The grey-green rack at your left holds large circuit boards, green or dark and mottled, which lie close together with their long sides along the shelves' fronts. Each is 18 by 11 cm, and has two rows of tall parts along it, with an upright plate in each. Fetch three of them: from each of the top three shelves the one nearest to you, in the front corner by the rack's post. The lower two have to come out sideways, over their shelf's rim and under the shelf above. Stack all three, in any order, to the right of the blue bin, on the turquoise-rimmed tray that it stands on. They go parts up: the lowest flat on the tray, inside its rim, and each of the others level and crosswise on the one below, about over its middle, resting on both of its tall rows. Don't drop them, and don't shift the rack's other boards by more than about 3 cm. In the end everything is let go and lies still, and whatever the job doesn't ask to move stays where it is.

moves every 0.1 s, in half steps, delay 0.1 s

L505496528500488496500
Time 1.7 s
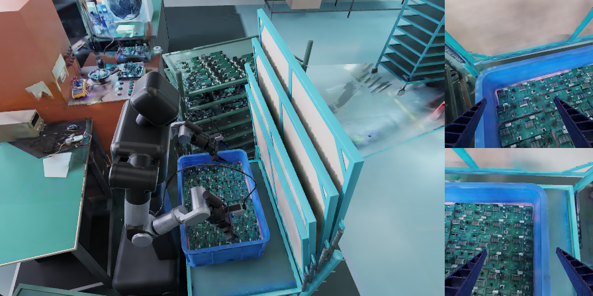C546 R517785394557581513520501402104e421750377 L510785507583556496493504400103e387744508

L508494556500476492500
L508494568500470490500
L508494568500470490500e502502492
L508494566498472490500e506502502
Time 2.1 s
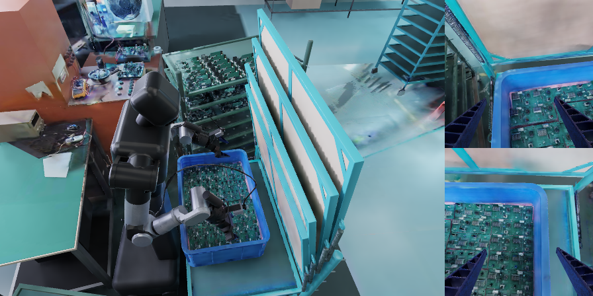C546 R517785394557581513520501402104e421750377 L512783519586551511510504401103e388744502

L508494562500474490500
Re500500500 L505498538500484494500e508504492
L503498538500482496500e508504496
Re500500500 L501498528500488498500e506502500
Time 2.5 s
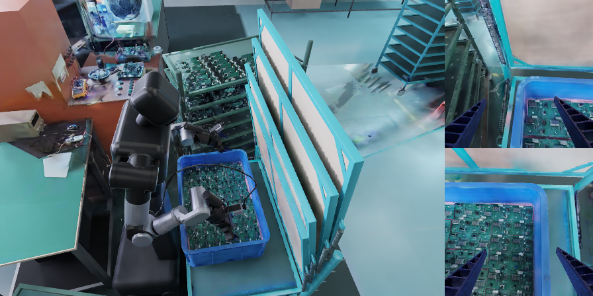C546 R517785394557581513520501402104e421750377 L513782530585545525527503404103e389745501

Re500500500 L500500506e500500512
L499498530502486496500
Re500500500 L501498526502488496500e506504496
Re500500500 L502502508e499498520
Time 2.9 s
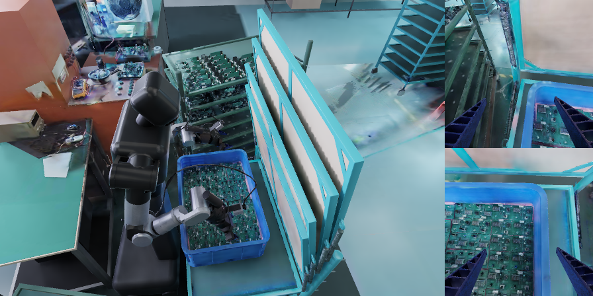C546 R517785394557581513520501402104e421750377 L513781535584543533535503406103e390746500

L495500528502486496500
Re500500500 L495500526500486496500e506504492
Re500500500 L498502508e499500520
L497500528502486498500
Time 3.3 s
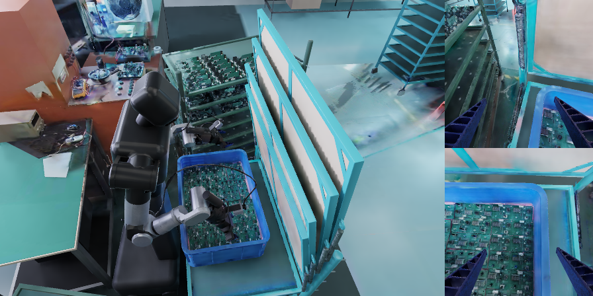C546 R517785394557581513520501402104e421750377 L512781540582541539542502409103e391746500

Re500500500 L497500528500486498500e510504494
Re500500500 L500502508e499500522
L493498528504486498500
L484498554504472494500
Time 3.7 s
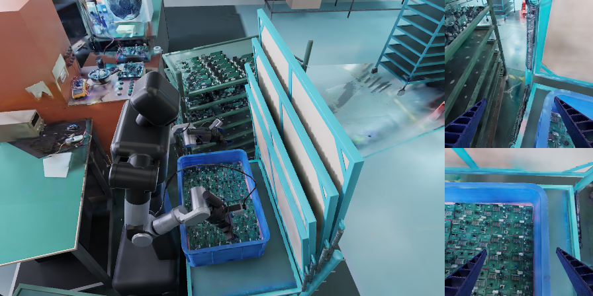C546 R517785394557581513520501402104e421750377 L512781545579540546549502413103e392747501

L478502561502466492493e516506498
L474504561502466494493
L472504555504468496493
L468504559504464496500e524508511
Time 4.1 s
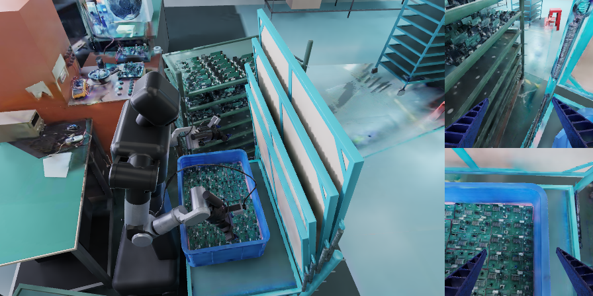C546 R517785394557581513520501402104e421750377 L507780557568535565569501428096e396748499

L466506557504464498494e526510515
L468504553504468498500
L464504553504468496494
L460506555504464496500
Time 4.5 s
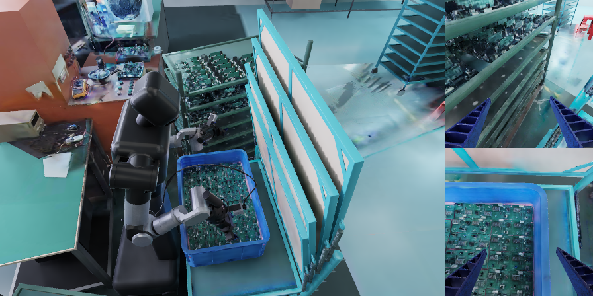C546 R517785394557581513520501402104e421750377 L499781570549531582585501448089e401750500

L479506531502480500500e519504531
L485504526502484500500e515502536
L479502533504480498500
L479502531502480498500
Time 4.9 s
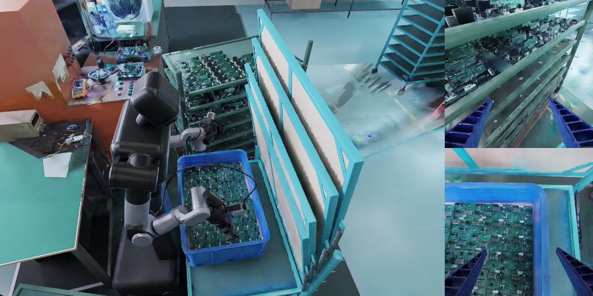C546 R517785394557581513520501402104e421750377 L494781578534528590593501464086e406751505

L485502520500488500500e511498530
L490502514500490498493e509496542
L492500516502490498493
L492504514502490500500
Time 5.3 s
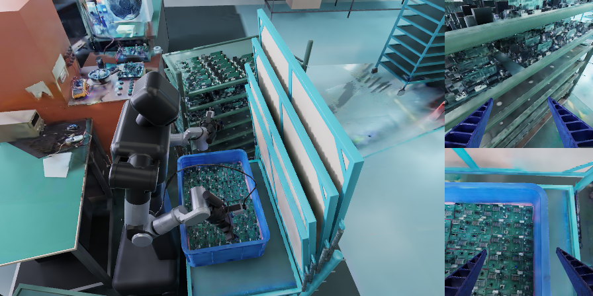C546 R517785394557581513520501402104e421750377 L490782582525527593597500474082e409751510

L492502516502492500500e511496532
L492502512500492500500e507494542
L494498510502494500500
L496502508500494498500
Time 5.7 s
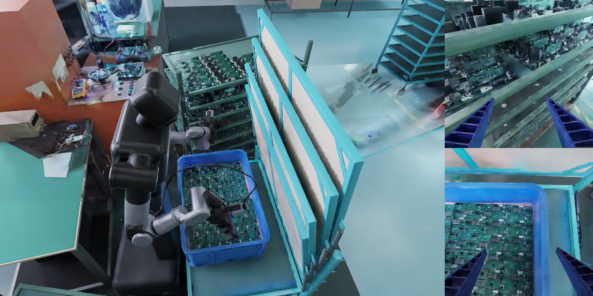C546 R517785394557581513520501402104e421750377 L488782585519526595598500480080e411750515

L494502512502494500500
L494500508e507492532
L496500504e503492532
hold
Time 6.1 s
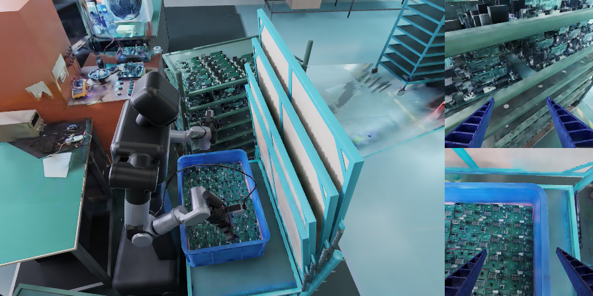C546 R517785394557581513520501402104e421750377 L487782587516525595599500483080e412750518

hold
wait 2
L482508515498498498500
L463514533498498496500
L453514545500498496500
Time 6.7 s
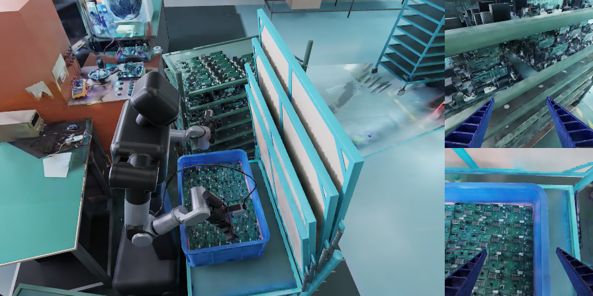C546 R517785394557581513520501402104e421750377 L485783589516526595599498483080e410749520

L455514543
L465514539500498498500e477484527
L473514537e485486528
L481510533
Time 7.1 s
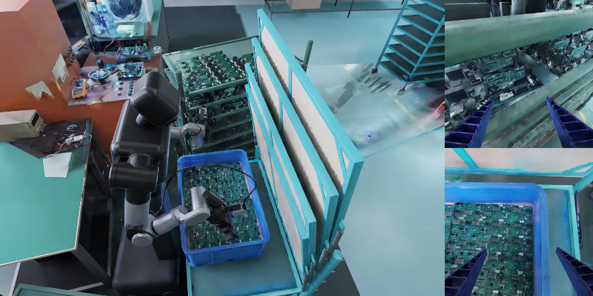C546 R517785394557581513520501402104e421750377 L477786597516526595599496485080e404746524

L483510530
L489504520
L492504514
L492504514
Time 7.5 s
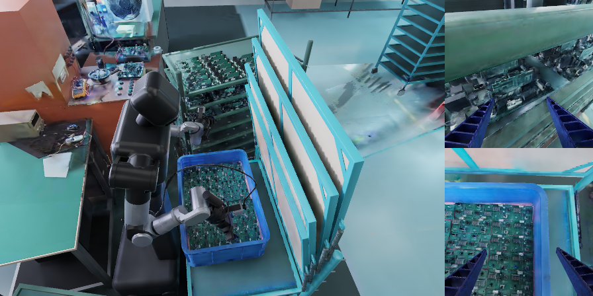C546 R517785394557581513520501402104e421750377 L475788602516526595599496485080e403745526

L492502516
L492502516
L494502512
L492502514
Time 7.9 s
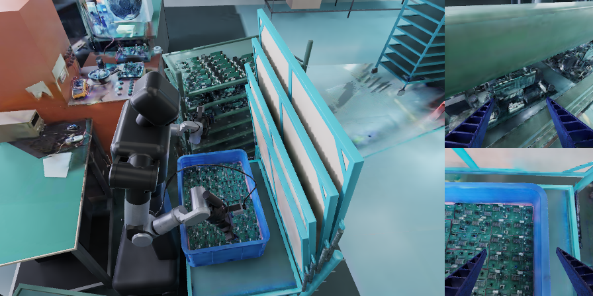C546 R517785394557581513520501402104e421750377 L474788605516526595599496484080e402744527

L492502514
L492500514
L490500512
L490500508
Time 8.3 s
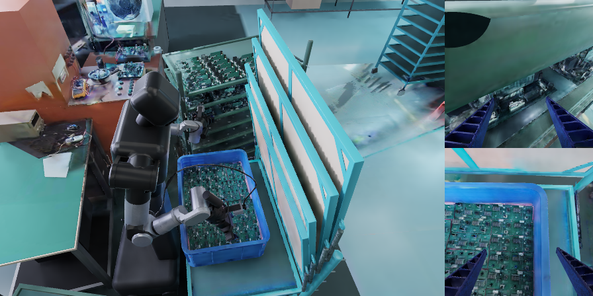C546 R517785394557581513520501402104e421750377 L474789606517526595599495484079e402744528

L490500508
L488500508
L488500508
L490500508
L490500508
L490500508
L490500508
L490500508
L490500508
L490500508
L490500508
R496490498498496506493 L488496506500498508500
R494478494494492514493 L488490506500500512500
R500468490494490514489e566488446 L488484508501504518500
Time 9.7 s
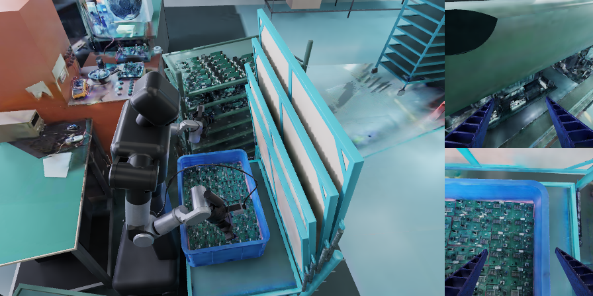C546 R515785394553584513522501402099e424750375 L474789606517527595599498483078e402743529

R500470492494490512492e564482438 L490482508503506526500
R496474490492490514489 L488482510505506528500
R494474496494490514492 L488482510507506528500
R498472492494492514490e571440400 L488482512507502526500
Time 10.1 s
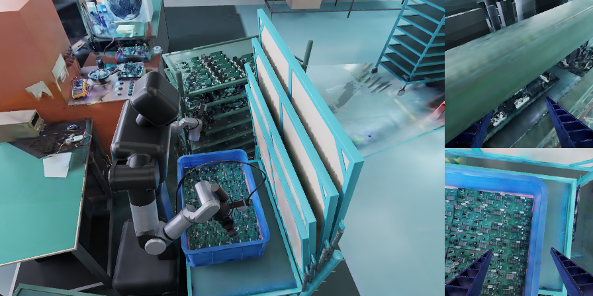C546 R514779393543589513529500404086e438746365 L473786606517529594596517478078e401742531

R496474488492490514493e573422392 L488484514507496522500
R496474486490488514489 L490488516508488512500
R496474492492488514492 L494494516508482506500
R496474492492490514489e557430456 L494498516506480504500
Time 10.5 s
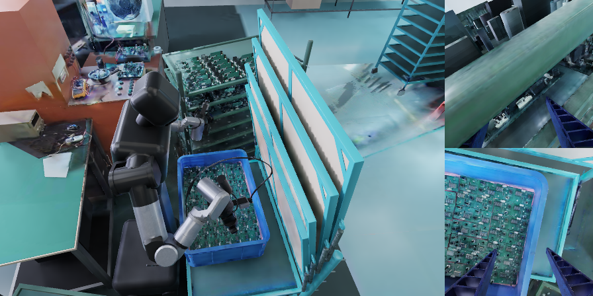C546 R513773391532594511536499407073e451733348 L472784607510527596594529482078e405742533

R496474490492492516493e553428462 L492498516506480502500
R496474490492490514490 L488498514506478504492
R496474490494490514492 L484498512506478508492
R494474490494492516489e541438483 L482498507506478512483
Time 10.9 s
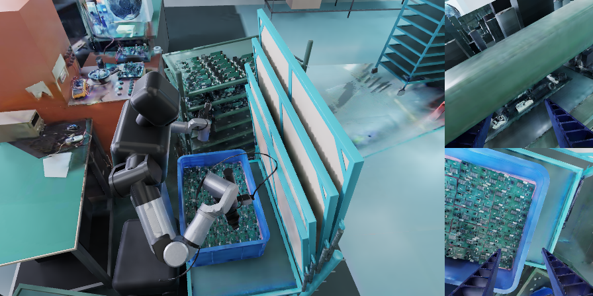C546 R511768390521597508543499410060e462720342 L472784609496524597595532496073e415745531

R498474488492492514492e538436485 L482498501506478514486
R498474490492490514489 L494496500505484518487
R496474492494490514492 L502496500503490520493
R496474490494492514490 L506496500501494522491e538504485
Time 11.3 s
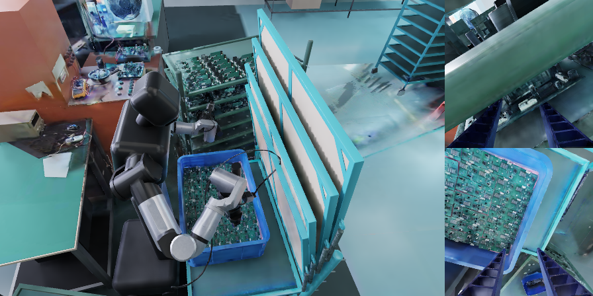C546 R510762388509599505550499413046e470709340 L470784609481519596590542509055e425746530

R494474490492492516493e530440499 L506496500499494522493e539504483
R498482492494494510495e520450499 L504496500499494526490
R502490494 L502494500501496534494
L498494502497498538492
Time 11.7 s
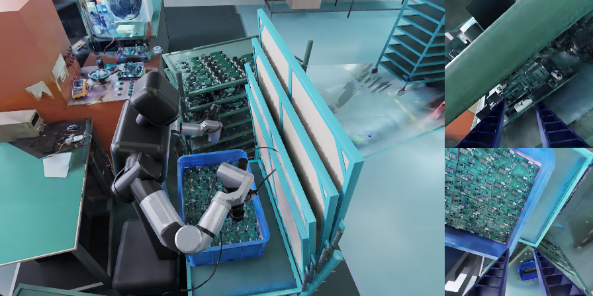C546 R509758387501600501554500416037e474699340 L471783609475514596580558512043e432746528

L496496502493500538494
Re502462492 L494498502489500538494
Re504454490 L496498502489500538500e512502490
L496498502491500538495e514502486
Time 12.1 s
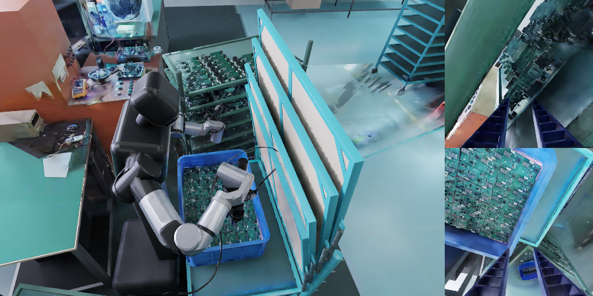C546 R509758387501600501554500416037e474696339 L472781610472512595561579508034e437744528

L498500502489500536500
Re502462494 L498500502489502538500
Re502452494 L498498502491504538500
L498500502491504538500
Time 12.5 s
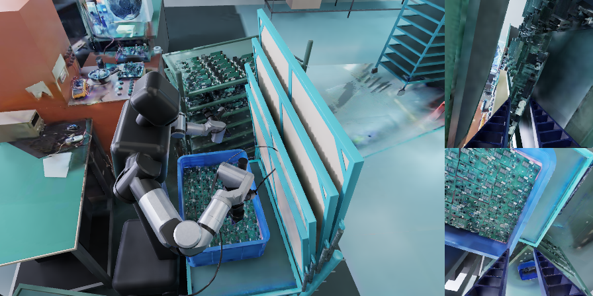C546 R509758387501600501554500416037e475692338 L472781610471511595537593500029e440744527

L498502502489502538500
L498504502489502538490
Re502462498 L498506502489504538490e508502488
Re502462498 L500504502493502522475e506504486
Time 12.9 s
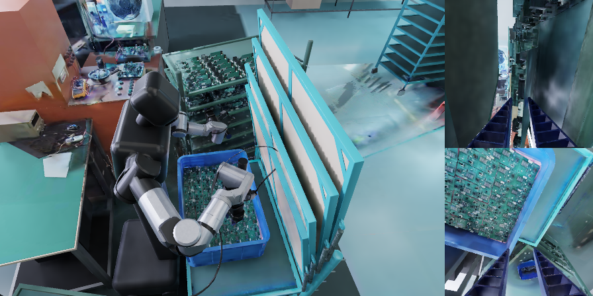C546 R509758387501600501554500416037e475690338 L473782610471511595509599492023e442743527

L498508500498498504479
L500502498500500500482
L502502494498500500483
L504506486488500496483
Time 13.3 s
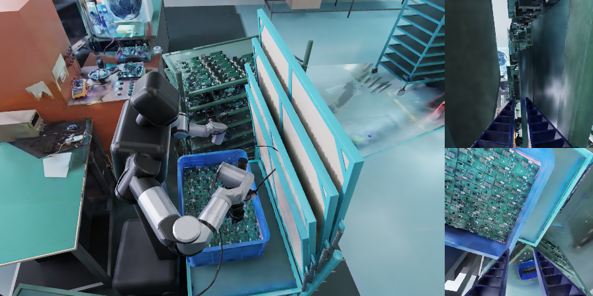C546 R509758387501600501554500416037e475686338 L473783610471511595504599489017e443744526

Re502474502 L509508480478500493490
Re502474502 L506504488486500494485
L506500490490500494486
L504500488486500496487e490508486
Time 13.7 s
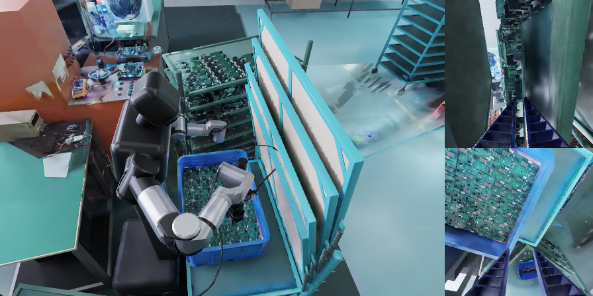C546 R509758386501600501554500416037e475683338 L474785607471523593507597478013e440745525

L506500488488500496487e492508484
L504500490494498496490
L504500488
Re502484502 L506500486
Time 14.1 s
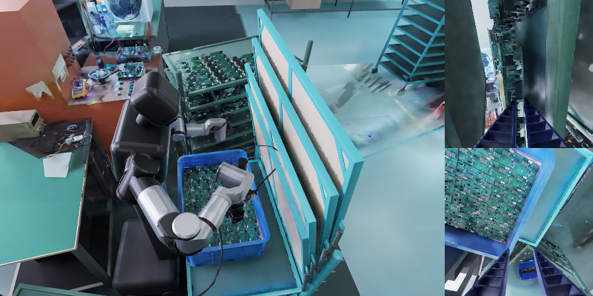C546 R509758387501600501554500416037e475683338 L475785605472530591510595472013e439746523

Re502482502 L504500492
L504498492504502502490
L504496492506502502490
L502494492508500504490
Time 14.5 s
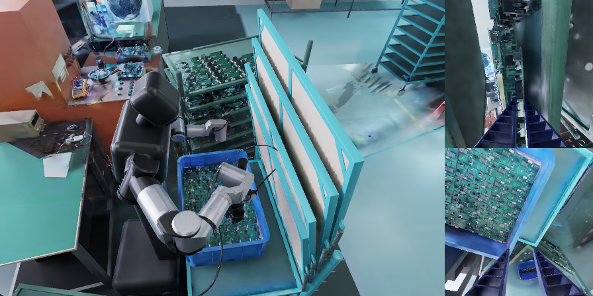C546 R509758387501600501554500416037e475681338 L476785603472529591509596472013e439746522

L502490494508500502490
L504490494508500502490
L502490496508500502490
L502490496508500502490
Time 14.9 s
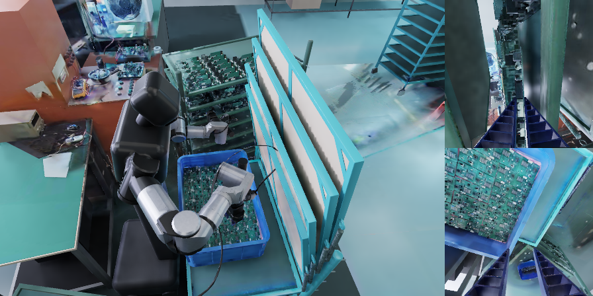C546 R509758387501600501554500416037e475681338 L476784601471524593508597477013e440746521

L502490496508500502490e510502484
L504490494508500504490e512502484
Re502488502 L502494494508500504490
Re502488502 L502490496508500502490
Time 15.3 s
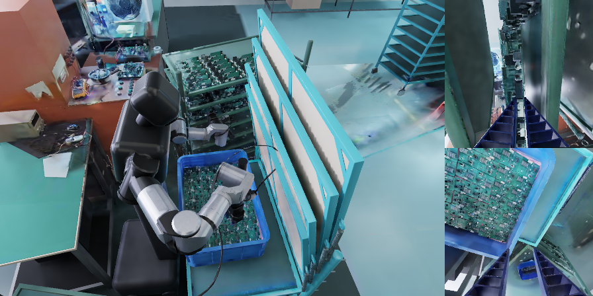C546 R509758387501600501554500416037e475680338 L477783600471519594506598482013e442747519

L504490494508500502490
L504488496508500502490
L502494498
L500494500
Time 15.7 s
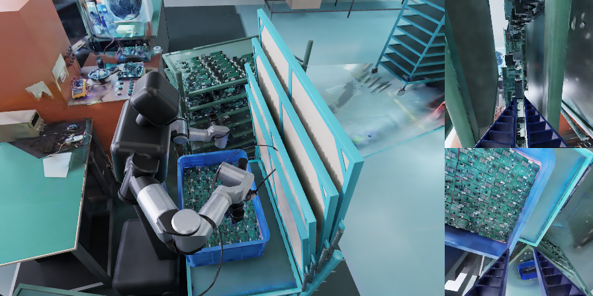C546 R509758387501600501554500416037e475679338 L477782599471515594505599486013e443746518

L502494500
L502494500
L502494500
hold
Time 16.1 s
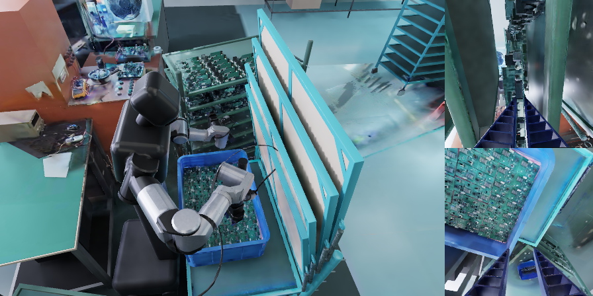C546 R509758387501600501554500416037e475679338 L477782599471514594505599486013e443746518

hold
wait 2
L513492476508512500490
L525486451516524502490
L530492437510528502490
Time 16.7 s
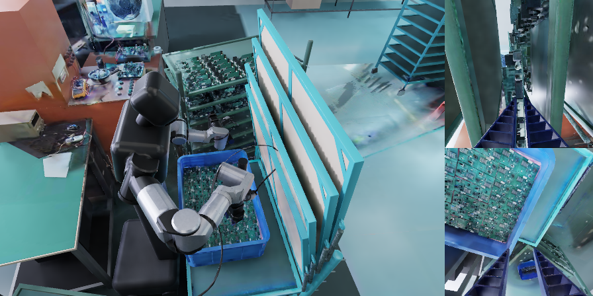C546 R509758387501600501554500416037e475679338 L479780596476510597503600491013e441748517

L530492441506528500490
L530490441506528498490
L530492441504530500490
L530492439502530500490
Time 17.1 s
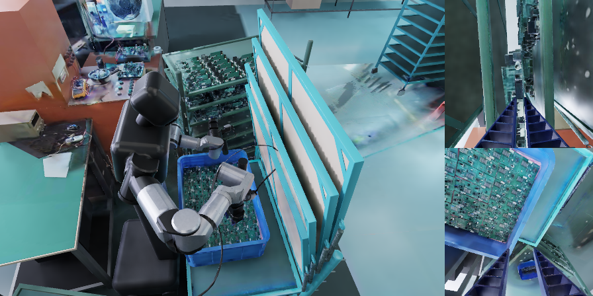C546 R509758387501600501554500416037e475679338 L486778583497504600501600496013e431751512

L528492439502528498490
L530494439502530498490
L530494439502530500490
L528492439502532500490
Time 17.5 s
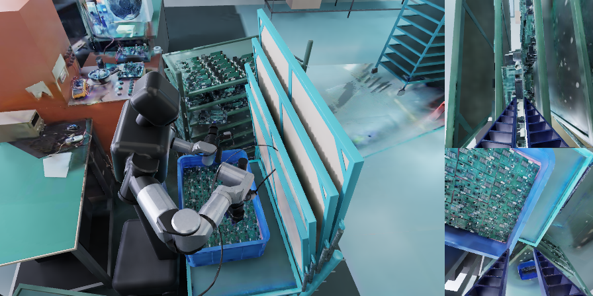C546 R509758387501600501554500416037e475679338 L492776570519501598501600498013e422752510

L530490439500534500490e461496521
L528490441500536500490e461492531
L528488441502538500490
L524488443502538500490
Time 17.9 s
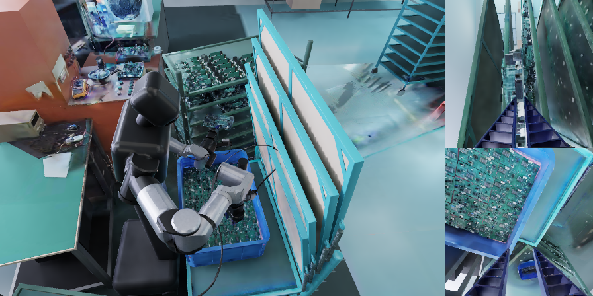C546 R509758387501600501554500416037e475679338 L498774557543501590500600499013e414751514

L520488449500538498490
L517488454498538498490
L515488456500538500490
L515488452500538500490
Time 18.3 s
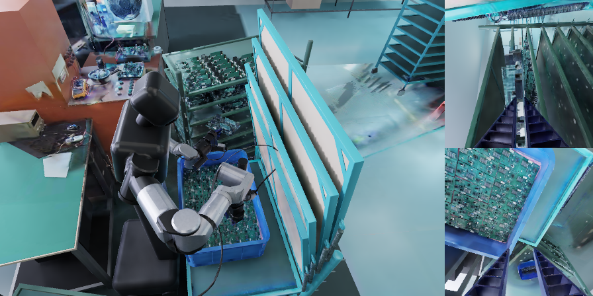C546 R509758387501600501554500416037e475679338 L502772546567500575500600500013e406748521

L514490446498536500490
L516490440498536500490
L516492436500538500490e493476544
L514492434500536500490
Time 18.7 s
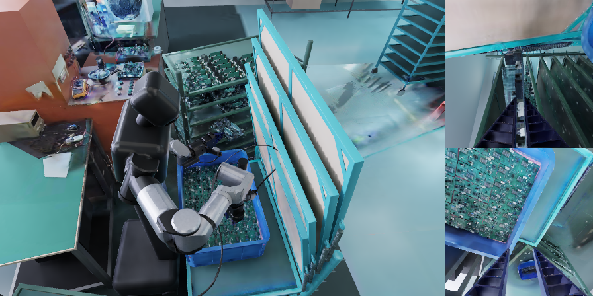C546 R509758387501600501554500416037e475679338 L506770534584500553500600500013e401743529

L516494432500536500490
L516494432498534498490
L514496434498532498490
L514494430500530500490
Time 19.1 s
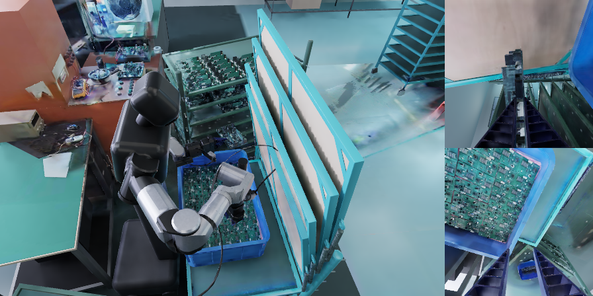C546 R509758387501600501554500416037e475679338 L508769520595500530500600500013e401739536

L514494432500528500490
L512494430498528498490
L510496432498528498490
L510498432500528500490
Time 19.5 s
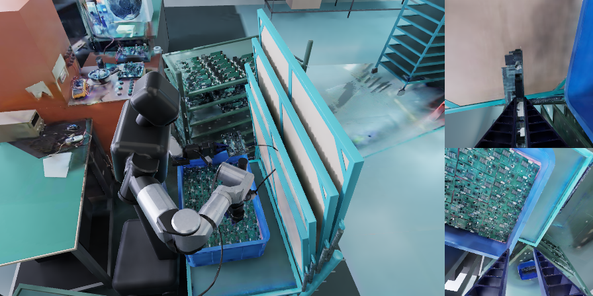C546 R509758387501600501554500416037e475679338 L511769505600500509500600500013e404737539

L510498434500526500490
L508496432498524500490
L506498432500524500490
L506498430500524498490
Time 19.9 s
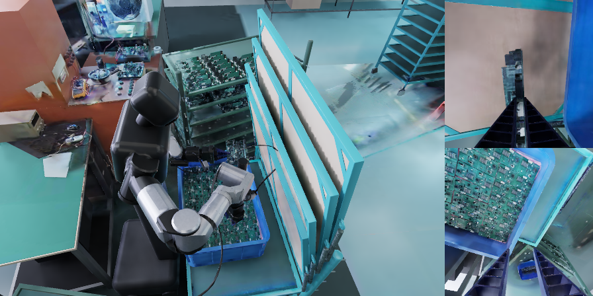C546 R509758387501600501554500416037e475679338 L512769491599501490499600500013e408737541

L506498432498522498490
L504500432498520500490
L502498430498520500490
L502498430498520500490
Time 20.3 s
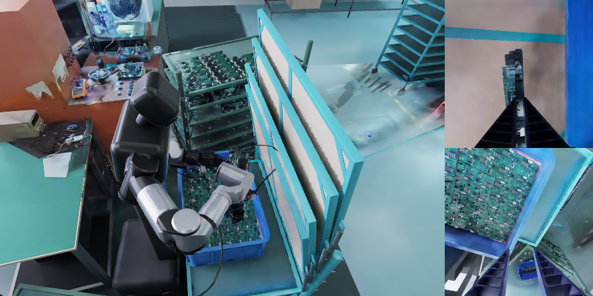C546 R509758387501600501554500416037e475679338 L512770476596500473500600500013e412738541

L502500432498520500490
L500500432500520500490
L500498432500518500490
L498498430498518498490
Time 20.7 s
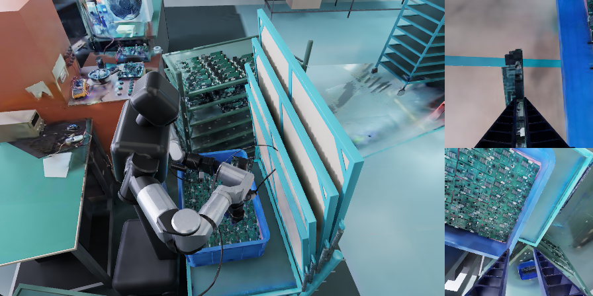C546 R509758387501600501554500416037e475679338 L512770462591501459499600500013e417740539

L498498430498518498490
L496500432498518500490
L496498432498518500490
L494498430498518500490
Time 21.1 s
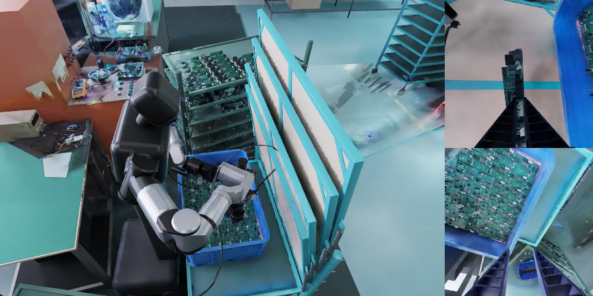C546 R509758387501600501554500416037e475679338 L510771448585500447500600500013e422743535

L494498430498518500490
L492498432498518500490
L492496432498516500490
L492496432498516500490
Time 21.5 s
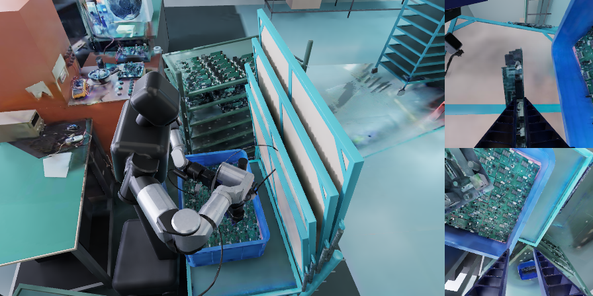C546 R509758387501600501554500416037e475679338 L508771434577500436500600500013e428745531

L490496432498518500490
L490498432500518498490
L488496430498516498490
L486496432498516500490
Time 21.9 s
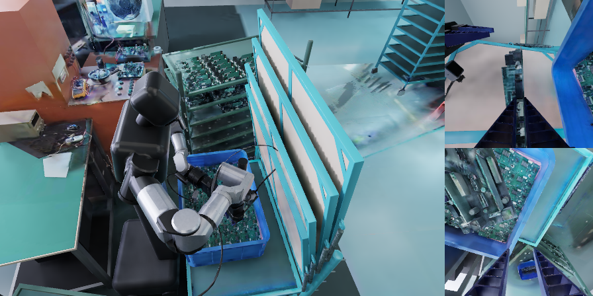C546 R509758387501600501554500416037e475679338 L506772419568499427501600500013e433746526

L486498432498516500490
L488496432498516500490
L486496430498516500490
L486496436498516500490
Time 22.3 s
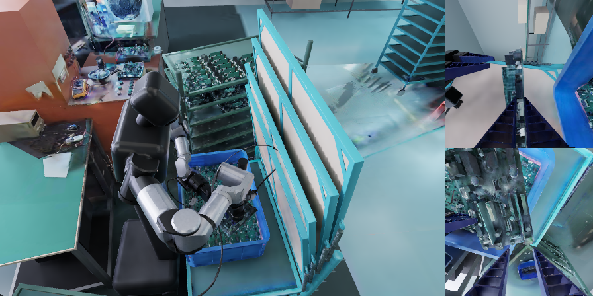C546 R509758387501600501554500416037e475679338 L503772405559499419501600499013e439747519

L488496442498514500490
L493496458498510500490
L493494466498508500490
L495496470500506500490
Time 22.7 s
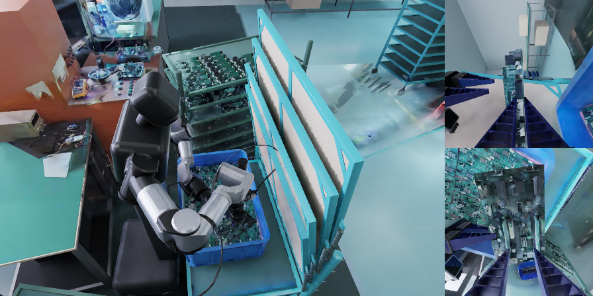C546 R509758387501600501554500416037e475679338 L500772395552498414501600499013e445747513

L495494470498506500490
L497494476498506502490
L499494482
L498494484498502500490
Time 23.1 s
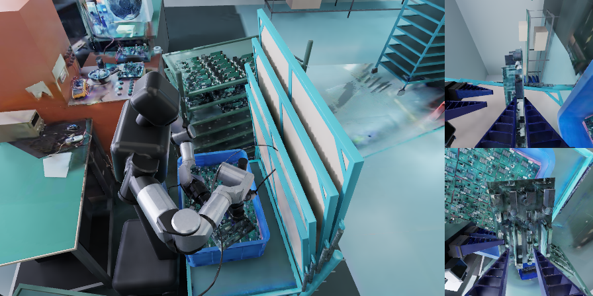C546 R509758387501600501554500416037e475679338 L499772390548499412501600499013e447747510

L498494486
L498494486498502500490
L498494484498504502490e518494491
L500492486e518494491
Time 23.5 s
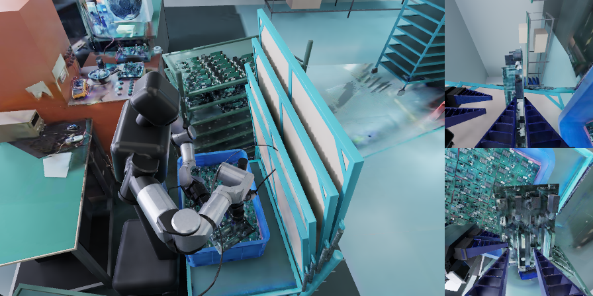C546 R509758387501600501554500416037e475679338 L498772388546499411501600499013e448747508

L500492492
L500494494
L502494496
L502492496
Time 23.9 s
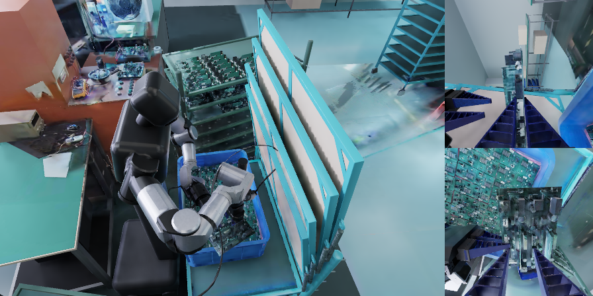C546 R509758387501600501554500416037e475679338 L498772387545499411501600500013e450746507

L502492498
L502492498
L502492498
L500494498
hold
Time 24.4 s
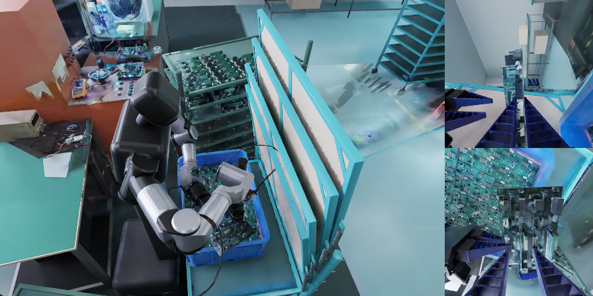C546 R509758387501600501554500416037e475679338 L498772387545499411501600499013e450746507

hold
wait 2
R498510498
R498516496
R494518494
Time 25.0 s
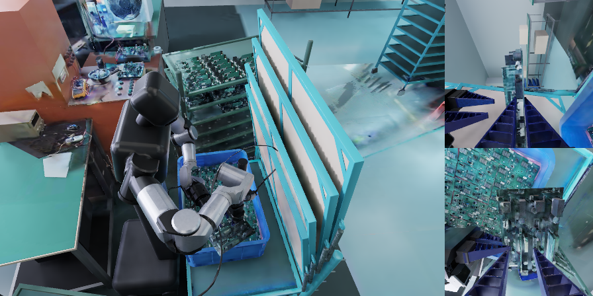C546 R509759386501600501554500416037e475679337 L498771387545498411501600499013e450746507

R496516496
R496516496
R496516496
R496514498
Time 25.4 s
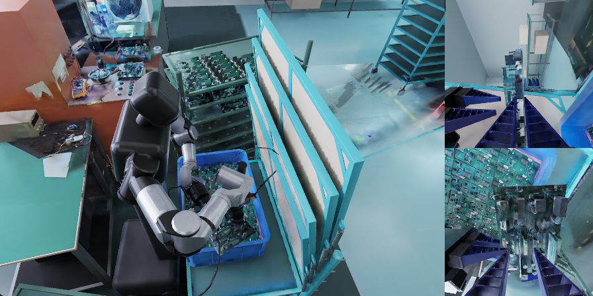C546 R508762386501600501554500416037e474680337 L498771387545498411501600499013e450746507

R498512498
R498512498500500502500
R498512500
R498512500
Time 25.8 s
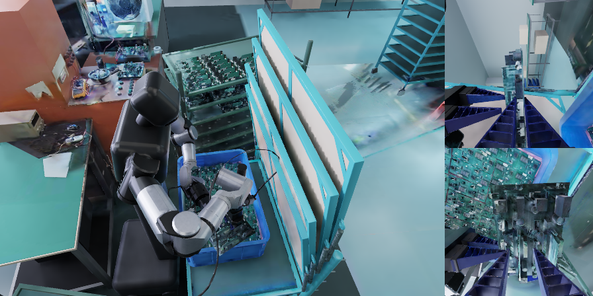C546 R508764385500600501554500416037e474681337 L498771387545498411501600499013e450746507

R500510500
R500510500
R500508502
R498508500
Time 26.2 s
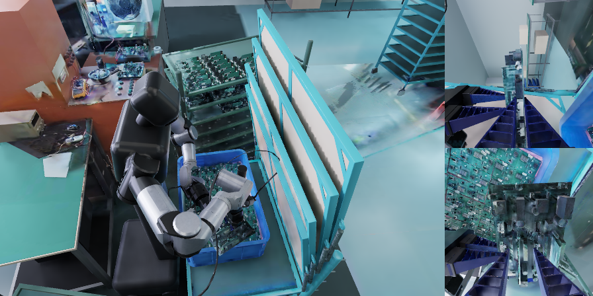C546 R508766385500600501554501416037e474682337 L498771387545498411501600499013e450746507

R500508500
R498510500
R500510502
R500510502
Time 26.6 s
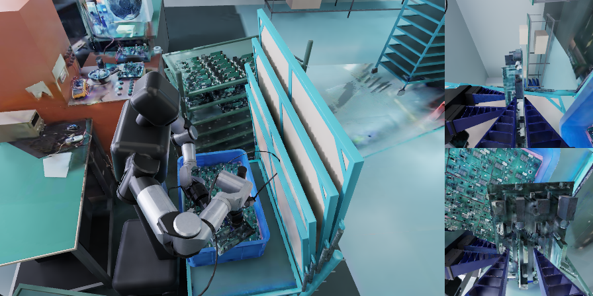C546 R508767385500600501554501416037e474683337 L498771387545498411501600499013e450746507

R500510502
R498510500
R498506500
R500504500500500500463
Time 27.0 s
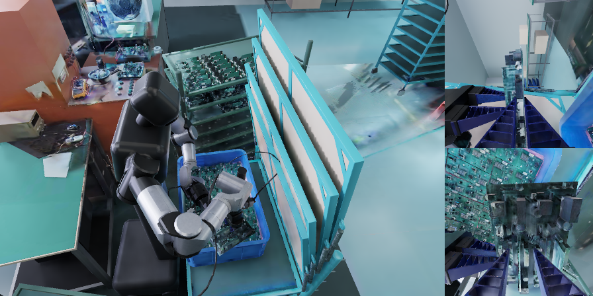C546 R508769385500600501554501416037e474683337 L498771387545498411501600499013e450746507

R500502502500500500463
R500502502500500500479
R500502500500500500484
R500502500500500500484
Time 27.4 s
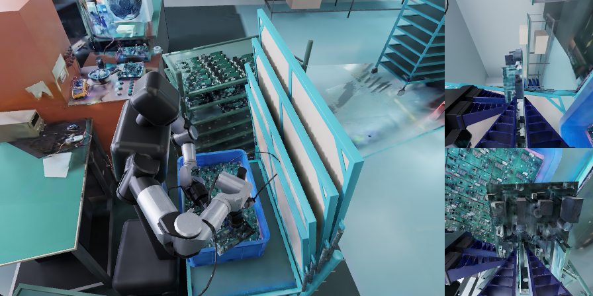C546 R508769385500600501554501416016e474683337 L498772387545499411501600499013e450746507

R500502500500500500484
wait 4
L500500500500500500518
L500500500500500500518
L500502500500500500513
L500508502
L500508502
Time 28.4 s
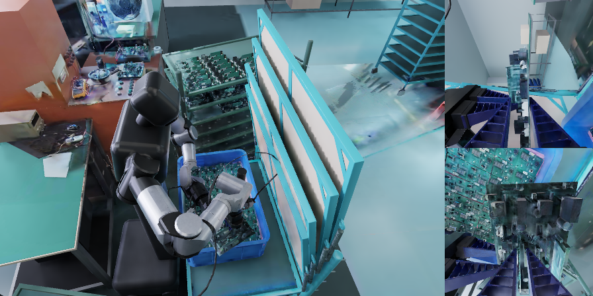C546 R508770385500600501554501416016e474684337 L498770386545497411501600498029e450746507

L500506500
L500504502
L487504528
L474504553
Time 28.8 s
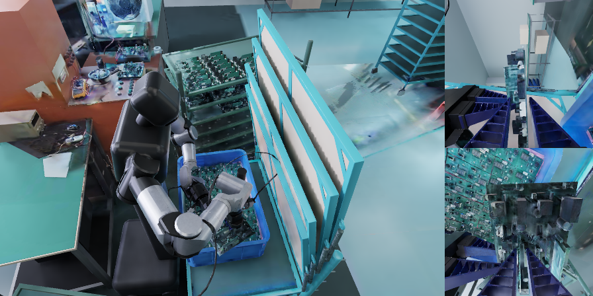C546 R508769385500600501554501416016e474684337 L498771387545498411501600498029e450746508

L482502565498494502500
L496494564494490506500
L510494564494486508500
L522494567492482510500
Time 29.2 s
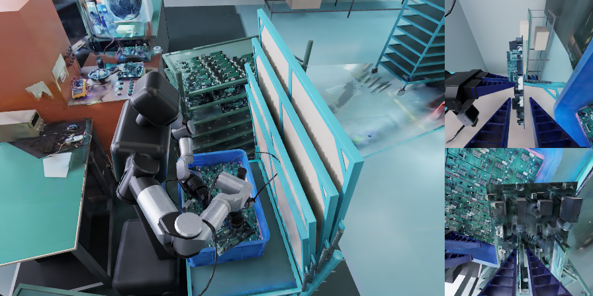C546 R508769385500600501554501416016e474684337 L496772401550498413498600497029e445745519

L524492565492480510500
L524494565492480510500
L524492565492482510500
L526494567492482510500
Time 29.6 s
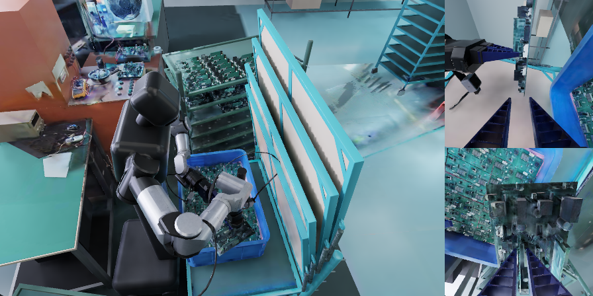C546 R508769385500600501554501416016e474684337 L500771414561497421492599490029e440745526

L526494567492480508500
L522496567492480510500
L520494567492482510500
L522492567490482508500
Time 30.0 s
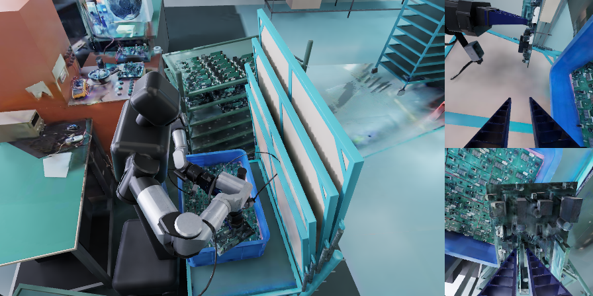C546 R508769385500600501554501416016e474684337 L506770428572498431487598483029e434743532

L520494569490480508500
L518496569492480508500
L516494569490480508500
L516492569490480508500
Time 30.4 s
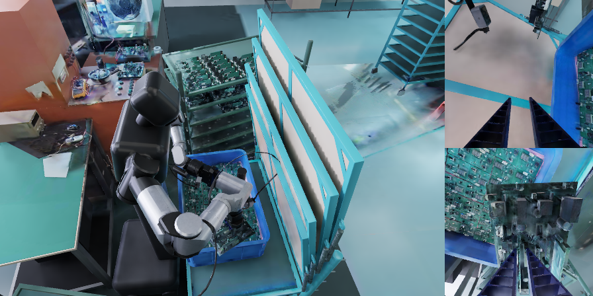C546 R508769385500600501554501416016e474684337 L510769442581498442485596475029e430741537

L514494568490482508506
L514494570490482508506
L514494570490480508507
L512492568488480506500
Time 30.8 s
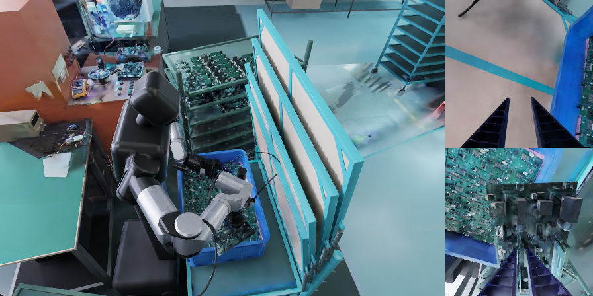C546 R508769385500600501554501416016e474684337 L513768457589499453483592466035e425739541

L510494568488480506506
L510496570490480506500
L508494570490480506506
L508494572490480506500
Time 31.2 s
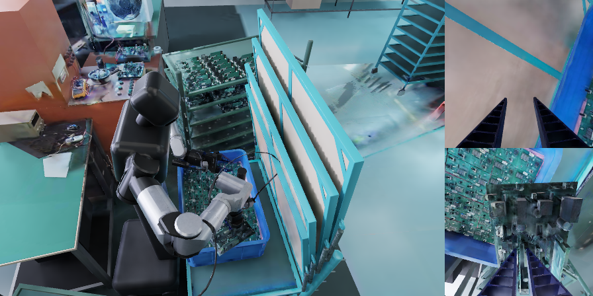C546 R508769385500600501554501416016e474684337 L515767471594500467485588456043e421736544

L506494570488482506505
L506492570488480504500
L506492570488480504506
L504494570486480504505
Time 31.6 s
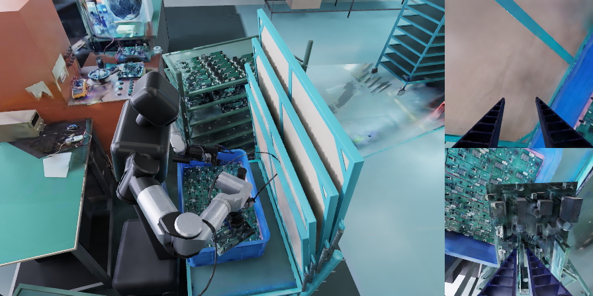C546 R508769385500600501554501416016e474684337 L516766486598501481488584446049e418733547

L502494572488478504506
L502494570488478504500
L502490570486478502506
L500490572486478502500
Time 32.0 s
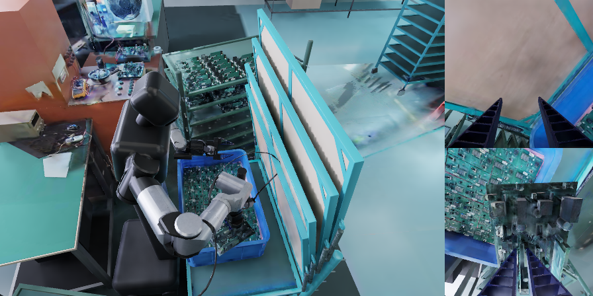C546 R508769385500600501554501416016e474684337 L517765501600503496495578437057e414731549

L498492572486476502505
L498492570486476502500
L498492570484476500505
L498490570484476500500
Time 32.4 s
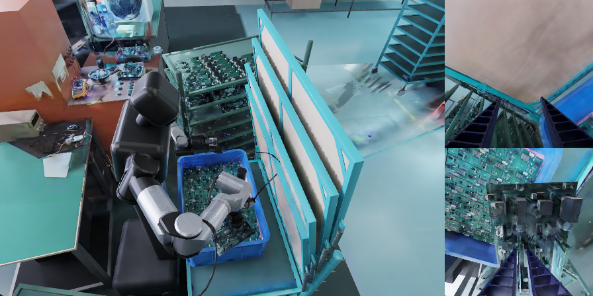C546 R508769385500600501554501416016e474684337 L517764516599505513506570429063e412729551

L494490570486474500505
L494488570484474498500
L492490570482474497505
L492488570484472498500e480502493
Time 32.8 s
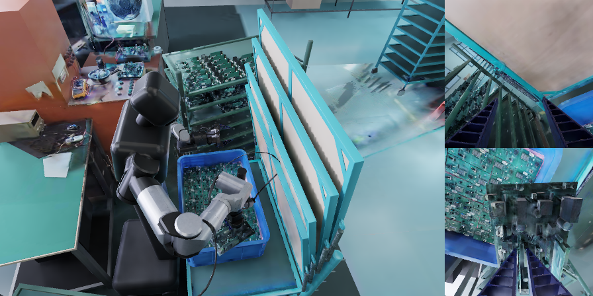C546 R508769385500600501554501416016e474684337 L516762531595507531520561424069e409728551

L490488570484472498505e480506489
L486490570482472495500
L484488570482470493505
L484488568482468493500
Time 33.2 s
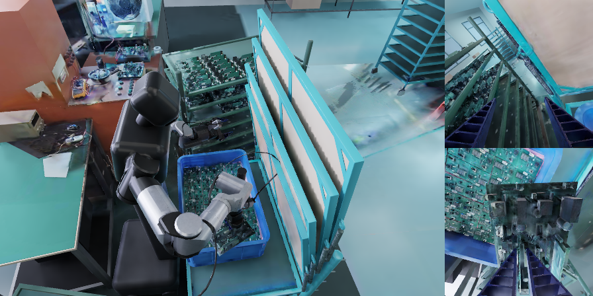C546 R508769385500600501554501416016e474684337 L513760545587511549537551422075e407729550

L482488565482468493500
L478488565482466491500
L474488559482466489500
L472488555484466490500
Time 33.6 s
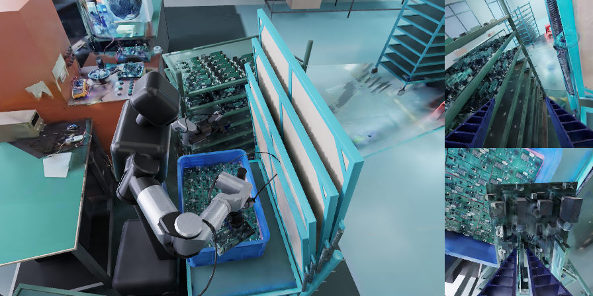C546 R508769385500600501554501416016e474684337 L509758559573514567558539428077e406731547

L471486549484466490500
L469486543484466488500
L467488539484466486500e499530464
L463488539486466486500e497532458
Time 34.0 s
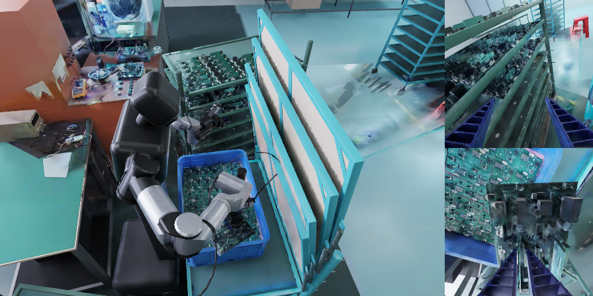C546 R508769385500600501554501416016e474684337 L502756570556518581577526442077e407736543

L459488541486466486500
L459488539486466486500
L459490535488468486500e503528456
L461492527492474488500e498530448
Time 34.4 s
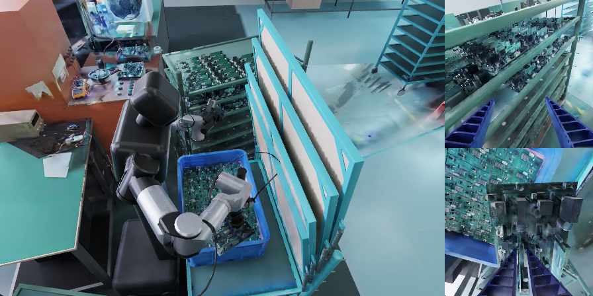C546 R508769385500600501554501416016e474684337 L494754578536522591591513461077e408741536

L465496523494478492500
L482496513496488496500
L486496510496492496500e499516466
L482498509496490494500e497520456
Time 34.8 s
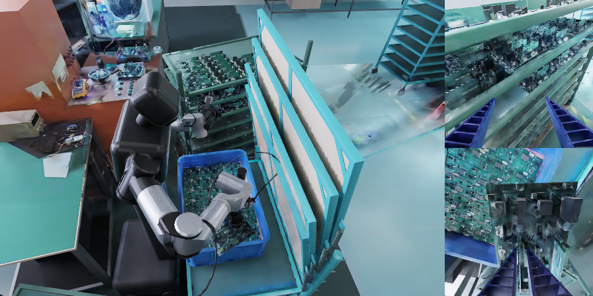C546 R508769385500600501554501416016e474684337 L488753581526524594596506472077e409745529

L480498511498488494500
L484496510498490496500
L488498508498492496500
L488498508498492496500e503510476
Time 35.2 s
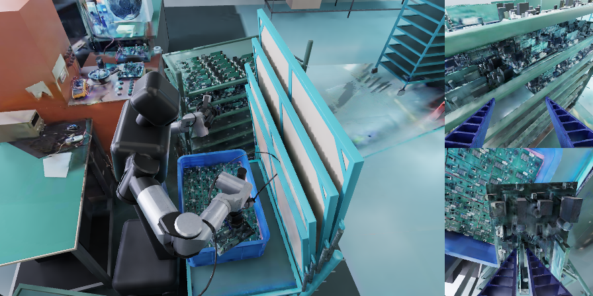C546 R508769385500600501554501416016e474684337 L485753583520525595598503478077e409747524

L488498508498492496500e503510474
L488500508498492496500
L492498506
L496500502
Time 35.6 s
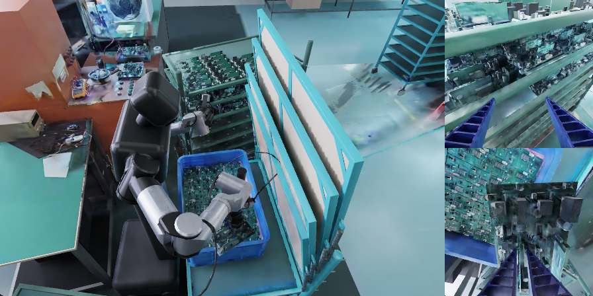C546 R508769385500600501554501416016e474684337 L483753585516525595599500483077e409748521

hold
hold
hold
L483506526498488500472
L473510549496476500472
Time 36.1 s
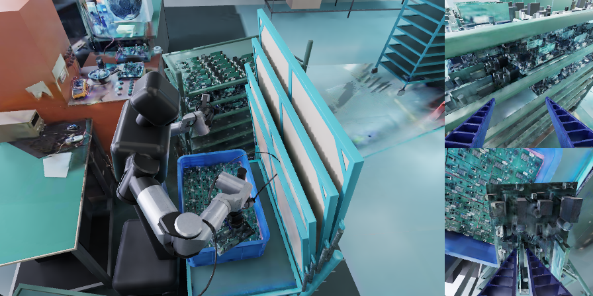C546 R508769385500600501554501416016e474684337 L482753586515525596599500485072e410748521

L481506537498484500485
L487508528498488500489
L483514530498486500490e520504493
L487508522498490500495e514504490
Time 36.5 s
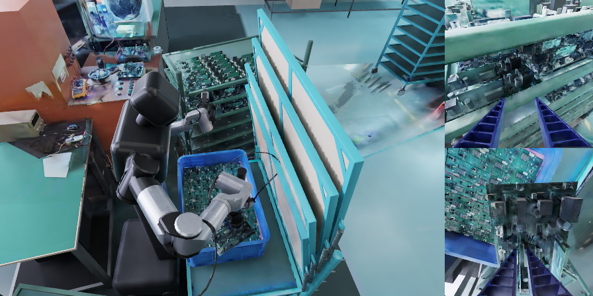C546 R508769385500600501554501416016e474684337 L478755593503527596600500497044e414749522

L489508518498492500500
L489510520498490500500
L492508516498494500500
L494502512
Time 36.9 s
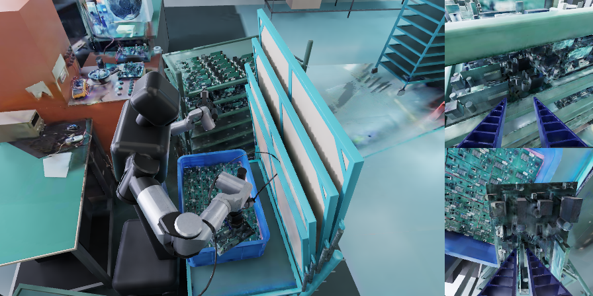C546 R508769385500600501554501416016e474684337 L476757597496529596600499504041e416749521

L494502514
L494500516
L494500514
L494500512
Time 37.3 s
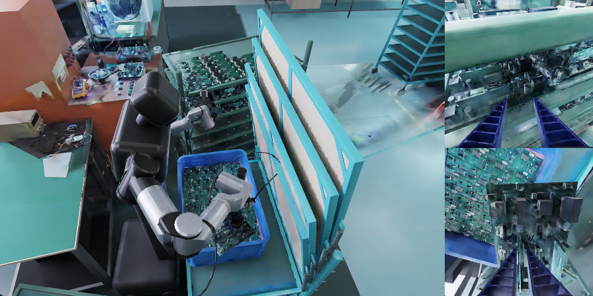C546 R508769385500600501554501416016e474684337 L475757600496529596600499504041e415749522

L494502512
L494502514
L494500512
L494498508
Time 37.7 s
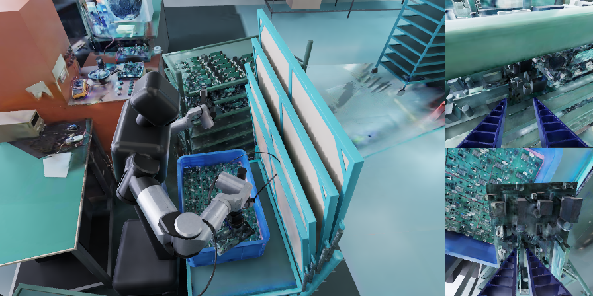C546 R508769385500600501554501416016e474684337 L474758601497530595600499504041e415748523

L494496508
L494496506
L492496506
L492496508
L494496508
L494496506
L494496506
L494496508
L494496508
L494496506
L494496506
L494496506
R496506492500504500490 L492494508502500512500
R493512482500508500490 L492490510501504524500
R489516476500508500490 L490484512503508532500
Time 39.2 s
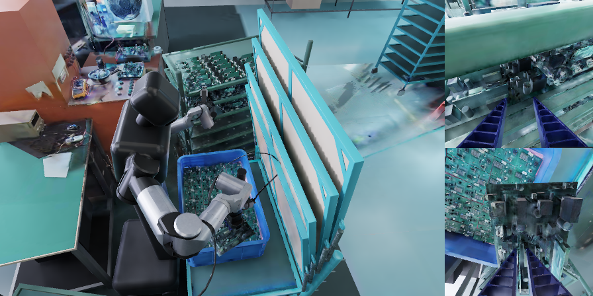C546 R507770384500600501552501415016e473683336 L474758601497530595600505502041e415748523

R489516476500508500490 L490480512505508536500
R489516478500508500490 L490474514509508536500e500500502
R489516478500508500490 L488474514511508536500e498502494
R489518478500508500490 L486480514511506534500
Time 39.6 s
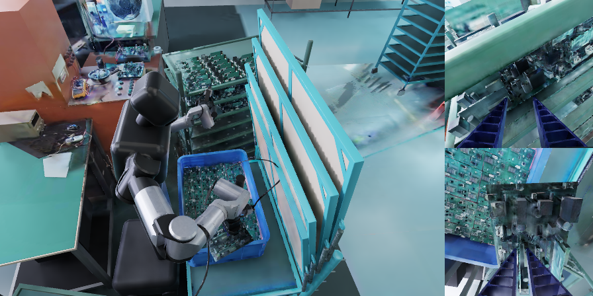C546 R505773379501600501547501412016e470683333 L474755602498527596595531494040e415747526

R489518478500510500490 L484482514511504536500
R489516478500510500490 L482484513511500538500
R489516476500508500490 L482488513509496536500e512504492
R489516476500508500490 L482494513509492536500e523510483
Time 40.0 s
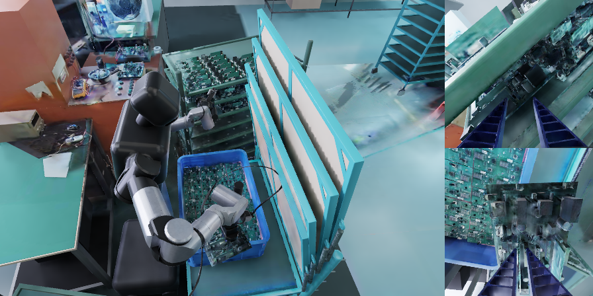C546 R504776374501600501541501409016e466682331 L473752603496519598583555493040e415747527

R489516478500508500490 L482498511507488534500
R489516478500508500490 L482500511505484534495
R489518478500508500490 L482500509503480532495
R489518476500510500490 L484502508499480532494e551506479
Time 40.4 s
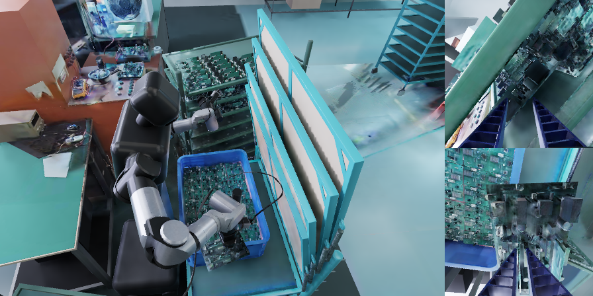C546 R502779370502600501536501407016e463681329 L472750605484511598568574503037e422748526

R489516478500510500490 L486502508497480530500e551506474
R492510486 L490506506498486516500
R492510488498504500490 L490504504495490518500
R492512484500506500490 L488504504491490524500
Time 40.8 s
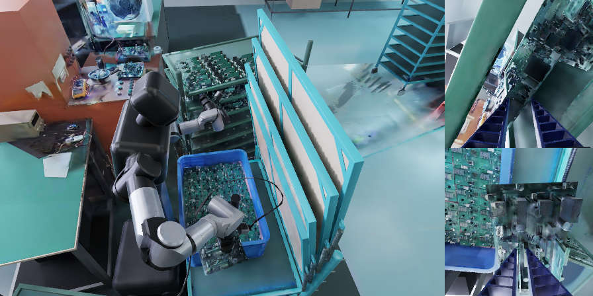C546 R500781366502600501531500405016e461680328 L471750605472508596553584509034e430748523

R490512484 L488504504491488522500e527502483
R492510486500504500490 L488502504493492520495e523504477
R494510486500506500490 L490506502491496520495
R494510486 L490506502491496518500
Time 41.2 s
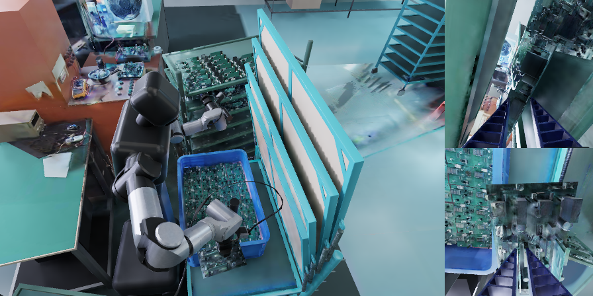C546 R499783364502600501528501404016e459680327 L470750605466508594538592506031e435748521

R494508488500504500490 L490504502494496516500
R494508490500504500490 L490504504496498516500
R494508490 L490504504496498516500e504504486
R494508490500504500490 L490504504496498514500e505504482
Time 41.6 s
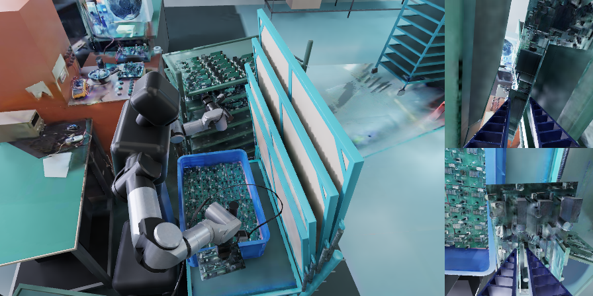C546 R498784362502600501526501403016e458679327 L469750605465507593527596503029e436748521

R496506490 L492506502494498512500
R496506490498504500490 L492504502494500512500
R498506490 L492504502496500510500
R498504494 L492504502498500508500
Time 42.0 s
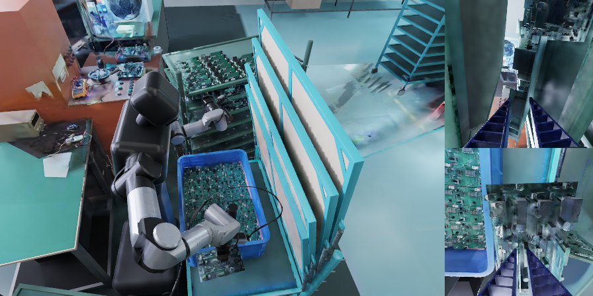C546 R497785360502600501524500403016e457679326 L469750605464507593519598500029e436748519

R498504494500502500490 L492504502496500508500
R496506492 L492504502496498510500
R494508490500504500490 L492504502496498512500
R496506492 L492502502496500512500
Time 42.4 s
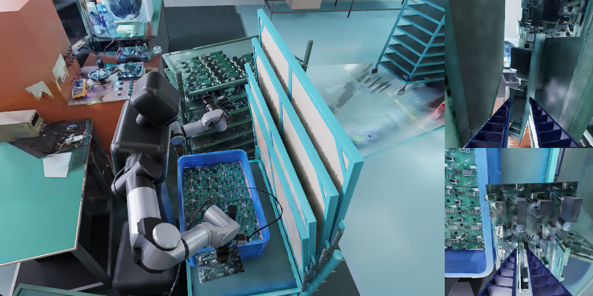C546 R497786359503600501522500403016e457679326 L468750605464507593513599498029e436749518

R498506490 L492502504498500510500e498504490
R498506490500504500490 L494502504498500510500e500502490
R496506490 L494504502496500512500
R496506494 L494504502496500508500
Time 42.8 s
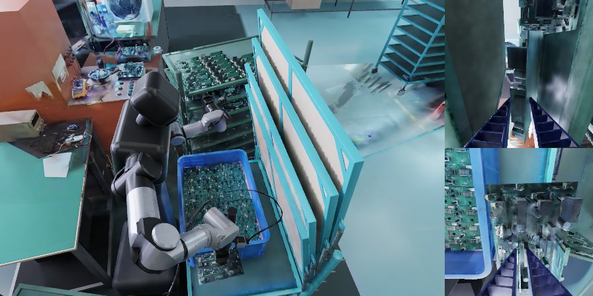C546 R496787358503600501521500402016e456679326 L468750605464506593505600496029e436749517

R496504498 L494504502
L494504502
L494504502
L494504502
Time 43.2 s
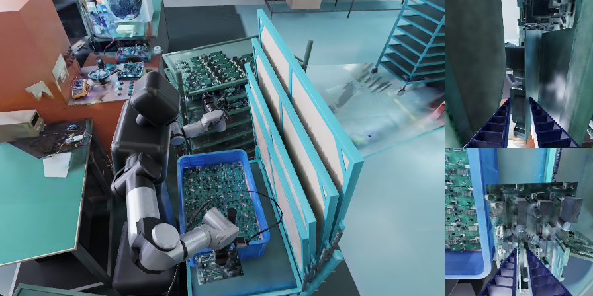C546 R496787357503600501520500402016e456679326 L468750605465506593503600495029e435749517

L494504502
L494504502
L494504502
L496504502
L496504502
L494504502
L494504502
L494504502
L494504502
R498508492500504500490 L496500502500498502507
R494516484500506500490 L496496500500498502507
R493524482 L496498502494498498500
R494526486500504500490 L498502502490500496500
R496528494 L496506504484500494500
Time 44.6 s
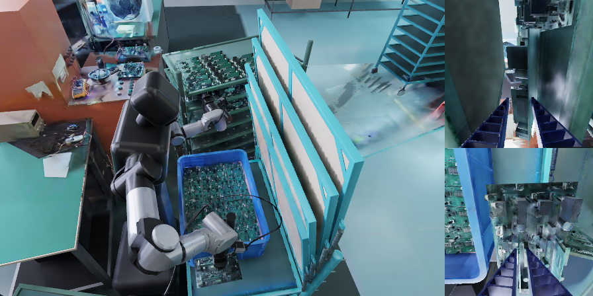C546 R495791354503600501517500401016e455680325 L467751605464509593503600492035e436749517

R496528496500504500490 L496510506480500491500
R498528498 L496508508482498491500
R500528500 L496508508486498494500
R500530502 L496506508492500496500
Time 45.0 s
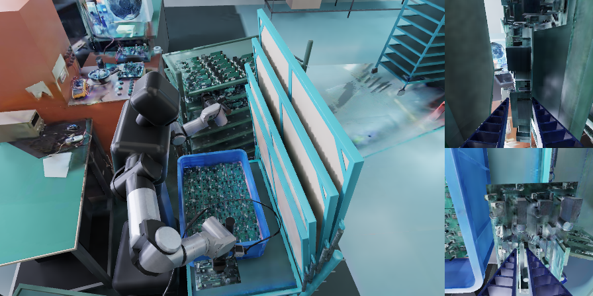C546 R495796354503600501515500401016e456683326 L467752606464522591508598479035e437749518

R500530502 L496504508494500498500
R498528500 L496506506496500498486
R500528502 L496506504498500498487
R500530502 L496502504498500500471
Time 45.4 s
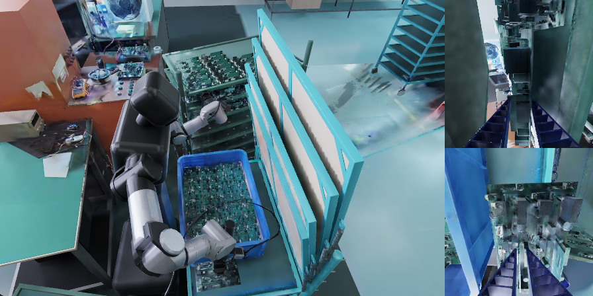C546 R495802354503600501515500401016e457687326 L467754607465527590510596475030e437748518

R500530502 L496500504498500500471
R498528500 L500500498498500500471
R498528502 L502500492
R500518502 L500500494
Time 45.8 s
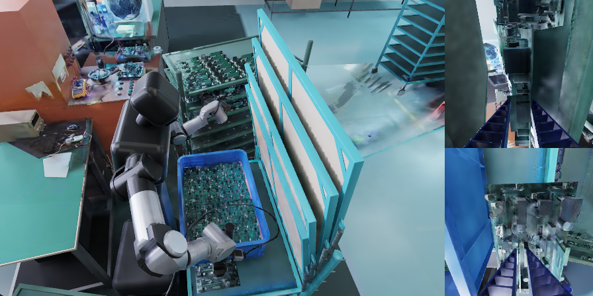C546 R494808354503600501515500401016e458691327 L467754606465528590511596474030e437748518

R500516500 L504500490
R500518500 L506500486
R498520502 L508498486
R500518502 L508496488504500502490
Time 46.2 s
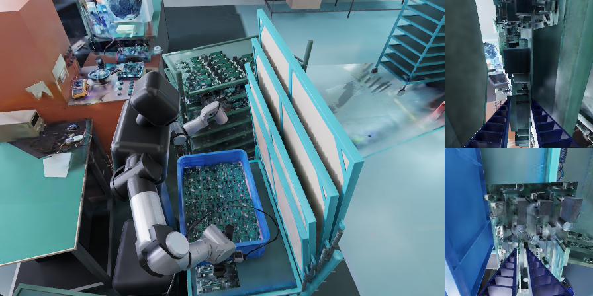C546 R494812354503600501515500401016e459694328 L467754604465528589510596474030e437749517

R500516502 L508494488506500502490
R500516500 L506492488508500502490
R500514502 L504490490508500502490
R500512500 L504490492508500502490
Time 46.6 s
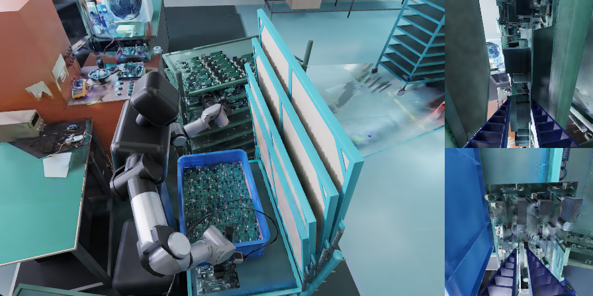C546 R494815354503600501515500401016e459696329 L469753602464524590509597478030e438749515

R500512502 L504490494508500502490
R500512500 L504490494508500504490
R500510502 L504490494508500504490
R500510502 L504490494506502502490
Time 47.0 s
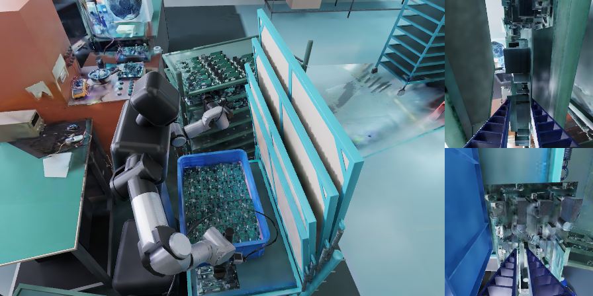C546 R494817354503600501515500401016e460697329 L469752600464519591507598482030e438749515

R500510502 L504490494506502502490
R500506500 L502490498
R500506500 L502494498504500500490
R500508502e496514502 L502492496506500500490
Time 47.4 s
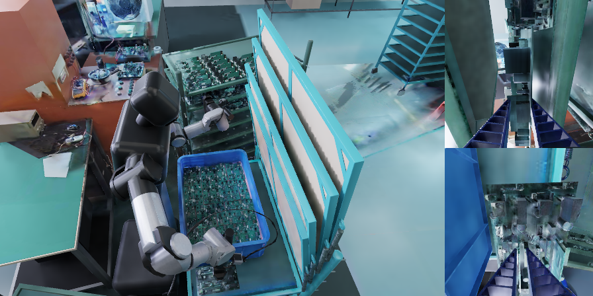C546 R494818354503600501515500401016e460699330 L470752599464517592506599484030e438749514

R500510502e496516502 L504492496506500502490
R500508502 L502492496506500502490
R502508502 L502492496
R502508502 L504492496506500502490
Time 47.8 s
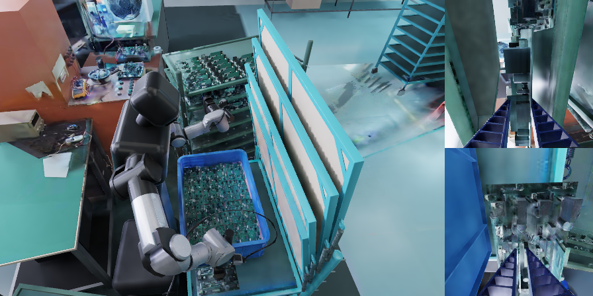C546 R494820354503600501515500401016e459701330 L470751598464514592505599487030e438749514

R502508502 L504492496506500502490
R500506500 L504492496
L502492498
L500492500
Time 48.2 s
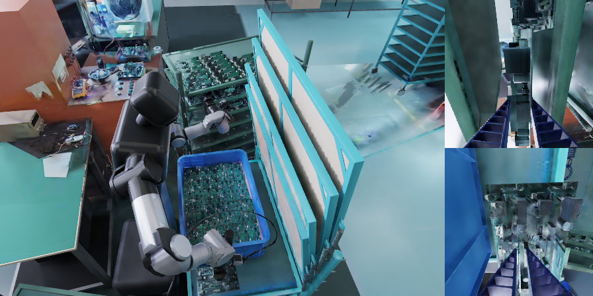C546 R494821354503600501515500401016e459701330 L471751597464512592504599489030e438749514

L500492500
L500494500
hold
hold
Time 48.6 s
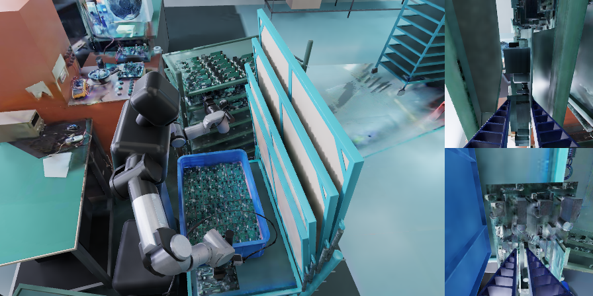C546 R494821354503600501515500401016e459702330 L471750597464511593504599490030e438749513

hold
R500512502 L504496492502502500490
R500524502 L511496482504504502490
R498528502 L513498476504504502490
R500526498 L511498476504504502490
R500526500 L511498476504506500490
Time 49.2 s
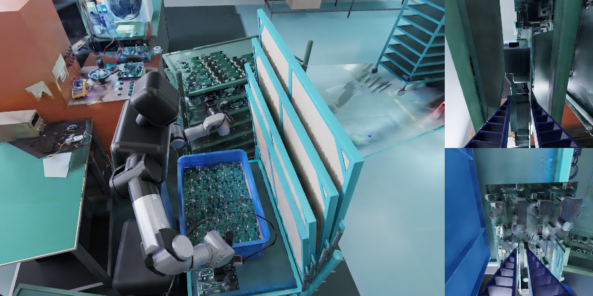C546 R494826355503600501515501401016e460705332 L473749594466508594503600492030e437750512

R500528500 L511498476502506500490
R500528500 L511498478502508500490
R500526498 L511498478502508500490
R500526498500498502490 L513500478502508500490
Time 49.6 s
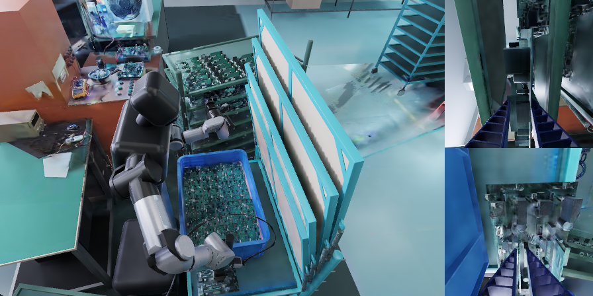C546 R495831355503600501515501401016e461709334 L475748589471506595502600494030e436751509

R498528500 L515498478502508500490
R500528500 L513498478500508500490
R500526500 L513498478500510500490
R498526500 L513498478502510500490
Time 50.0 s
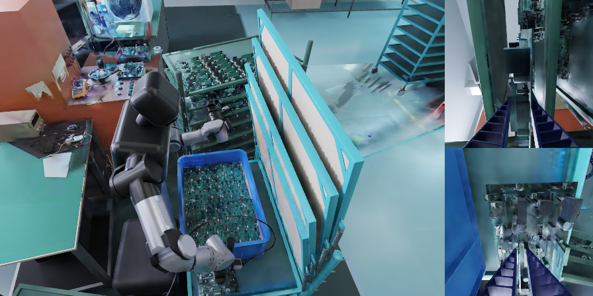C546 R495837355502600501516501401016e461714337 L477748584477505597502600495030e434751507

R498528500 L513500478502508500490
R498528500 L513500478502508500490
R498526500 L513498476500510500490e488502506
R500522500 L513498476500510500490e488500510
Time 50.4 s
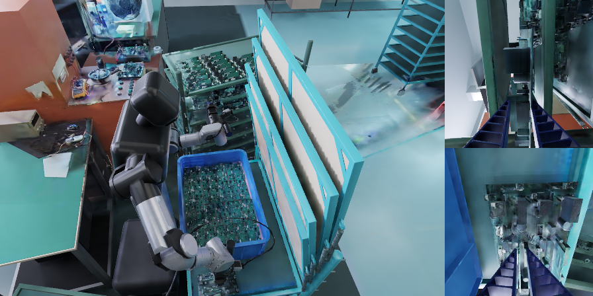C546 R494843356502600501516501401016e462718340 L480748580483504598501600496030e432752505

R498520500 L515498478502510500490
R500520500 L513500478502508500490
R498520502 L513498478500508500490
R500510502500500500514 L513498478500510500490
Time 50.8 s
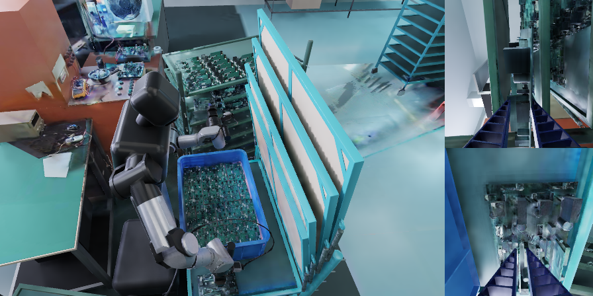C546 R495847356502600501516501401016e462721342 L483747575489503599501600497030e429752505

R498502500500500500514 L513498478502510500490
R500500500500500500511e492504498 L513500478500510500490
L515500478500510498490e492500506
R498490502 L515500476500510500490e492500510
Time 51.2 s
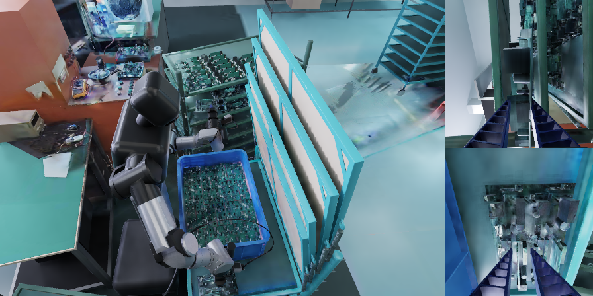C546 R495848356503600501517501401028e461722343 L485747570497503600501600497030e427752504

R498476500 L515500476502512500490
R500472498 L515500476502512500490
R500472502 L515500476502512500490
R500470502 L515502474500514500490
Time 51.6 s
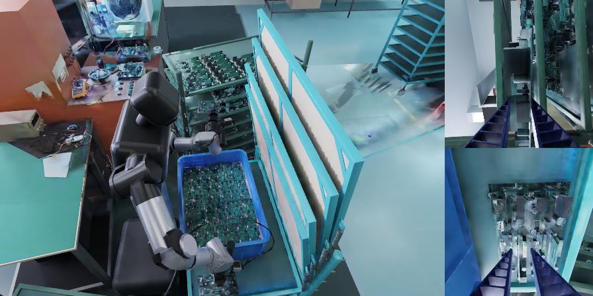C546 R494844356502600501516501401028e461719340 L488747565505501600500600499030e425753505

R502470502 L515504474500514500490
R504472502500498500500 L515502476500514500490
R504472502500496500500 L515504476500516500490
R504472500 L515504476500516498490e486498516
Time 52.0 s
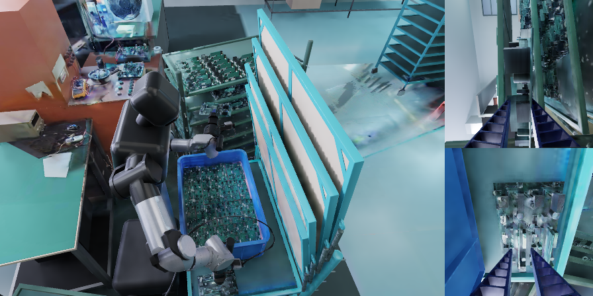C546 R494838356502600501517501402028e461715337 L492748560515501599500600499030e421753504

R502470500500496498500 L515504476500516498490e485498520
R502468500500494498500 L515506476502518500490
R502470502 L515508478500516500490
R504472502500496500500 L513508478500518500490
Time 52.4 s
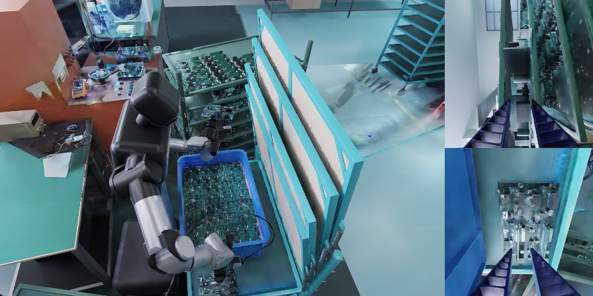C546 R494832356502600501520501402028e460711334 L495749555527500596500600499030e417752507

R504472502 L515508476500520500490
R504470502500496500500 L513512478500520500490
R504470502 L515514478500522500490
R504470502500496500500 L513516480500522500490
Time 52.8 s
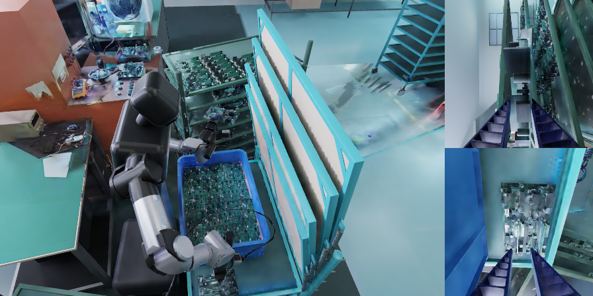C546 R494827356502600501523501403028e460707332 L498750550541500591501600500030e412751510

R504470500 L513514480500522500490e477490535
R504470502500496500500 L513516480500524500490e479486539
R504470502500494500500e490488490 L513516480500524500490
R504472504e490490492 L511516482500522502490
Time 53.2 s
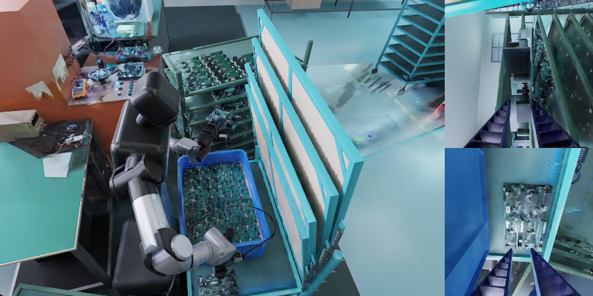C546 R494821356501600501526501403028e460703331 L501754546557500582501600500030e407749516

R502472502500496498500 L509514480500522500490
R502470502 L509514478500522500490
R506470504500496500500 L509514476500520500490
R508470506 L509510476500520500490
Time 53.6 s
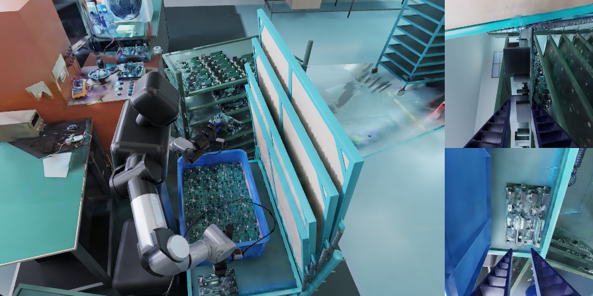C546 R494815356501600501528501404028e458700329 L503757541569500572500600500030e402746522

R508470506500496500500 L509510476500520500490
R506472508498494500500 L509510478500518500490
R508472510 L509508476500516500490
R508470510500496498500 L507508476500516500490
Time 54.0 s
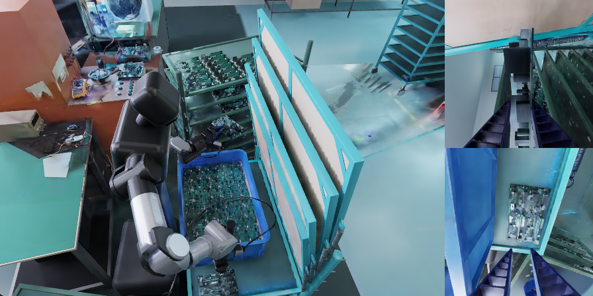C546 R495810358501600501531500405028e459697329 L505759535579500561500600500030e400743527

R508470508 L507508476500516500490
R508472510500496500500 L507506476500516500490
R510472512 L507506476500516500490
R510472512500496498500 L507506476500514500490
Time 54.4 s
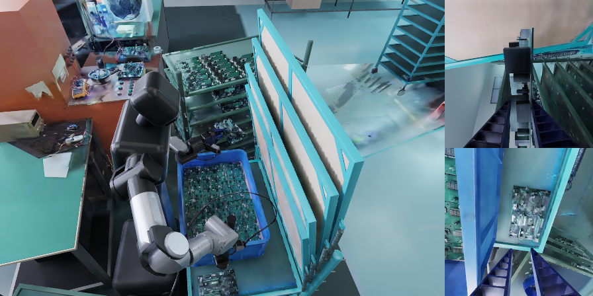C546 R496804360501600501533501406028e459694328 L506761530586500551500600500030e399741530

R510474512500496498500 L507506476500514498490
R510474514500496500500 L507506474500514498490
R510474514500496500500 L507504476500512500490
R512474512 L507504476500512500490
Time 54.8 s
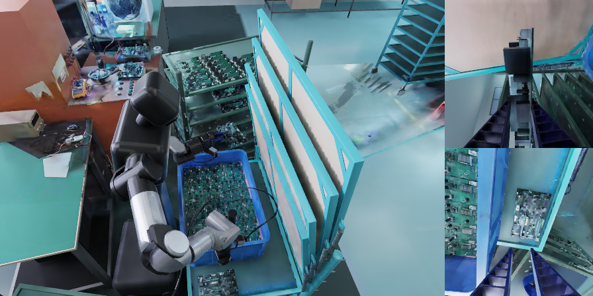C546 R497800363501600501536501407028e460692328 L507763524591500541500600500030e399740533

R510472512500496500500 L507502474500514500490
R510472514500494498500 L507502474500512500490
R510474514 L507502474500512498490
R510474514500496500500 L509502474500512498490
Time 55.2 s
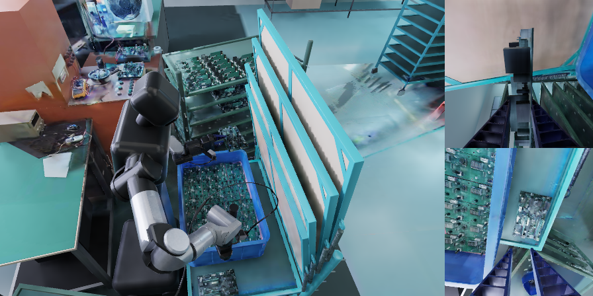C546 R498795366501600501539501408028e461690329 L508763518595501532500600499030e399739535

R512474512 L507504476500512500490
R512474514500496498500 L507500474500512498490
R510474516 L507502474500510498490
R510474516500496500500e504504502 L507502476500510500490
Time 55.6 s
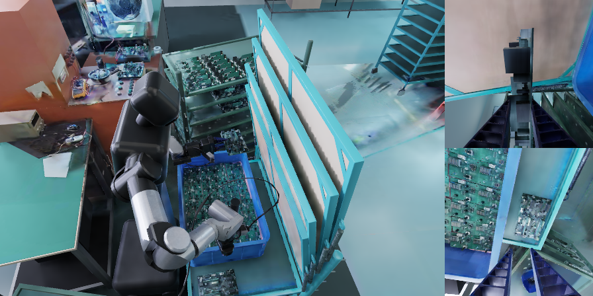C546 R500790368501600501540501409028e462689329 L509764512597500523500600500030e400738537

R510474514e504506502 L507502476500510500490
R508476516500496500500 L507500474500512498490
R508476514500496500500 L507500474500512498490
R510474516500496498505 L505502476500510500490
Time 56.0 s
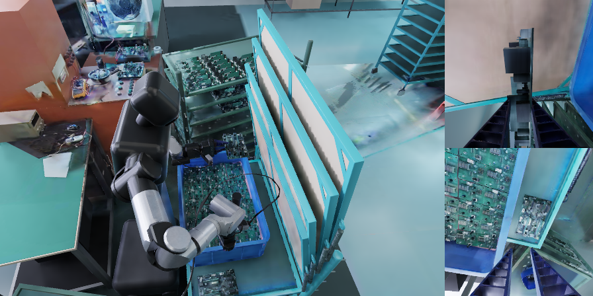C546 R501785371500600501542501409028e464689330 L510765506599500514500600500030e402738538

R510474516500494498505 L505502474500510500490
R509474518 L505500474500510500490
R510474516 L505500476500510498490
R510474516500496500500 L505500474500510498490
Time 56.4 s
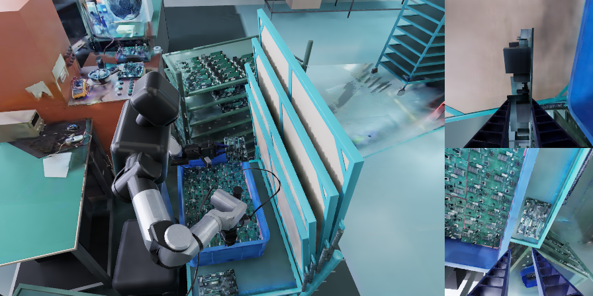C546 R503780374500600501545501411033e465688331 L511766501600500506500600500030e403738539

R510474516 L507502474500508500490
R510474514500496498500 L505500474500508500490
R510474514500496498500 L505500474500510498490
R508474514 L505500474500510498490
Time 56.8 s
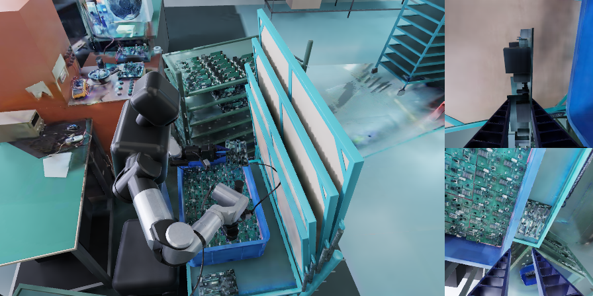C546 R504775377500600501547501412033e467687332 L511766495600500499500600500030e405738539

R510474516500496500500 L505500476500508500490
R510474516 L505500474498508500490
R512474514500496498500 L505500474498508500490
R510476512 L505500476500508498490
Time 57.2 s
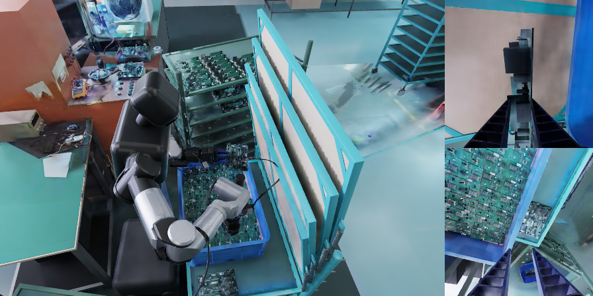C546 R505770380500600501549501413033e470686334 L512767489600501492499600500030e406738539

R508478514500496500500 L505498478500508498490
R508480514 L505498480500506500490
R510482510 L503498482500504500490
R508482508500498498500 L502498484498504500490
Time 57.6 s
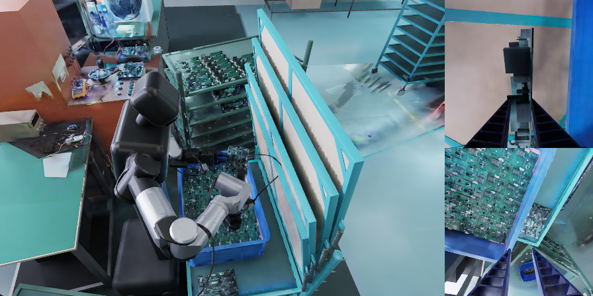C546 R506766382500600501551501414033e472686335 L512767484599501486500600500030e408739539

R506484508 L504498484498504498490
R504486508500496500500 L504498488500504498490
R504486508 L502498488
R506486506 L502498490498502500490
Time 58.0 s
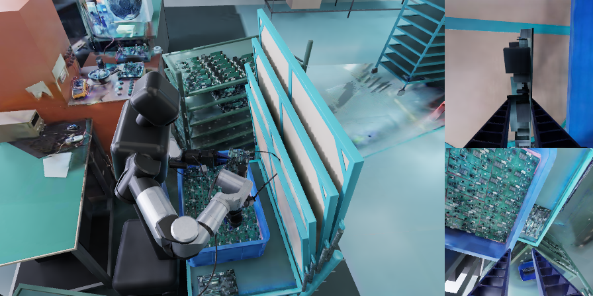C546 R507764384499600500553501415033e473685336 L512768481598500482500600500029e409739539

R506488506 L504498490498504500490
R506492504 L504496494
R504492504 L504496496
R504492502 L502498494498502498490
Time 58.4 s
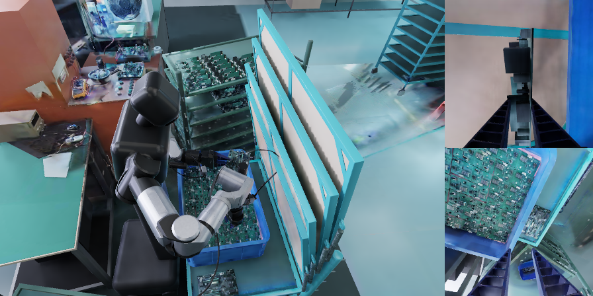C546 R508762385500600500553501415033e474685337 L512768479598501480499600500029e409739539

R504492504500498498500 L502498492
R504492504e502486502 L504498494
R502492504e504484502 L504498492500500500490
R504492500 L504498492
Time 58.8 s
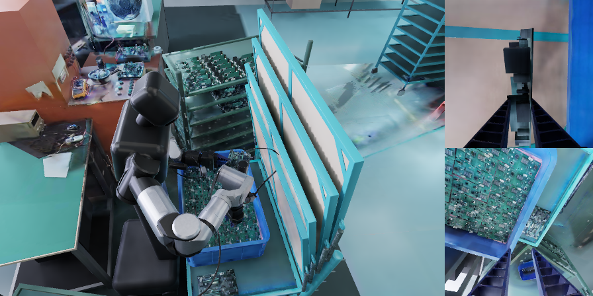C546 R508761386500600501554501416033e474683337 L512768477598500479500600500029e410739539

R502492502 L502498494498502500490
R502492502 L502496494
R502492504500498500500 L504496494500502498490
R504492504 L504496492
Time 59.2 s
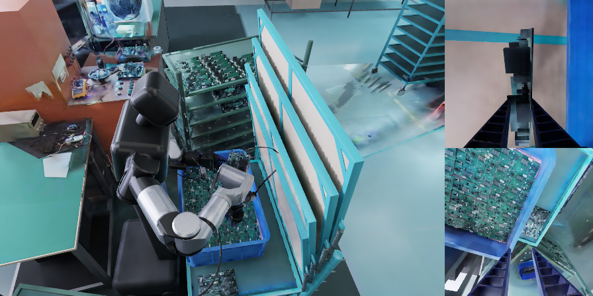C546 R508760386500600500554500416033e475682337 L512768475597500477500600500029e410740539

R504494504 L504498494
R504496502 L502498498
R502496500e502490502 L504496500
Re500490500 L504496500
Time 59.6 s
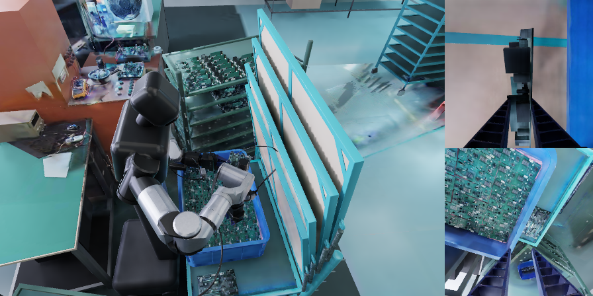C546 R509759387500600501554501416033e475682338 L512768474597500476500600500029e411740538

L504496502
L504496502
L502498502
hold
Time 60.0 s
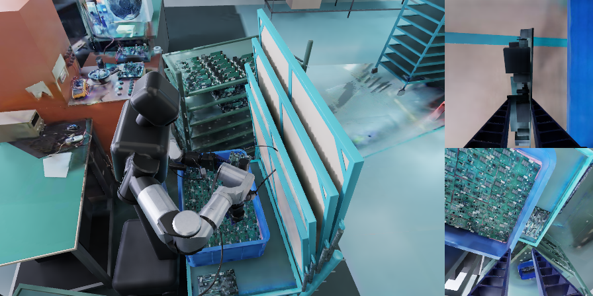C546 R509759387500600501554501416033e475681338 L512768474597500476500600500029e411740538

hold
hold
L501500472500510500490
L500502444500518500490
L496504430500520500490
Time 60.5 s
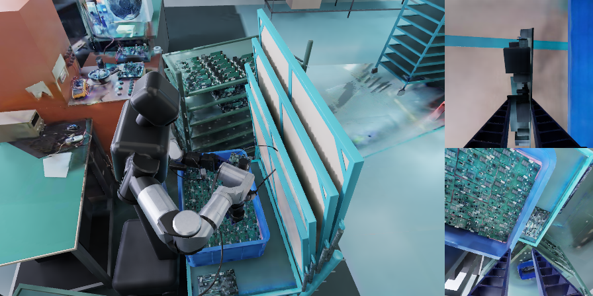C546 R509758387500600501554500416033e475681338 L512768471596499472500600500029e412741538

L494504430500518502490
L494504430500518500490
L494504432500518500490
L494504432500520500490
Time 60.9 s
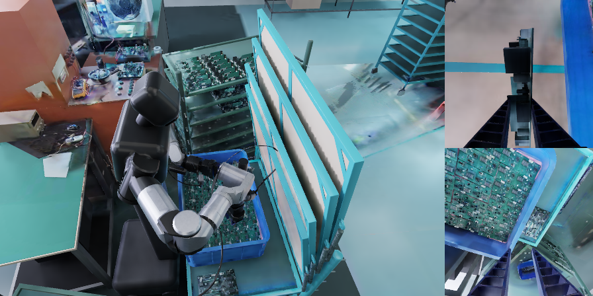C546 R509758387500600501554500416033e475681338 L512768456592499460500600499029e416743535

L492504432500520500490
L490504432502518500490
L490502430502518500490
L490502432500518502490
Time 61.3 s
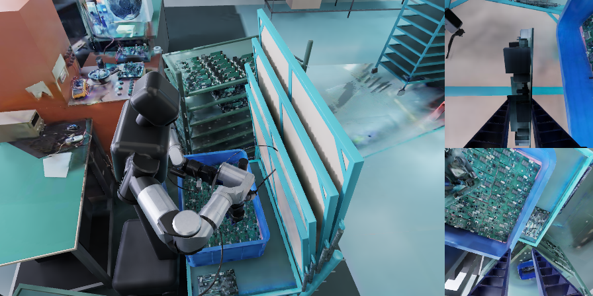C546 R509758387500600501554500416033e475681338 L510768442585500448500600500029e421745532

L490504432500518502490
L486504432500518500490
L486502432500518500490
L486502432500518500490
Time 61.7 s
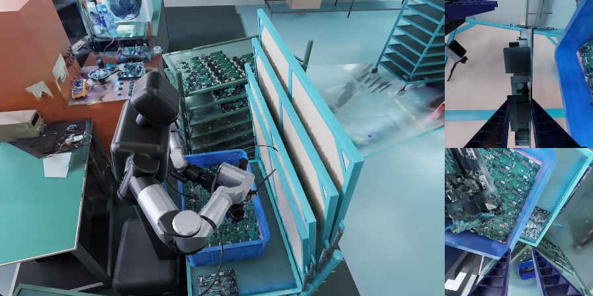C546 R509758387500600501554500416033e475681338 L508769428578500437500600500029e426747527

L484502433500518500490
L482504433500518500490
L484504431500518500490
L486502436502516500490
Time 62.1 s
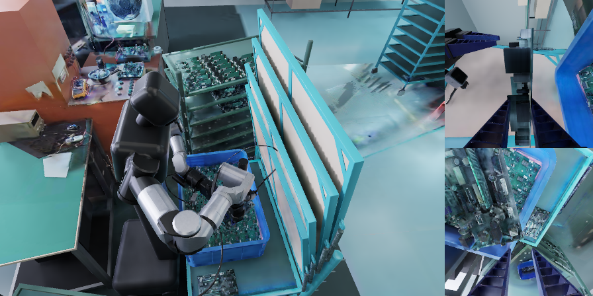C546 R509758387500600501554500416033e475681338 L505769414569500428500600499029e432748522

L488502448502514500490
L487502458500512500490
L491502466500508500490
L491502472500508500490
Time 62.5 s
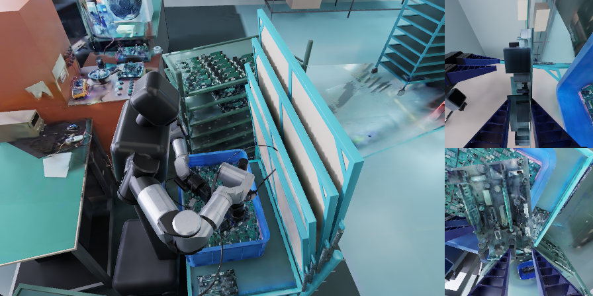C546 R509758387500600501554500416033e475681338 L503769404562500422500600500029e436749517

L493502478500506500490
L495502482500504500490
L493502482500504502490
L494502484500504502490
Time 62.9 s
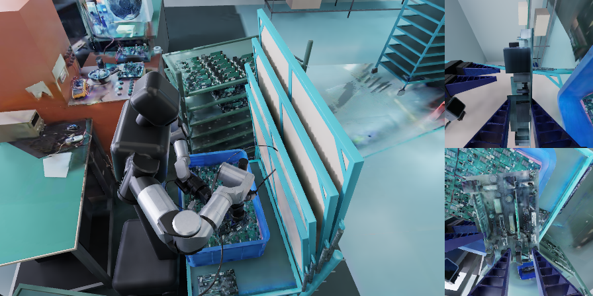C546 R509758387500600501554500416033e475681338 L502769400559499420500600500029e438749515

L496502486500504500490
L494502486
L494502490500504500490
L496500492e510498500
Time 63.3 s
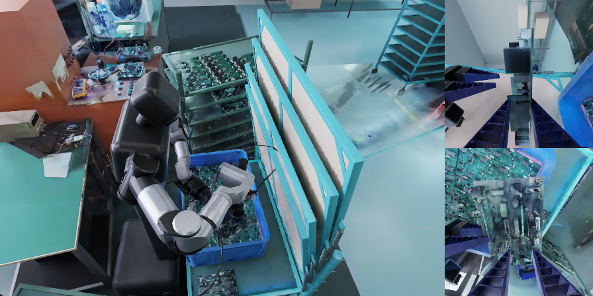C546 R509758387500600501554500416033e475681338 L501769397557499418500600499029e439749513

L498502498
hold
hold
hold
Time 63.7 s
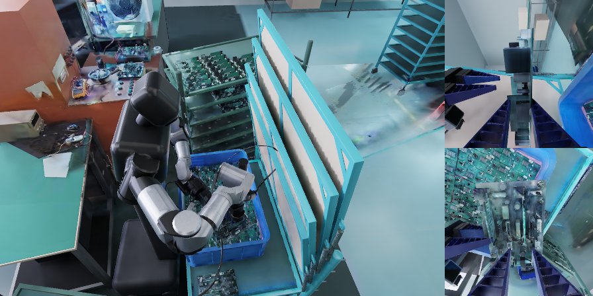C546 R509758387500600501554500416033e475681338 L501769397557499418500600499029e441749513

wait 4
R500508500
R502516500
R500518500
R500516500
R502516500
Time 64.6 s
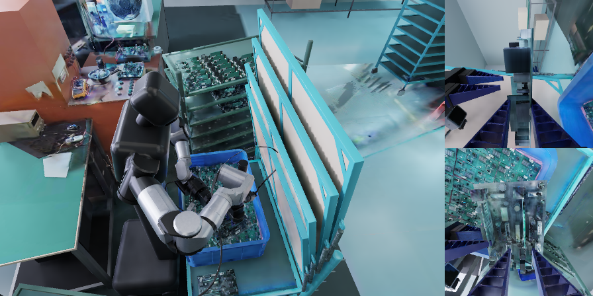C546 R509761387500600501555500416033e475682338 L501769397557500418500600499029e441749513

R502516500
R502512500
R500512500
R500512500
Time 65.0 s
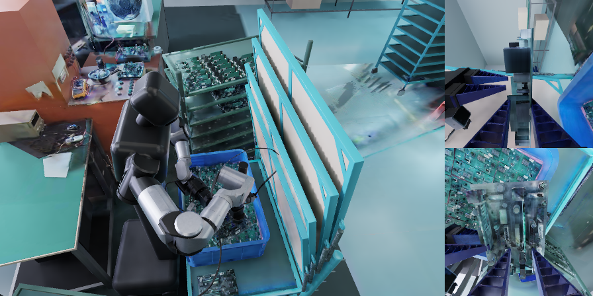C546 R509763387500600501555500416033e475683338 L501769397557500418500600499030e441749513

R500510500500498500500
R502510500
R500510500
R500510500
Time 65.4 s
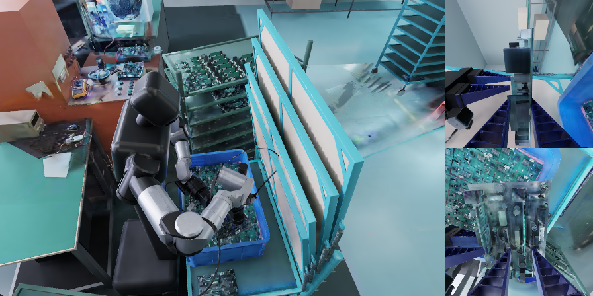C546 R509765387500600501555500417033e475684338 L501769397557500418500600499030e441749513

R500510500
R500510500
R500510500
R502510500
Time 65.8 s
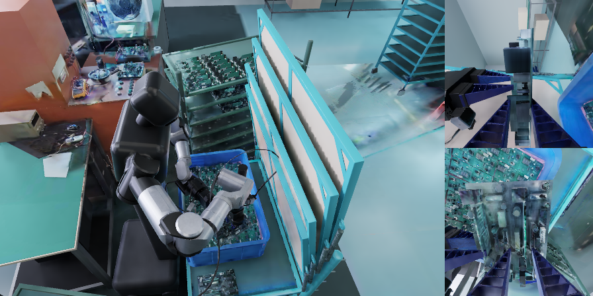C546 R509767387500600501555500417033e475685338 L501769397557500418500600499030e441749513

R502510500
R500510500
R500508500
R500504500500500502467
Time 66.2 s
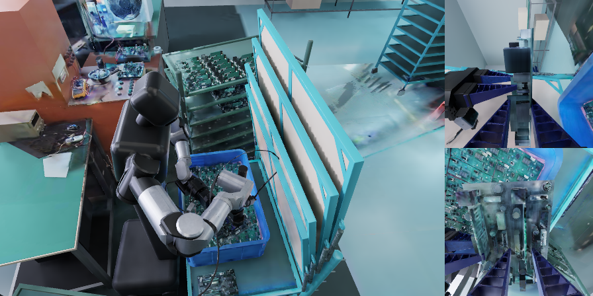C546 R509768387500600501555500417033e475685338 L501769397557500418500600499030e441749513

R500502500500500500467
R500500500500500500482
R498500502500500500484
R498502502500500502484
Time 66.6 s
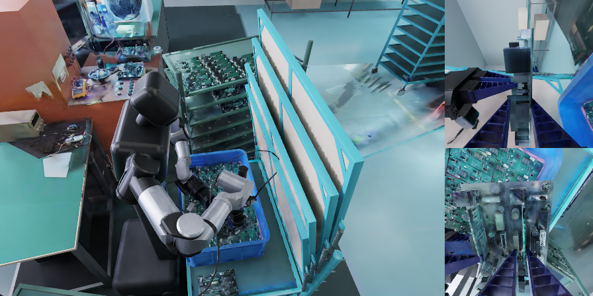C546 R509769386500600500556500417016e475686338 L501769397557500418500600499030e440749513

R498500502500500502484
R500500502
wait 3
L500500500502500500519
L500500500502500500519
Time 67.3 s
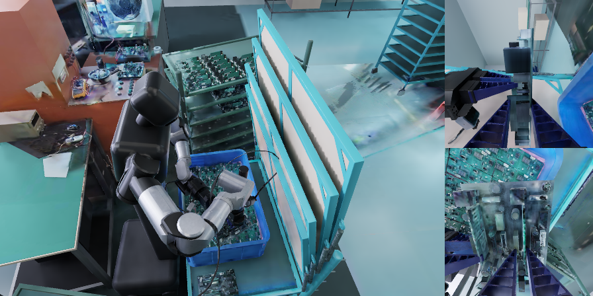C546 R509769386500600500555501417016e476686339 L501769397557500418500600500030e440749513

L500502500500500502515
R504498496 L498508500
R504498496 L498506500
R502500496 L498504500
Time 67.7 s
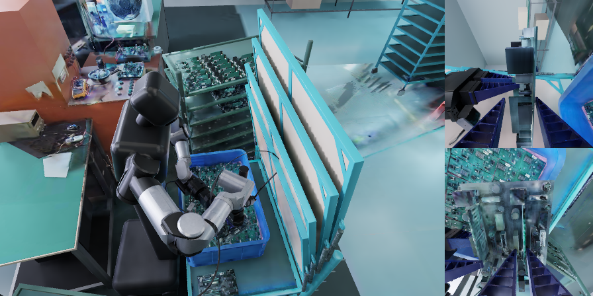C546 R509769387499600501556501417016e476686339 L501769397557500418500600500047e440749513

hold
L485500526
L469500549
L476502563496494504500
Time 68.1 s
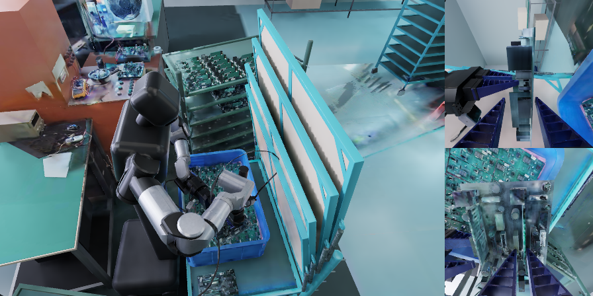C546 R509769387499600500555501417016e476686339 L499769400557500418500600500047e439748516

L490496564492490506500
L506496566492486508500
L516496565492484510500
L522494567490482510500
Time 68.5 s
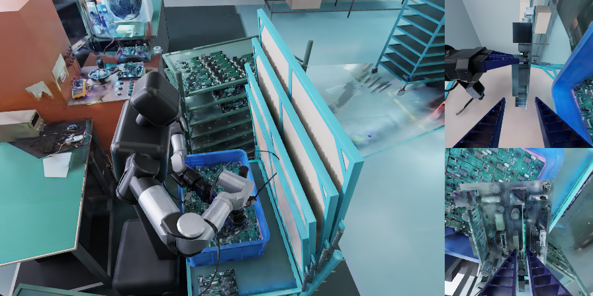C546 R509769386499600500555501417016e476686339 L498769414563499423495600495047e434746526

L522496567490482510500
L522496567490482510500
L522494567490482510500
L520494569490482508500
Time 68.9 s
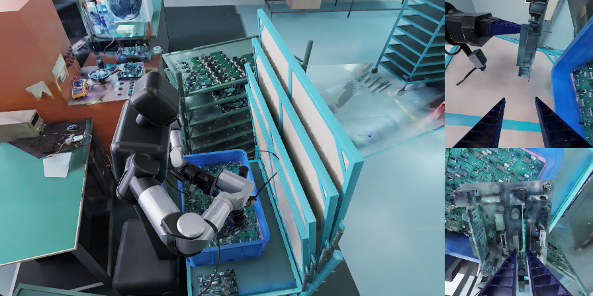C546 R509769386499600500555501417016e476686339 L503768427573498432489598486047e429744532

L520494569490482508500
L518494567490482508500
L518492567490480508500
L516494569490482508500
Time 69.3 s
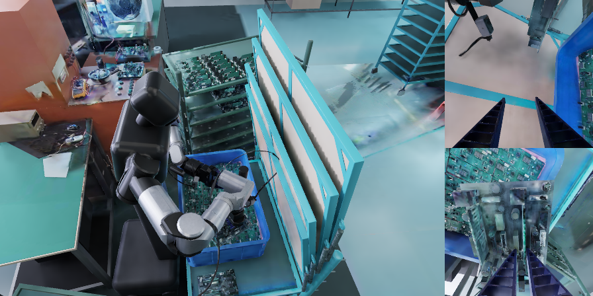C546 R509769386499600500555501417016e476686339 L507766442582498442486596477047e425742537

L514492568490482508500
L514492570490482508500
L514490568488482508500
L514490570490480508505
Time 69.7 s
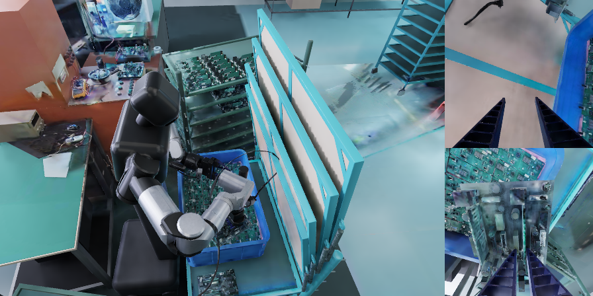C546 R509769386499600500555501417016e476686339 L510765456589499454484593467047e421739541

L512490568490482506505
L512490568488482506500
L512490568488480506500
L510488568488482506500
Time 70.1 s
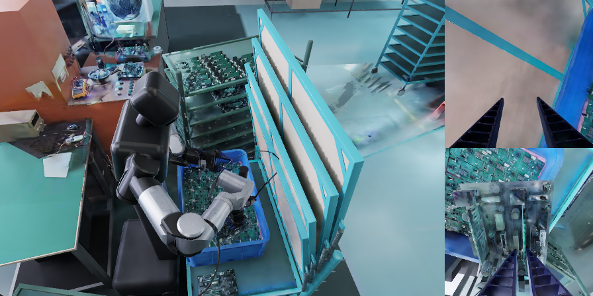C546 R509769386499600500555501417016e476686339 L513763470594500467485589457051e417736545

L510490570490482506500
L510488570490480504500
L508486568488480504500
L506486568488480506506
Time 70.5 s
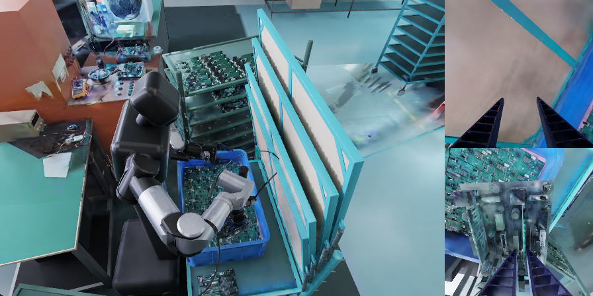C546 R509769386499600500555501417016e476686339 L515760485598501480488584448051e413733548

L506486568488480504506
L504486568486480502505
L504486570486480504500
L502484570488478504500
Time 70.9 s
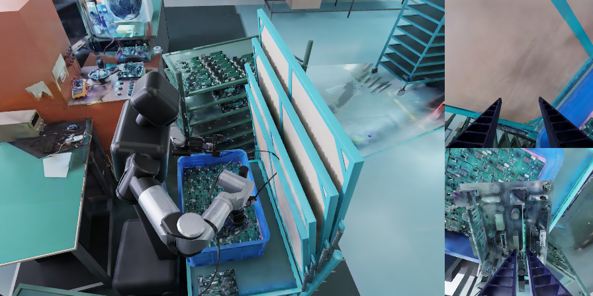C546 R509769386499600500555501417016e476686339 L516758499600503495494578438058e411730550

L502482568488478502500
L500484568486478502505
L500482568486478500505
L498480568484476500505
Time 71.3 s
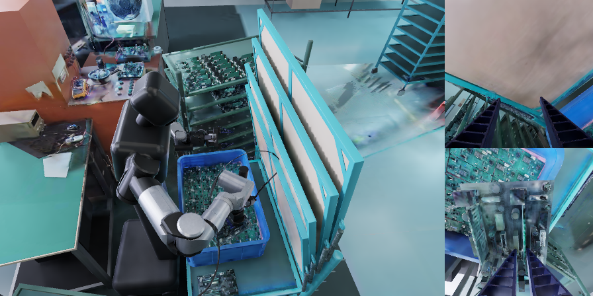C546 R509769386499600500555501417016e476686339 L517755514599505511504572430062e408727552

L496482568484476500500e480496497
L494480568486476498505e480498495
L492480568484474498500
L492478566484474498505
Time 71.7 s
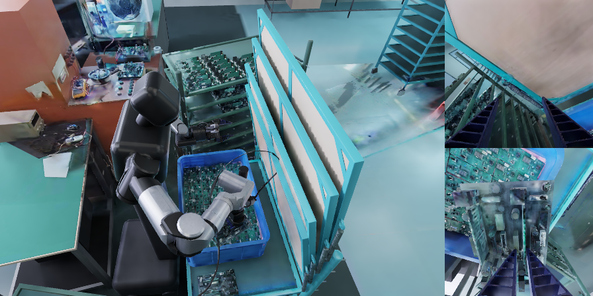C546 R509769386499600500555501417016e476686339 L516751528596507528518563425068e405726552

L492478566484474498500
L490476566484472498505
L488474566484472496500
L486474564484472494505
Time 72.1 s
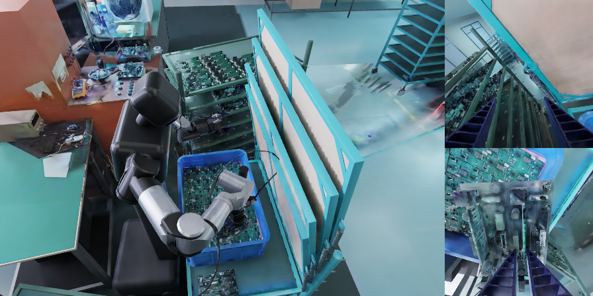C546 R509769386499600500555501417016e476686339 L514747543588510546534554423074e404726551

L484474564482470493500
L482472561482470493500
L480468559484470492500e503522482
L476468555484468490500e507530474
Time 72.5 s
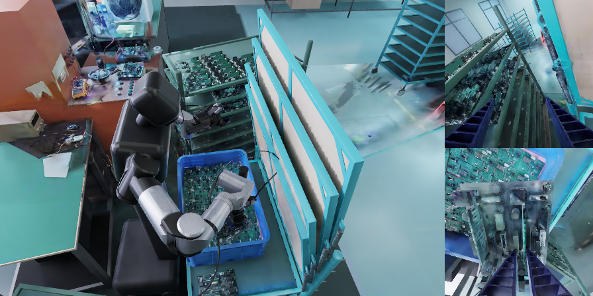C546 R509769386499600500555501417016e476686339 L510742556577513563553542426078e405728550

L472468553482466489500
L471464547484466490500
L469462543486468488500
L469466539484468486500e523546451
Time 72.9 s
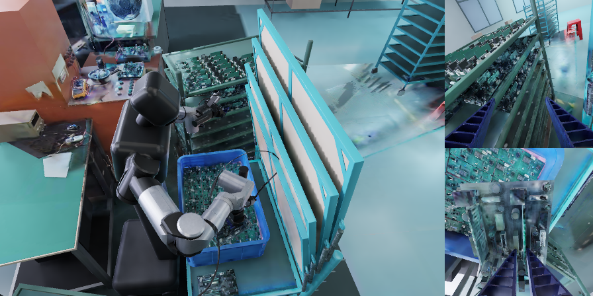C546 R509769386499600500555501417016e476686339 L503735567560517578573530438078e409735544

L465468539484466486500e530552439
L459470539486466486500
L459468539488466486500
L461474533488470486500e541530451
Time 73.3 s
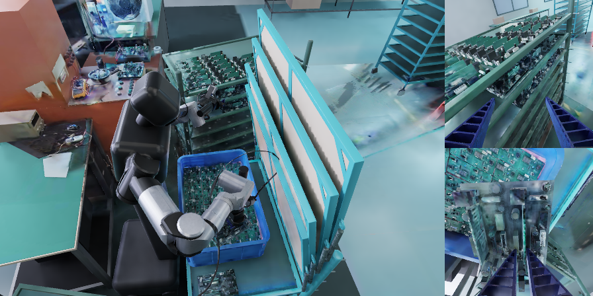C546 R509769386499600500556501417016e476686339 L495729576541521589588516456078e415742536

L465480527492474488500e532532443
L467488521492478490500
L484492512496490494500
L488494510498492496500e515516460
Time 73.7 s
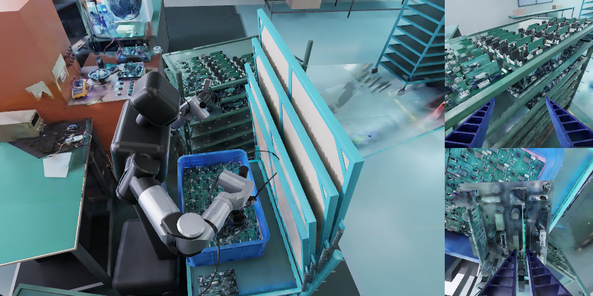C546 R509769386499600500556501417016e476686339 L488725581527523594595507471078e422747528

L484494510496490494500e520520449
L484496510496488494500
L486494510498490496500
L488498506498494498500e517510466
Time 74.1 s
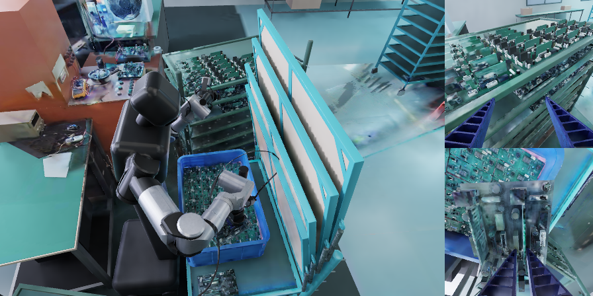C546 R509769386499600500556501417016e476686339 L485724583521524595597503478078e425749522

L488496506498494498500e517512460
L490496506496494496500
L492494508498494496500
L494498504498494498500
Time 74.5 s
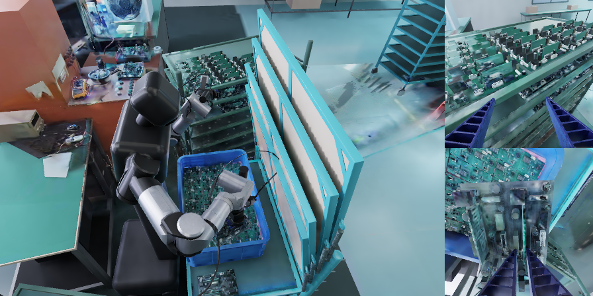C546 R509769386499600500556501417016e476686339 L483723584517525595598501482078e428750517

L496500502e506502486
Le502504486
hold
hold
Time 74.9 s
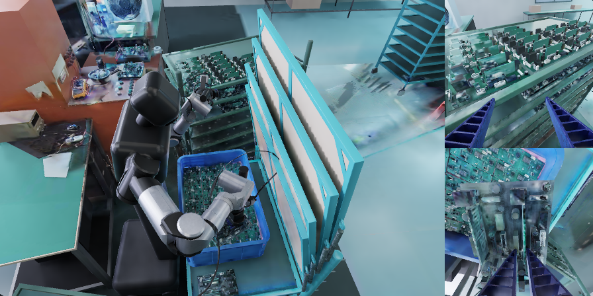C546 R509769386499600500556501417016e476686339 L482723585515526595599500484078e429750516

hold
L491504524500500498500
L481510547500500496500
L470512555500498496500
L472512553500498496500
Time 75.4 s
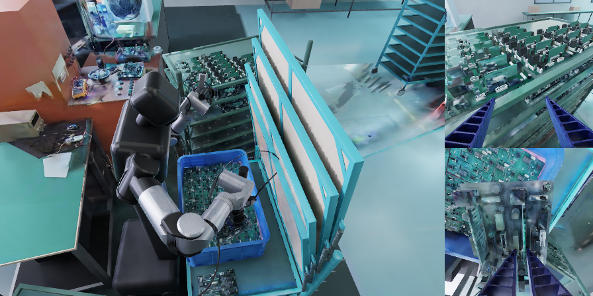C546 R509769386499600500556501417016e476686339 L480724591517526595599498483078e425750518

L477510547
L477512541
L481510535
L483508530e471490525
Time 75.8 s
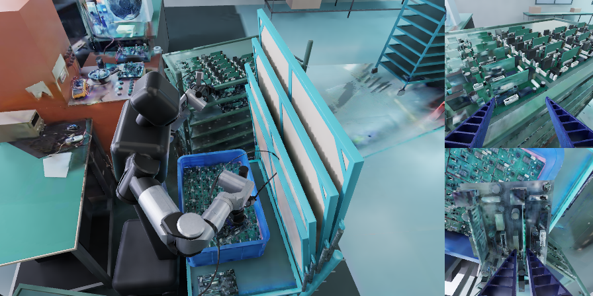C546 R509769386499600500556501417016e476686339 L476727600517525595599496484078e419749520

L489504518e477490525
L492504514
L494504514
L492502516
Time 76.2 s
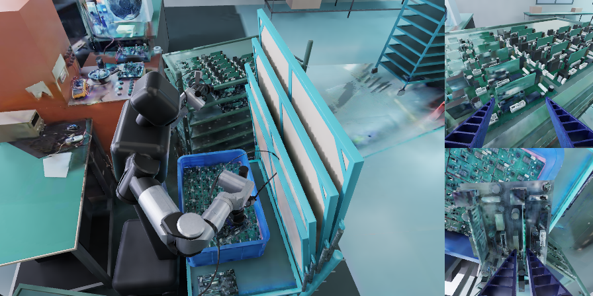C546 R509769386499600501556501417016e476686339 L474728604516525595599496484078e415748524

L492502514
L494502510
L494502512e486492516
L492504514e483490518
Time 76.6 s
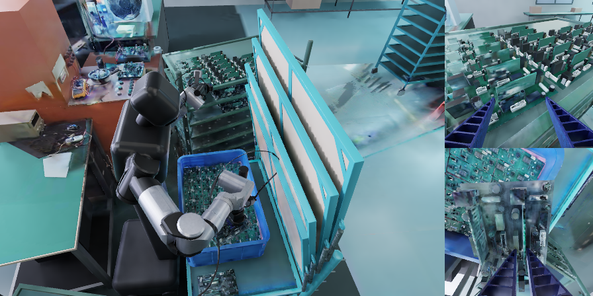C546 R509769386499600501556501417016e476686339 L473728606517525595599496484078e413748525

L490504512
L492502508
L492500506
L490500506
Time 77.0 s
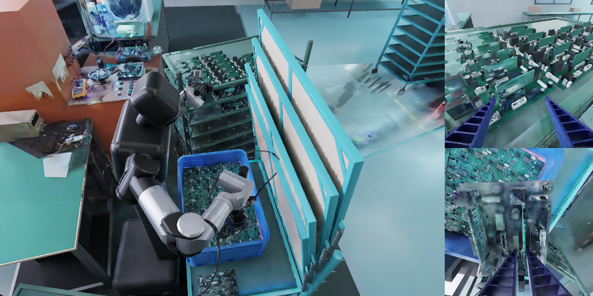C546 R509769386499600501556501417016e476686338 L473728607518525595598496483077e411746527

L490500506
L490500506
L490500506
L490500506
L490500506
L490500506
L490500506
L490500506
L490500506
L490500506
R496504492500514500490 L490494508500498508500
R493508482500528500490 L488490508500500516500
R491512478502530500490 L488484508501502522500
R489512480502530500490 L486482508503504526500
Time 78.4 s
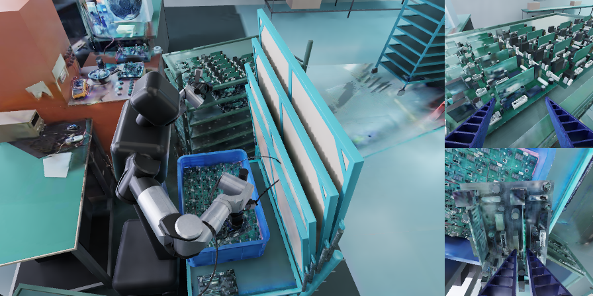C546 R508770384500600501544501410016e474685337 L473728607517528595598504481077e412745529

R487512480502532500490 L486480508505506526500
R489510482502530500490 L484484508505506526500e502498504
R489510480500530500490 L484486510507500524500e516504496
R489512482500530500490 L486488510507494520500
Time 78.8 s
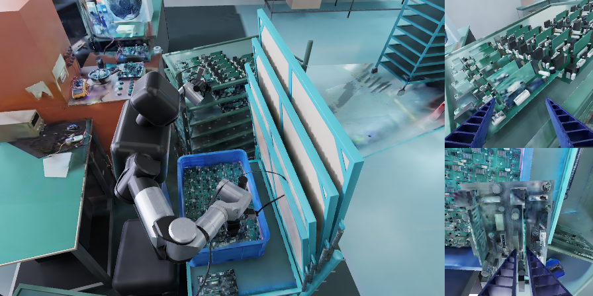C546 R506772379500600502522502403016e469684333 L472724608517528595594524476077e413743533

R491512480502530500490 L492498510504488514500
R491512478502530500490 L496500512504482506500
R489512478502532502490 L498504510504480502500e555516474
R489512480502532502490 L498506508504480500500e559520462
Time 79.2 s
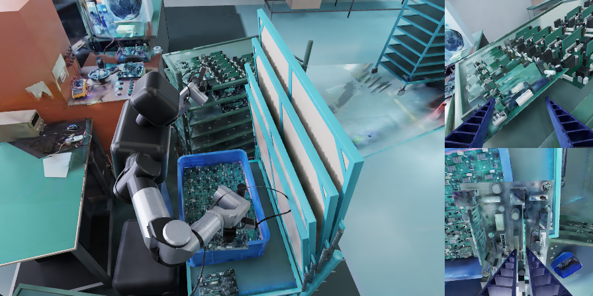C546 R504775375501600502500502400016e465683330 L471722610506524597594532486077e418743534

R491510480500532500490 L498510504502480502493
R491510478500532500490 L494508506502480508493
R489512480502530500490 L490506502502480512483e545506475
R489514478502530500490e478502489 L488504498504480516487e547508467
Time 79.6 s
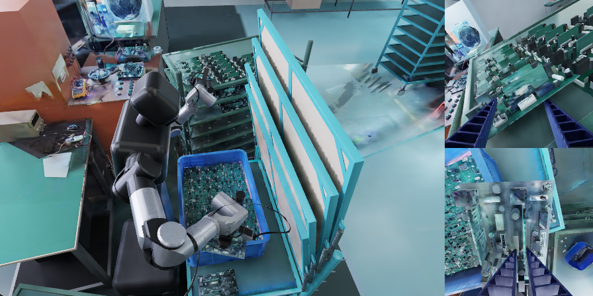C546 R502777371501600503476503403016e461681328 L470723611490521597593536501068e428745530

R487514478500532502490e478502489 L502504496501484522482
R489512478500534500490 L512498498501488528488
R494508486502522500490 L512496500501494520494e533500481
R492508484502520500490 L506496500501498522493e525504475
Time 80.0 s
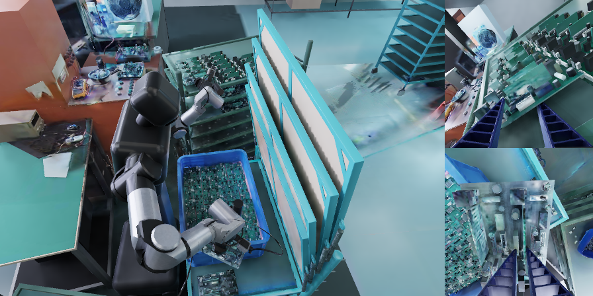C546 R500780366502600503455504411016e457681326 L470723610477516596585551512048e437745527

R491512480502530500490 L502496500499498528493
R491510482500524502490 L502496502499500520500
R488510484500522502490 L502496502497500522494
R491510480500530500490 L500494502495500530494e514500488
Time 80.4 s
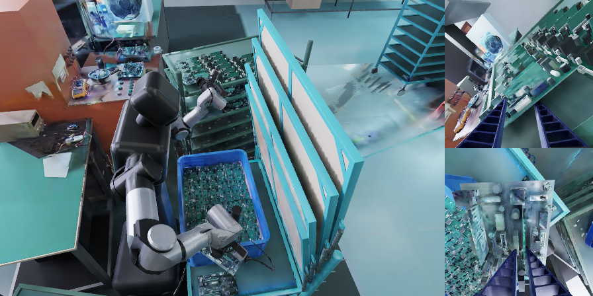C546 R498781363502600504440504420016e454679325 L470722610474513596576564512040e440745525

R489510482500522500490 L500496500495500522500e517502480
R490510486502522500490 L502498502493500520500
R489512482502530502490 L502496502491502530500
R491510482500524502490 L500496502493502522500
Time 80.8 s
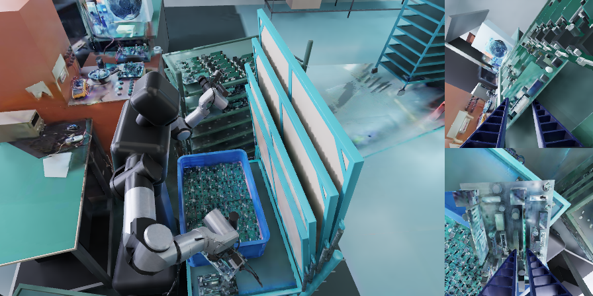C546 R497783360503600504426505433016e452677324 L471721611472512595562578508036e442745523

R491510482500524500490 L502498502495500522494
R491512478500530500490 L502496502493500530494e512500490
R489510482500522502490 L502498500495502522500e512502484
R490510484500522500490 L502500500495502520500
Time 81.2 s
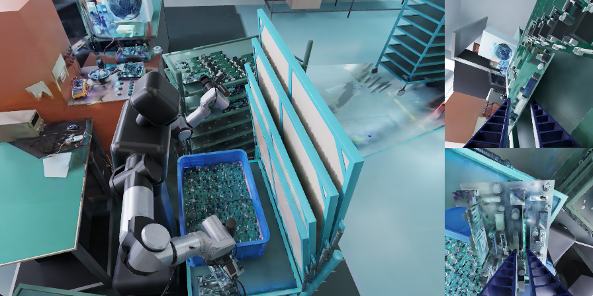C546 R495785356504600504415505448016e450675324 L471721611471511595546589504031e443745524

R491512480502530500490 L502498502493502530500
R489510480500524502490 L500496502495502524500
R491514480500524502490 L500498502493502520495
R493518480500526500490 L500498502491504526495
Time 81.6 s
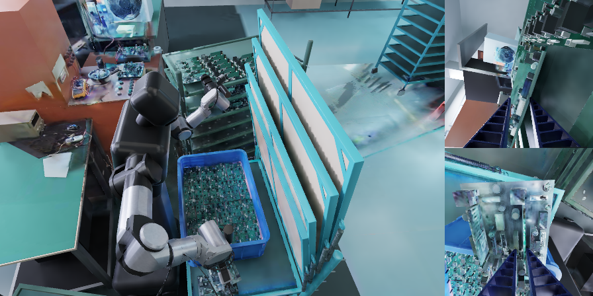C546 R493787353504600504407505464016e448674323 L472721611470510595530596499029e443745523

R489518480500524500490 L500498500493504524500e502502492
R492520486500518500490 L502500500495502522493e504502488
R494526488500516502490 L502502502493502522494
R494528490500514500490 L502502504493502524500
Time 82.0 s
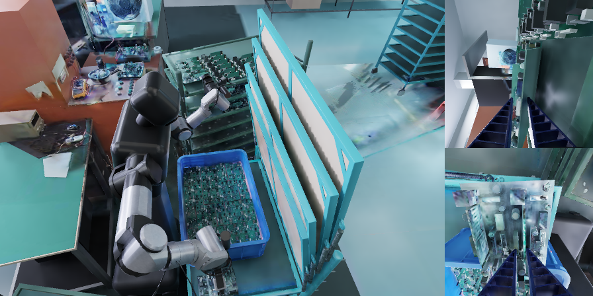C546 R492791349505600503402505479016e447674323 L472721611471510595512599493022e443745523

R496528494500508500490 L502502502496502514479
R496530498 L500504500500500504479
R498530500 L498504500500500500481
R498530500 L500504498500500500481
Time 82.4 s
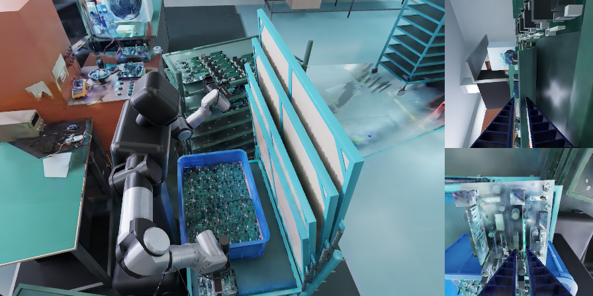C546 R491797349505600503401505484016e448678323 L472722611471511595504599490019e443745523

R498532500 L500502496498500500481
R498530500 L502502494
R498530500 L504502490492500498490
R500530502e498532500 L506502486486500496485e527496483
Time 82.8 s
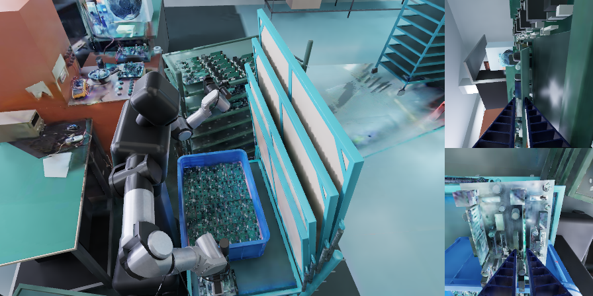C546 R491803349505600503401505484016e449683323 L472724610470513595504599487015e444745522

R498530502e496532500 L506500486486500492486e533494481
R500530500 L506500486486500492488
R500530500 L506500486486500494488
R500528500 L508500488486500494488
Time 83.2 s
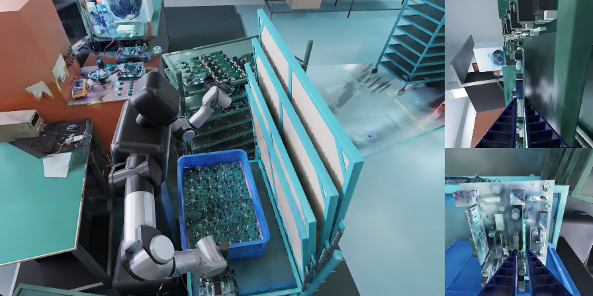C546 R491809349505600503401505484016e449689323 L474725607471525592508597476012e449744519

R498528500 L506500488492500496490
R498526500 L506496490
R498524500 L504496490
R498522500 L504496492e509502482
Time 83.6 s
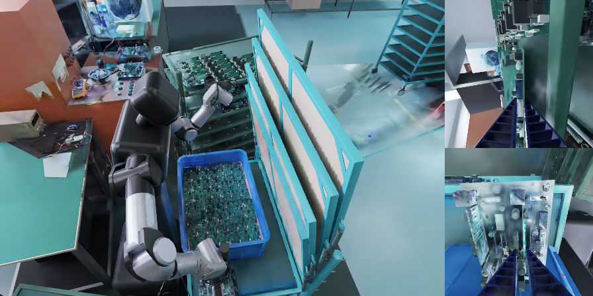C546 R491814349505600503401505484016e450693324 L475725605471530591510595471012e452743518

R498520500 L504494492504502502490e505504482
R498518500 L504492494508502502490
R498518500 L502490494510500502490
R498516500 L504492494508500502490
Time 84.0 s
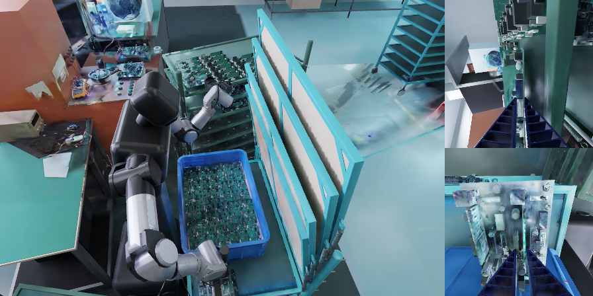C546 R491818349505600503401505484016e450696325 L475724603471527592509596474012e452743516

R498514500 L504492494506500502490
R498512500 L502492496506500502490
R498510500 L502494498
R498510500 L502496498506502502490
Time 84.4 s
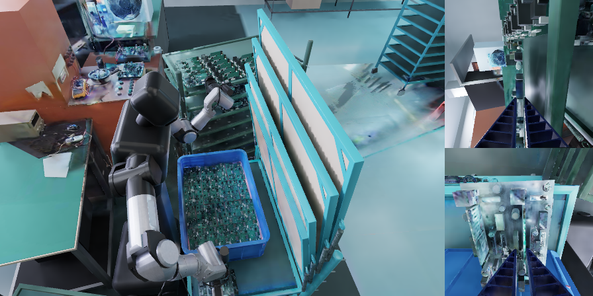C546 R491820349505600503401505484016e450698325 L476724602471524593508597477012e452744515

R500510500 L502494496506502502490
R498510502 L502494496506500502490
R498510502 L502490496506500500490
R498510502 L502494496506500502490
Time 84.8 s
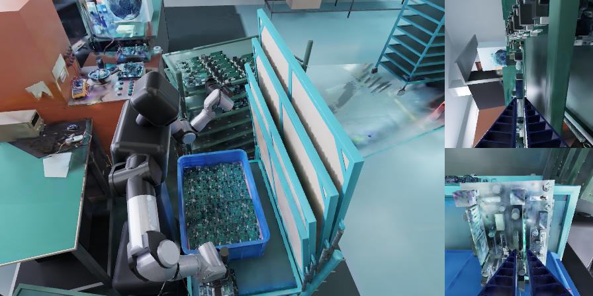C546 R491822349505600503401505484016e451700326 L476723601471520593506598481012e451744515

R498510500 L502494496506500502490
R498510500 L504494498
R498510500 L502492498506502500490
R498510500 L502492496506502502490
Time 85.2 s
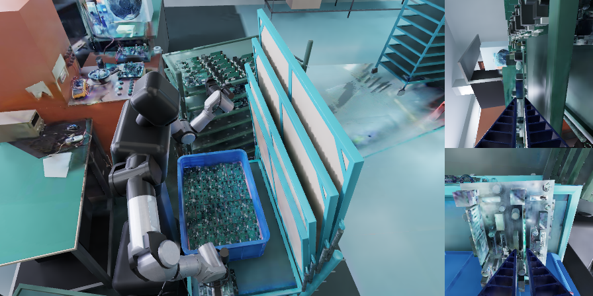C546 R491823349505600503401505484016e451701326 L476722601470518594506598483012e450745514

R498510500 L502494496506500502490
R498510500 L502494496
R498508500 L502496498
L500496500
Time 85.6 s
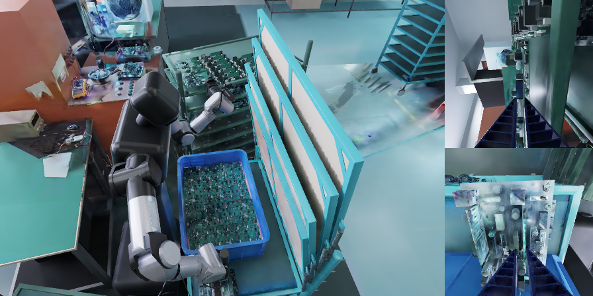C546 R491825349505600503401505484016e451702327 L477722600470515594505599486012e449745514

hold
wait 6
R500510500 L506496490504504500490
R500520502500502500490 L511494480508508502490
R500524502 L515496474508510502490
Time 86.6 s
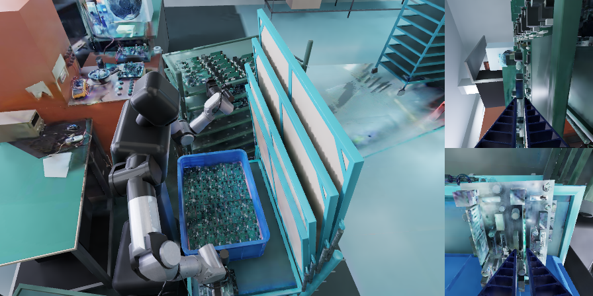C546 R491826350505600503401505484016e451704327 L477721599472512595504599488012e448746514

R500524500 L513496476506510500490
R500524498 L513496476506510500490e478508503
R500524500 L511496476504510500490e478506507
R500522500500502500490 L513498476504508500490
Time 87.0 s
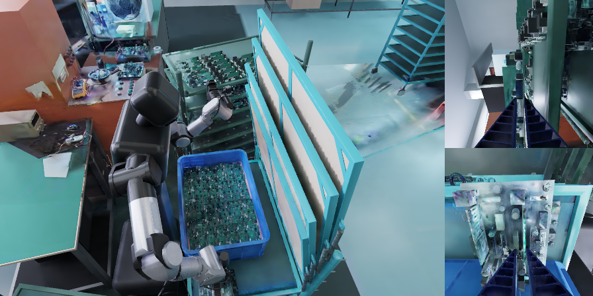C546 R491832350505600503401505485016e452708329 L480720594479508597502600493012e444748512

R500522500 L513498474504508500490
R500522500 L513500474502508500490
R498522502 L511498476502508500490
R500520502 L511498476502508500490e490502506
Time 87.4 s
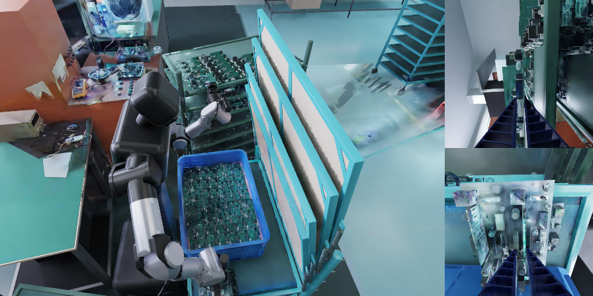C546 R491836350505600503401505485016e452712331 L483719588485505599502600495012e442749511

R500518500500502500490 L511498476500506500490e492502508
R500516502 L513496476502506500490
R500516502 L513498474502508500490
R500510502500502500514 L513500474500508500490
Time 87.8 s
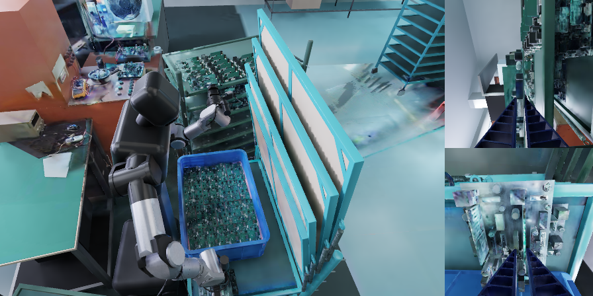C546 R491840350505600503401505486016e452715333 L485719583490504599501600496012e440749511

R500502500500502500514 L513498476500508500490
R500500500500500500511 L513498476502508500490
L511498476502506500490e494502504
R500488500 L511500474500506500490e496500504
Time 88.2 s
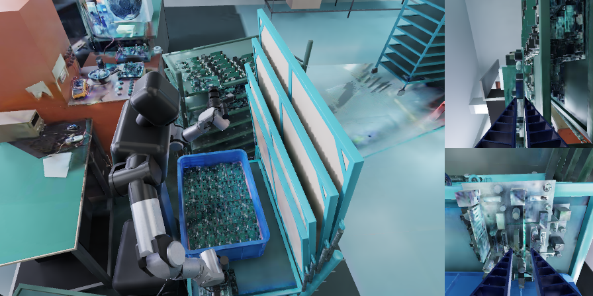C546 R491841351505600503401505486028e452715333 L487718578495503600501600497012e439750508

R500476500 L513498474500508500490
R498474498 L511498476500508500490
R500474500 L511500476500508500490
R498472500500496502500 L513502474502508500490
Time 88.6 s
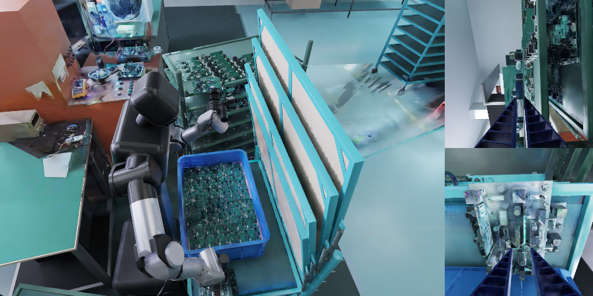C546 R491837350505600503401505486029e452712331 L490718573501502600501600498012e438750508

R498474500 L513502476502508500490
R502472502500490500500 L513502476500508500490
R500470502500482500500 L511504474500510500490
R500470502500480500500e492484490 L513504474500510500490e490502506
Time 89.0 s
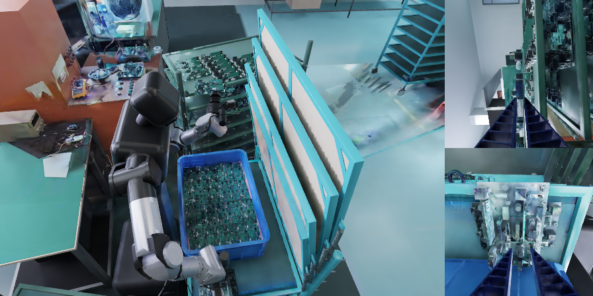C546 R491831350505600503402505480029e452708329 L492718568507501600500600499012e437751506

R498472502500480500500e492484492 L511506476500510500490e490502508
R500472502500480500500 L513506476500512498490
R500472500500480500500 L511510476500512498490
R500472502500480500500 L511512476500512500490
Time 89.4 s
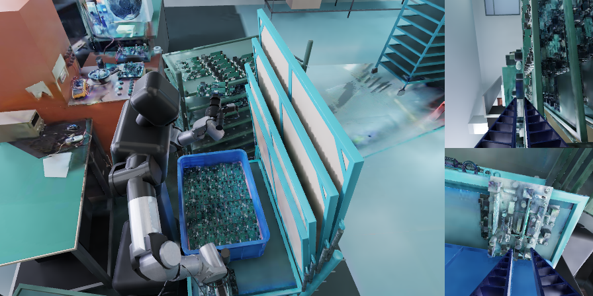C546 R491825350504600503407505465029e451704327 L495719563515501599501600499012e434751507

R498472502500480502500 L511514476500512500490
R498472502500480502500 L511512478500512500490
R500472502498480500500 L511514480500512500490
R500472504500480500500 L511518480500514500490e476500515
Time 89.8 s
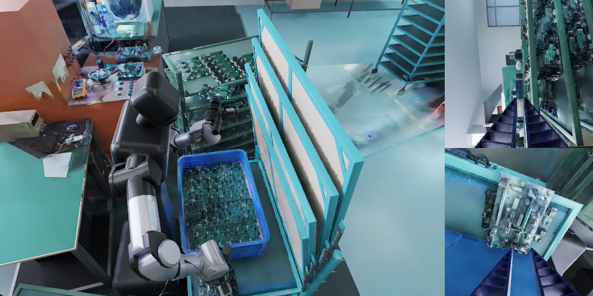C546 R491820350504600504413505451029e451700326 L497721558524500597500600499012e429752506

R500474504500480500500 L509518480500514500490e475500519
R502472504498482500500 L507518482500514500490
R504470508500480500500 L509520482500514500490
R504472506500480500500 L509520482500514500490
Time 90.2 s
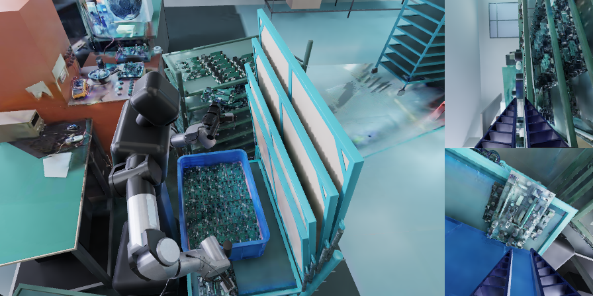C546 R491814351503600504421505439029e452696325 L499725554534500594500600500012e424752509

R504474506500480500500 L506520484500514500490
R504472510500480500500 L506522486500514500490
R504472510498482500500 L506524486500514500490
R506472512498482500500 L504524486500516500490
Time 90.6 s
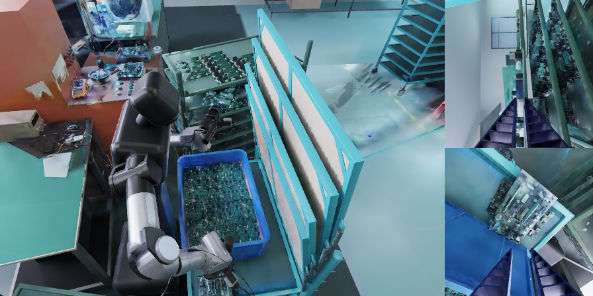C546 R492809352503600504431505428029e452692325 L501729550544500590501600500012e418752511

R508474514500480500500 L504524488500516502490
R508474514500482500500 L504524490500514502490
R506474514500484500500 L504524490500514500490
R508474514500482500500 L502526488500514500490
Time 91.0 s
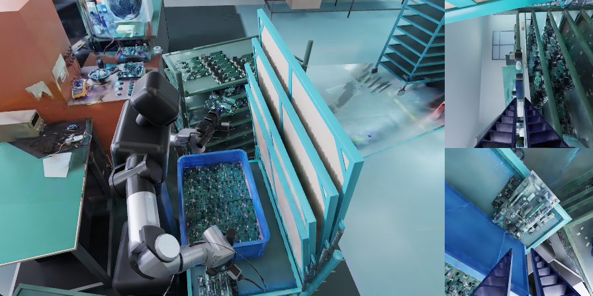C546 R493804355502600503441504419029e453690325 L502734547554500584500600500012e411750515

R508476514500482500500 L502524488500514500490
R508476516500484500500 L504524488500514500490e479486529
R506476516500484500500 L504526490500514500490e481486531
R508476516500484500500 L502526490500514502490
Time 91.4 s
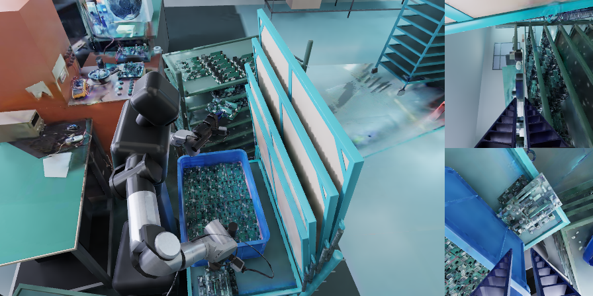C546 R495799358502600504452504412029e455688325 L503739545563499578501600500012e406748520

R508476516498484500500 L502524488500514502490
R507476518498482500500 L504522486500514500490
R507478518500482500500 L504522486500514500490
R507478518500484500500 L502522486502514502490
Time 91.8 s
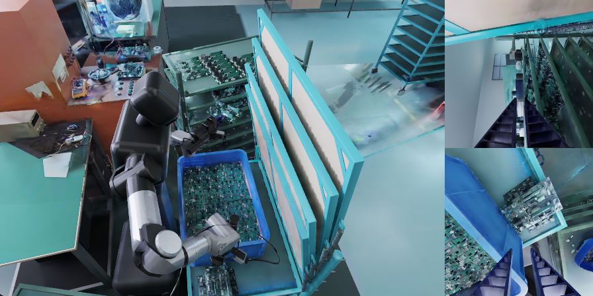C546 R496794361502600503463503407029e456687326 L504744541571500570501600499012e402745525

R507476518500484500500 L502522484502514500490
R507476520500484500500e504506502 L502522484500512500490
R507476520500484500500e504508502 L504520484500512502490
R505478520500482500500 L504518484500514500490
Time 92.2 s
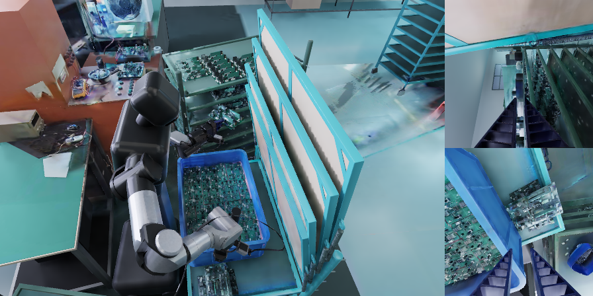C546 R498790364502600503474503403029e457687326 L505748537578500562500600500012e399742528

R505478518500482502500 L502518484500514500490
R505478518500484502500 L502518484502512500490
R508476516500484500500 L505516482502512500490
R507476518500484500500 L505518482500512500490
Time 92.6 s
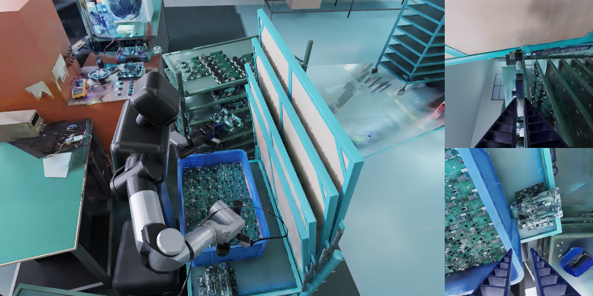C546 R500785367501600502486502401029e459688327 L506752533584500554500600500012e397740532

R507478520500484500505 L505516482500512500490
R507478520500482500505 L505516482502514500490
R505476518500482500500 L503514482502512500490
R505476518500484500500 L503514480500512500490
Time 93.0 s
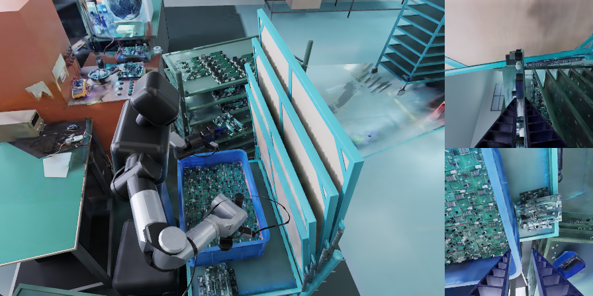C546 R501781371501600502499502400033e462687329 L507756528589500545500600500012e397738534

R507476518500484500500 L505512478500512500490
R507478518500482500500 L505512482502512500490
R505478518500482500500 L505510480500512500490
R505476518500484500500 L505510478500510500490
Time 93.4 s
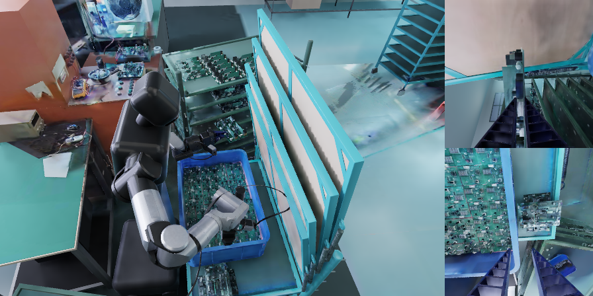C546 R503776374500600502511502401033e464687330 L508758523593500536500600500012e397737537

R507476518500484500500 L507508478500510498490
R507476518500484500500 L507508480500510498490
R506476516500482500500 L507508478500512500490
R506478516500482500500 L507506478500512500490
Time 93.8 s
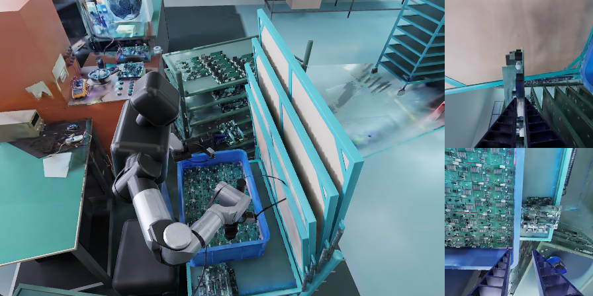C546 R505771377500600502523501403033e467687332 L509761518596500527500600500012e398736538

R505478518500484500500 L505504480502510498490
R507476518500484500500 L505506478500510498490
R508476516500484500500 L507508478500510500490
R508478516500484500500 L507504480500508500490
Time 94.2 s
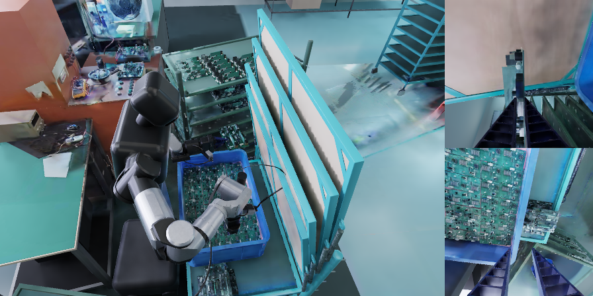C546 R506767381500600502535501406033e469686333 L509762512598500519500600500012e399736539

R506480514500486500500 L505502482500508498490
R506482512500488500500 L505502482500508498490
R506484510498488500500 L504504486500506500490
R504486510498490500500 L504502488500504500490
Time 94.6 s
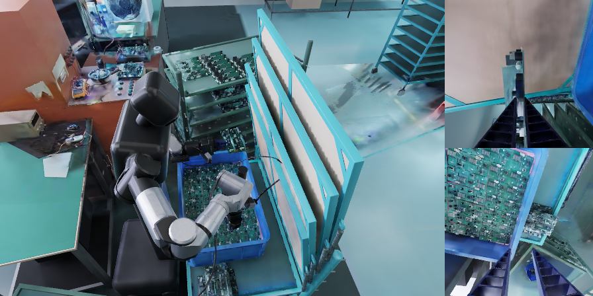C546 R507763383500600501544501410033e472686335 L510764508599501512500600500012e401736540

R504488510500492502500 L504502490500504498490
R502488508500492502500 L504500490500504498490
R504488506500492500500 L504500492500504500490
R502490506500492500500 L504500492500504498490
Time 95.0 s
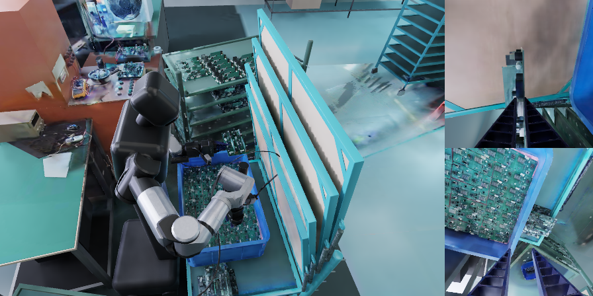C546 R508761385500600501550501413033e474685337 L510765505600501508499600500012e401736540

R502490506500494500500e506482504 L502498494
R502492506500496500500e506480504 L502500496500502500490
R502496500 L502500496
L504498496500502498490
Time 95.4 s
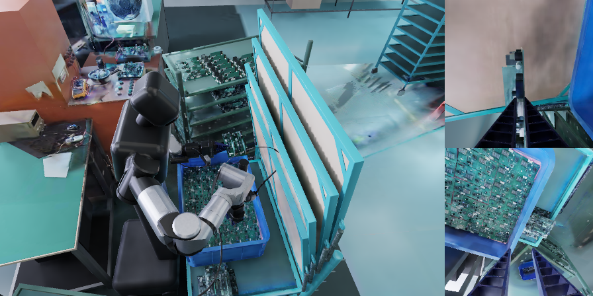C546 R509759386500600501553501415033e475683338 L511765503600501505499600500012e402736541

L504498494
L504498496500502498490
R498498500500498500500 L502498496
L502498496500502500490
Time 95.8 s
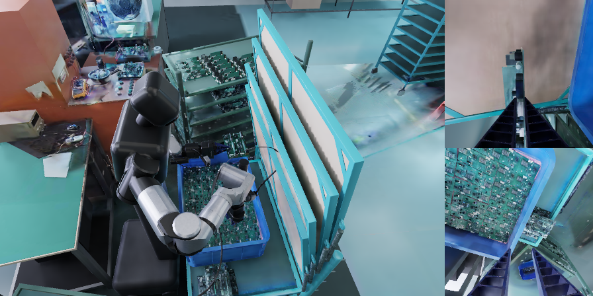C546 R509759386500600501553501415033e475683338 L511765501600500503500600500012e403736541

L502500496
Re502486502 L504498496500502498490
R500498502e502484502 L504498496
L504500496500502500490
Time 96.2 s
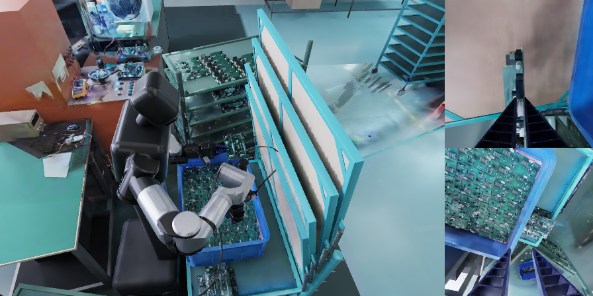C546 R509759387500600501554501416033e475682338 L511766500600500501500600500012e403736541

L502498498
L502496502
L502496502
L502498504
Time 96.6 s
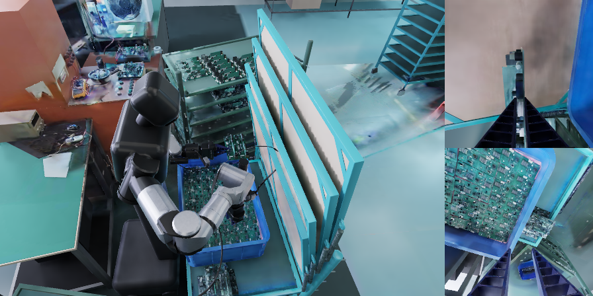C546 R509758387500600501554501416033e475681338 L511766499600501500499600500012e403736541

L502498504
L502498504
hold
hold
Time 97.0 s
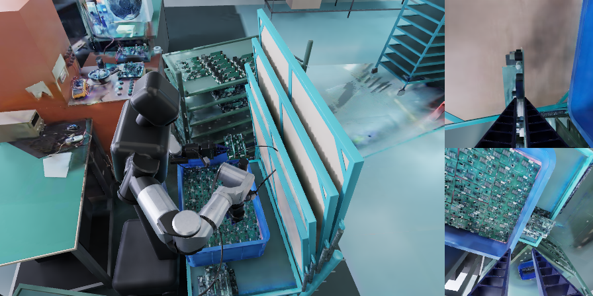C546 R509758387500600501554501416033e475681338 L511766499600500500500600500012e404736541

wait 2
L503504472500510500490
L506510442500522500490
L504512428500526500490
L502512432502524500490
L502510432502522500490
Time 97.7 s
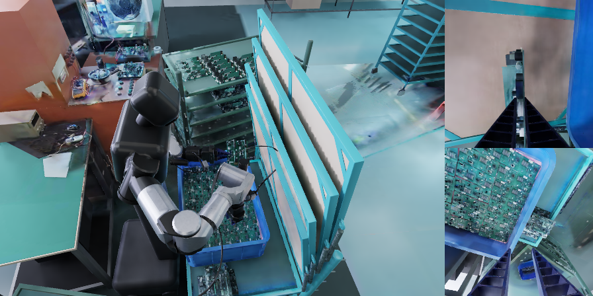C546 R509758387500600501554501416033e475681338 L512767488599500486500600500012e407737541

L502508430500522500490
L500506430500522500490
L498506430500522500490
L496506430500520500490
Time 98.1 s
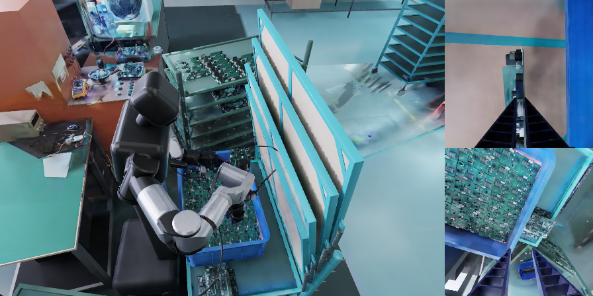C546 R509758387500600501554501416033e475681338 L512769474596500471500600500012e412739540

L496504430500520500490
L496504430500520500490
L496502430500518498490
L494502430500518500490
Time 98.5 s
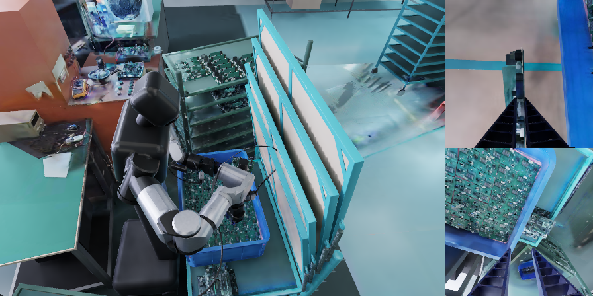C546 R509758387500600501554501416033e475681338 L512770460591500458500600500012e417741538

L492504430500520500490
L492504432500520500490
L492504430500518500490
L490502430500518500490
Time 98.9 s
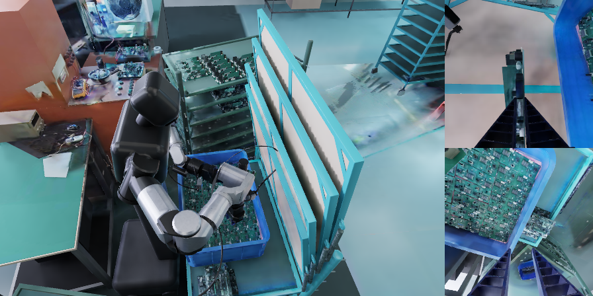C546 R509758387500600501554501416033e475681338 L511771445584500446500600500012e422743535

L488502430500518500490
L488502432500518498490
L486502432500518498490
L486502432500518500490
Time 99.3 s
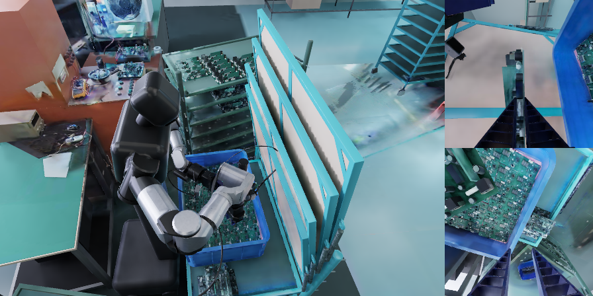C546 R509758387500600501554501416033e475681338 L509771431576499435500600499012e428745530

L484502431500518500490
L484502431500518500490
L482502431500518500490
L482500431500518498490
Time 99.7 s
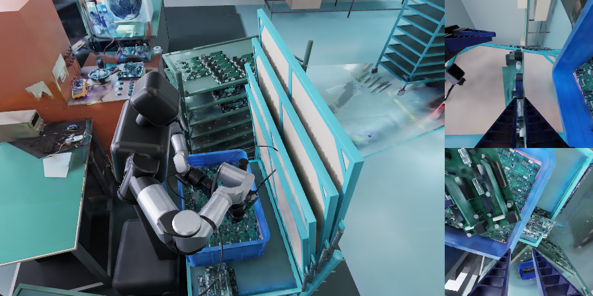C546 R509758387500600501554501416033e475681338 L506771417567499426500600499012e434747524

L482502431500518500490
L482502433500518500490
L482502433500516498490
L489502460500510498490
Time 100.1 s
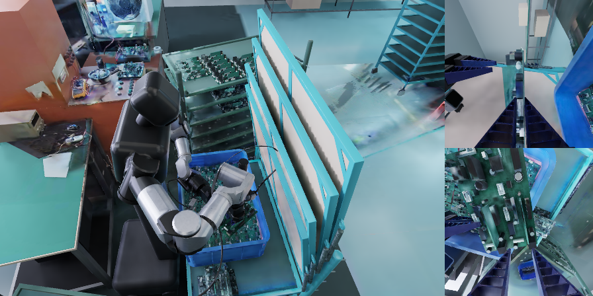C546 R509758387500600501554501416033e475681338 L502771403558499418501600499012e440748518

L489502466500510500490
L489502462502510500490
L487498458500510500490
L491500476500506500490
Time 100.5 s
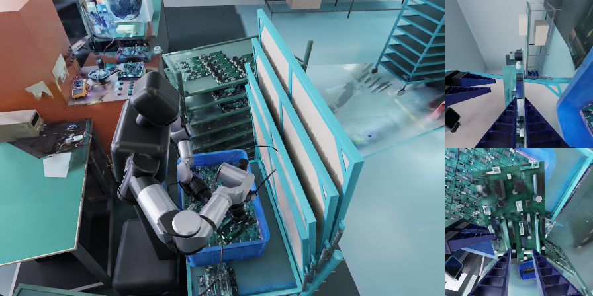C546 R509758387500600501554501416033e475681338 L500771395552499414501600499012e444747513

L493502482500506498490
L493502478
L495500478500504500490
L494500484500504500490
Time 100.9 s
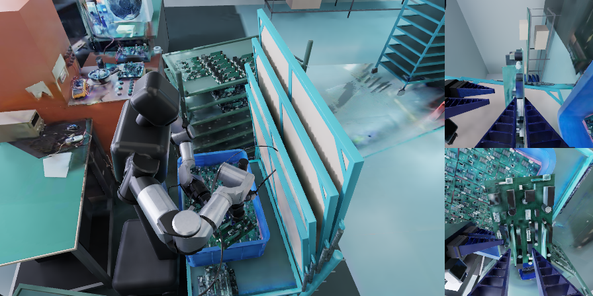C546 R509758387500600501554501416033e475681338 L499772391549498413501600499012e447747510

L494500486500504500490
L494500486500504500490
L494500486
L494500486500504500490
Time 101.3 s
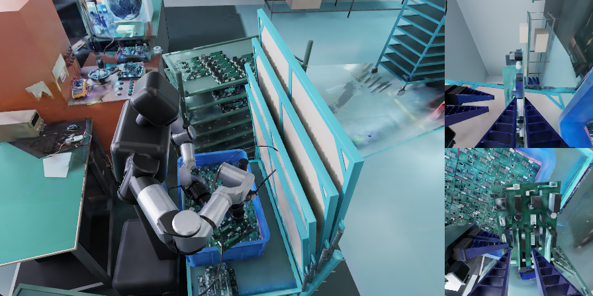C546 R509758387500600501554501416033e475681338 L499772388547498412501600498012e448747508

L494500490e514494496
L496500496
hold
hold
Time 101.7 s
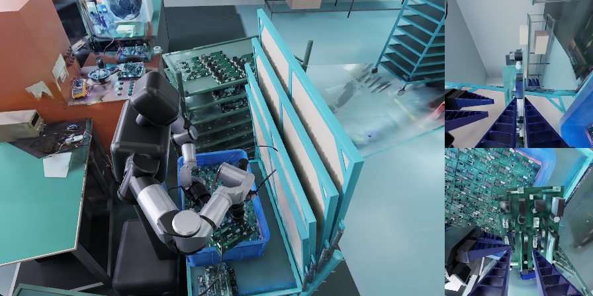C546 R509758387500600501554501416033e475681338 L498772387545498411501600498012e450746507

hold
R500508496
R498516494500498500500
R496518494
R496516496
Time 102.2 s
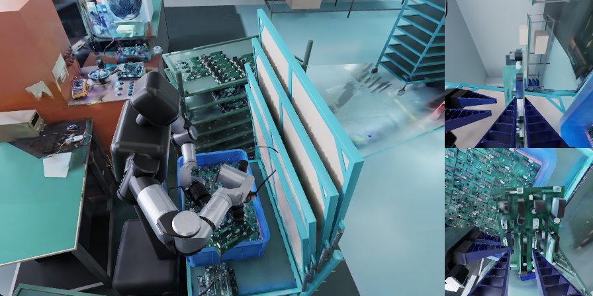C546 R509760386500600501554501416033e475681337 L498772387545498411501600498012e450746507

R498516496
R498516494
R498514496
R498512498
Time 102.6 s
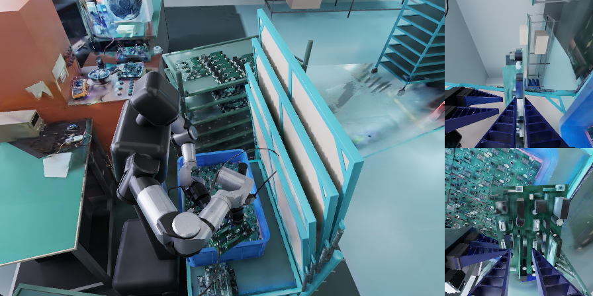C546 R508763385500600501555501416033e474682337 L498772387545498411501600498012e450746507

R498510498
R498510500
R498510500
R498510500
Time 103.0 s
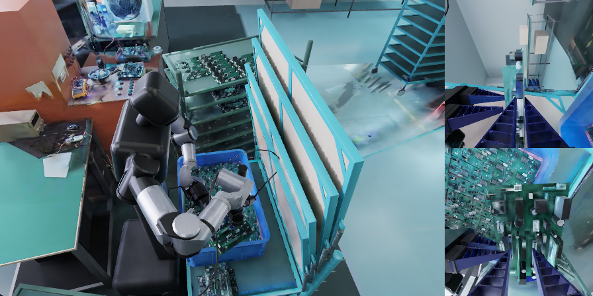C546 R508765385500600501554501416033e474683337 L498772387545498411501600498012e450746507

R498510500
R500508502
R500508502
R500508500
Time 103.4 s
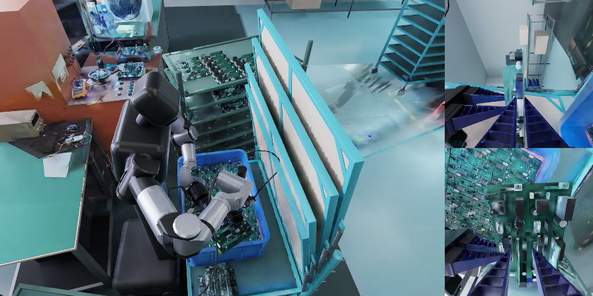C546 R508766385500600501555501416033e474684337 L498772387545498411501600498012e450746507

R500510500
R500510500
R500510500
R500510500
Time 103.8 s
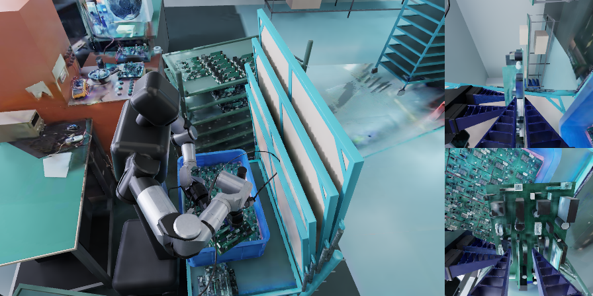C546 R508768385500600501555501416033e474684337 L498772387545498411501600498012e450746507

R500510500
R500506500498500502467
R500504500498500502467
R502502500500500500482
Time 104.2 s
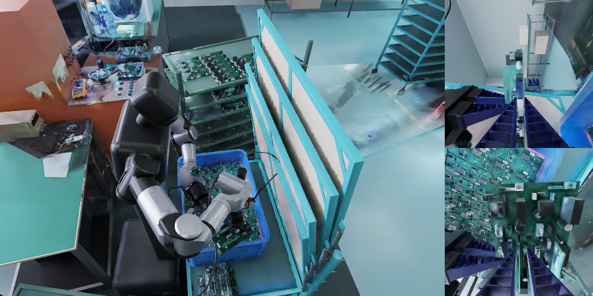C546 R508769385499600501555501416017e474685337 L498772387545498411501600498012e450746507

R504500498500500498484
R502500498500500498484
R502500496500500500484
hold
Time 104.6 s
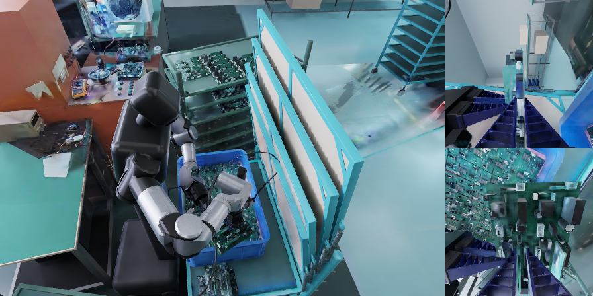C546 R508769385500600501555501417016e474685337 L498772387545498411501600498012e450746507

hold
hold
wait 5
L500500500500500500518
L500500500500500500518
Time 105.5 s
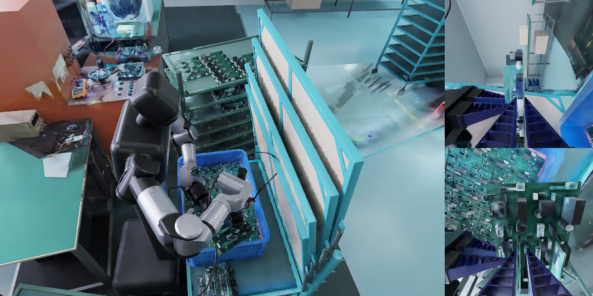C546 R508769385499600501555501416016e474685337 L498772387545498411501600498014e450746507

L500502500500500500513
R498500504 L500504500
R498500504 L500504500
L500504500
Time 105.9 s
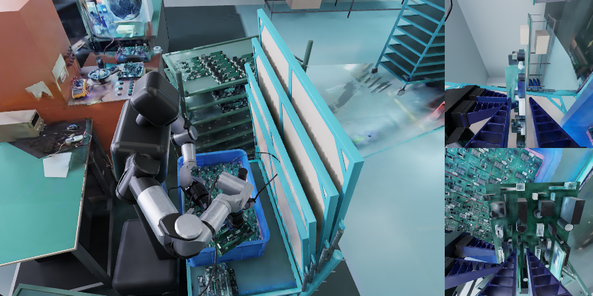C546 R508769384500600501555501416016e474685337 L498771387545498411501600498029e450746507

hold
hold
hold
L494500510
L489500522
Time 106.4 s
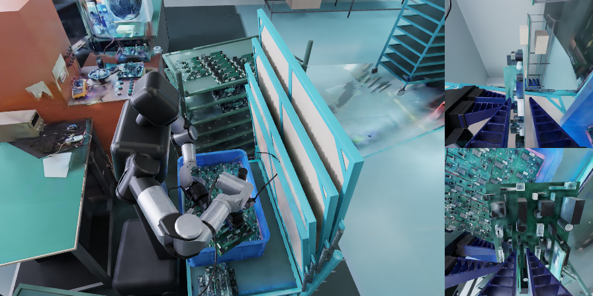C546 R508769385499600501555501416016e474685337 L498772387545498411501600498029e450746508

L487502528
L487500526
L487500526
L491500528
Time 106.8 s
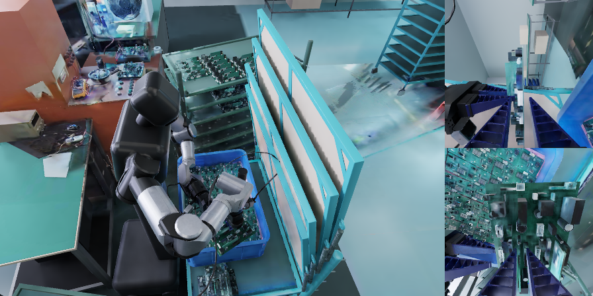C546 R508769385499600501555501416016e474685337 L495772392545498411501600498029e448746512

R496506490500504500490 L495498528500496502500
R495510482500508498490 L497498528500494504500
R493514476498510498490 L501498528498494504500
R491514476500508500490 L507498530498494504500
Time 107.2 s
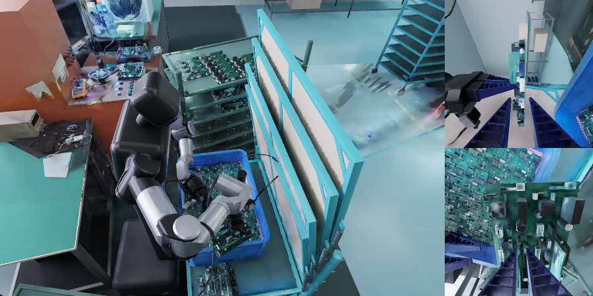C546 R507771383500600501552501415016e473685336 L494772397547499412499600498029e446746517

R491514476500508500490 L511496528498494504500
R493514474500508500490 L511496528498492504500
R493516476500508500490 L511498528500492504500
R493516474500510500490 L511498528500492504500
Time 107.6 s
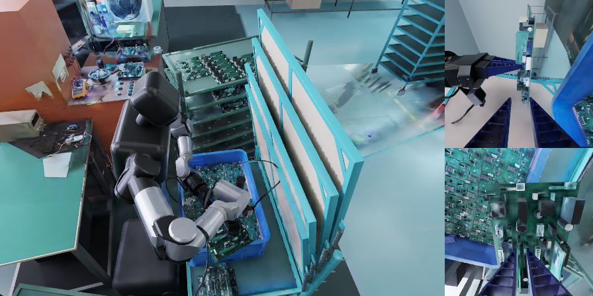C546 R505773378500600501547501412016e469684333 L496771403552499414497600497029e443745521

R493514474500510500490 L511496528498492504500
R493514474500508500490 L511498528498492504500
R493514476500508498490 L511498528498492504500
R493514474498510498490 L511496528498492504500
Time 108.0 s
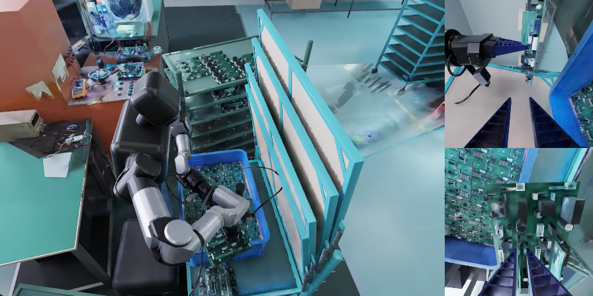C546 R504776374500600502542501409016e466683331 L498771409556500417494600496029e440745524

R491514474498510500490 L511498528498492504500
R493516476500508500490 L511498528498492504500
R493516474500508500490 L511498528498492504500
R493514472500510500490 L511496528500492502500
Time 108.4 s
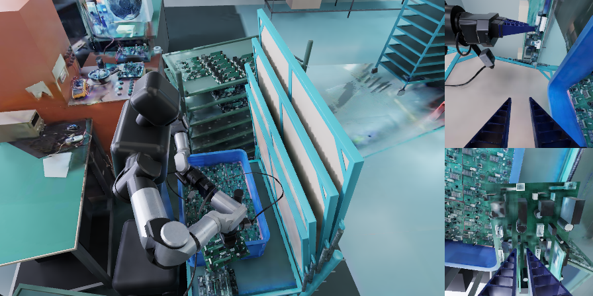C546 R502779370501600501537501407016e463683329 L501771414561501421491599494029e438745527

R493514472500510500490 L511496528500492504500
R493514474500508500490 L511498528498492504500
R493514474500508500490 L511498528498492504500
R493514474498510498490 L511498528498492504500
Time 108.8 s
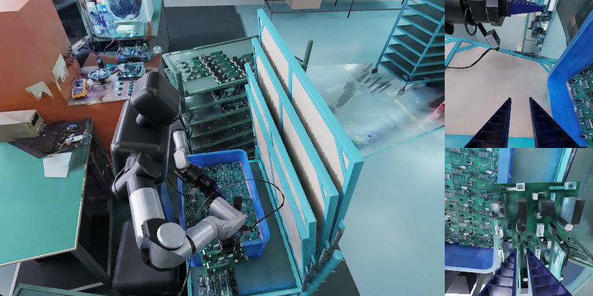C546 R501782365501600502531502405016e460682328 L503770420565502424488599493029e435744530

R493514472498510498490 L511496528498492504500
R491514474500508500490 L511498528500492504500
R491514474500508500490 L511496528500492504500
R491514472500510500490 L511496528498492504500e498492514
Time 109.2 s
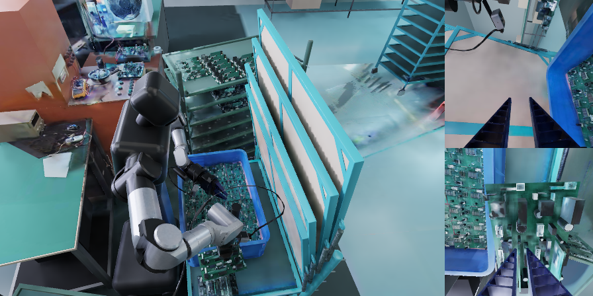C546 R499785360502600502525501403016e458681326 L505770425569503428486599491029e433743532

R493516472500510500490 L509498528498492502500e500492514
R493518472498510500490 L509498526498494502500
R493520476498508500490 L509498526498494504500
R493522476500508500490 L511496528498492504500
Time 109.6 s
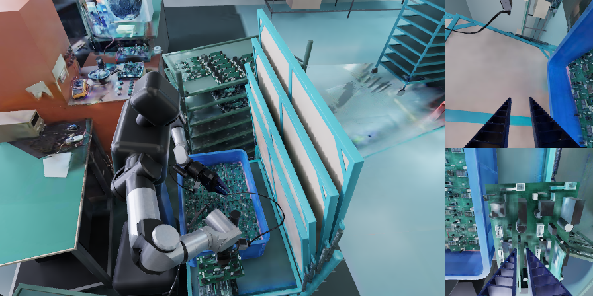C546 R497788356502600502519501402016e456680326 L507770431573504431484598489029e432742534

R495524480500506500490 L507498520500494504500
R495526482 L504498512
R498528490500502500490 L502498506
R498530494
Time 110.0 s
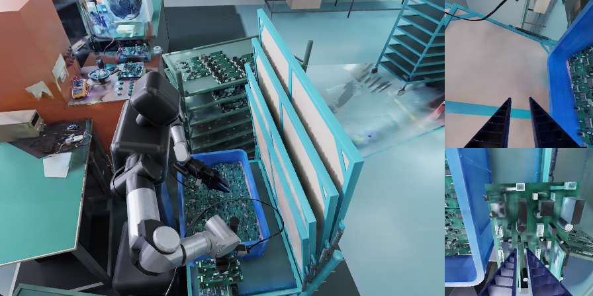C546 R496793353502600502516502401016e455682325 L509769434575505434482598488029e431741536

R498530496
R498528496
R500528496e498528500
R500528498e498528502
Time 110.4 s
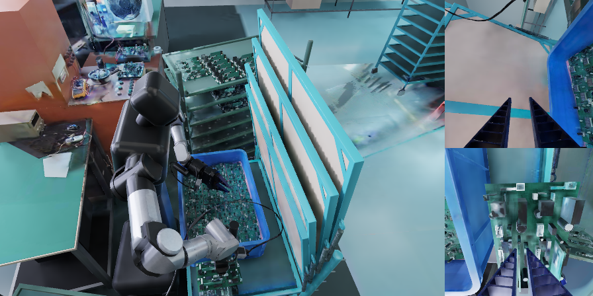C546 R496799353502600502516502401016e456686326 L509769434575506434482598488029e431741536

R500528498
R502528496
R498528496
R498528496
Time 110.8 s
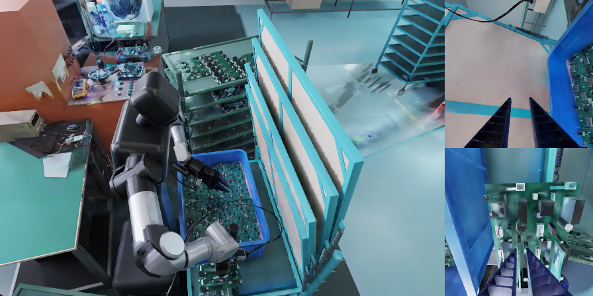C546 R496804353502600502516502401016e457691327 L509769434575506434482598488029e431741536

R500528498
R500528496
R500528496
R498528496
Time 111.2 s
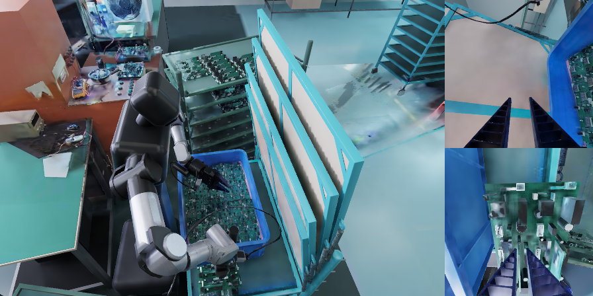C546 R496810354502600502516502401016e458695328 L509770434575506434482598488029e431741536

R498528498
R498530496
R500528496
R498526496
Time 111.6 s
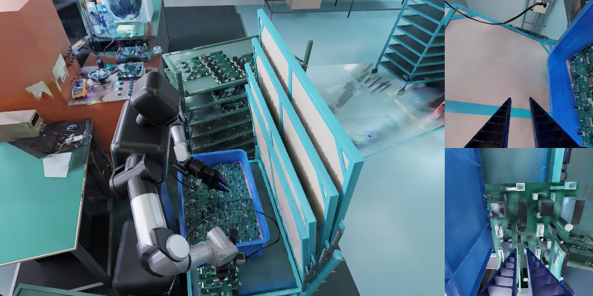C546 R496815354502600502516502401016e458699329 L509770434575506434482598488029e431741536

R500518496
R498516496
R500518496
R498518496
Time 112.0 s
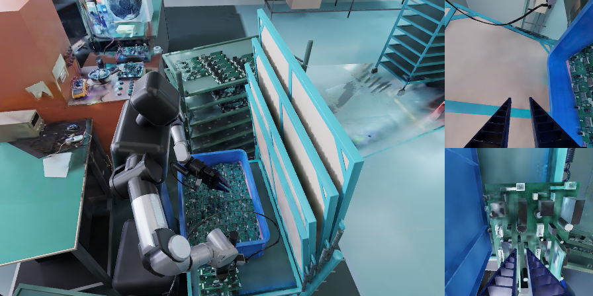C546 R496819354502600502516502401016e459702330 L509770434575506434482598488029e431741536

R498512494
R500510496
R500512496
R500514496
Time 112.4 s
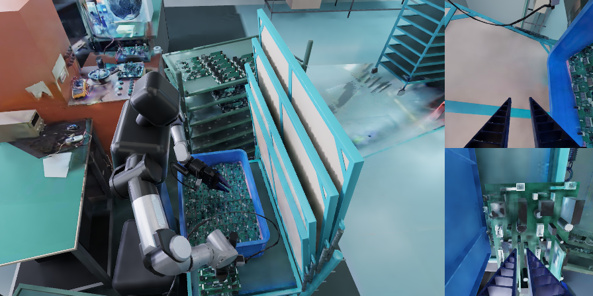C546 R496821354502600502516502401016e459704331 L509770434575506434482598488029e431741536

R498514494
R498512496
R498510496
R500508496
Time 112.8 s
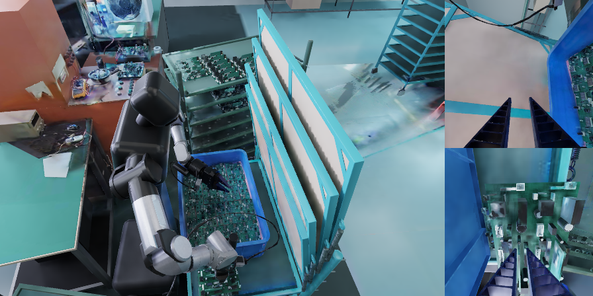C546 R496824354502600502516502401016e459705332 L509769434575506434482598488029e431741536

R500510496
R500510496
R498510496
R498510496
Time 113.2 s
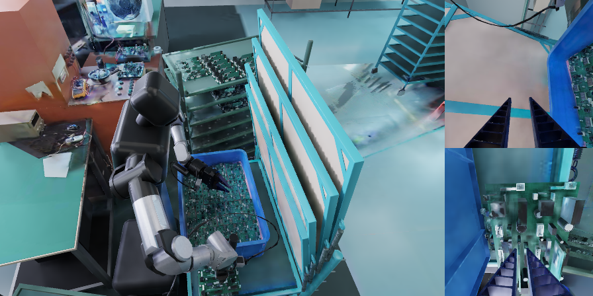C546 R496825354502600502516502401016e460706332 L509769434575506434482598488029e431741536

R498510496
R498508496
R498508494
R500510496e492512502
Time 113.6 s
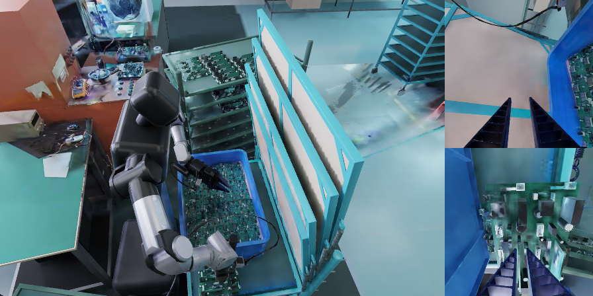C546 R496827354502600502516502401016e460708333 L509769434575506434482598488029e431741536

R500510496e492512502
R500504496
R500502494
R500500494
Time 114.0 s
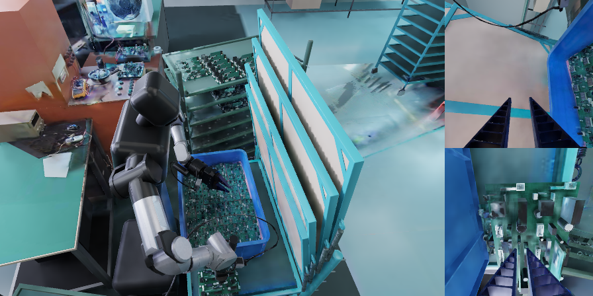C546 R496828354501600502516502401016e459709333 L509769434575506434482598488029e431741536

R500500494
R500500496
R500500496
hold
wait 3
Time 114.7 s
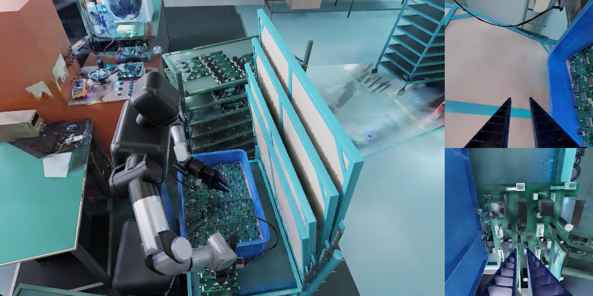C546 R496828354502600502516502401016e459709333 L509769434575506434482598488029e431741536

hold
R500508500
R500514502
R498518504
R498520502
R496520502
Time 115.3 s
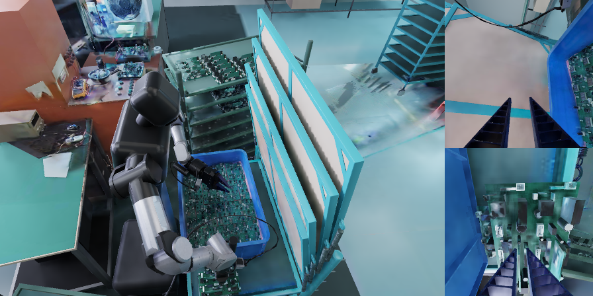C546 R496830354502600502516502401016e459711334 L509769434575506434482598488029e431741536

R496520502
R496512502498500500514
R498506500498500500514
R496502502500500500511
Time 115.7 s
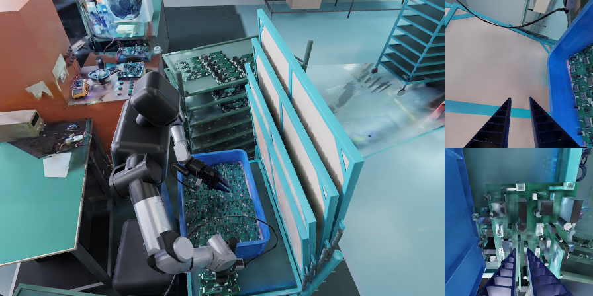C546 R496833354503600501515501401023e459713335 L509769434575506434482598488029e431741536

R496502502
R496502502
R496502500
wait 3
R500488500
R500476500
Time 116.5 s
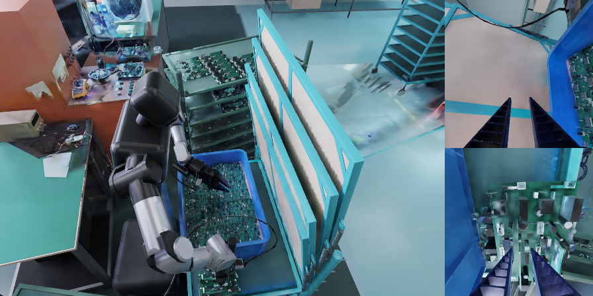C546 R496833354502600501515501401028e459713335 L509769434575506434482598488029e431741536

R502470500
R504470502
R502470502
R502470500
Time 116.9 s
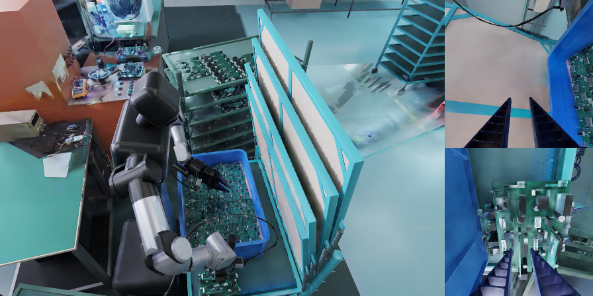C546 R496828354502600501515501401028e459709333 L509769434575506434482598488029e431741536

R504470500500500500509
R504468498500500500509
R504468498502500500505
R504470496500500500507
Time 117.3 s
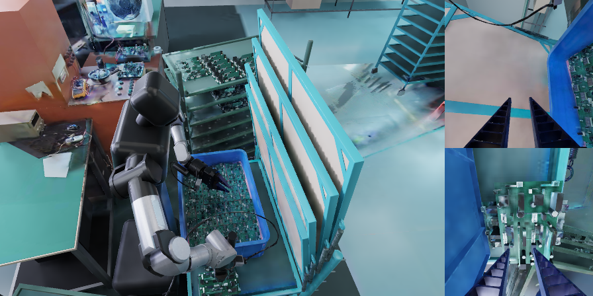C546 R495822354502600501515501401037e458705331 L509769434575506434482598488029e431741536

R504470496500498498506
R504470498
R502470498500500500507
R502470498500500500507
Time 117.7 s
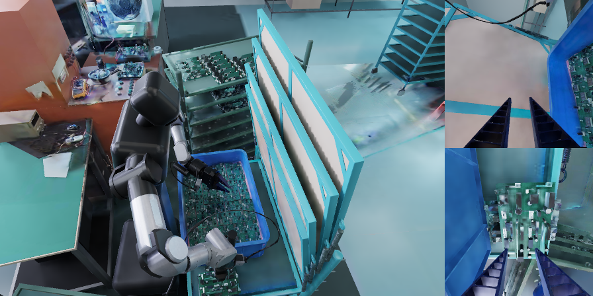C546 R496816353502600501516501401044e457700329 L509769434575506434482598488029e431741536

R504468498
R502478498
R502490500
R502496500
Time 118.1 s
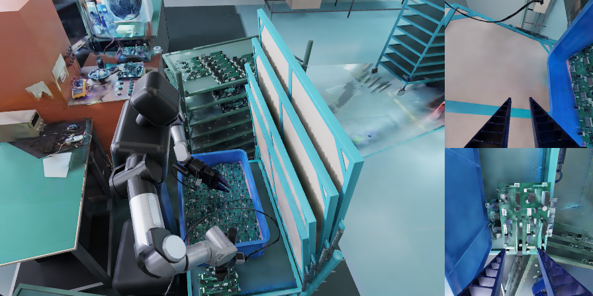C546 R496812352502600501516501401048e456697327 L509769434575506434482598488029e431741536

R502496500
R502496500
R502496500
hold
Re496508500
Re496508500
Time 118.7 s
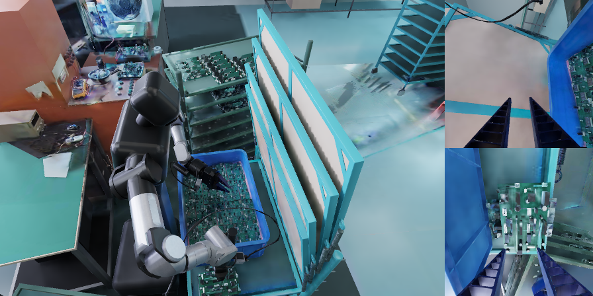C546 R496811352503600501515501401048e456696327 L509769434575506434482598488029e431741536

hold
hold
hold
hold
hold
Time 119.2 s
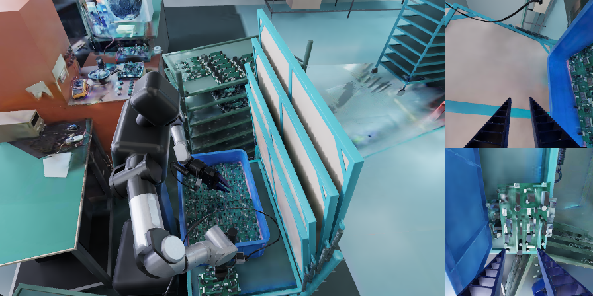C546 R496811352503600501515501401048e456697327 L509769434575506434482598488029e431741536

hold
hold
hold
hold
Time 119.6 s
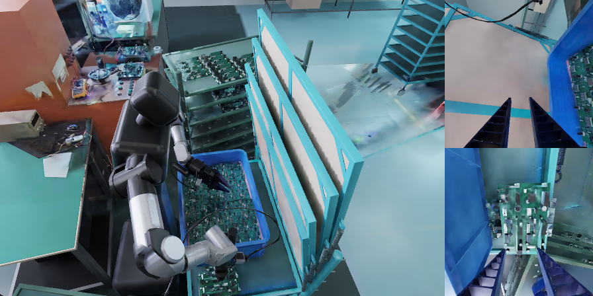C546 R496811352503600501516501401048e456697327 L509769434575506434482598488029e431741536

hold
hold
hold
hold
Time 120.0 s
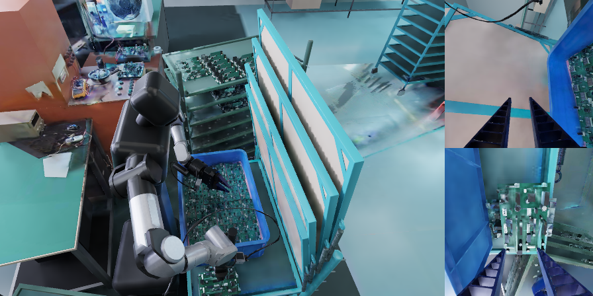C546 R496811352503600501516501401048e456697327 L509769434575506434482598488029e431741536

done
